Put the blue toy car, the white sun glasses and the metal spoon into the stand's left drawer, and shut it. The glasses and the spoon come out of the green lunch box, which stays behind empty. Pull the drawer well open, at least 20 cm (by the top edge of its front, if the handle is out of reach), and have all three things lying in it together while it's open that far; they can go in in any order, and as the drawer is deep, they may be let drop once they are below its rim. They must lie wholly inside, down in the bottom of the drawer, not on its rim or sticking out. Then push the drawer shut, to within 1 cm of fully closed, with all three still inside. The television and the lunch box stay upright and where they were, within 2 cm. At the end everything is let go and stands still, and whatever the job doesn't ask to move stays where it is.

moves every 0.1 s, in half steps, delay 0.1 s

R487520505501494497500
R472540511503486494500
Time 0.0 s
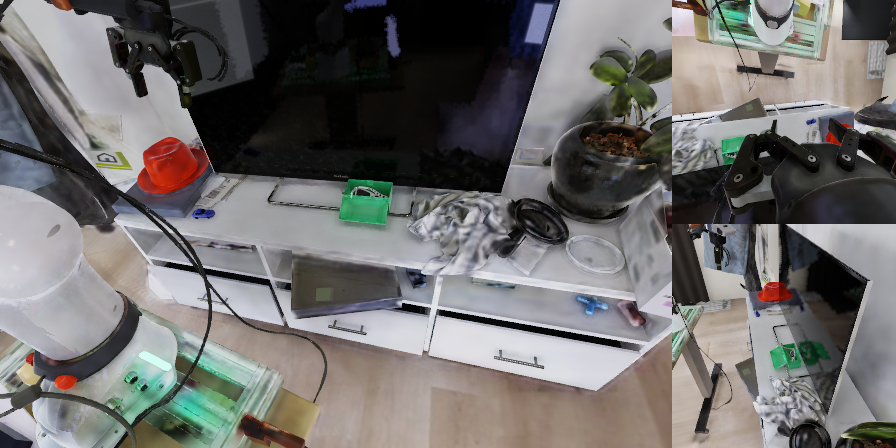C544 R417562386480598493407483532087e386480281

R443578521506474486494
R423610530508462480494
R404636533508454477492
R400648533509450475500
R401652535509448475493
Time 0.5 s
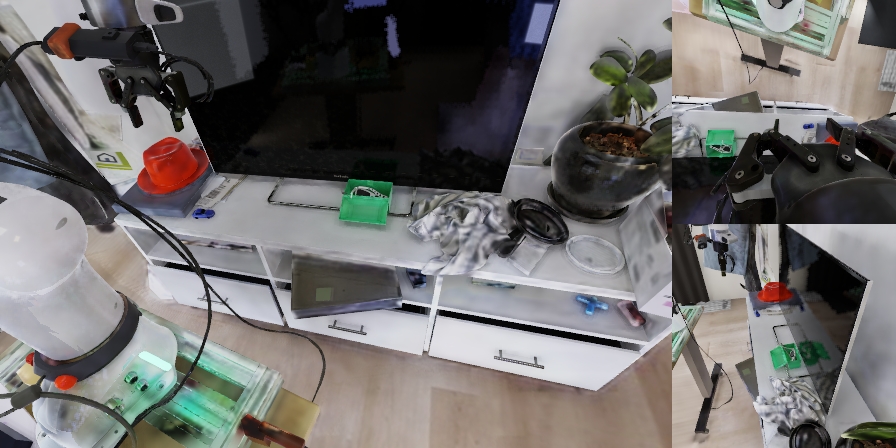C544 R405578391490599493401491515079e387479283

R403650536511448474500
R404650537511446474493
R403650540509448475500
R400650542509450475492
R395652545507450476500
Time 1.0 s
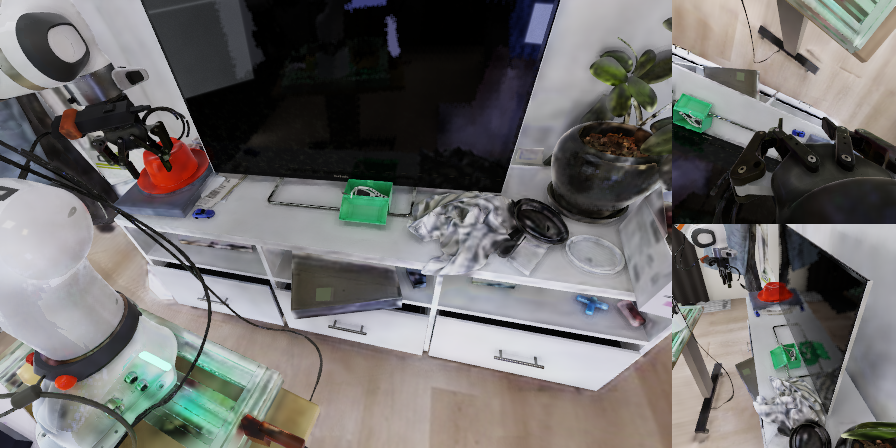C544 R386605397509600500402509481069e387476297

R390656545507452478493
R388660548506452481500
R386660554506456486491
R411622550503470494500e527560701
R403632552503468494500e509582699
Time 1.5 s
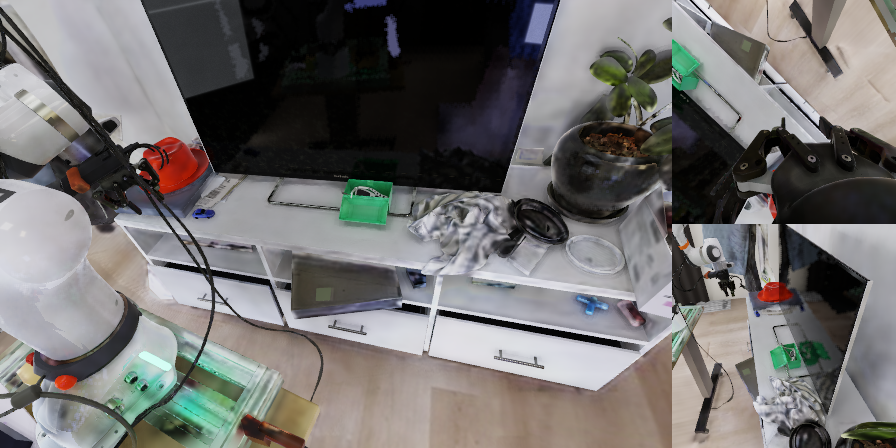C544 R370630401525596510416527452058e388479329

R397644553506464490500
R395658554508460485500
R398672552509458479494
R402680554510458476494
R409686555511460478500
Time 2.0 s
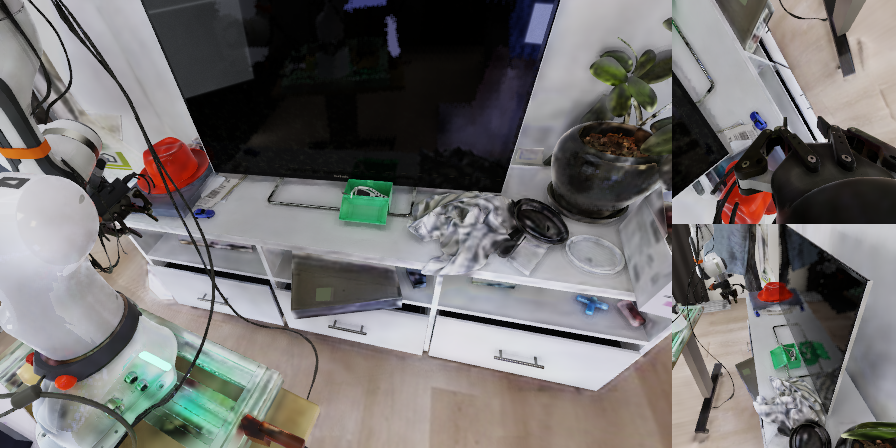C544 R353655407529593522435536433052e384496359

R415688554512460480500
R424690554515460481500
R431692553516462483500
R436694550517462484500
R438696549516462487500
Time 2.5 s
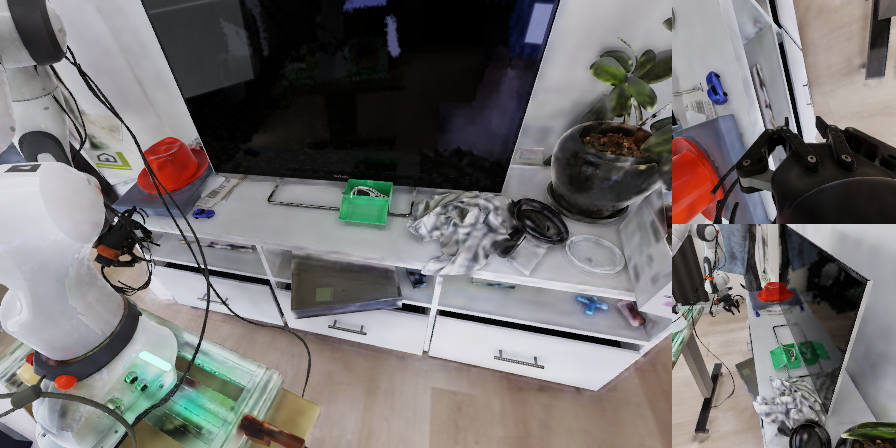C544 R338686413532588536460547421050e367525376

R448690551516466487500
R457686555515470490500
R474662561512478493500
R487642566511484494500
R499606562507490496500
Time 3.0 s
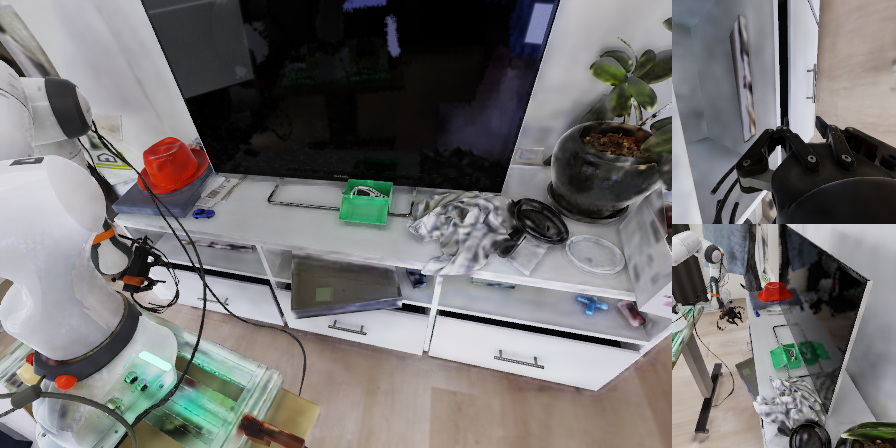C544 R331718419530583547478554419050e356556378

R502578555505492497500
R497548542504494498500
R493526529502494499500
R492514518
R493506513
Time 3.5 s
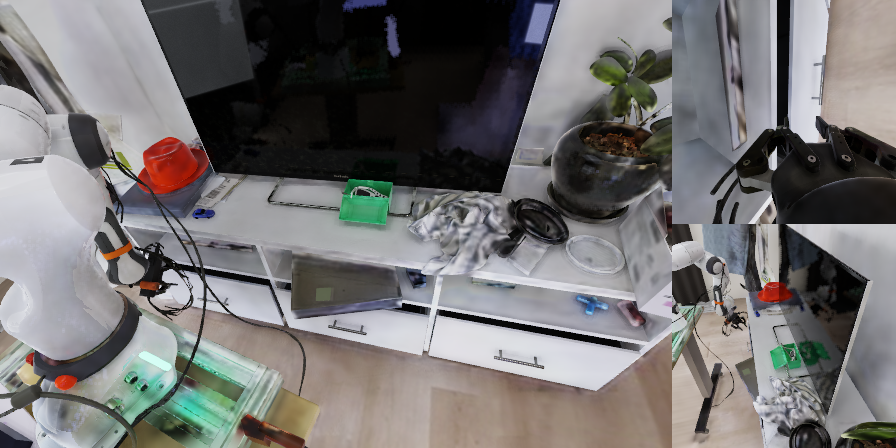C544 R332729425531581550481557420050e356570377

R493504508
R494504506
R496504505
R496504502
R498504501
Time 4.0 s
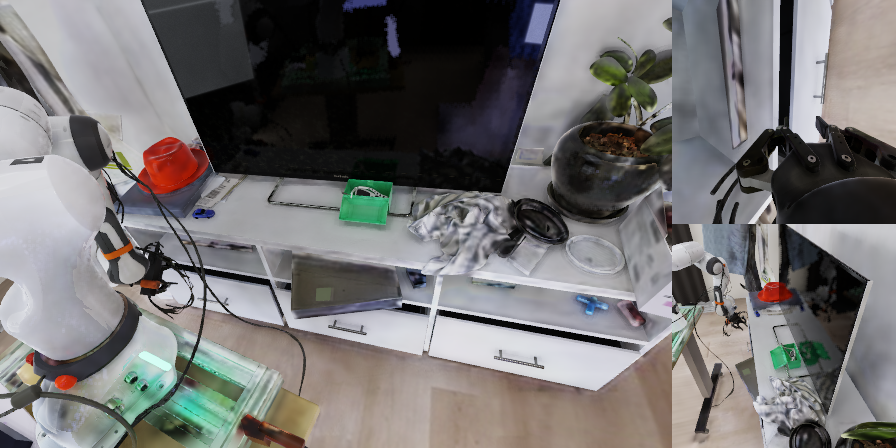C544 R332730426530581551483557420050e356571377

hold
hold
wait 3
R502504504
R503508505
R504512507
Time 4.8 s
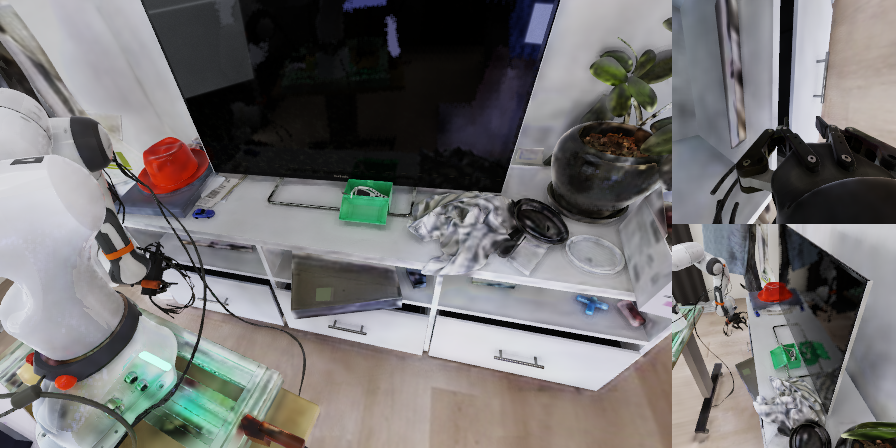C544 R332730427529581551483557419050e356571377

R505516509
R505518509
R505518509
R505518509
R506518511
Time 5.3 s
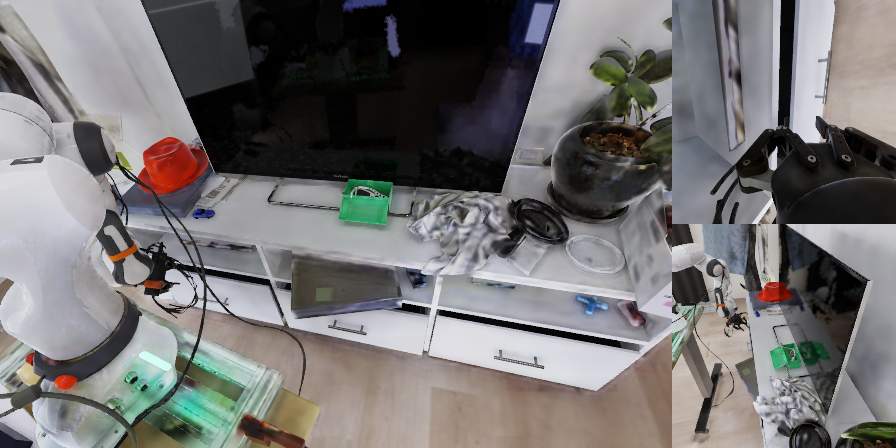C544 R332733428529581551483557420050e357574377

R505518509
R505518509498502501500
R505520509e498522492
R506518508e498520492
R508520507
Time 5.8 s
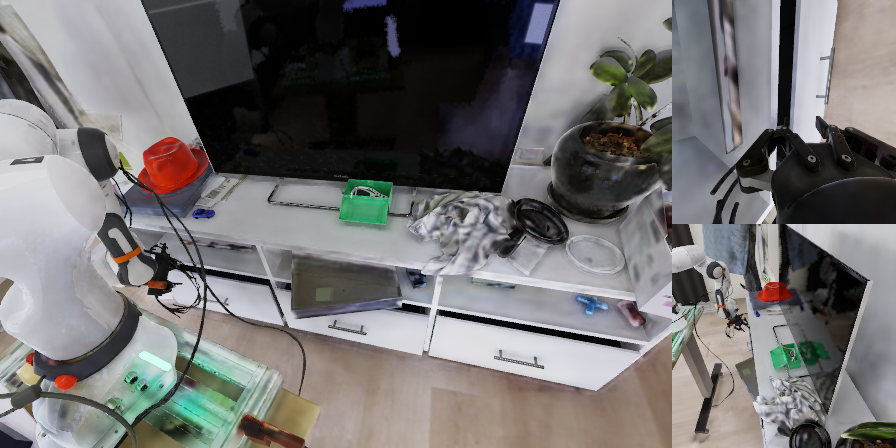C544 R333735430529581552484557420050e357577376

R505520504
R504522503
R504524500
R504520500
R504514500
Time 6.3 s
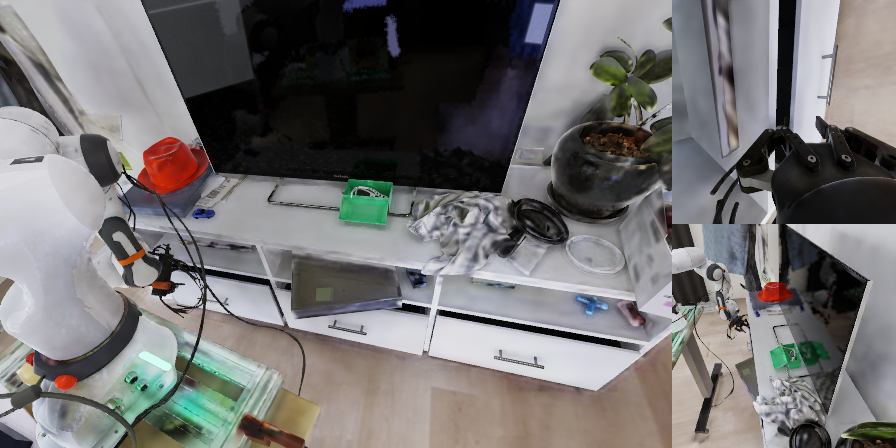C544 R333738431528581552484557420050e357580375

R504508498
R504504498
R504502498
R503502496
R503502496
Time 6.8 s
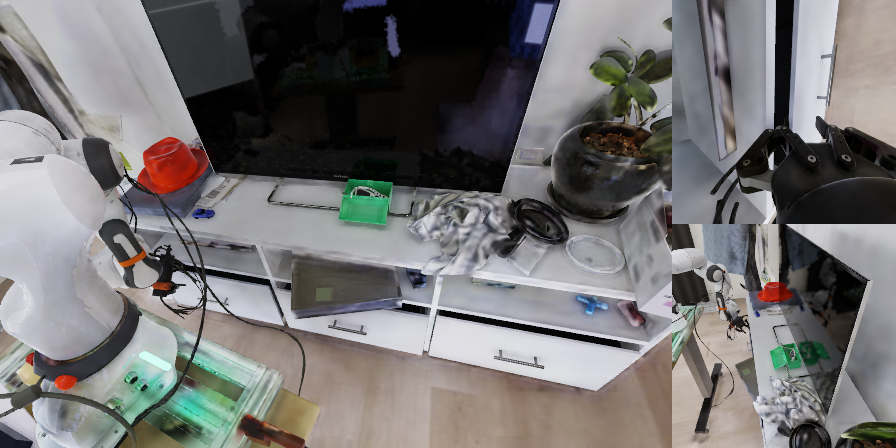C544 R334739431529581551483557420050e358582375

R503502496
R503502496
R503502496
R503502496
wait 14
R499504489
R499508480
R496508466495502498500
R492510450492504498500
R487510432483506498500
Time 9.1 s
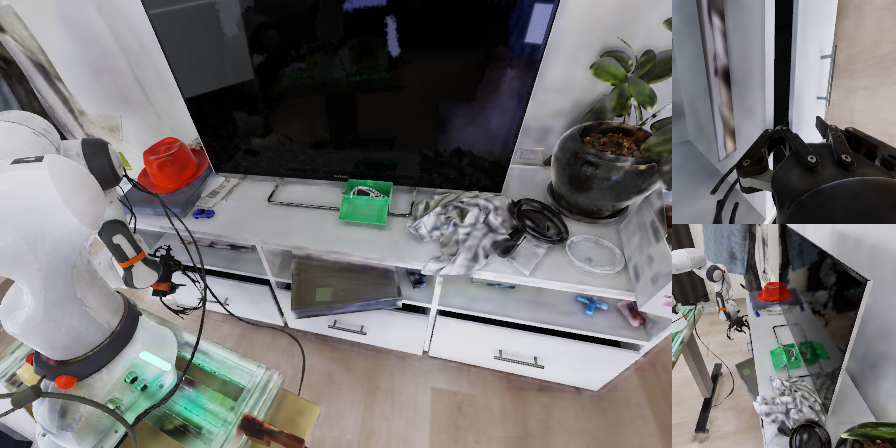C544 R334739431530581551483557420050e357582375

R483510416476506497500
R480508402468506499500e498482505
R476508395462506502500e503478510
R475506393461506503500
R476502395459506504500
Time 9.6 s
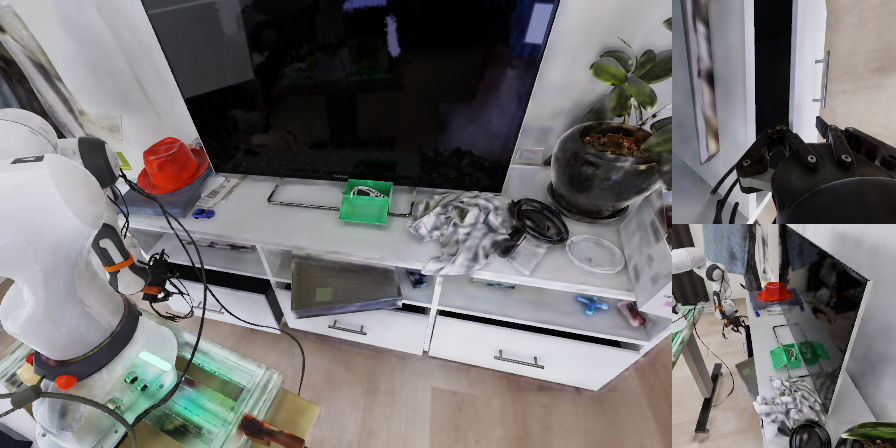C544 R331740421533586539481547414050e356581375

R475498398458506506500
R476494404459506508500
R474488405456506510500
R472482404456506510500e531474524
R469478399453506514500e533474523
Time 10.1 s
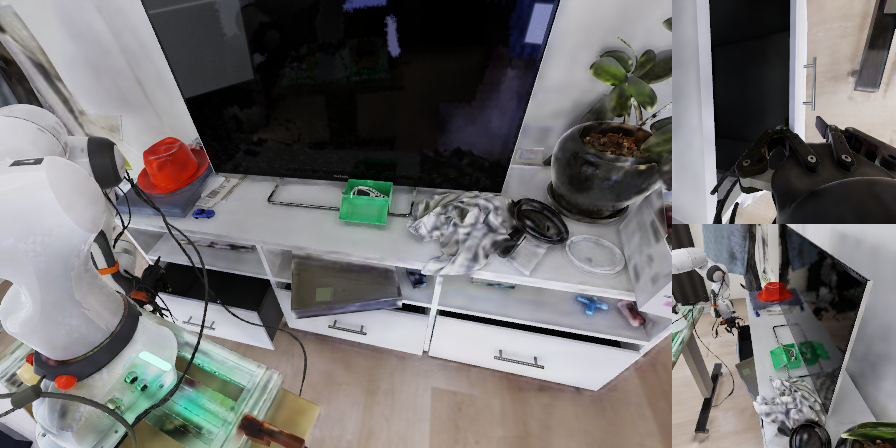C544 R328742404533593517476525406050e359580376

R465474396451504515500
R464472394452504516500
R465470401456504515500
R471472420464504513500e530486518
R474474434470504511500e523488513
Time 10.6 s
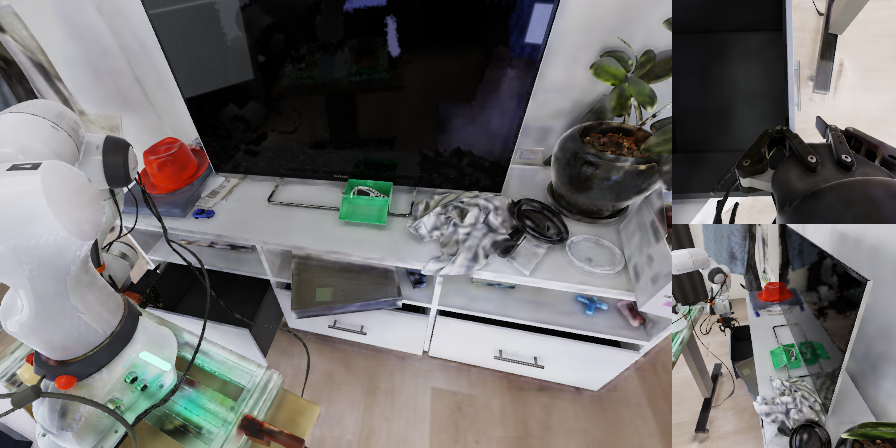C544 R323741387526596490472497404050e364579379

R476476447475502509500
R478476455478502509500
R479476461480502509500
R480478467483502507500e508488507
R482478475487502505500e500484504
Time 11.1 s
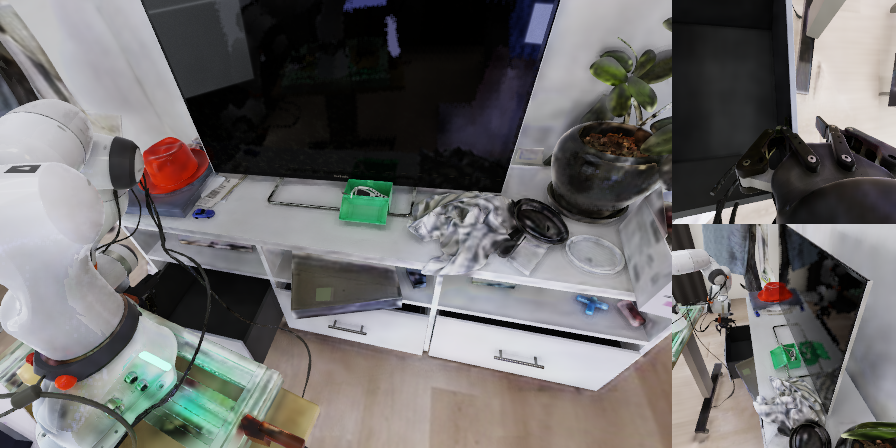C544 R321740378522595476470483406050e367579380

R484480479488500504500
R484480479491498505500
R483480477491498505500
R482480475489498506500
R484480479491500505500e492484502
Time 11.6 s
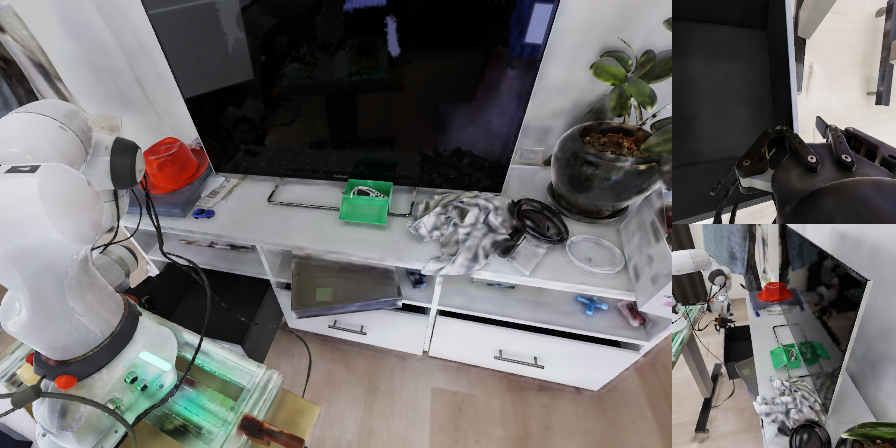C544 R320740375520593470469477408050e367579380

R484480483493500504500e492484502
R487480489
R488482495
R490482498
R491482500
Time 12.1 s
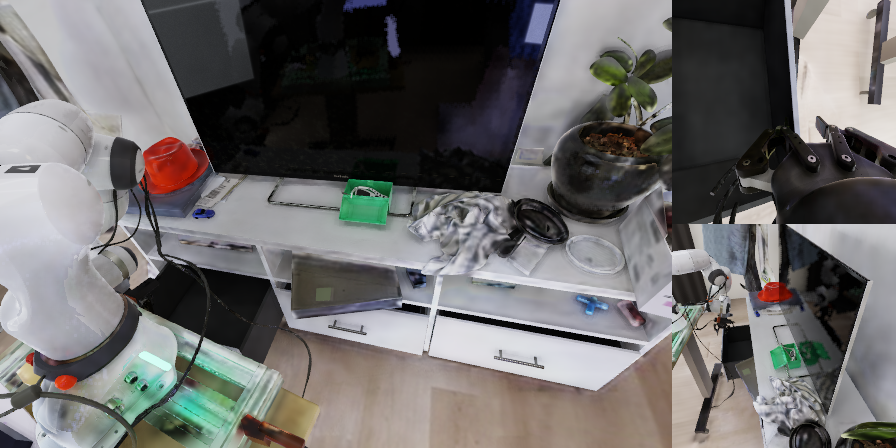C544 R319739373518592467468474409050e367579380

R490482503
R490482503
R491482505
R493484504
R497488504
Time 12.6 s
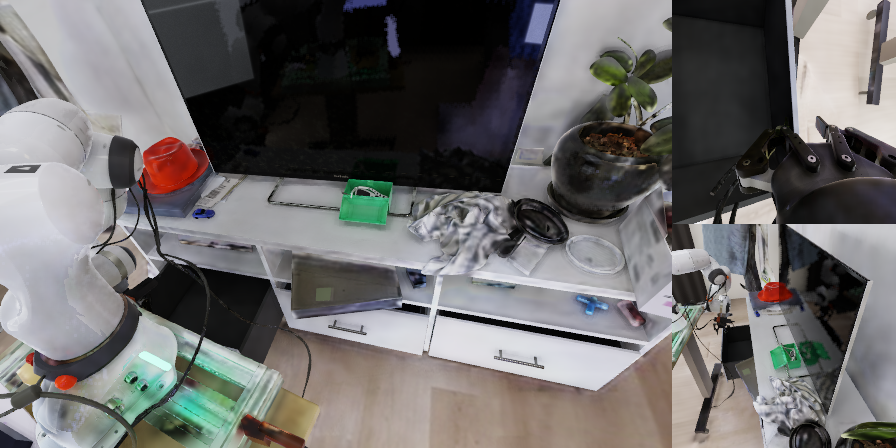C544 R318738373518593467470473409050e367579380

R502494504
R504498503
R504502503
R504504503
R504504503
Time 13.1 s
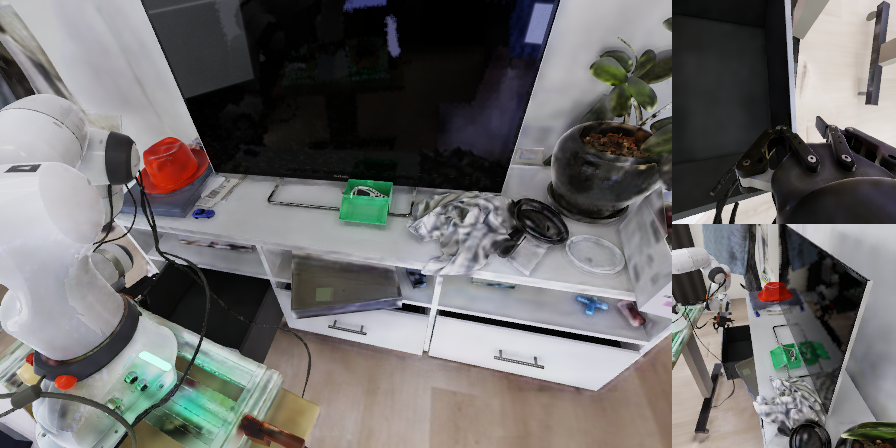C544 R318737373518593467471473408050e366577380

R502482512
R501458522
R505414540
R509376554500500500500
R536348560503498501500e538350529
R565334558504494500500e552328525
R591330551509492500500
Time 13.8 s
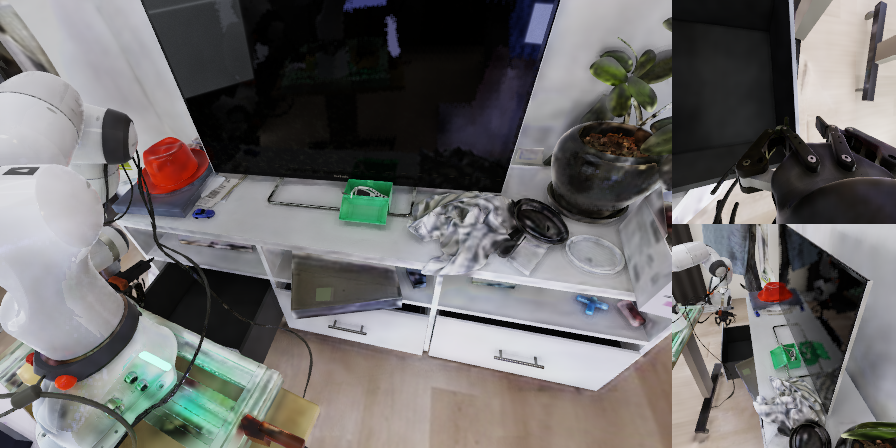C544 R317722381516594469470474408050e370564384

R606334546510490502500
R611338543512490505500
R612342545514490506500
R610344550515488508500
R606346555517488507500
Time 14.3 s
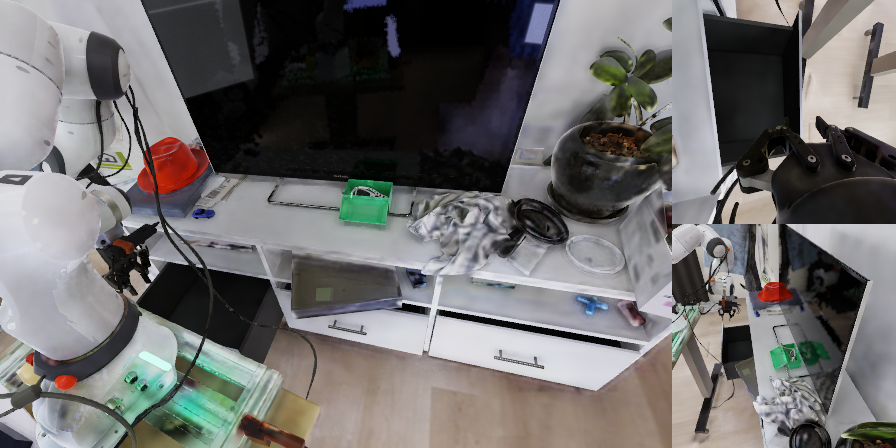C544 R334695391515595474473479406050e382535384

R601352566518486508500
R596358578518486508500
R595372597519484510500
R592384610518484513500
R587404626518484513500
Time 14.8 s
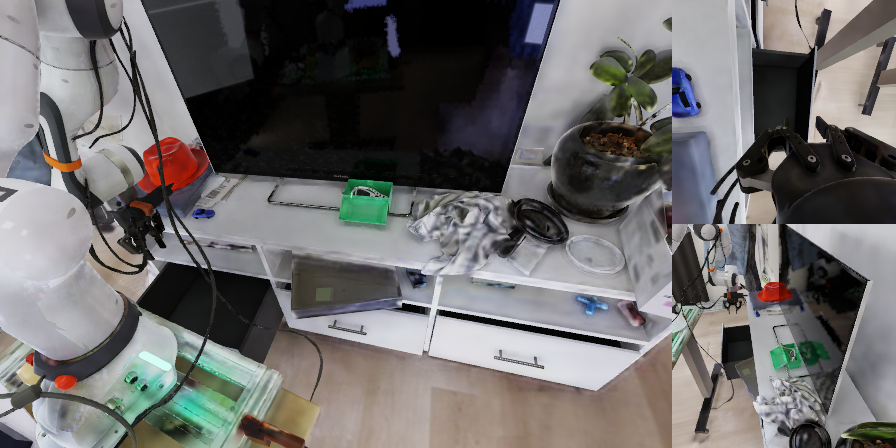C544 R353671404512598484479487403050e397512376

R582420638517486516500e564460464
R569442642517486516500
R557460646516486514500
R543476636514486513500
R530490625511488512500
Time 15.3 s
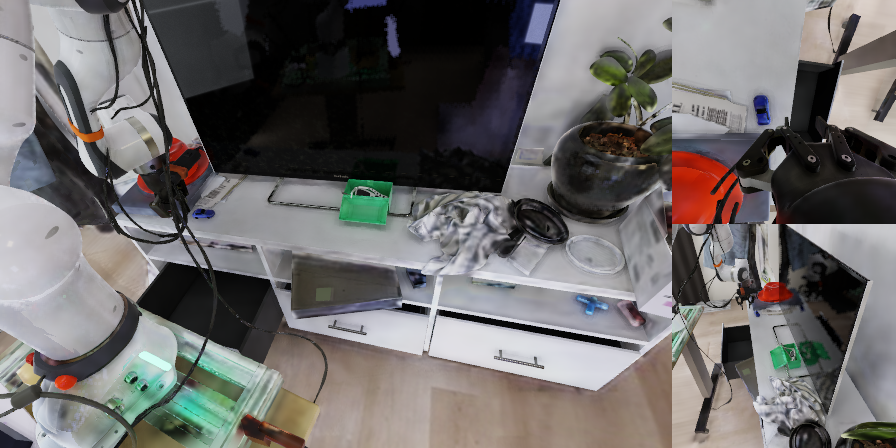C544 R370659427506600495487495401050e408505369

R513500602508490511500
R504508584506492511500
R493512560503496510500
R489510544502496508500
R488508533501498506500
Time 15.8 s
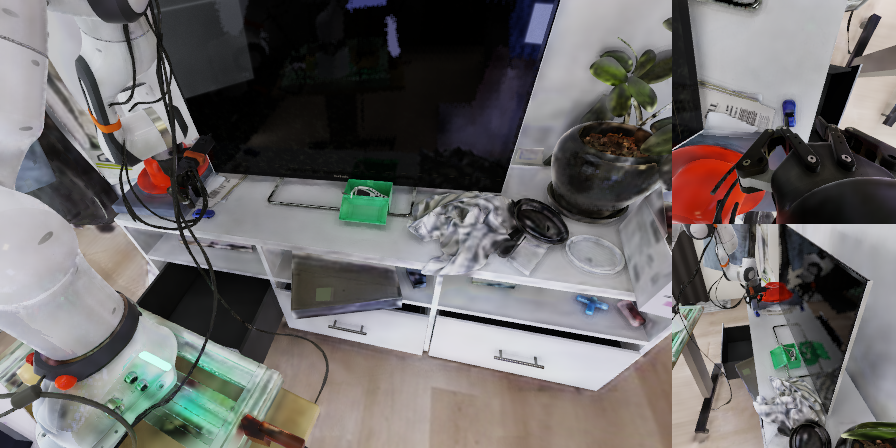C544 R375658439502600499491499400050e412508371

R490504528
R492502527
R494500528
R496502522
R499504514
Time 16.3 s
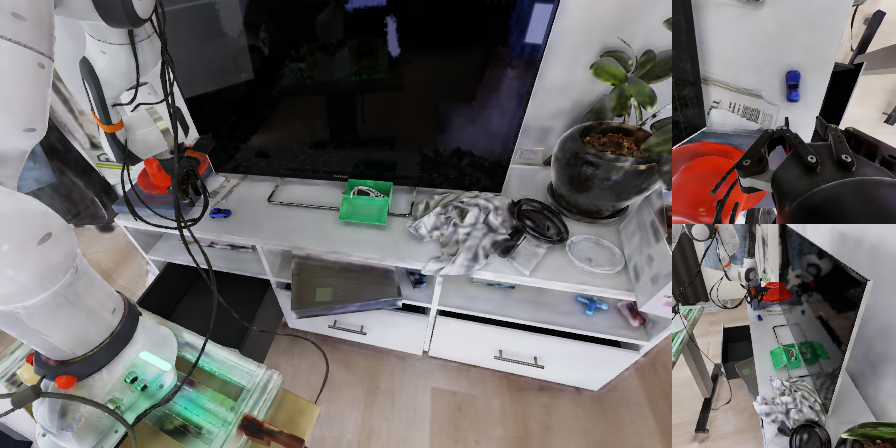C544 R374658441501600500492500400050e413510372

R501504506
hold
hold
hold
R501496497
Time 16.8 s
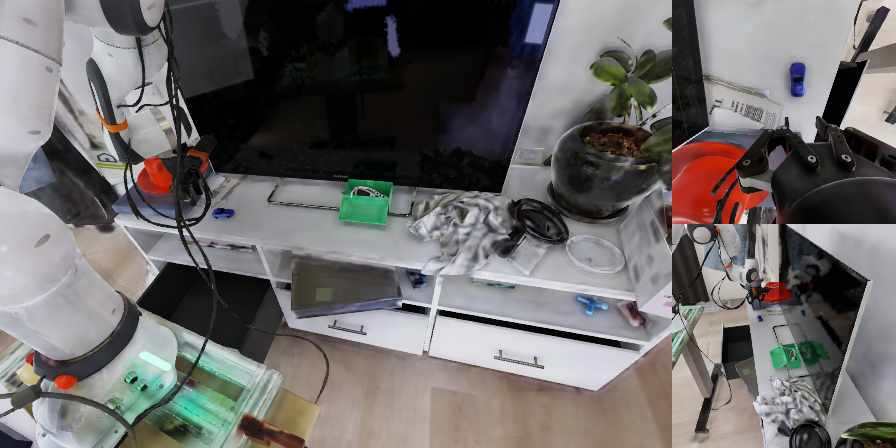C544 R373659443499600499492499400050e415512373

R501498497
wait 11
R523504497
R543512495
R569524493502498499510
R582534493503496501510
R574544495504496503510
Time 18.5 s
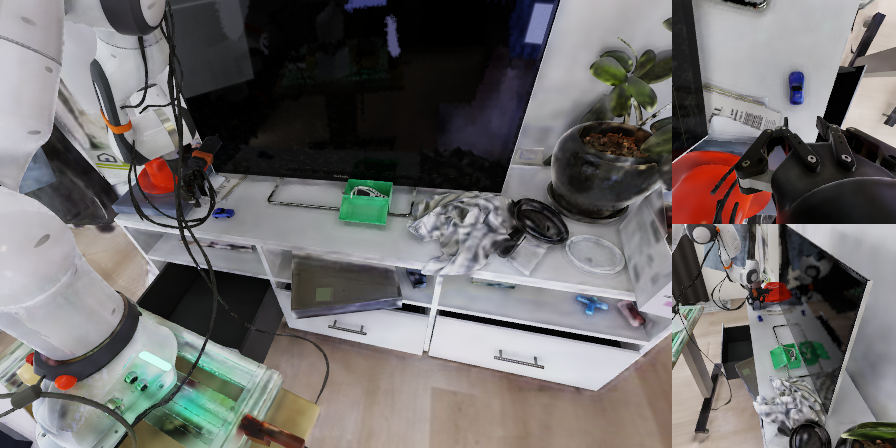C544 R379661442502600498492498400056e416512372

R557552497503496505500
R532562501504496507500
R514570504504496507500
R502568508505498509500
R496566514504498507500
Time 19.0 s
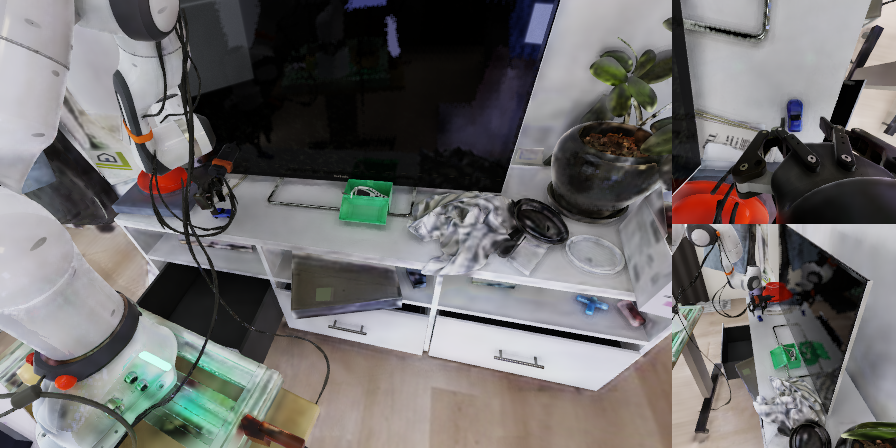C544 R390667440503600498492498400063e419514373

R493550517504498507500
R490536519506498506500
R490526519506498506500
R492520518505500504500
R491518516505500504500
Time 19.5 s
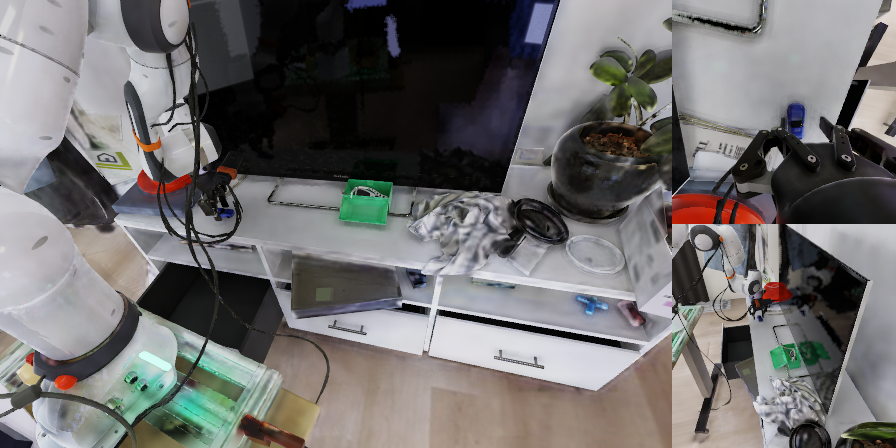C544 R391672439502600498493498400063e420519375

R492520515505500504500
R492518511
R495516507
R496510505
R497502504
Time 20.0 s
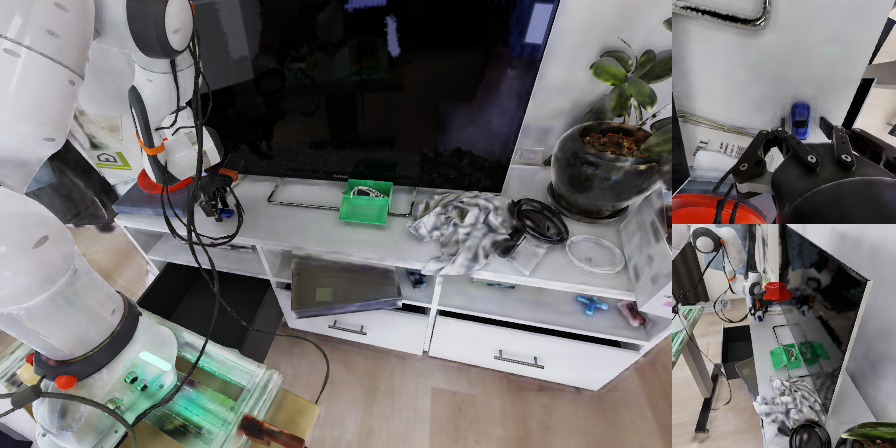C544 R390675441500600499493499400063e420521376

hold
R500494500
R502494499
R501494497
R501494497
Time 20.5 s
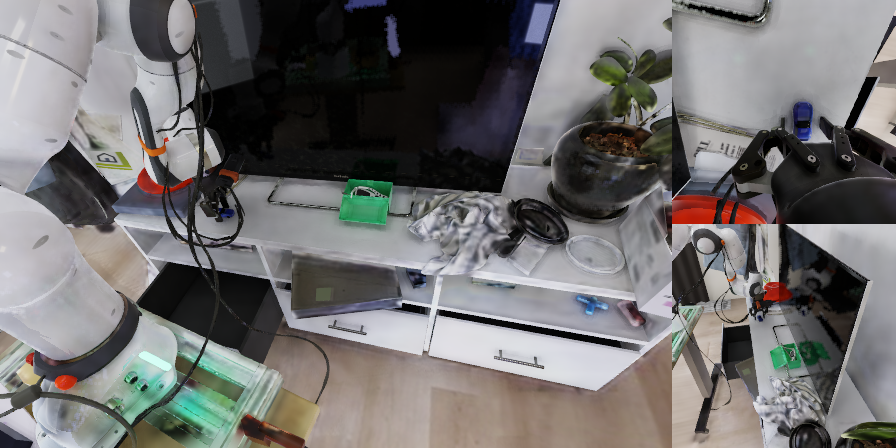C544 R390675442500600500493500400063e421522377

R501494497
R501496497
R501496497
R501496497
R501496497
R501496497
R501496497
R500496496
R500498496
R500498496
R500498496
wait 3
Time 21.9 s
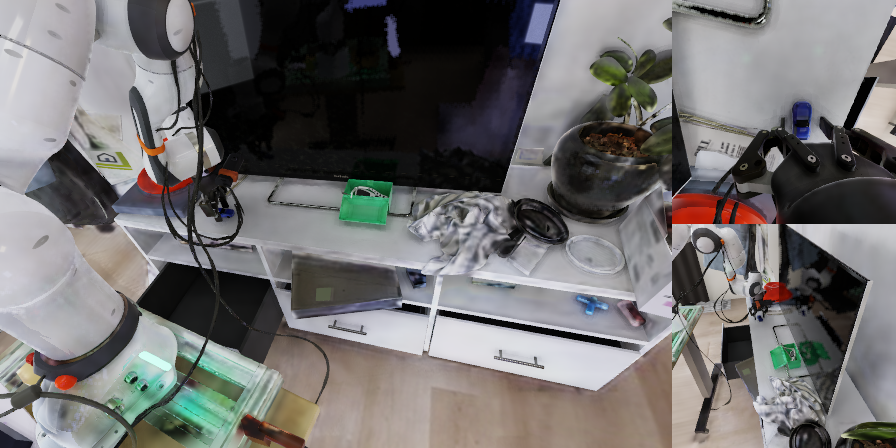C544 R390675442500600500493500400063e420521376

hold
hold
R500496500500500500488
R500492500500500500488
R500492500500500500460
R500494500500500500460
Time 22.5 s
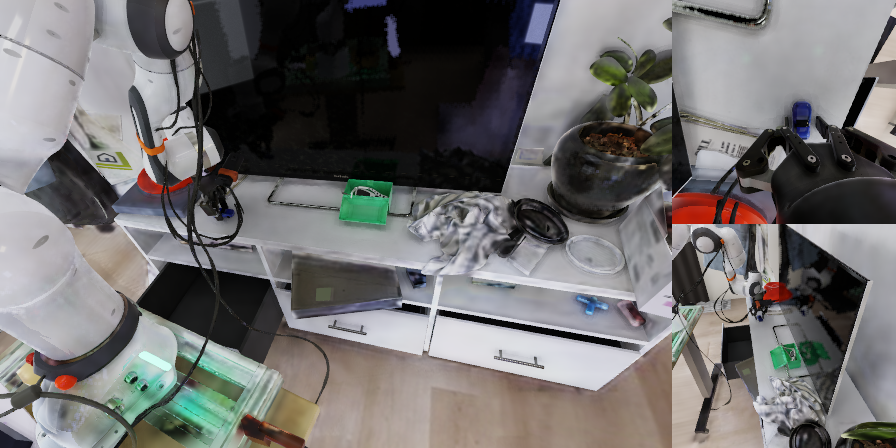C544 R390674442500600500493500400050e420521376

R499496498498500501460
R499498498498500501461
R501500497498500501470
R501500497498500501470
R501500497498500501470
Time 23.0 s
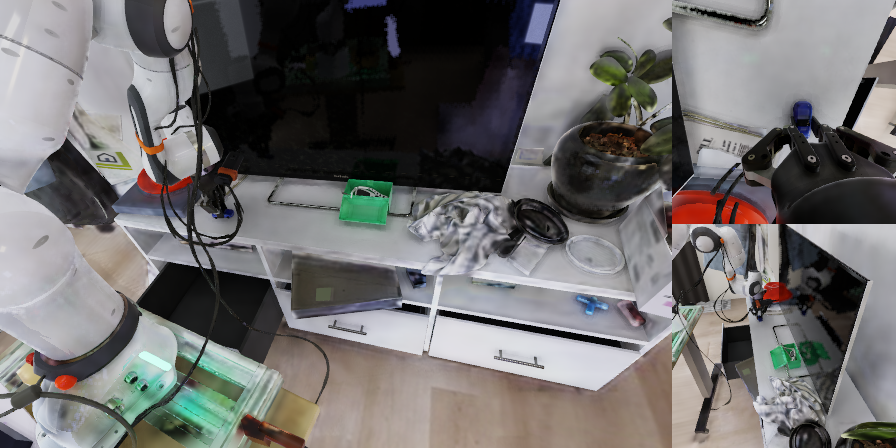C544 R390674442500600500493500400031e420520376

hold
hold
hold
hold
R500480500
R498458501
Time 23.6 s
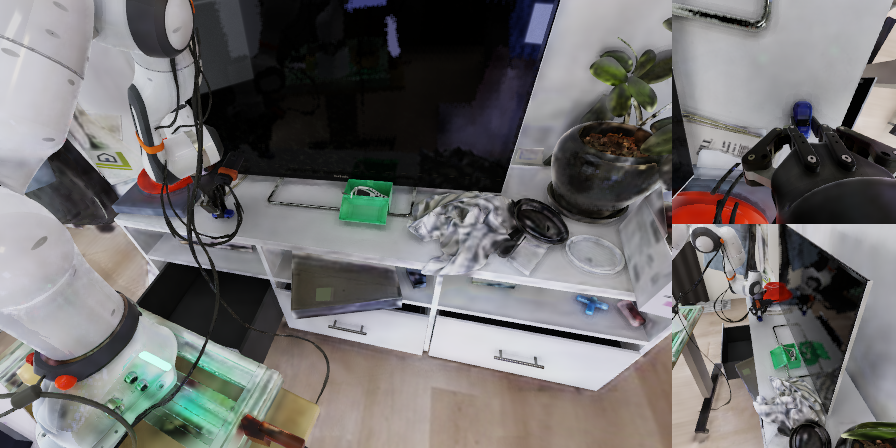C544 R390673441500600500493500400031e421519375

R497426490
R498402479
R495404457
R494414442
R495438439
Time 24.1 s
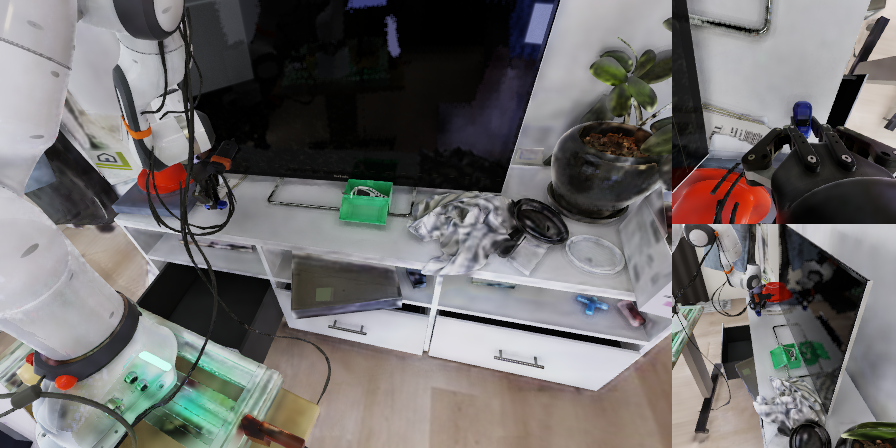C544 R388662440499600500492500400031e422512370

R496458446
R499474464
R500484484
R499490498
R498492505
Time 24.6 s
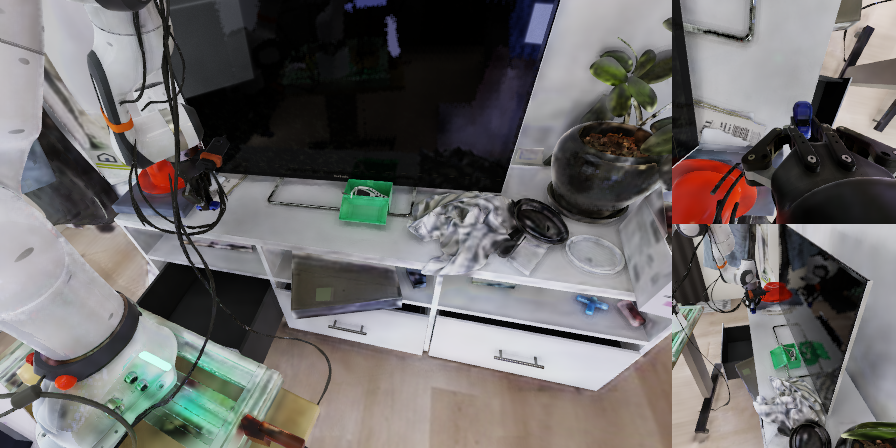C544 R387656431501600498494498400031e420504364

R496492509
R496492509
R496492509
R497494506
R497498504
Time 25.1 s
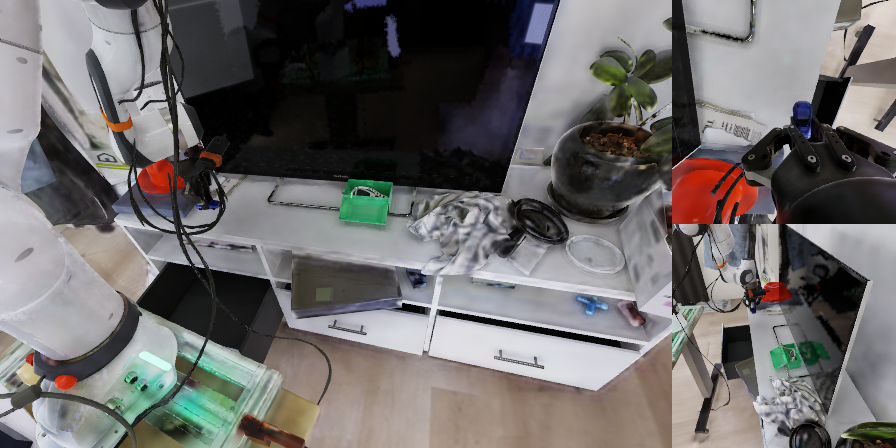C544 R387655432500600499493499400031e420503364

hold
hold
hold
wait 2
R497500481499512498490
R493500461499522498490
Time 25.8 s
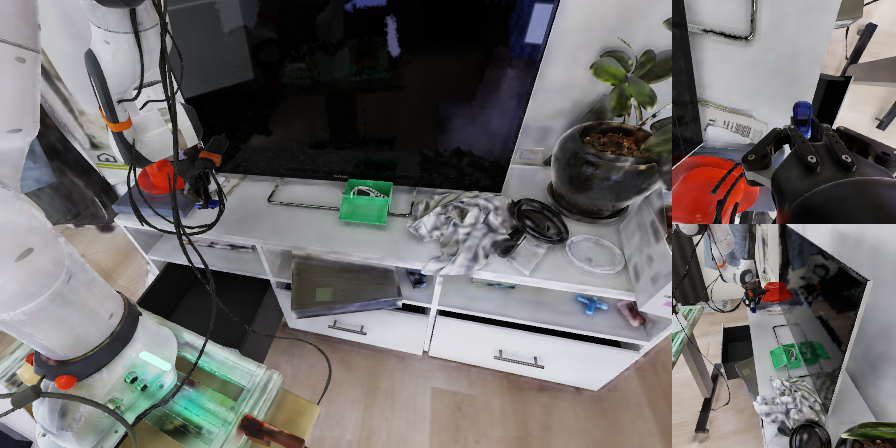C544 R387655432500600500493499400031e419503364

R484504423497540495490
R478508394498554492490
R472520375496564488490
R471528368497568486490
R473556372497570486490
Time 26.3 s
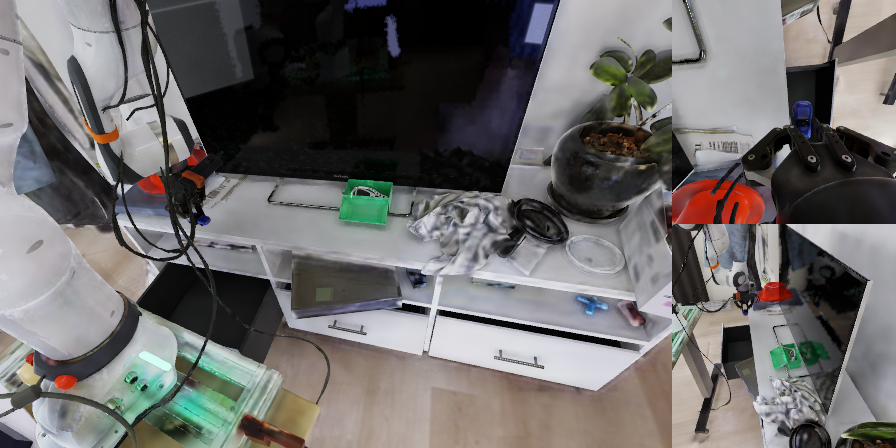C544 R382658416500600496462497407031e413500363

R474580378497572486490
R476616395497566486490
R475646411496560488490
R479678434494550489490
R486702453493540490490
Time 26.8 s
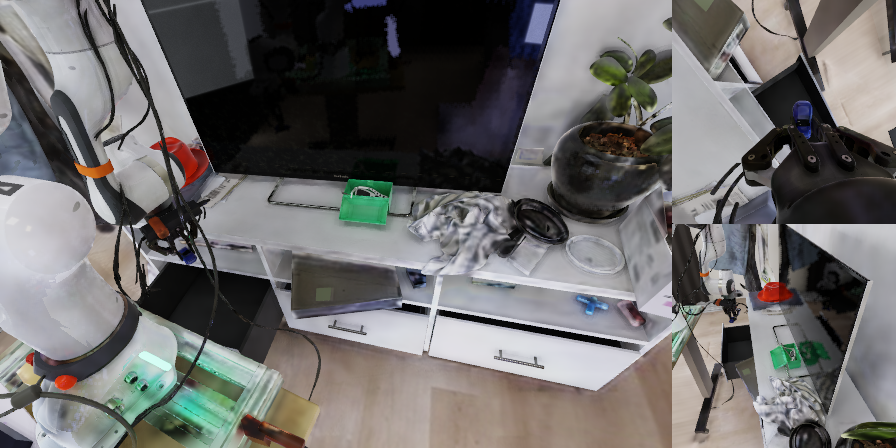C544 R377672394504600493425499434031e395505370

R494720476494530492490
R501730488495522491490e383732574
R504736495495518491490e415738557
R504738498496516493490
R501736497496514493490
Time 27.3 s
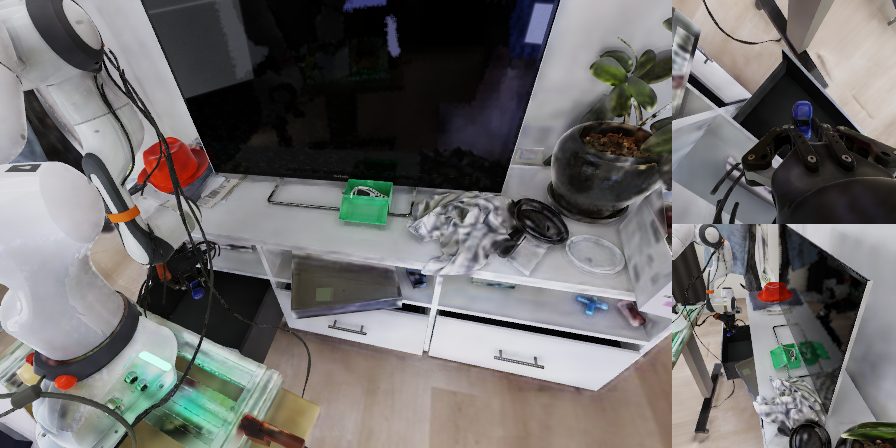C544 R374704388506599489412500453031e376535383

R500734496497512495490
R496724493496512497490
R494716489496514497490
R498692488495512496490
R501670488495510496490
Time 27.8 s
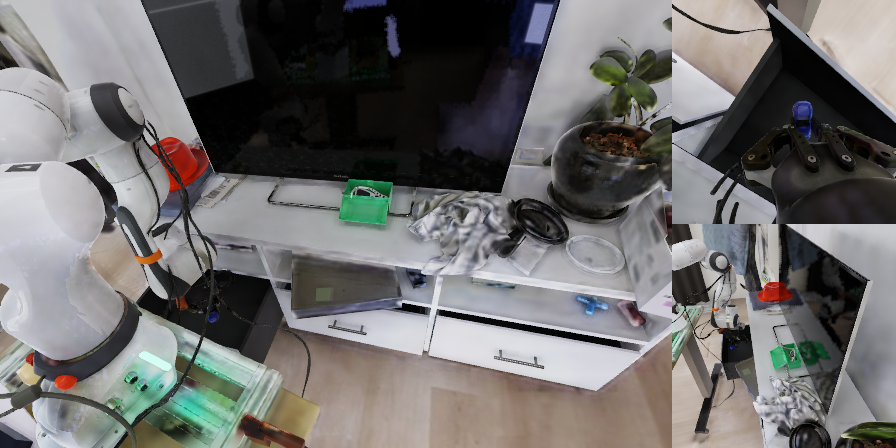C544 R373738389507599487408502462031e375567385

R502634490495506496490
R502608487495504496490
R504576486
R505554484
R508540480495494496525
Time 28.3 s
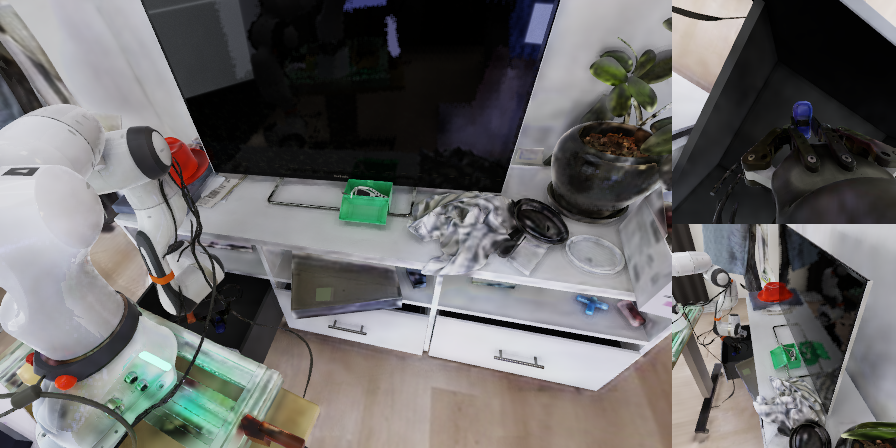C544 R372754390507599487405502468031e380584382

R508532477495494496525
R509530475494494497525
R506526477495496498516
R502520483497496499507
R502510492
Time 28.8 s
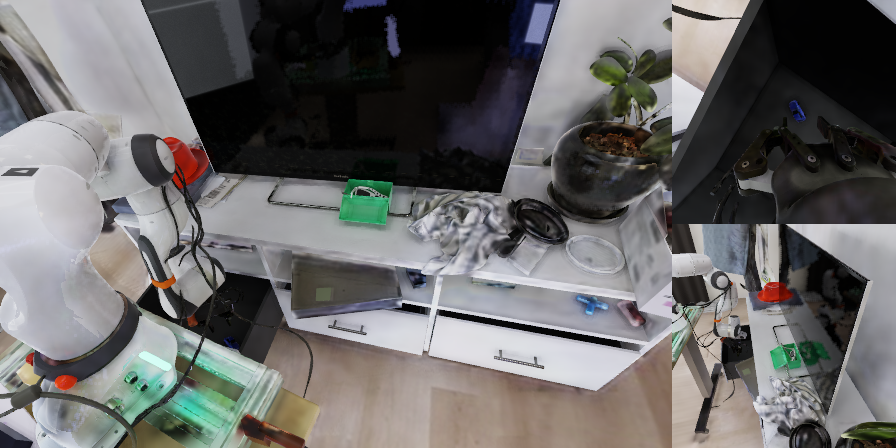C544 R373758388508599485406503467055e381588381

R502504499
R502498504
R502494504
R501494502
R502494499
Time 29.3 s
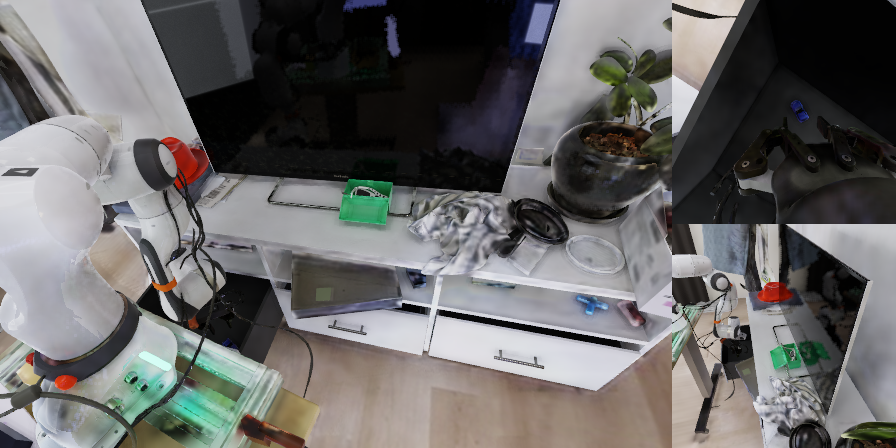C544 R373760387508599485406503466055e381589381

R502494499
R502494499
R502494499
R502494499
R502494499
R502494499
R502494499
R502494499
R500496500
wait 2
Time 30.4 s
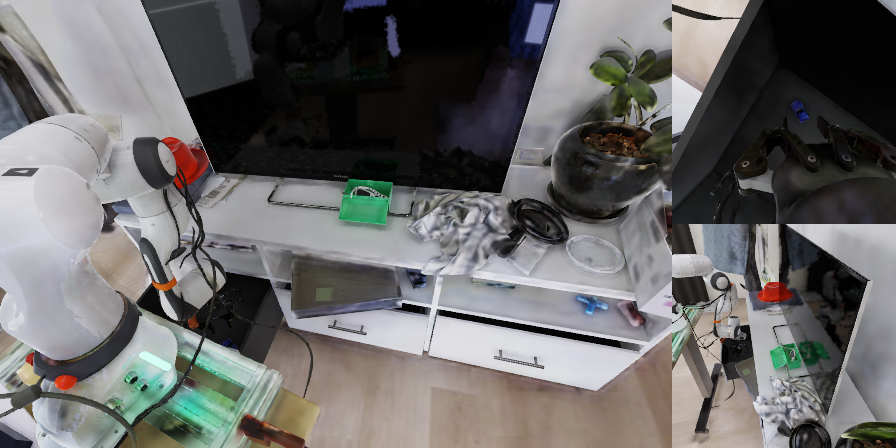C544 R373759387509599485406503466055e381589381

hold
hold
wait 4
R501478502
R504456503500504500500
R506408503502506499500
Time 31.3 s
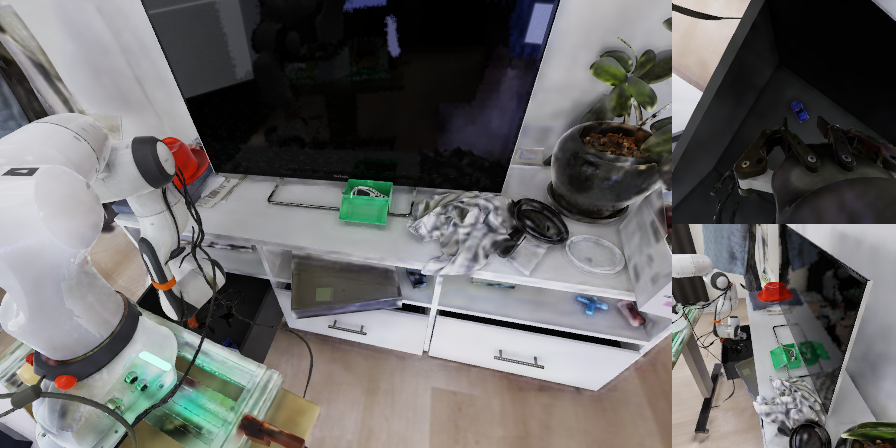C544 R373758387508599485406503466055e380587381

R509366504502508499500
R513328502502508499500
R514306497502508499500
R514294492502508499495
R516290487501510497495
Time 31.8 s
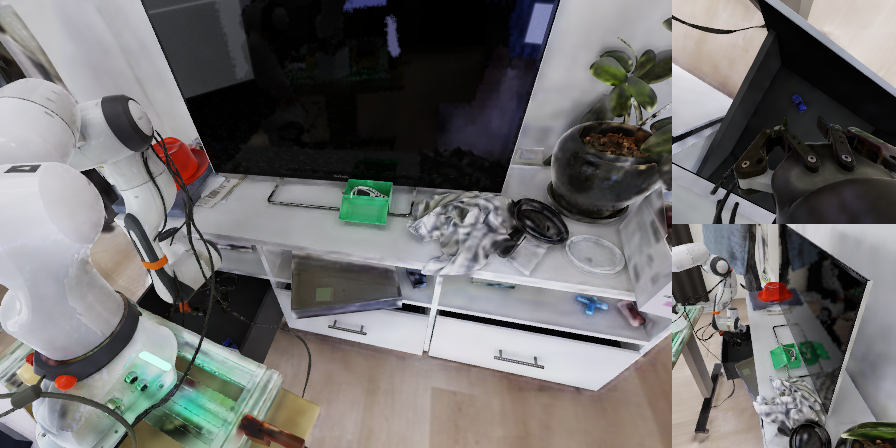C544 R375737390507599489405503469055e376567385

R515290485501510497493
R515292485501510497500
R514294488502510499500
R518294491502510499500
R523296492502510499500
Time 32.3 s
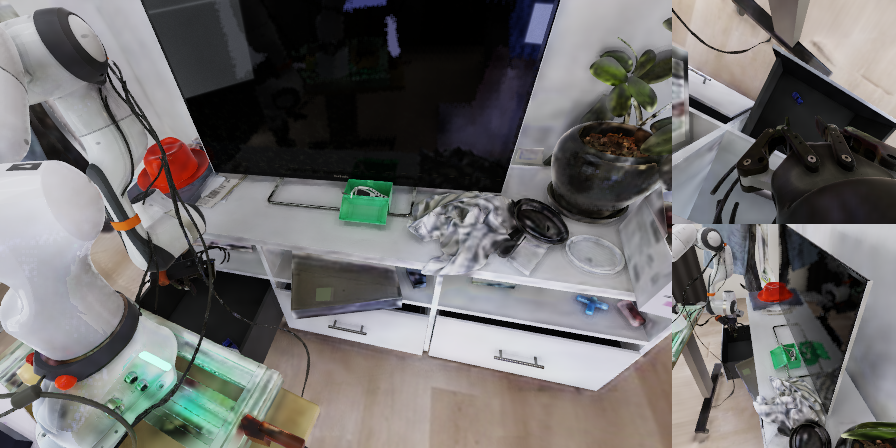C544 R376702391506599491403504475048e376534382

R529296496502508499500e601292401
R542298503504508498495e617300379
R556300507504506498495
R576308512504506500494
R598316518507506501500
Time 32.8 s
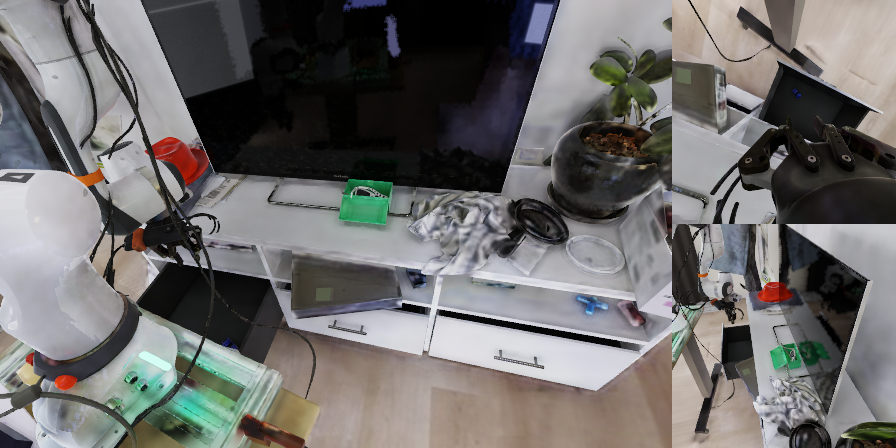C544 R380670392504600493402503482043e391502367

R626338524509506500500
R646358527509506500500
R659388531510506502500
R666410536510504502500
R671440540511502503495
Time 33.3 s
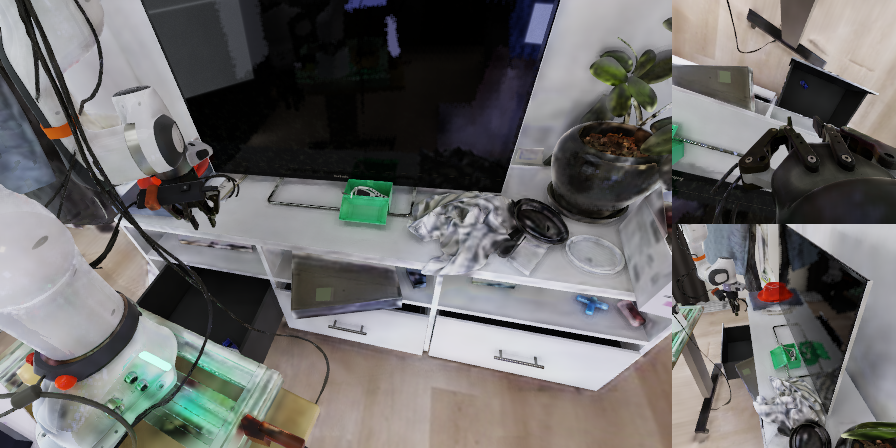C544 R403644398501600500401501490041e406483342

R671460545509502504495
R669482553510502506500
R669494562509502509500
R666506570510502510500
R668514574509502513500
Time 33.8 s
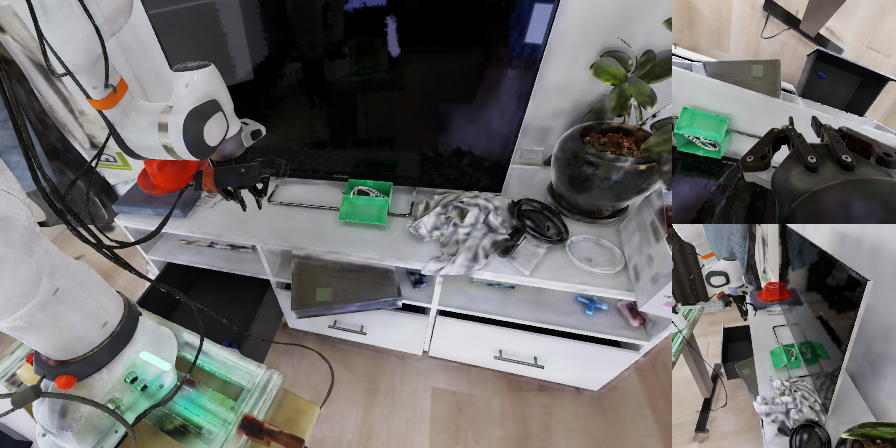C544 R435637404500600508400501494036e414482335

R668520578510502515500
R671522579513502516500
R670522582514502518500
R671520583514502518500e621578515
R663520581513502516495e611580513
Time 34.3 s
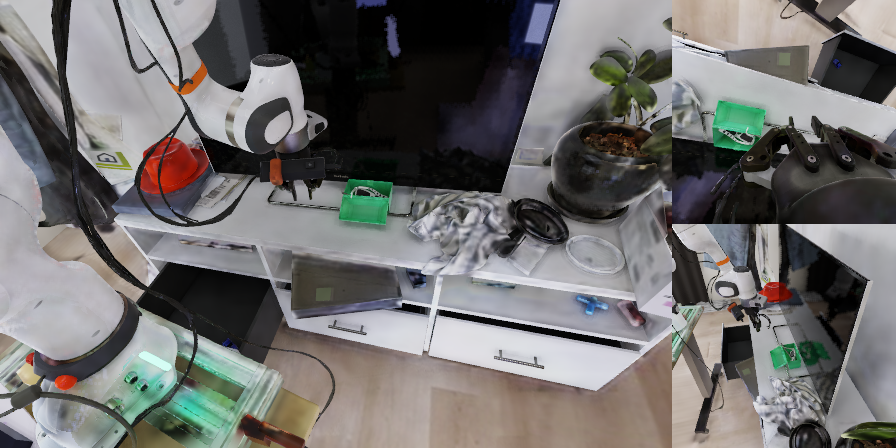C544 R467639412496599514400497498036e432490336

R656518580515502515495
R632518570512500514500
R616516561511500512500
R588514551510500510500
R568510543509500509500
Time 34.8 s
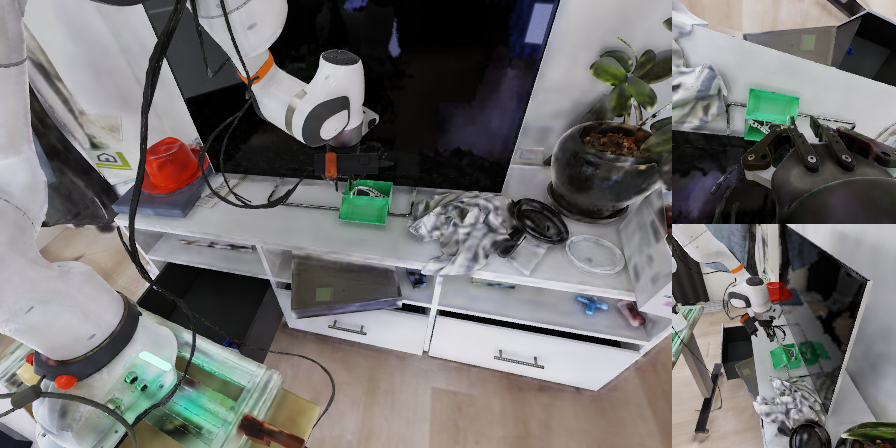C544 R490641419492598519400492500031e445499337

R543506534506498508500
R526502527506498508500
R517500523504496507500
R512498518504496507500
R511498517504496507500
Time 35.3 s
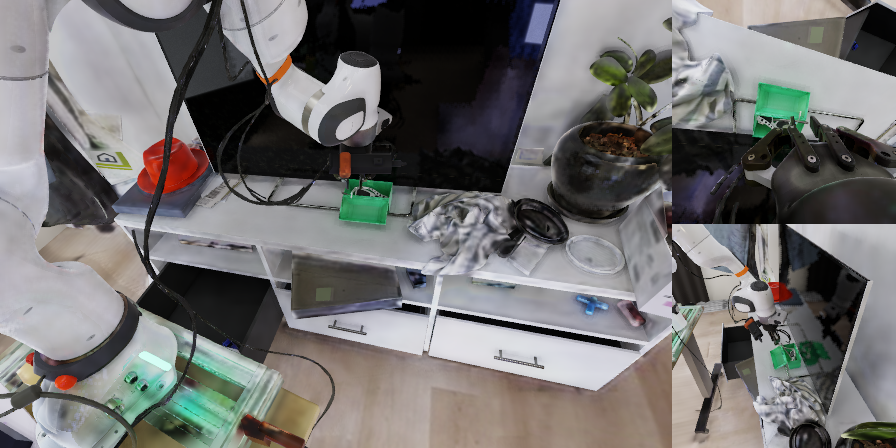C544 R497642423491597521400491501031e450504338

R511498517506498506500
R510498515505498504500
R509500509
R505502504
hold
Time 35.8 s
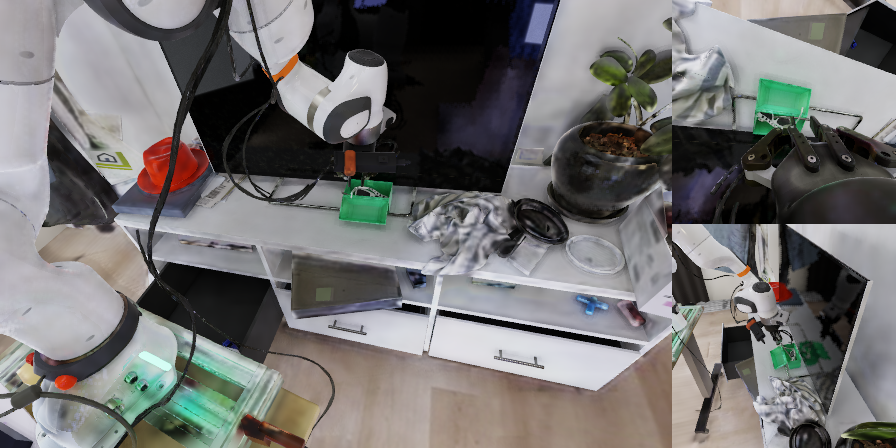C544 R498642425489597522401489499031e451505338

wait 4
R499498498
R498498496
R499498498
R498498496
R499498498
R499498498
R498498496
R498498496
R498498496
R498498496
R498498496
R492512506500504500500
R486526516498506501500
R482542526498508501500
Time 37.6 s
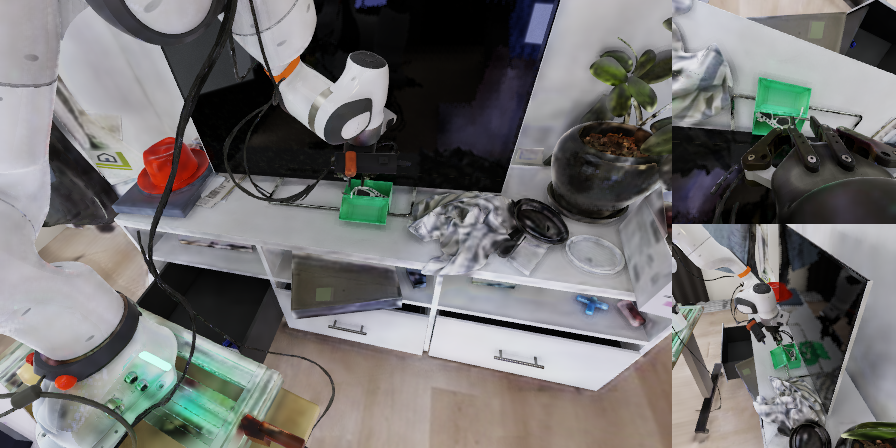C544 R498643425488597523401488499031e452506338

R483556532500510500500
R489566531500508500500
R499572528502508499500
R507566526502506499500
R514560526503506496500
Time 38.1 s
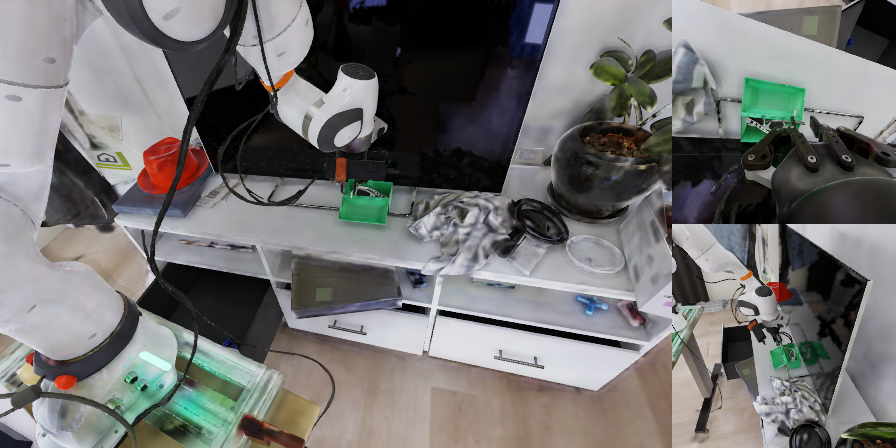C544 R492649428487597521401486502031e452509342

R517544523
R518532520
R517522518
R517518516
R517518516501502497469
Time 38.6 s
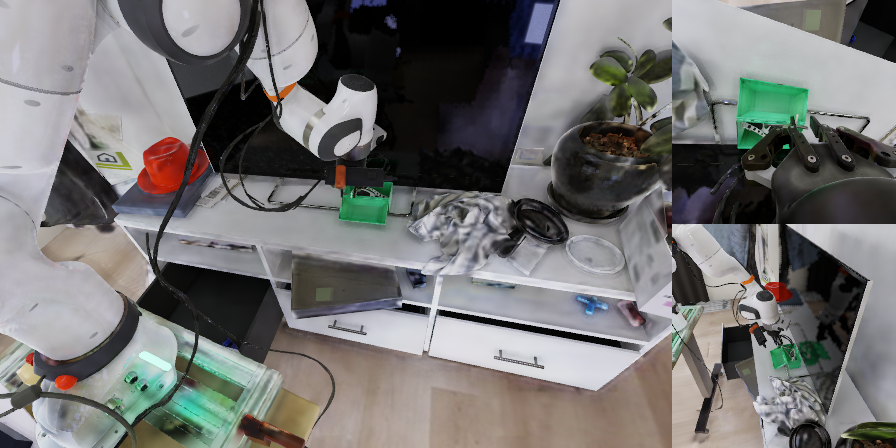C544 R492654429487597522401486503031e454513344

R514518513501502497469
R509516509502500499472
R505510504500500500482
R503504501500500500492
hold
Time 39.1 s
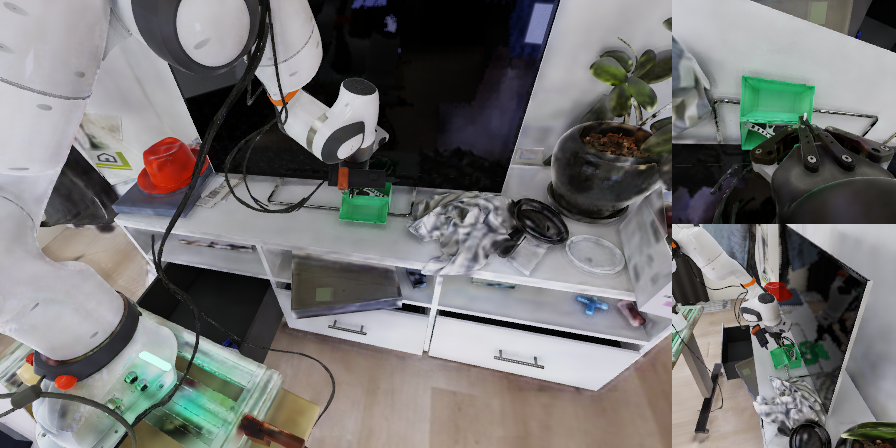C544 R494656431488597523401487504002e455515345

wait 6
R490486494
R484476491
R481448490
R478422489
R476394485
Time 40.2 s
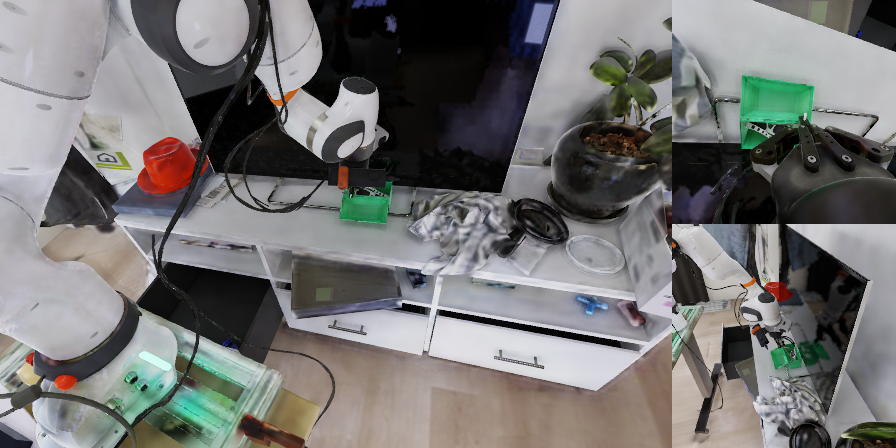C544 R494655431489597523401488504002e454514345

R475378479
R476370472
R477368465
R477388465
R475410466
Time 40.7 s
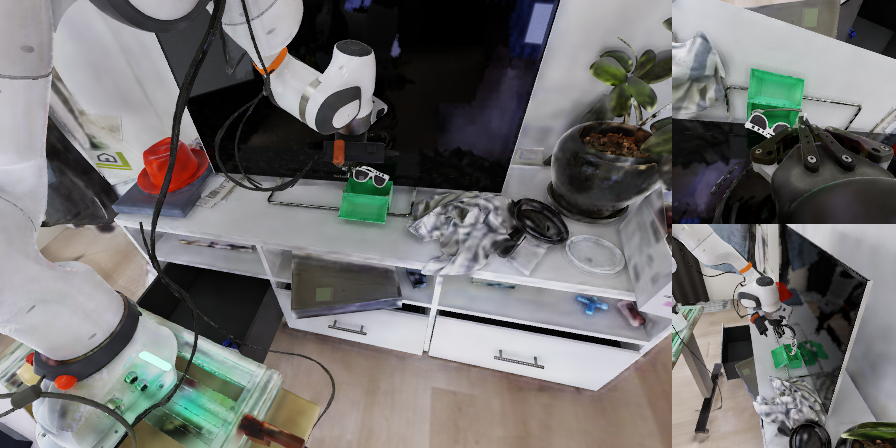C544 R494637431490597523401489504002e448504340

R475442470
R474466477
R476480481
R478486484
R480486488
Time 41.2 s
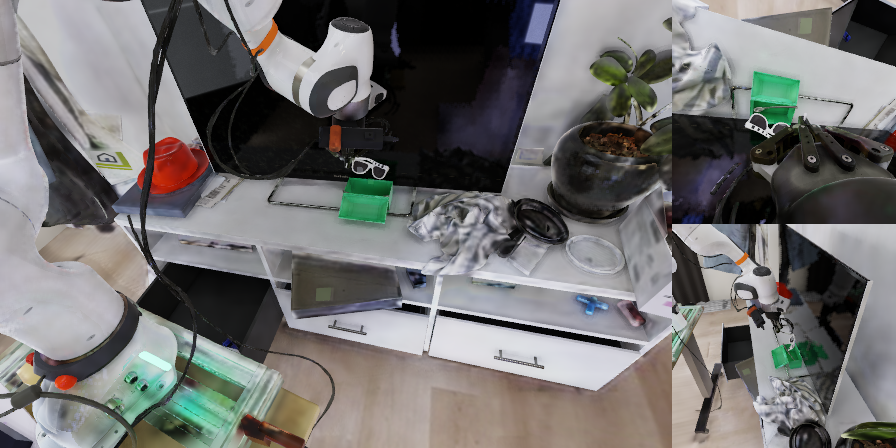C544 R493629429490597523401489504002e444498337

R483484489
R485484490
R491486491
R494490494
R498496496
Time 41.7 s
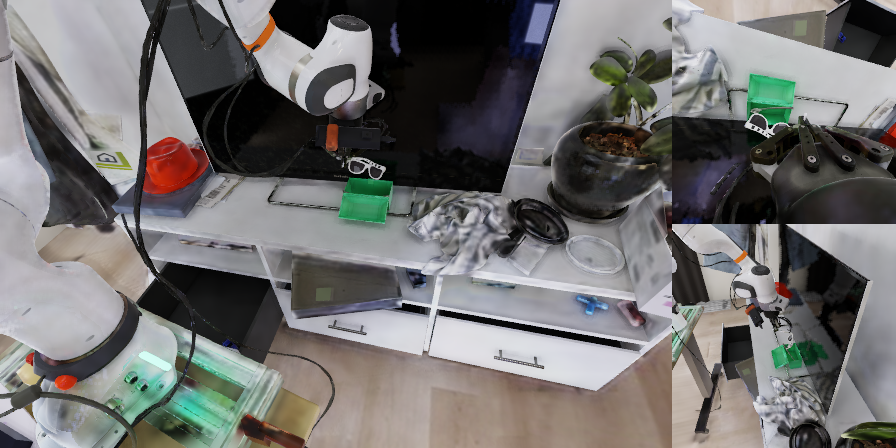C544 R491628428488597523401487505002e443497336

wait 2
R502504504
R502502504
R502502504
R502502504
R502502504
R502502504
R502502504
R502502504
R502502504
R502502504
R502502504
R502502504
R502502504
R481504499499500498498
R458506493
R408508481494498497498
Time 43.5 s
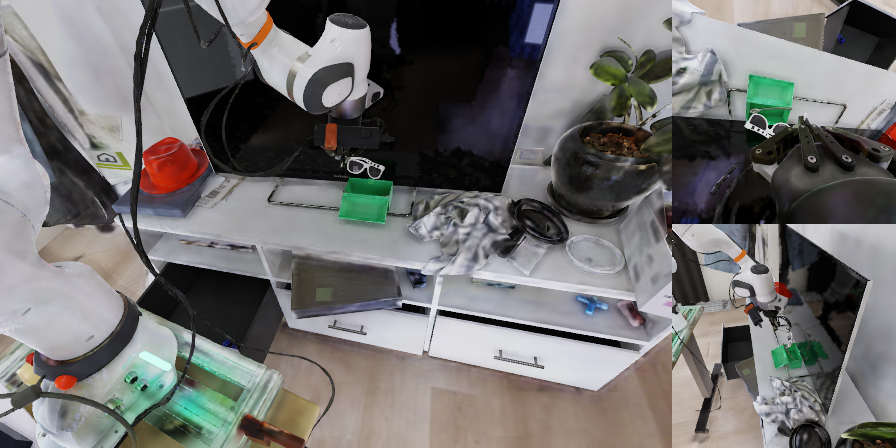C544 R490627427488597522401487504002e442495335

R369506467492498493498
R338502455490500490498
R322494443488502486498
R318488434487502484498
R321486428486502482498
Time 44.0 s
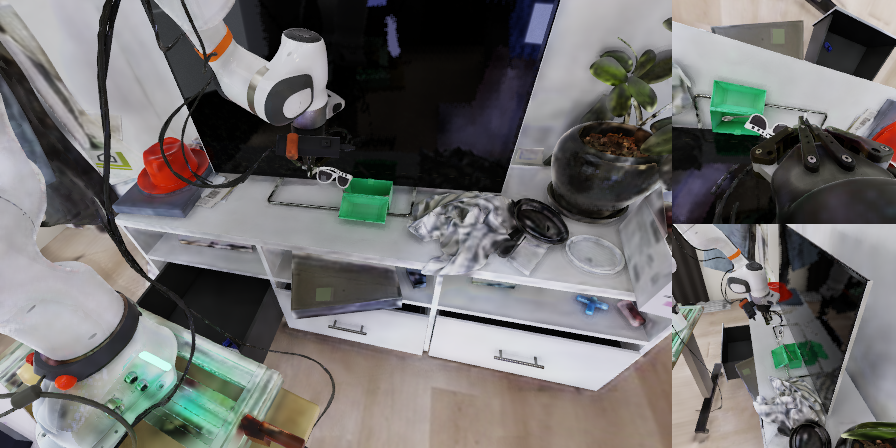C544 R465632425487598518401486501002e434491336

R326486425486502482498
R332488426488502482498
R335488429488500482498
R336490431491500482498
R338490434491500482498
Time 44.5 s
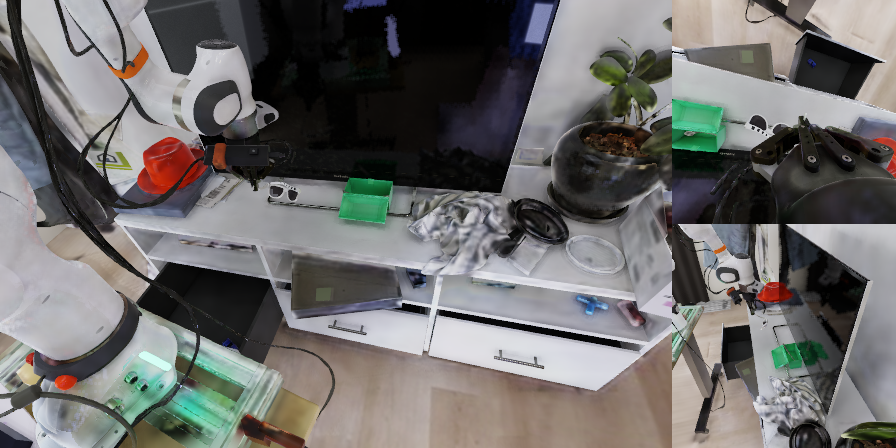C544 R429633416491599508400491500002e416483336

R339492436492500481498
R341496440492500481498
R343500443493500483498
R347516446493500483498
R350530448494500485498
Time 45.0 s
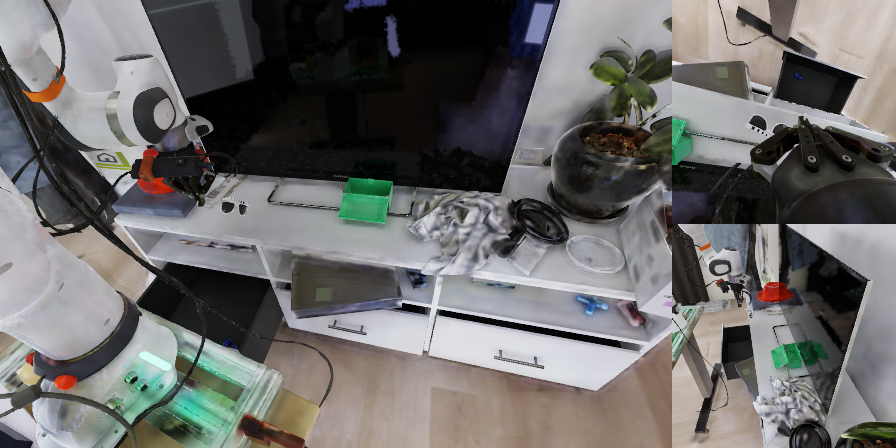C544 R395634406496600500400496497002e402480335

R357556452492502486498
R358578455491502491498
R372610464490502494498
R382634474489502497498e464592653
R401660485489502497498e443618666
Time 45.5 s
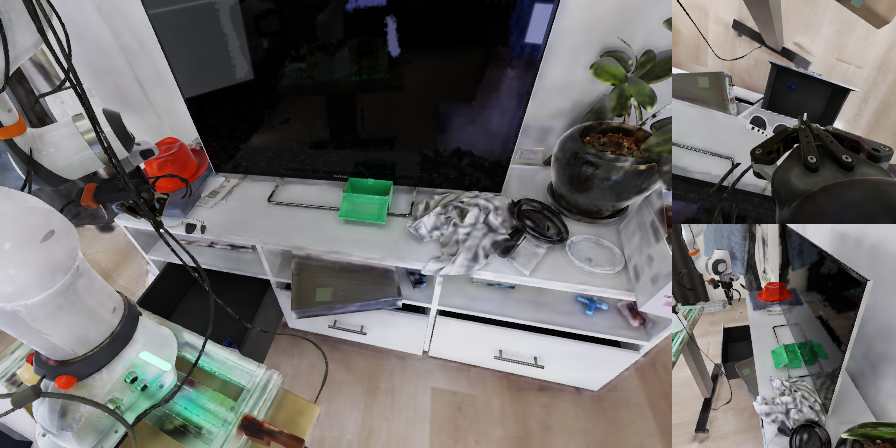C544 R368645397504600496400504495002e397485346

R416680490492502498498
R436694495494502497498
R454702499494502497498
R469706505
R478706509499500498498
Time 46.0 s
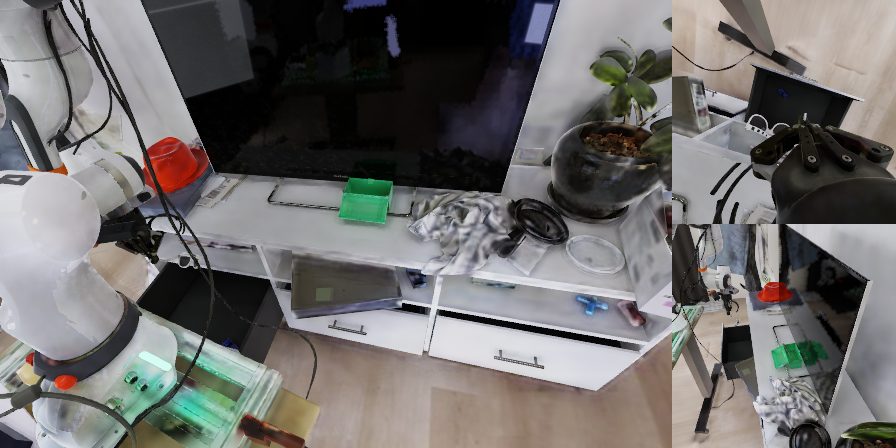C544 R354674393506599489400506494002e385507371

R481706510499498498498
R482706509
R481706510
R481706510502498499498
R482706509
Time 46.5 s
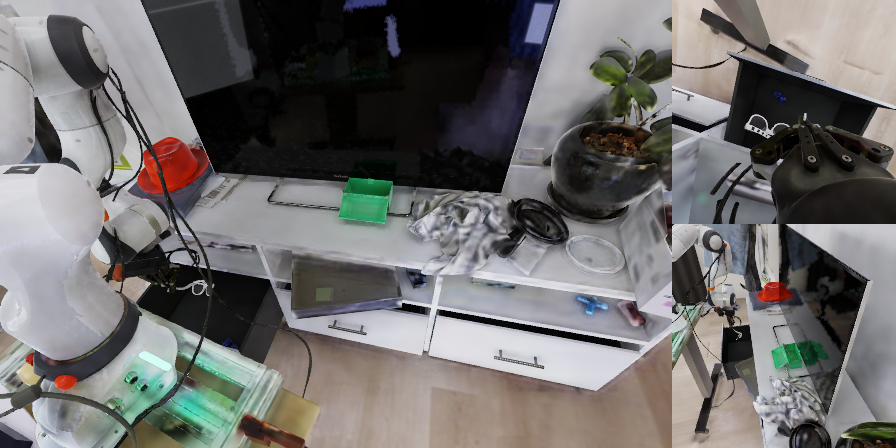C544 R351709393508599486400507494002e374539383

R481706510502498499498
R483698511
R485688510502498499498
R486662508
R486640508499496498498e500644457
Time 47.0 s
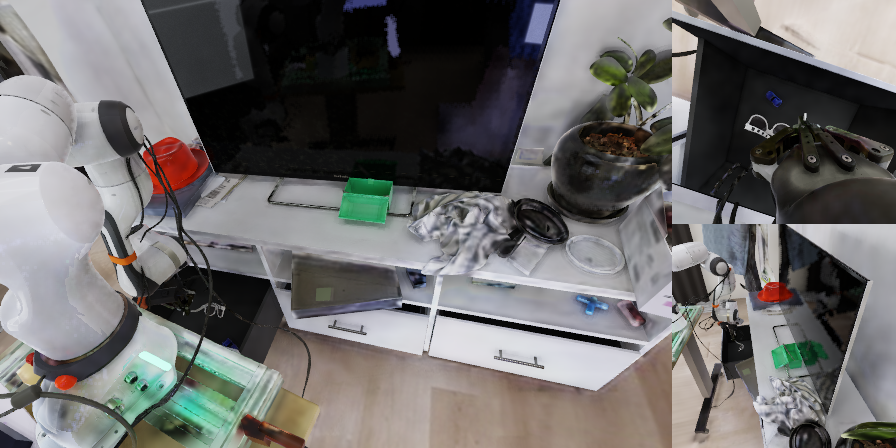C544 R348742393508599485400507493002e371571384

R489606508e500610462
R491578509
R495548507
R497528506
R499514503501496497533
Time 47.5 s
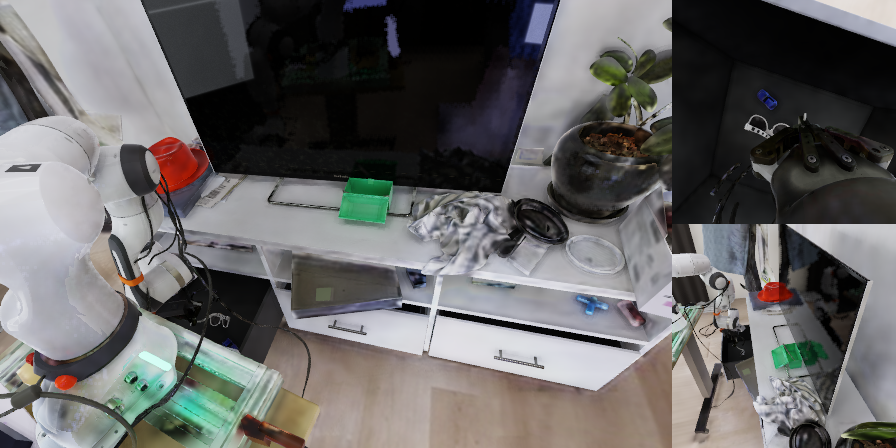C544 R346757393507599485400506493002e372589379

R500508500498496496533
R503506496498496496530
R503504494498496496520
R502504492499498498511
R502504495
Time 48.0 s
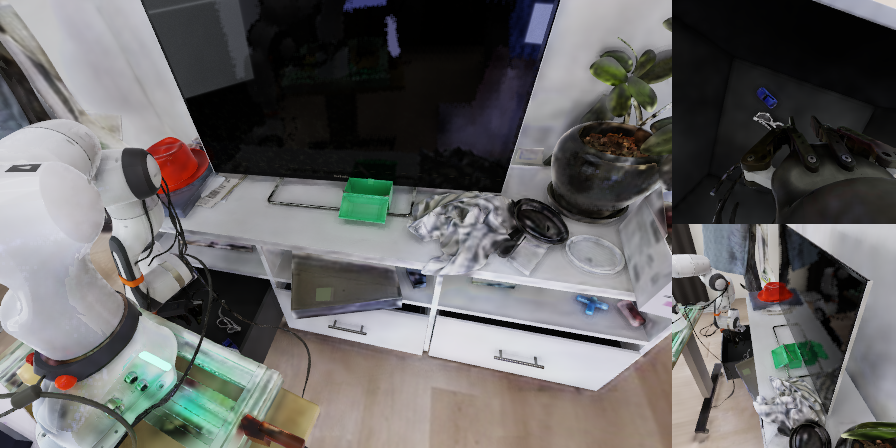C544 R346759394508599485401506492034e372590378

R501502497
hold
hold
hold
hold
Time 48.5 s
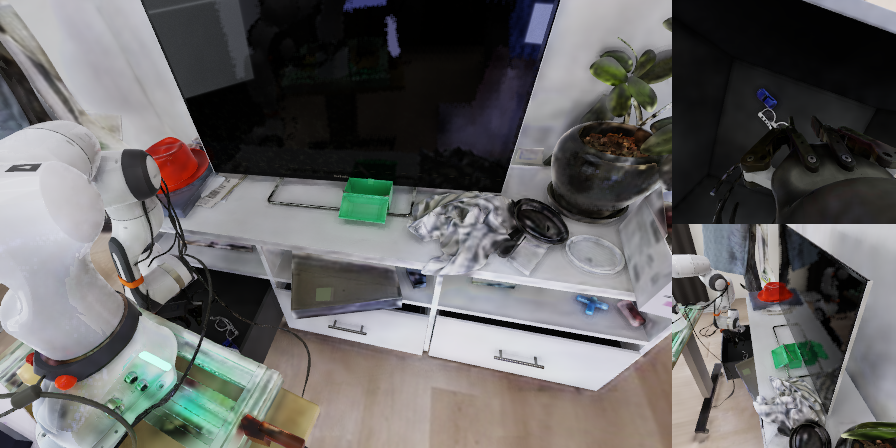C544 R346759393508599485401507491035e372591378

hold
hold
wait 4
R504476500502504499500
R505452502502508499500
R508400502504516498500
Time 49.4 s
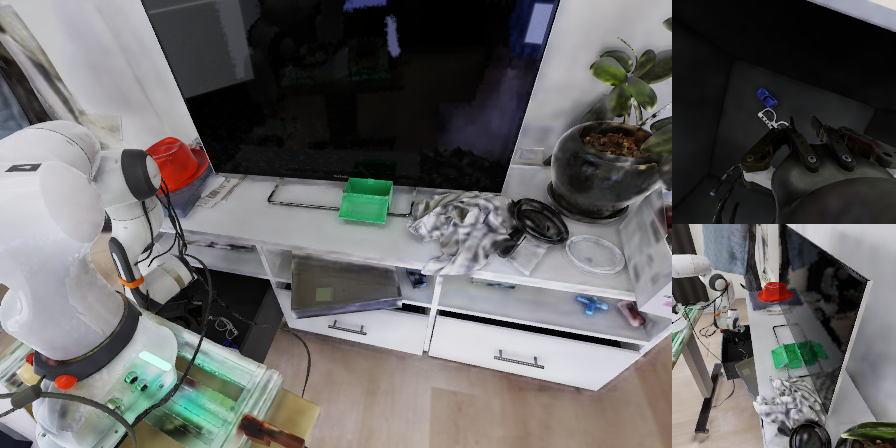C544 R346759394508599485401507492035e372589378

R509352504505524497500
R514310501505530497500
R518284495505534497500
R522272486505536497500
R525268480503538496500
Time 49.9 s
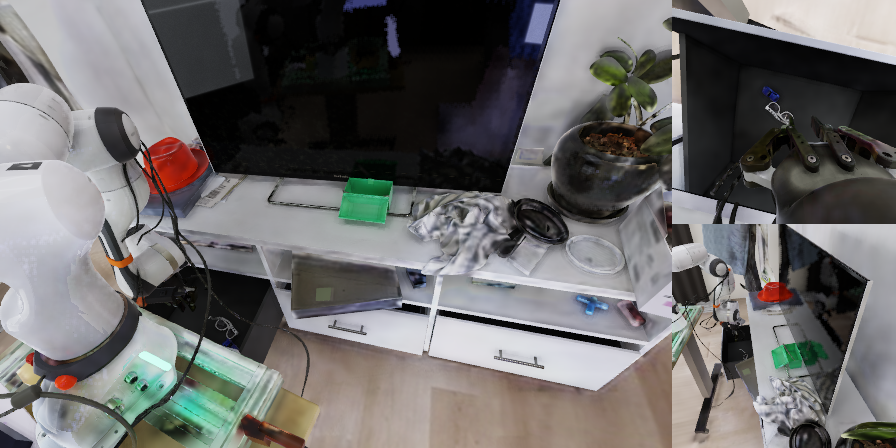C544 R347738398507599488400508505035e368569382

R525268475503538496495
R524270473504538498495e509268461
R524270473504536500495e521272446
R524272473504536500500
R527276474506534499500
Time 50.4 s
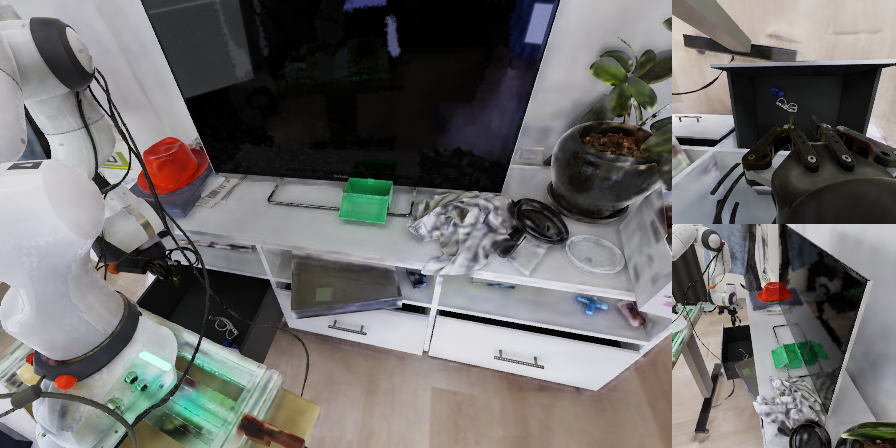C544 R349702400507599490404509527029e369533380

R533278476506536499500
R548282479506540499500
R562286485506542499500
R589300493509544500500
R611314500509544500500
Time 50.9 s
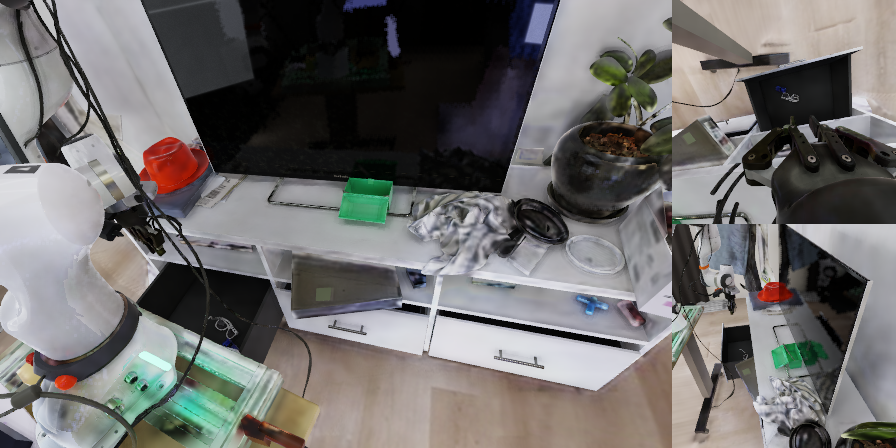C544 R355667402505600494413508548029e378502365

R634340506512542501495
R651362511513540500495
R667394516513538500500
R671420520513536500500
R676448524514532501500
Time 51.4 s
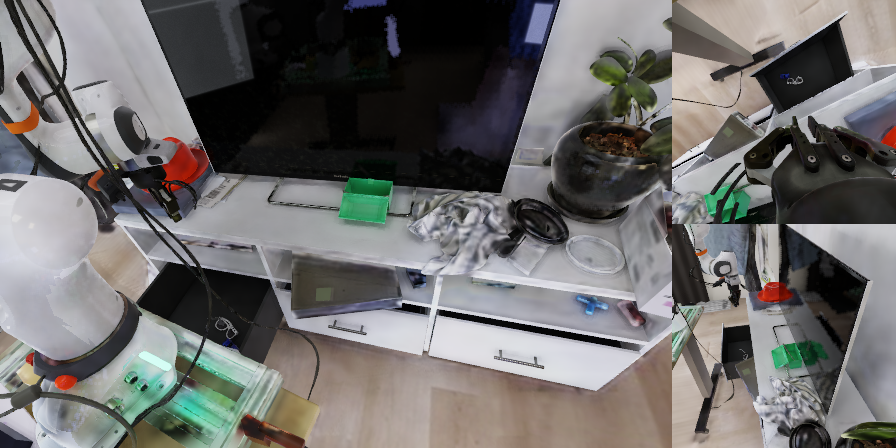C544 R380643407503600500429503571024e393485346

R679468530514530501500
R678486537514530501500
R676496542517528502500
R674502550517528502500
R675510556517526502500
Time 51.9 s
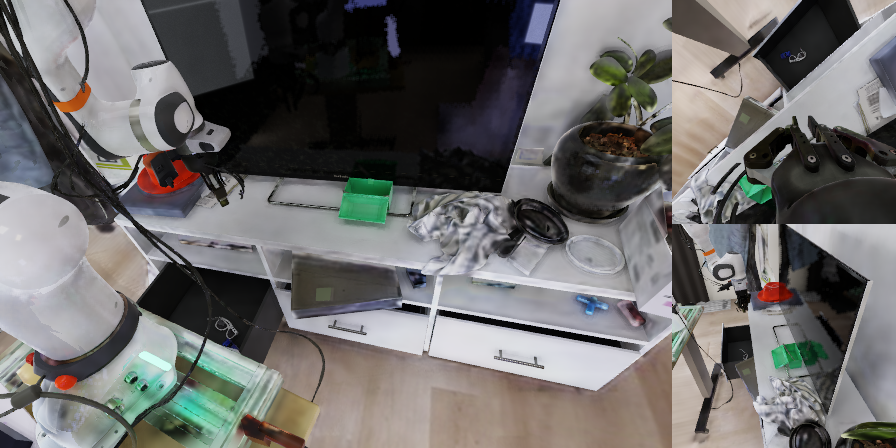C544 R413638413503600506446497584024e403483342

R677514560517526502500
R678518562517526502500
R679520564517526502500
R678520566517526502500
R677520569517526502495
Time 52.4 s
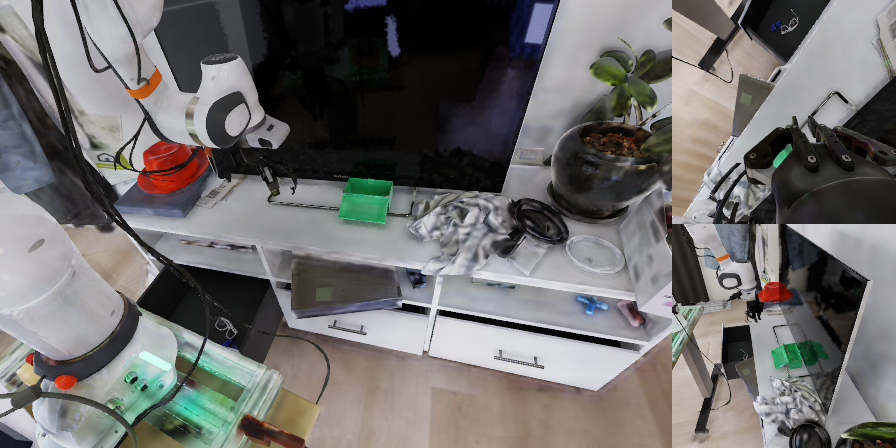C544 R447639421504599513462489592024e415488346

R675520570517528502495
R675524570517526502495
R674530573515526503500
R666546573514520504500e591590542
R655560574512516505500
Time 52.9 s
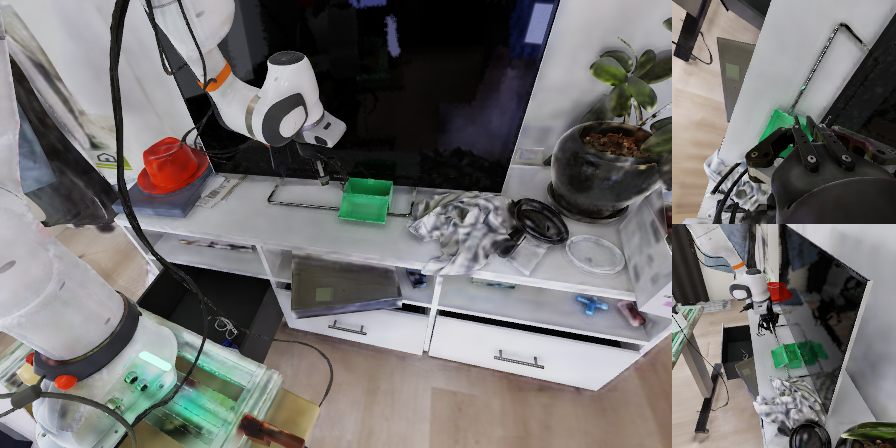C544 R480641430507597521479480596018e430497351

R629570572507508505500
R610576566504504503500
R585568552
R568556543
R546534527
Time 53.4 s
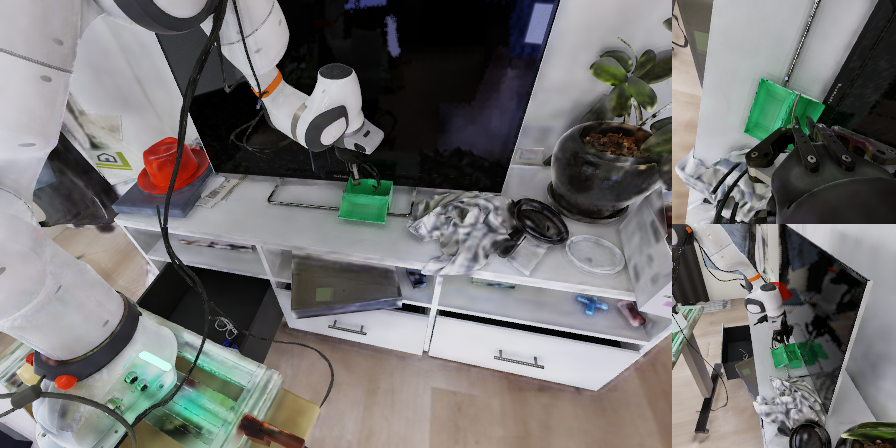C544 R499652440507597524485477596018e442512358

R534516516
R524504507
R519500501
R515498499
R514500497
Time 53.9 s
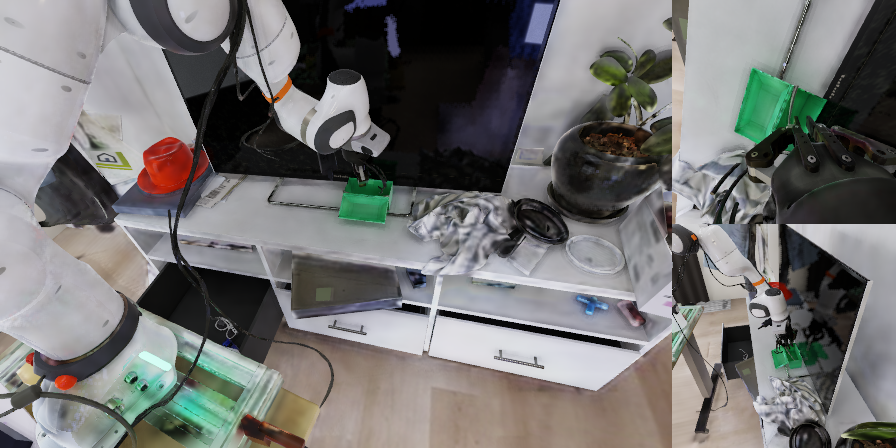C544 R502655443507597525485476596018e444518360

R512502496
R509502495
R504502498
hold
hold
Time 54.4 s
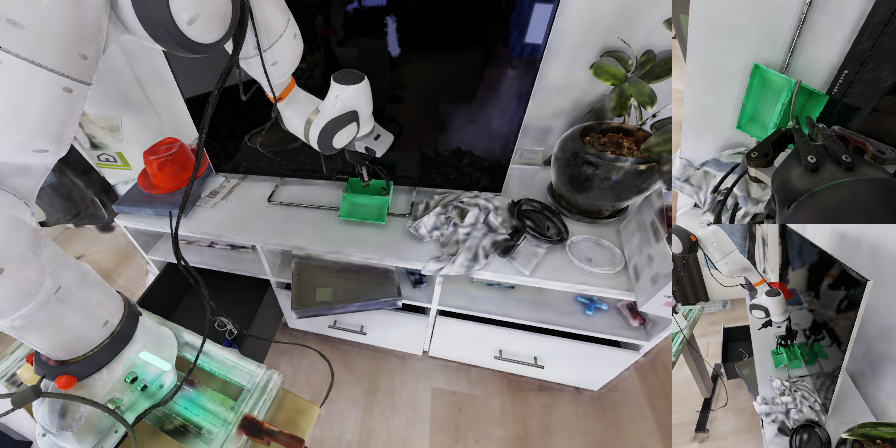C544 R504655443507597525485477596018e445518360

R496500502
R496498502
R496498502
hold
hold
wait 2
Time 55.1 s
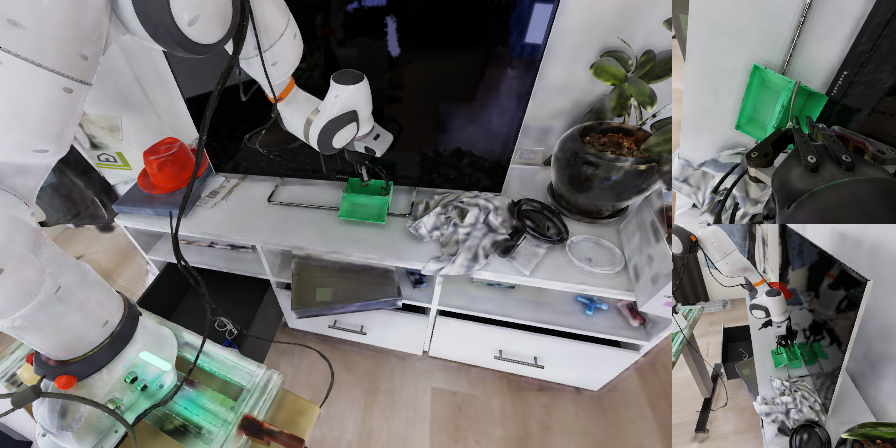C544 R504655443507597525485477596018e445518360

hold
R500506500
R498512501
R496516502
R497520504
R498522505497500499500
R499520507
R499522507
R497522506497500499500
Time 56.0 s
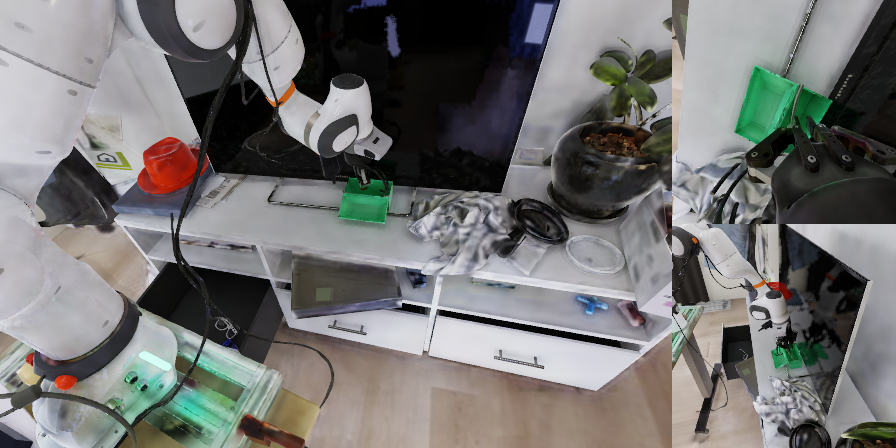C544 R503658443506597524484477596018e445520360

R497522506
R496522505496500500500
R497522504493502499500
R496520502493502499500
R498520501493502499500
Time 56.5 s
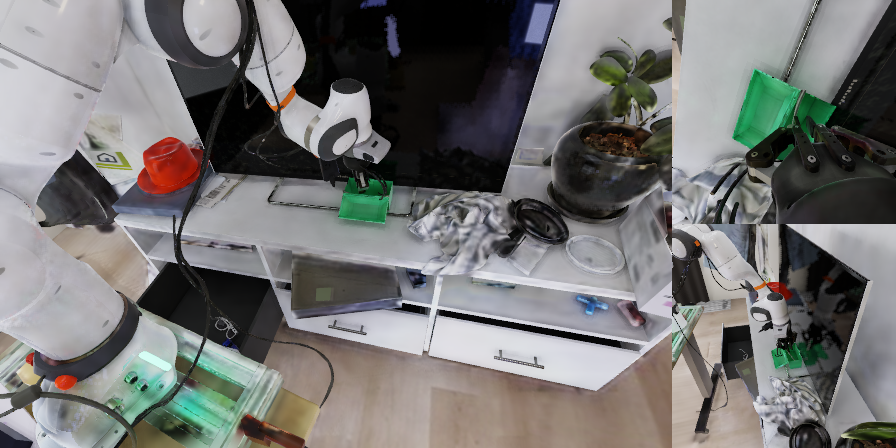C544 R501661443504597522483479596018e446522362

R497522499490502498500
R499520498490504498500
R501522497490504498500
R499522498490504498500
R501520497490502498500
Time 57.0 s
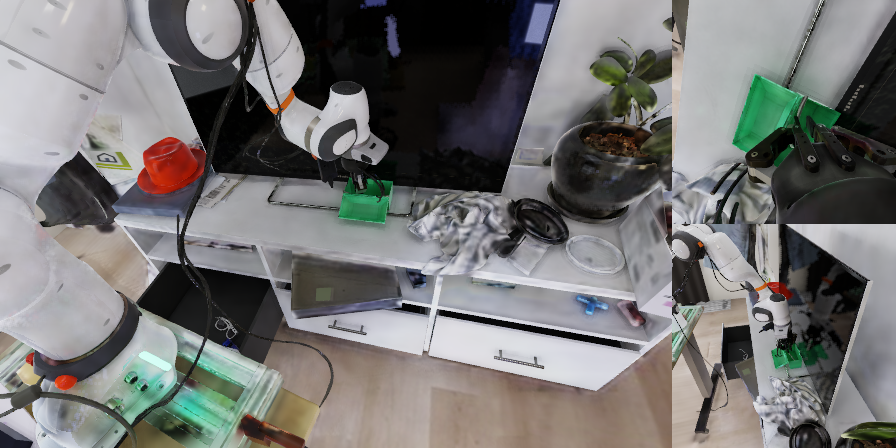C544 R500664443503598518483483597018e445524364

R504516498492502498500
R504510498
R506506499
R506504499
R506504499
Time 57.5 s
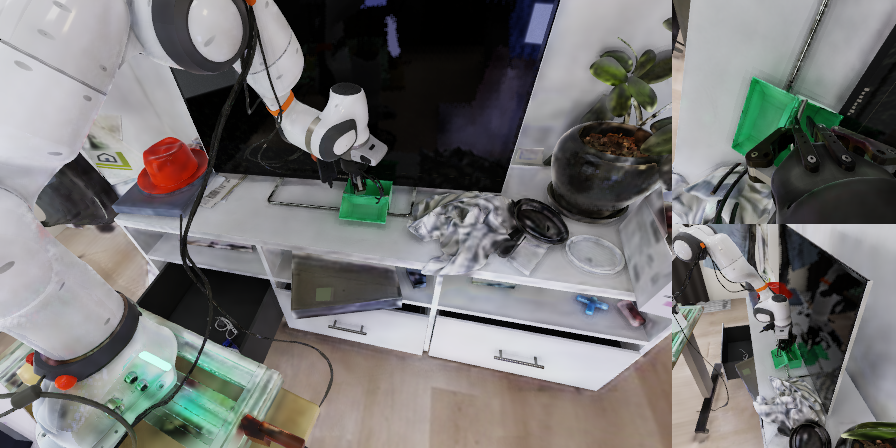C544 R499666443503599516483485597018e444525365

R506504499
R504504500
R502504499
hold
hold
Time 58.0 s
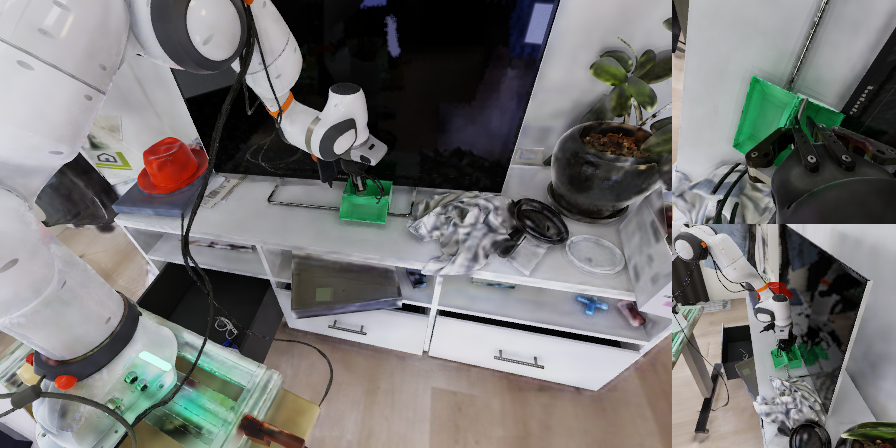C544 R500667443504599514484487598018e443526366

hold
hold
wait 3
R500500500503500501482
R500498500503500501482
R500500500503500501485
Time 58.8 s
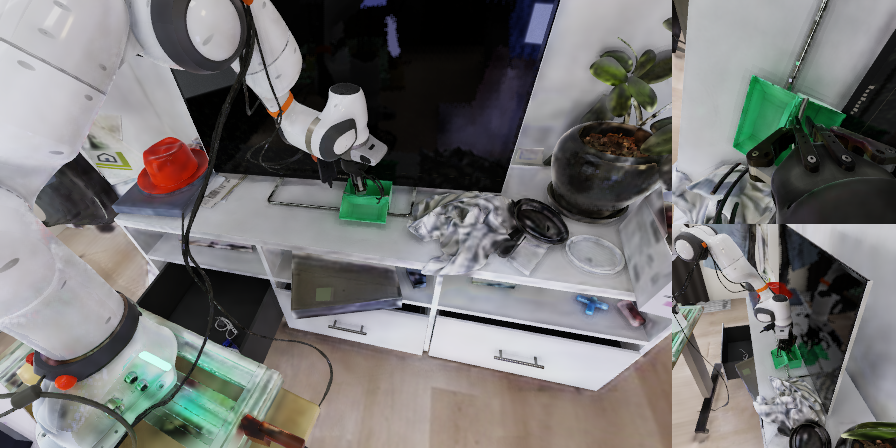C544 R500667442504599514484487598011e443526366

R498498501503500501494
R498498501503500501494
R496500502503500501494
hold
hold
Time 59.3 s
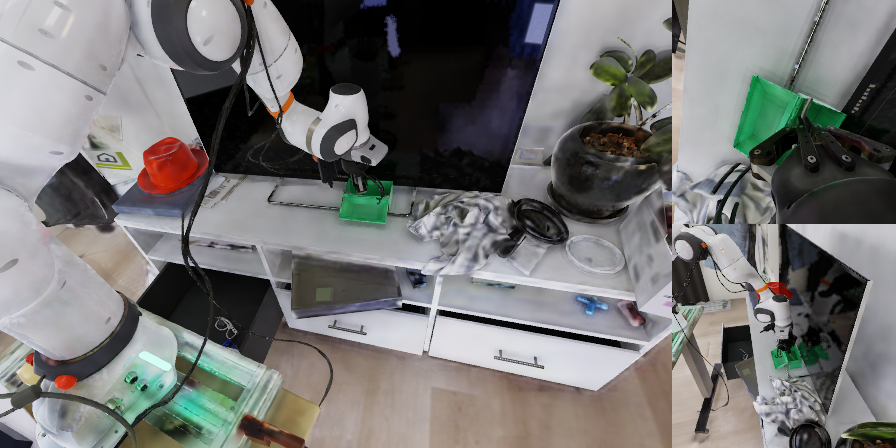C544 R500667442504599514484487598006e443526366

hold
hold
R489490497
R483480493
R476458490
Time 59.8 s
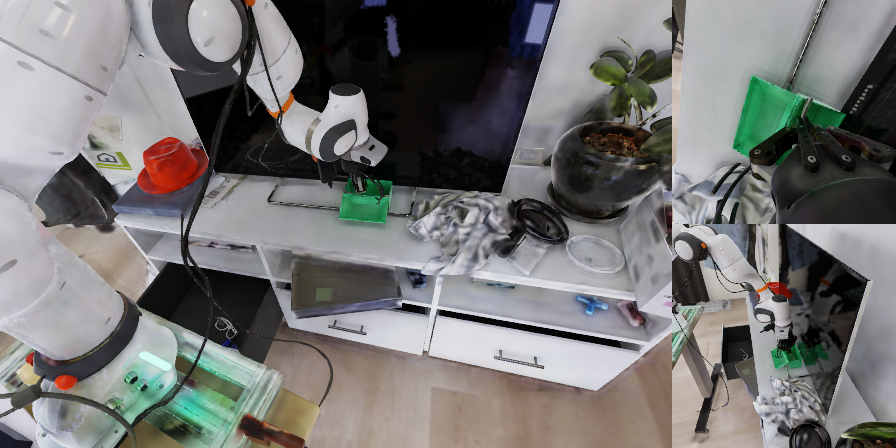C544 R500667443504599515485486598006e443525365

R473436487
R471408484
R469390480
R456378469
R442376459
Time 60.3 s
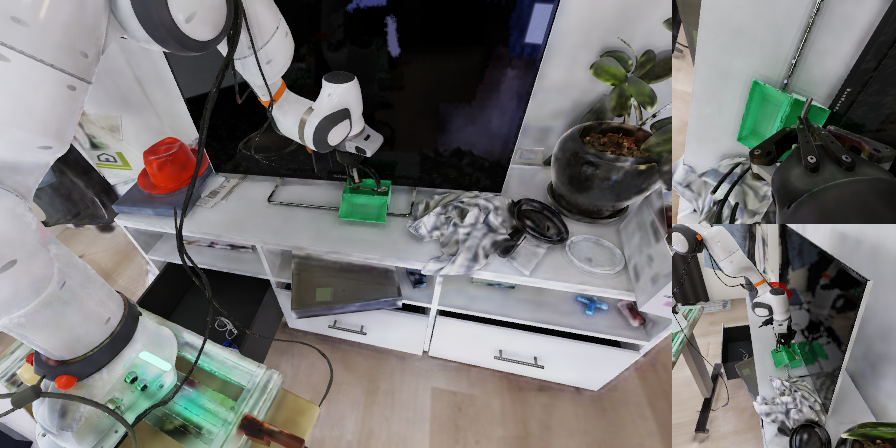C544 R497657443505598517483484597006e441518363

R431384451493502504494
R426394446493502504494
R435414451493504504494
R446432454493504504494
R462454463495506503494
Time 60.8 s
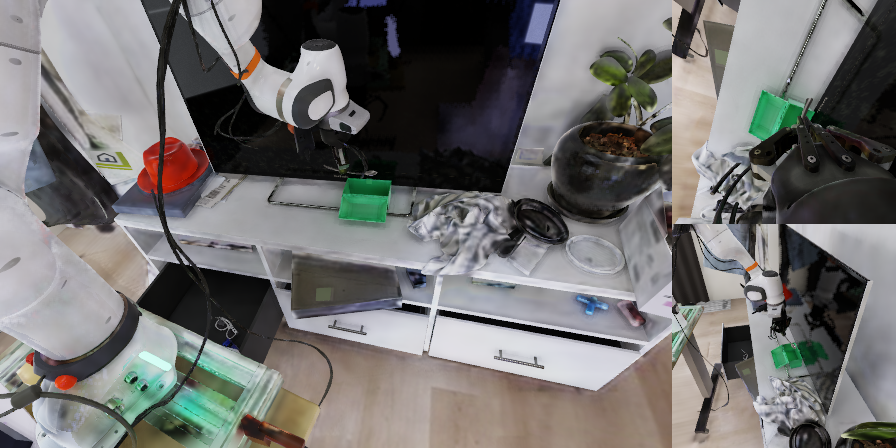C544 R489640439505598517482484597006e433503356

R476472472495506503494
R484482479495506503494
R490486485495506503494
R492486489496504502494
R493486490496504502494
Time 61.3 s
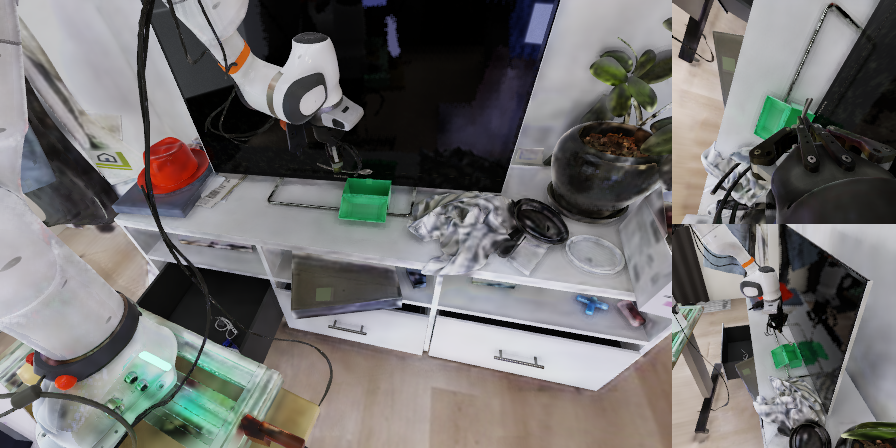C544 R486637436504599517482484597006e430499353

R494486489
R495488491
R499492494
hold
hold
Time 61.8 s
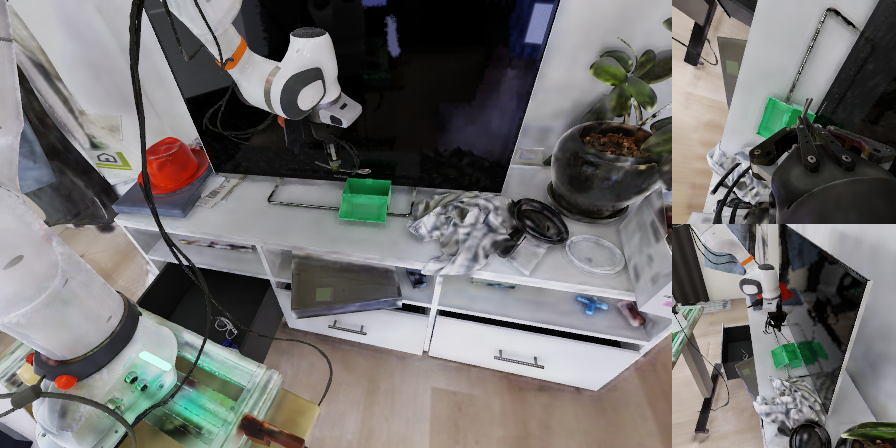C544 R485635435504599515484486598006e429498353

R501504502
R501504502
R502504504
R502504504
R502504504
R502504504
R502504504
R502504504
R502504504
R502504504
R502504504
R502502504
R502502504
R502500504
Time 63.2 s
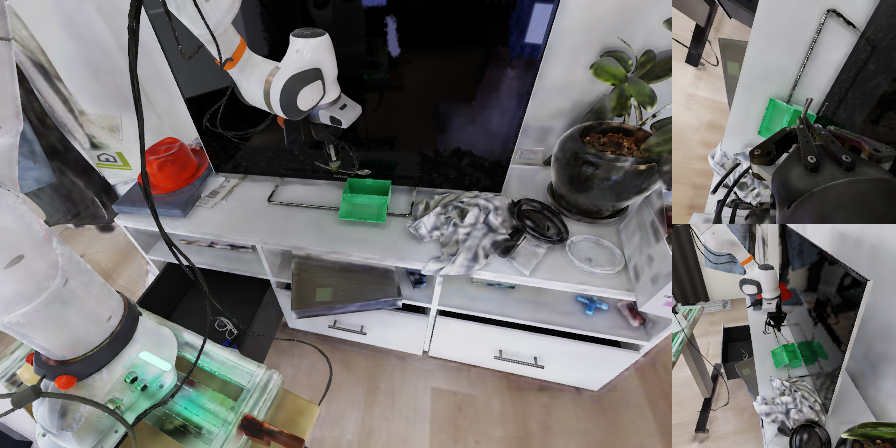C544 R485635434504599515484486598006e429498353

R503500505
R503500505
R480500497
R458502489497498499494
R412504474
R374502458495498498494
R343496443492500498494
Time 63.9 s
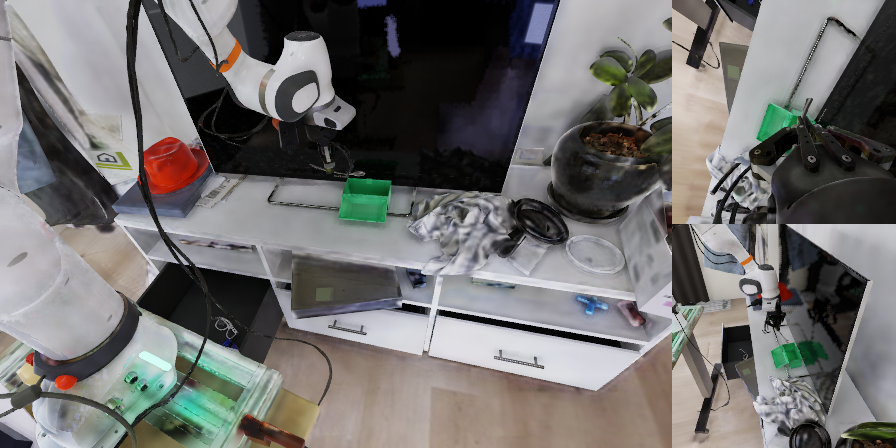C544 R478637435503599514482487598006e427497353

R327486431492500498494
R324480424493498495494
R325478418493498495494
R328478415493498495494
R331480416493498495494
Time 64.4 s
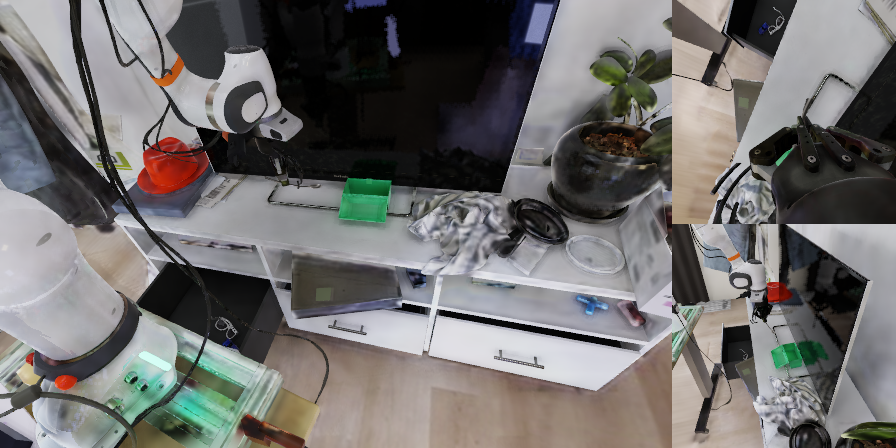C544 R450640429502600508480492598006e415491352

R334480418494500494494
R335482420494500494494
R336484422495500496494
R338484425495498496494
R337488428495498496494
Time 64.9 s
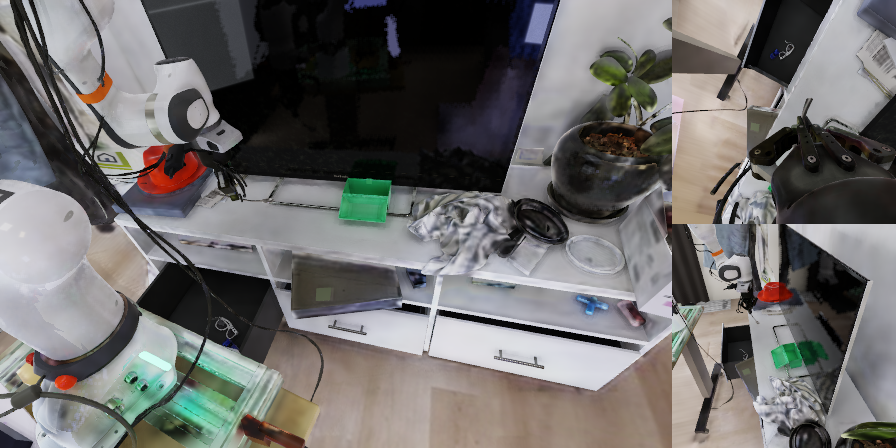C544 R413640416503600501477499597006e401485346

R336492431495498496494
R338506430494498497494
R341520431494498497494
R352544434494498497494
R359566439493498495494
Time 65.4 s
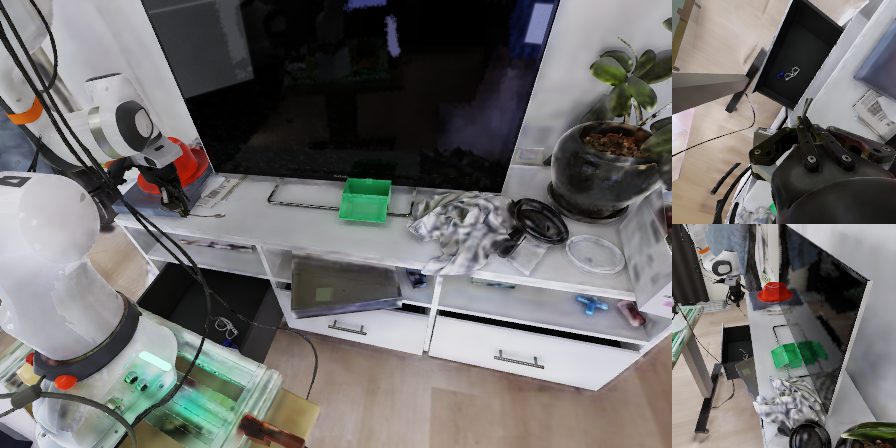C544 R384642407504600498474503597006e392483343

R373598449492498498494
R384624460492498498494
R402650473493498499494e407608615
R415668482495498498494e400630619
R439684492
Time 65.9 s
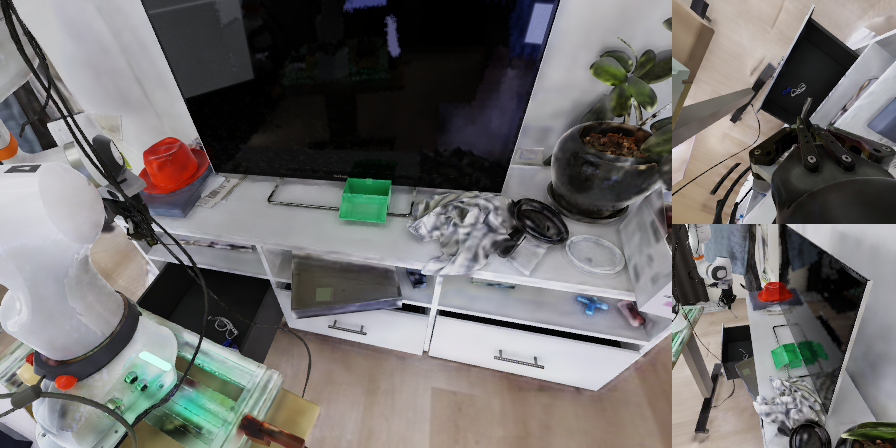C544 R359656397505600493471509595006e380492354

R452692496496500497494
R468696503
R477698508496502497494
R480698509
R480698509497502499494
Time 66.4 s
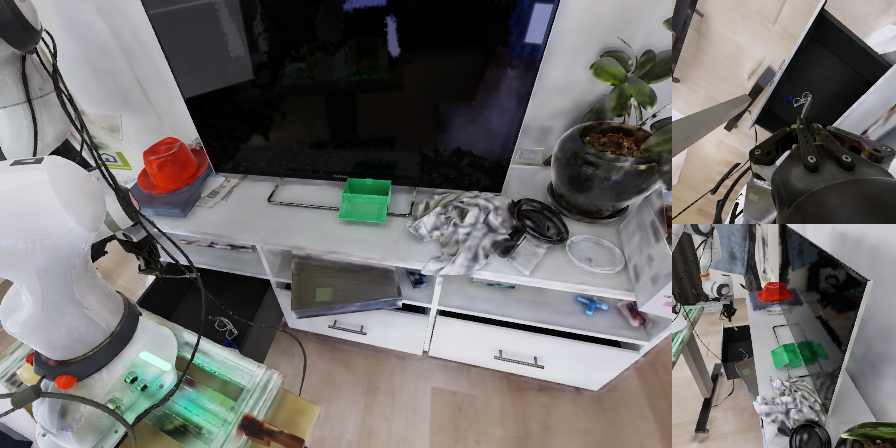C544 R350688394507599489469513594006e364519372

R478698509
R477698508500500500494
R475696509
R472696508500500500494
R472688508
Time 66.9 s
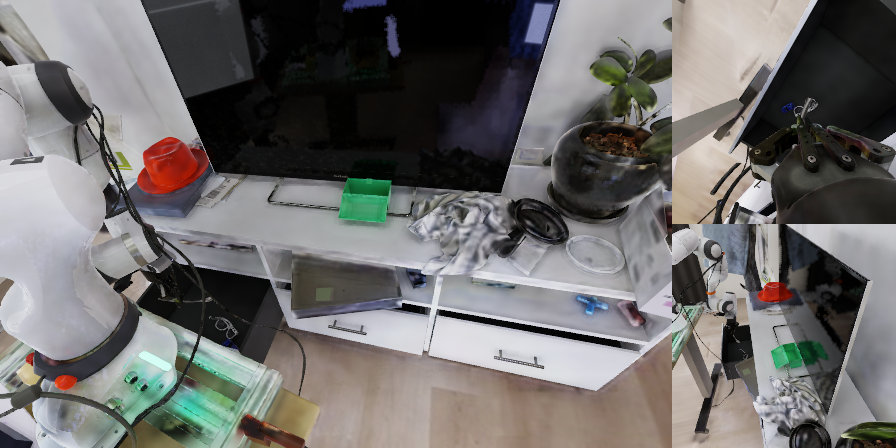C544 R348725394508599486468516593006e359554379

R474678507498500501494
R478652505
R478630505e507638458
R479596507e504604461
R478572505
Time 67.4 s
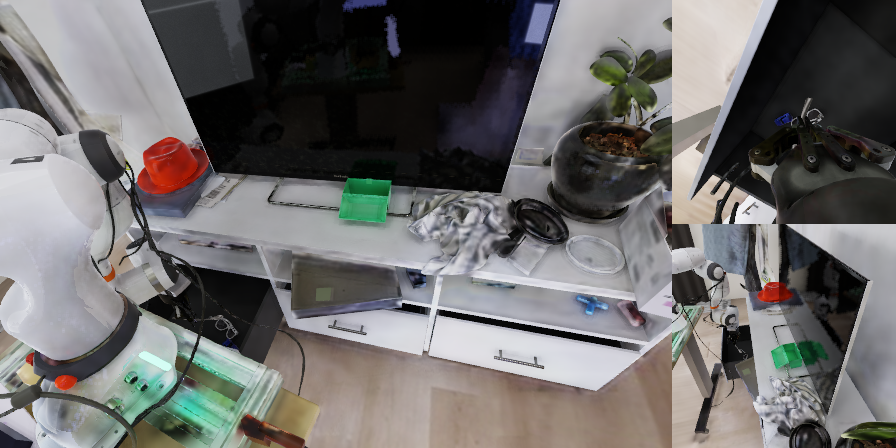C544 R346753394509599486467516593006e359582376

R479542502
R485524501
R491510500496500500524
R494504497496500500524
R495500496496500500523
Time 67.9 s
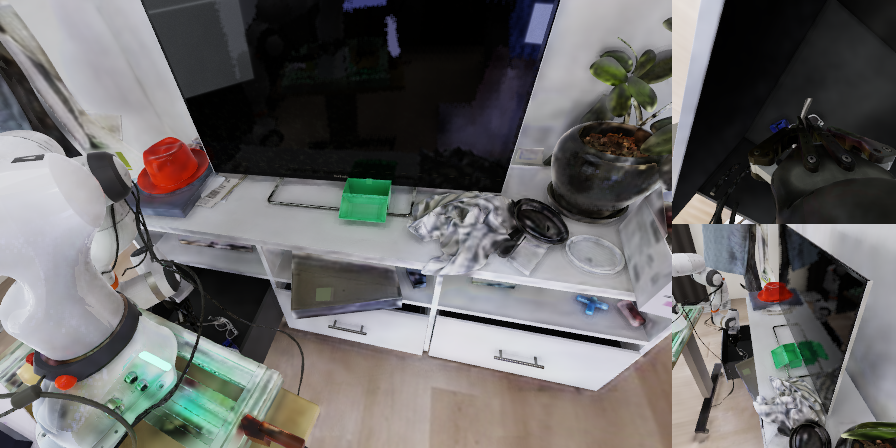C544 R344760395508599487467515593012e359591372

R496500493496500500513
R496500493
R496500493
R495500496
hold
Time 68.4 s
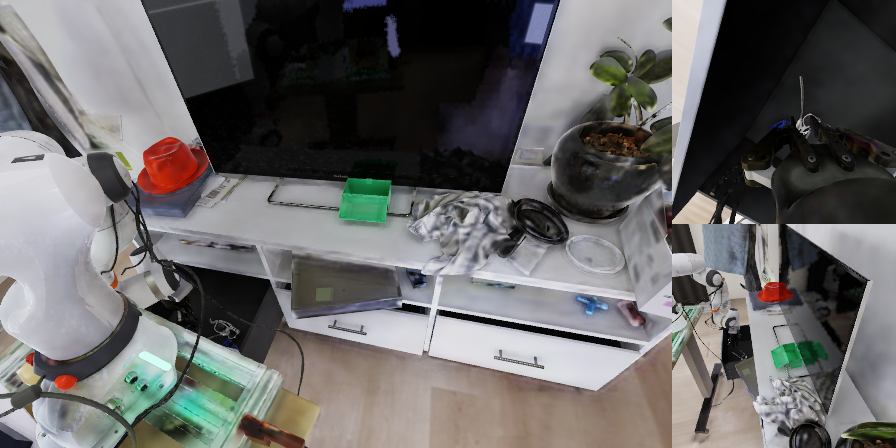C544 R344760395509599485467517593031e359591372

hold
hold
hold
hold
hold
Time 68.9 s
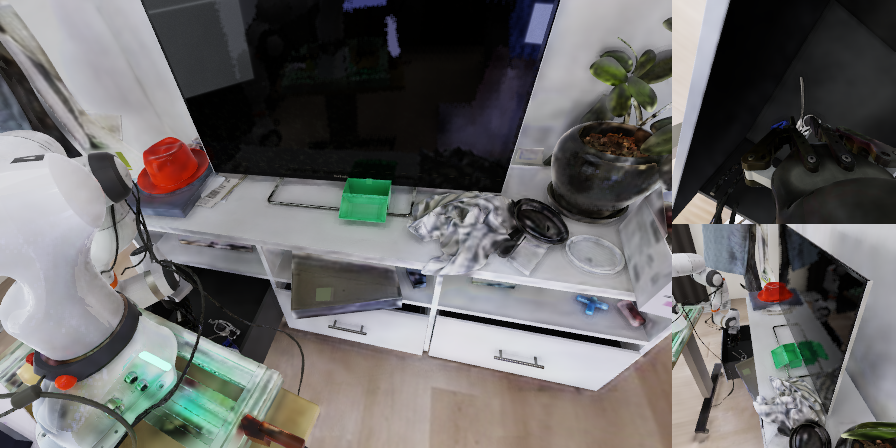C544 R344760395509598485467517593031e359591372

hold
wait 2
R496476500498492501500
R488452499496484502500
R477404499494470506490
R470358498489458506490
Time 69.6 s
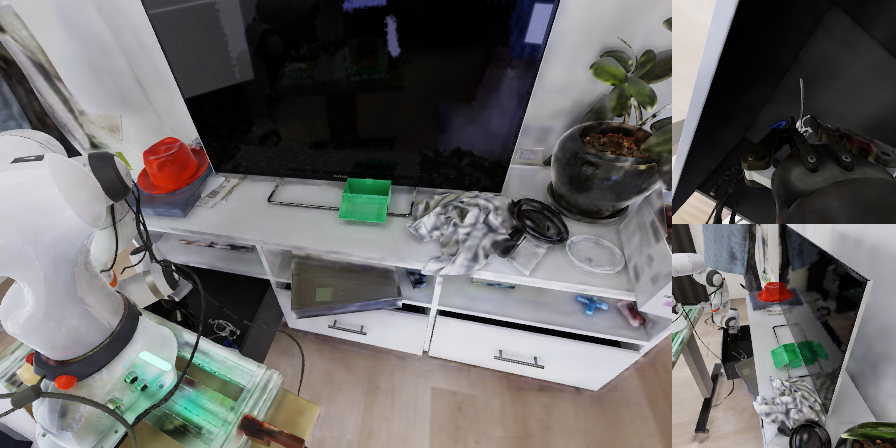C544 R342759395508599485463517591029e359588373

R462322488488450507485
R459300479486446508492
R442318442481446508488
R427344410481448508495
R411392380481458508492e457394482
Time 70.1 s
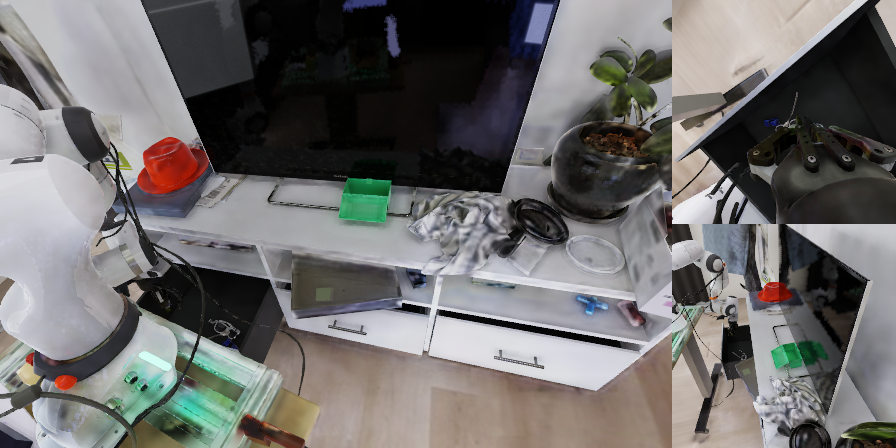C544 R330735395506598481436518575009e356568377

R405434365483464507500
R414482372488472502493
R422516387489476501500
R453550428495484498500
R475578461497492499500
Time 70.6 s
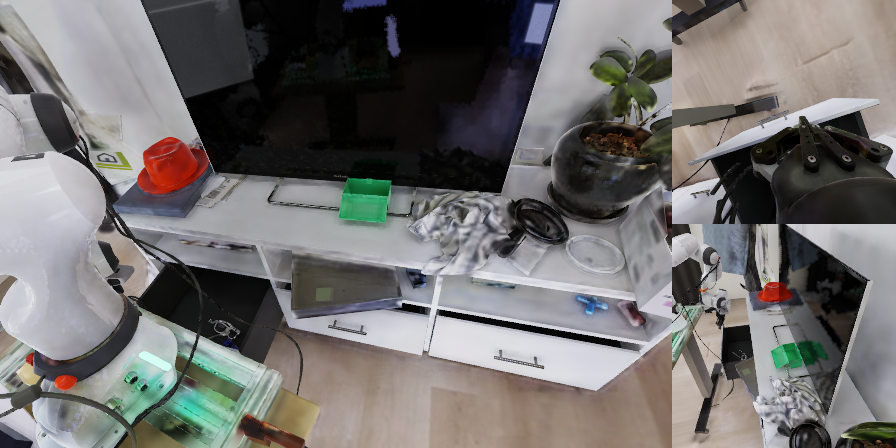C544 R310727373505596472421521558000e349560374

R495584491
R504578503
R506554506
R504532507
R504514507
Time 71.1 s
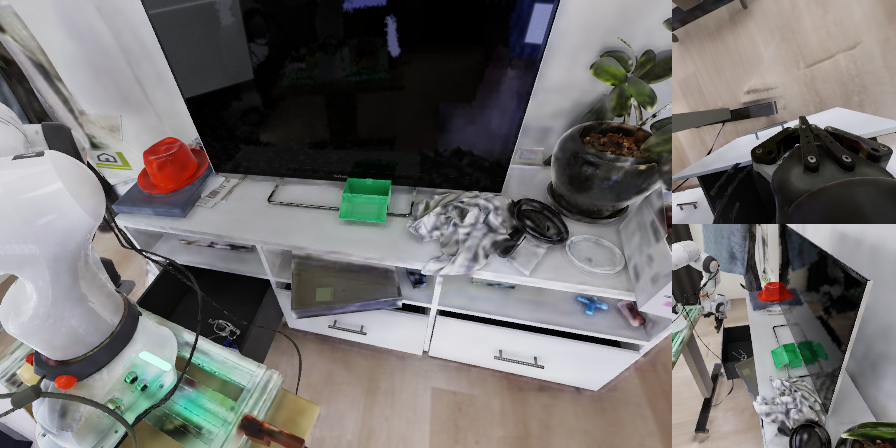C544 R308738369505596471420521556000e347571371

R503504505
R505500504
R505500502
R506500499
R506500499
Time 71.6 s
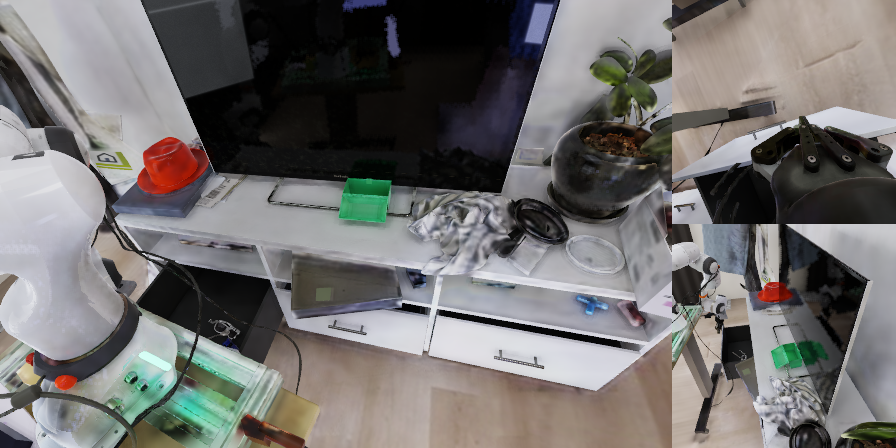C544 R308739370505596471420521556000e347573371

R504500500
R504500500
hold
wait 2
R505500518504500498500
R510500536506500499500
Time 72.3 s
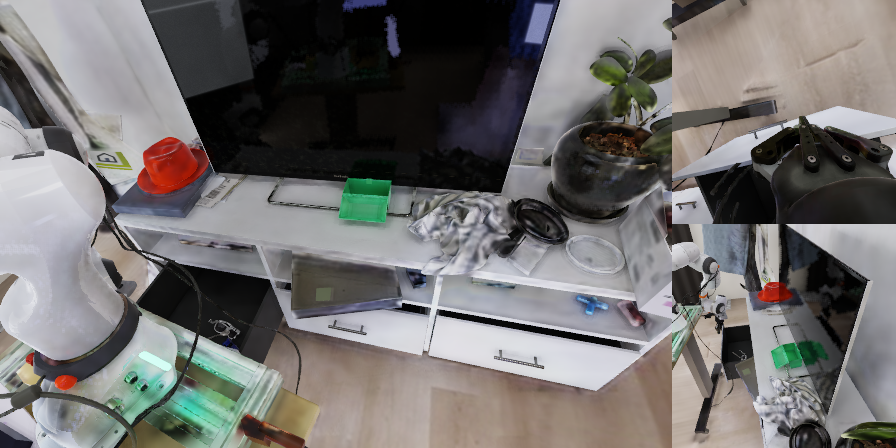C544 R309740370506596471420522555000e346573370

R514500552510500497500
R515500562511500499500
R515498576517500498500
R522498597523498497500
R519498592522500499500
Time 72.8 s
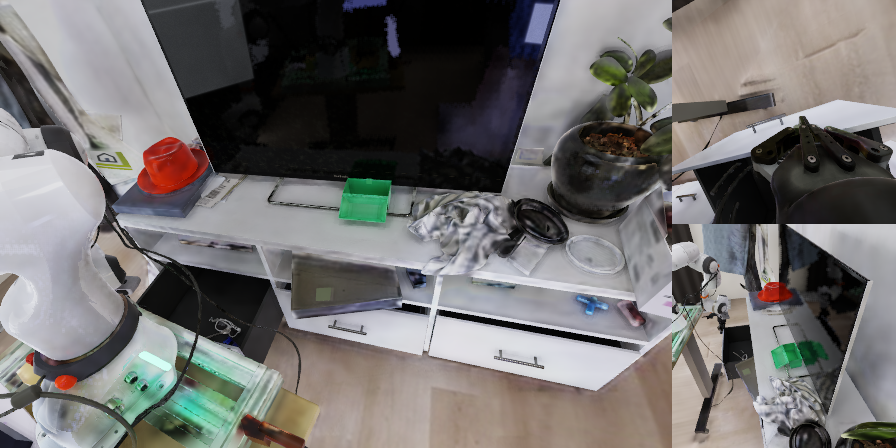C544 R311740377508597476420521556000e346573370

R523498603527500499500
R523496608530502500500
R520496593525502500500
R520496598527502499500
R522496601527500499500
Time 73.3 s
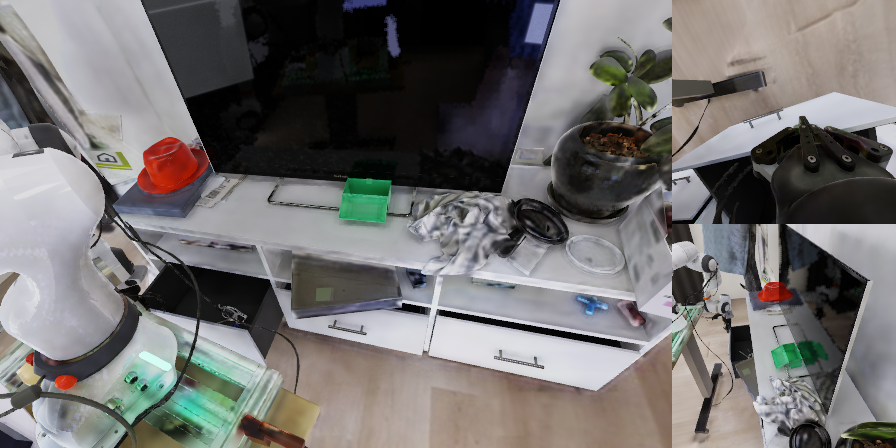C544 R316741391510599489419515557000e344573369

R518496590525500500500
R519498596526500502500
R520500602529500503500
R517504591526500502500e493524488
R520506598526500502500
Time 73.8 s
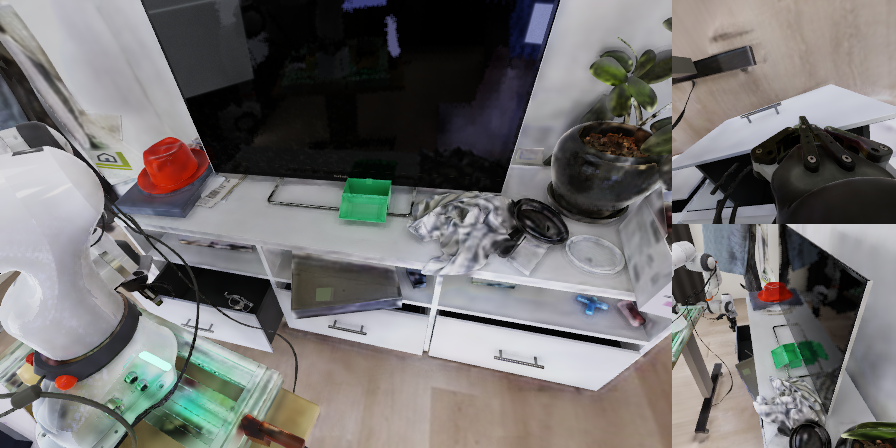C544 R320739405512599502419509558000e343574367

R520508601529500503500
R516508589525502505500
R516508586525500505500
R514510578522500504500
R512510569520500503500
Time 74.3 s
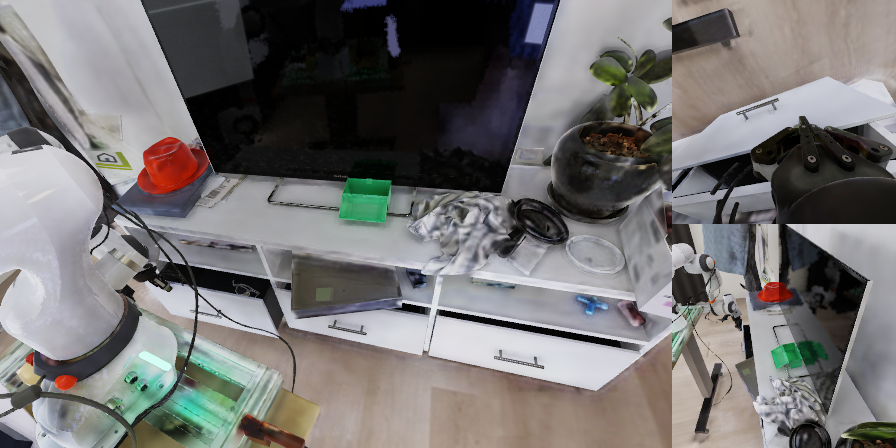C544 R323739419513598515418502558000e341577365

R510510561515502503500
R508510553514502504500
R507510546512502505500
R505508538509500504500
R503508535507500505500
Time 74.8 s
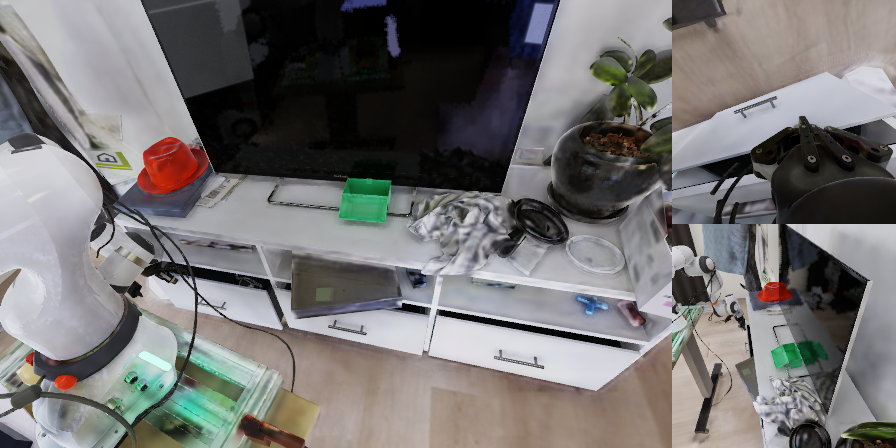C544 R326739427514597521419500558000e342580364

R502508533507500505500
R504508534507500505500
R505510536507502505500
R505510531506502503500
R505510527505502504500
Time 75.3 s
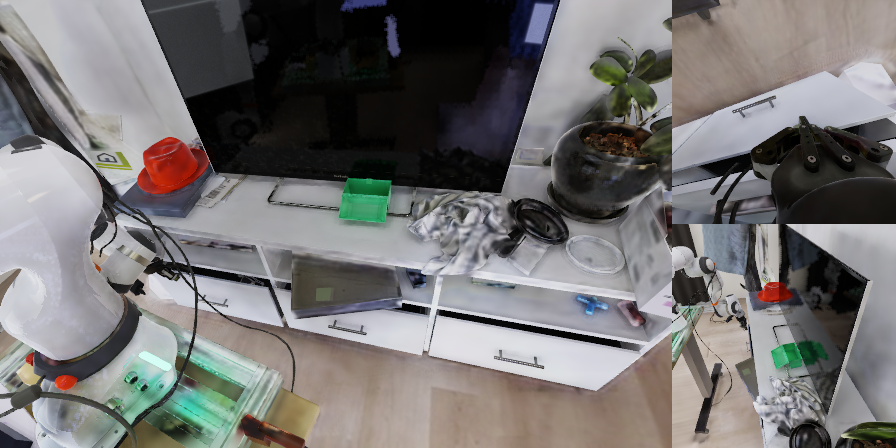C544 R326739430514596523418498557000e342581364

R504508520505502504500
R504508516505502504500
R506508515
R506508515
R505508513
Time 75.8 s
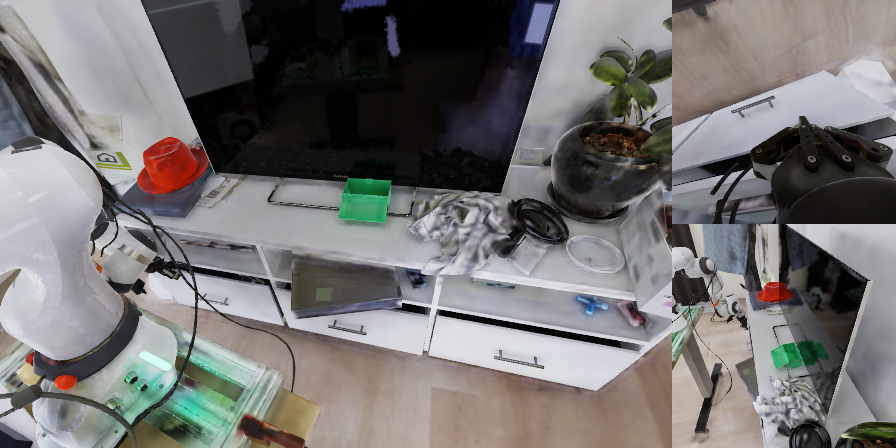C544 R326739432514596524418498558000e342582364

R505508513
R505504513
R507502512
R507498512
R507496512
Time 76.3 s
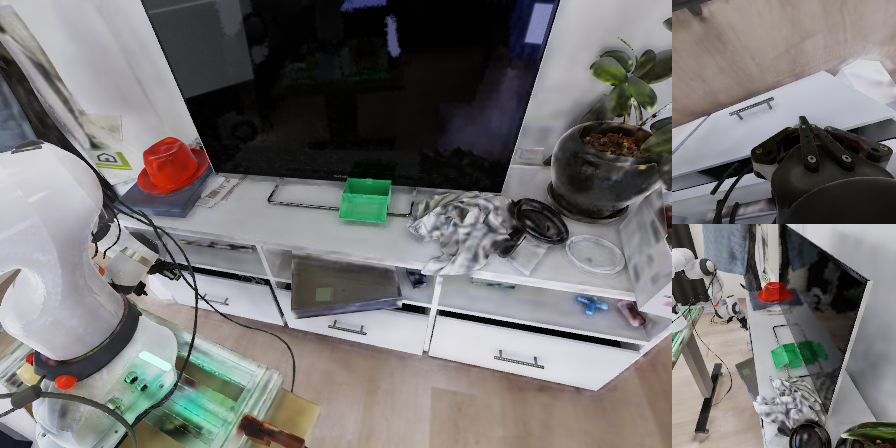C544 R326740432513596525419496558000e343583363

R500486487
R492476459
R484434432493496499538
R478394403483490498538
R480366398474488493540
R483350396467486493540
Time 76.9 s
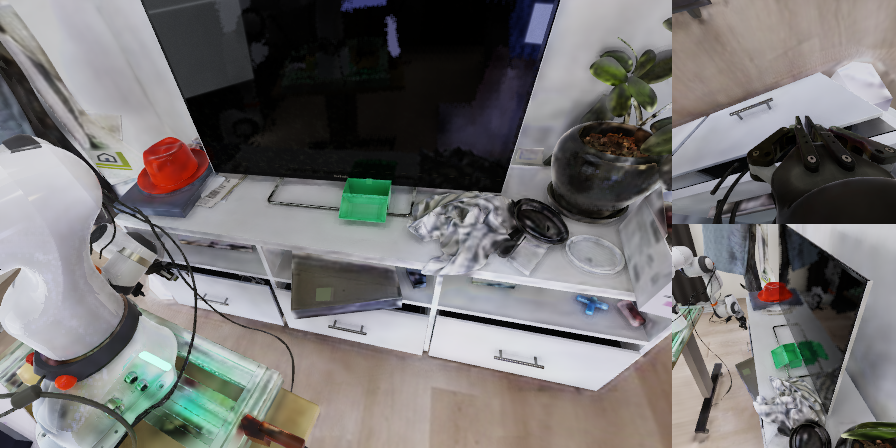C544 R324736429511596526418494557017e341578363

R491364403467486493540
R500386407468488495540
R505422416475490495540
R506452422479492495538
R504472426481492494529
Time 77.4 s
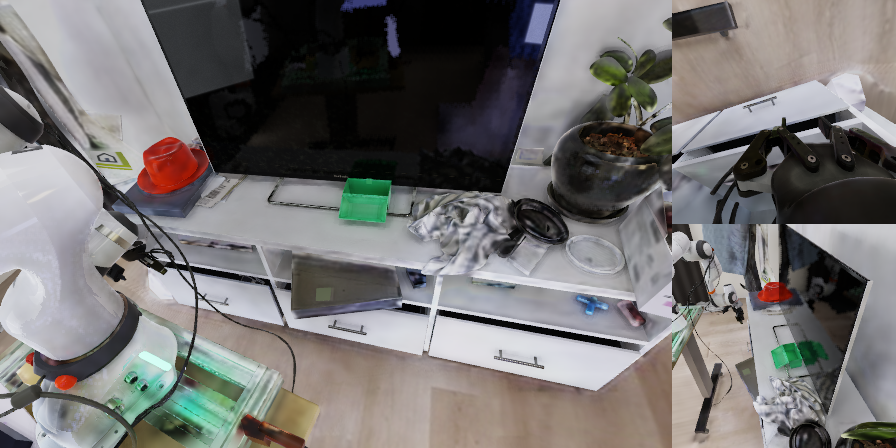C544 R322718425510598518416499554064e340558367

R499482430484492495519
R496484437486492496510
R496482441486492496500
R499482451488494495500
R503484467491498496500
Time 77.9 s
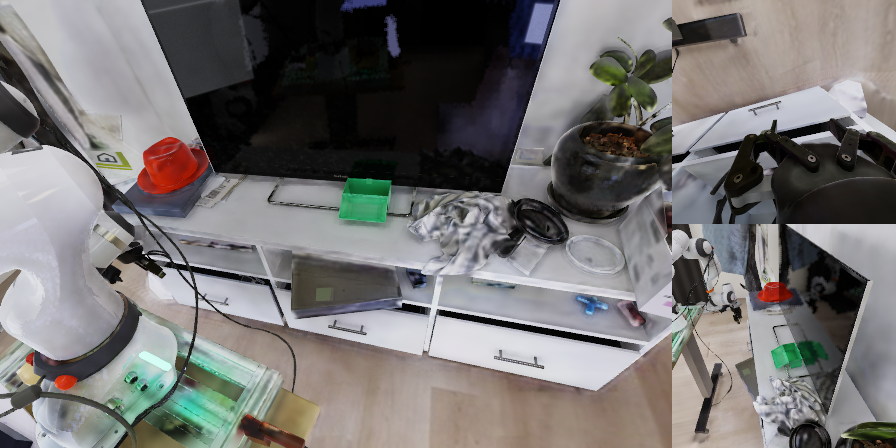C544 R321717419511598514414502552088e340555367

R506488481
R508496494
R506502499
R504508503
R499508503
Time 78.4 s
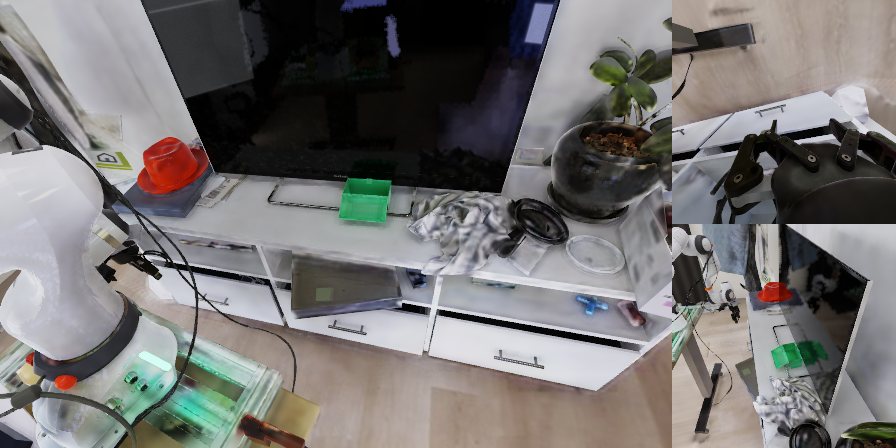C544 R322714416513599510414506551088e340550367

R496508505
R495508503
R496508505
R496508505
R497508504
R497508506
R497506504
R497506504
R499504503
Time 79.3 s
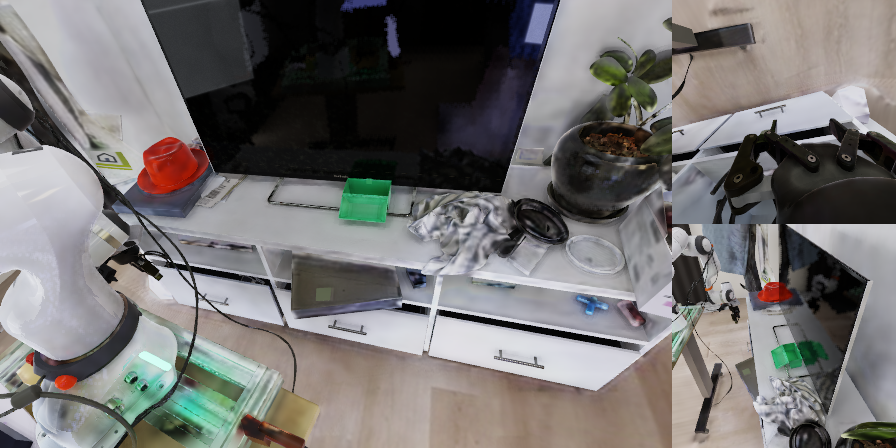C544 R322715416513599510414506551088e340551367

hold
hold
hold
hold
hold
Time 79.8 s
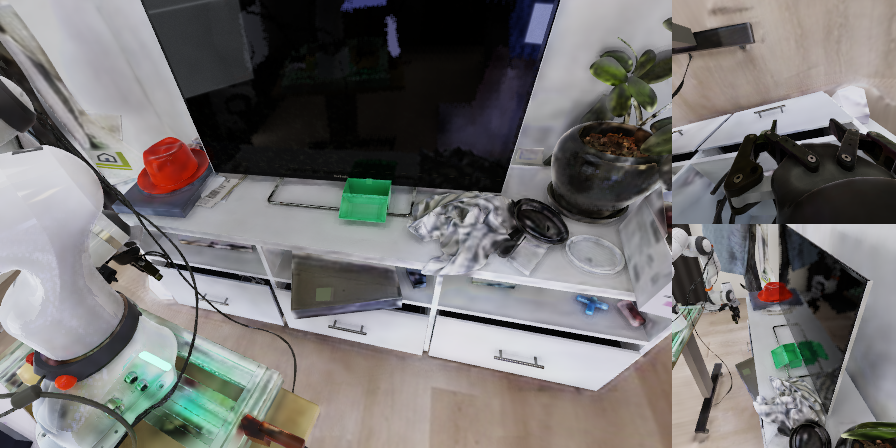C544 R322715416512599510414506551088e340552367

hold
hold
hold
hold
hold
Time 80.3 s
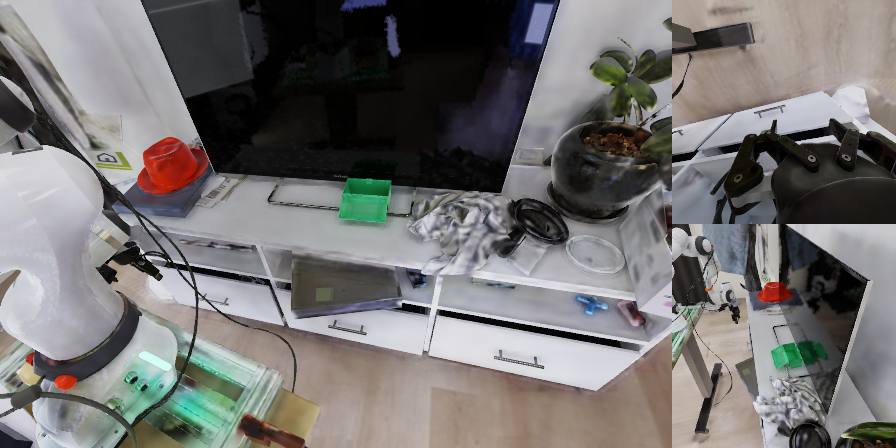C544 R322715416512599510414506551088e340552367

hold
hold
hold
hold
hold
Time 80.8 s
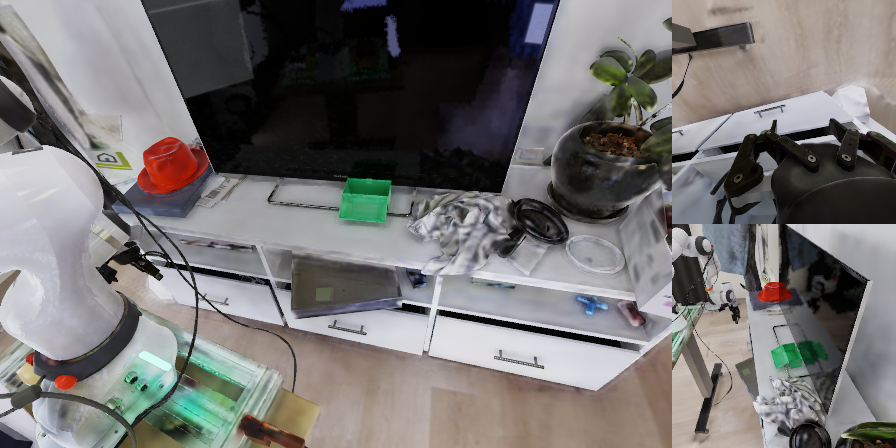C544 R322715416513599510414506551088e340552367

done
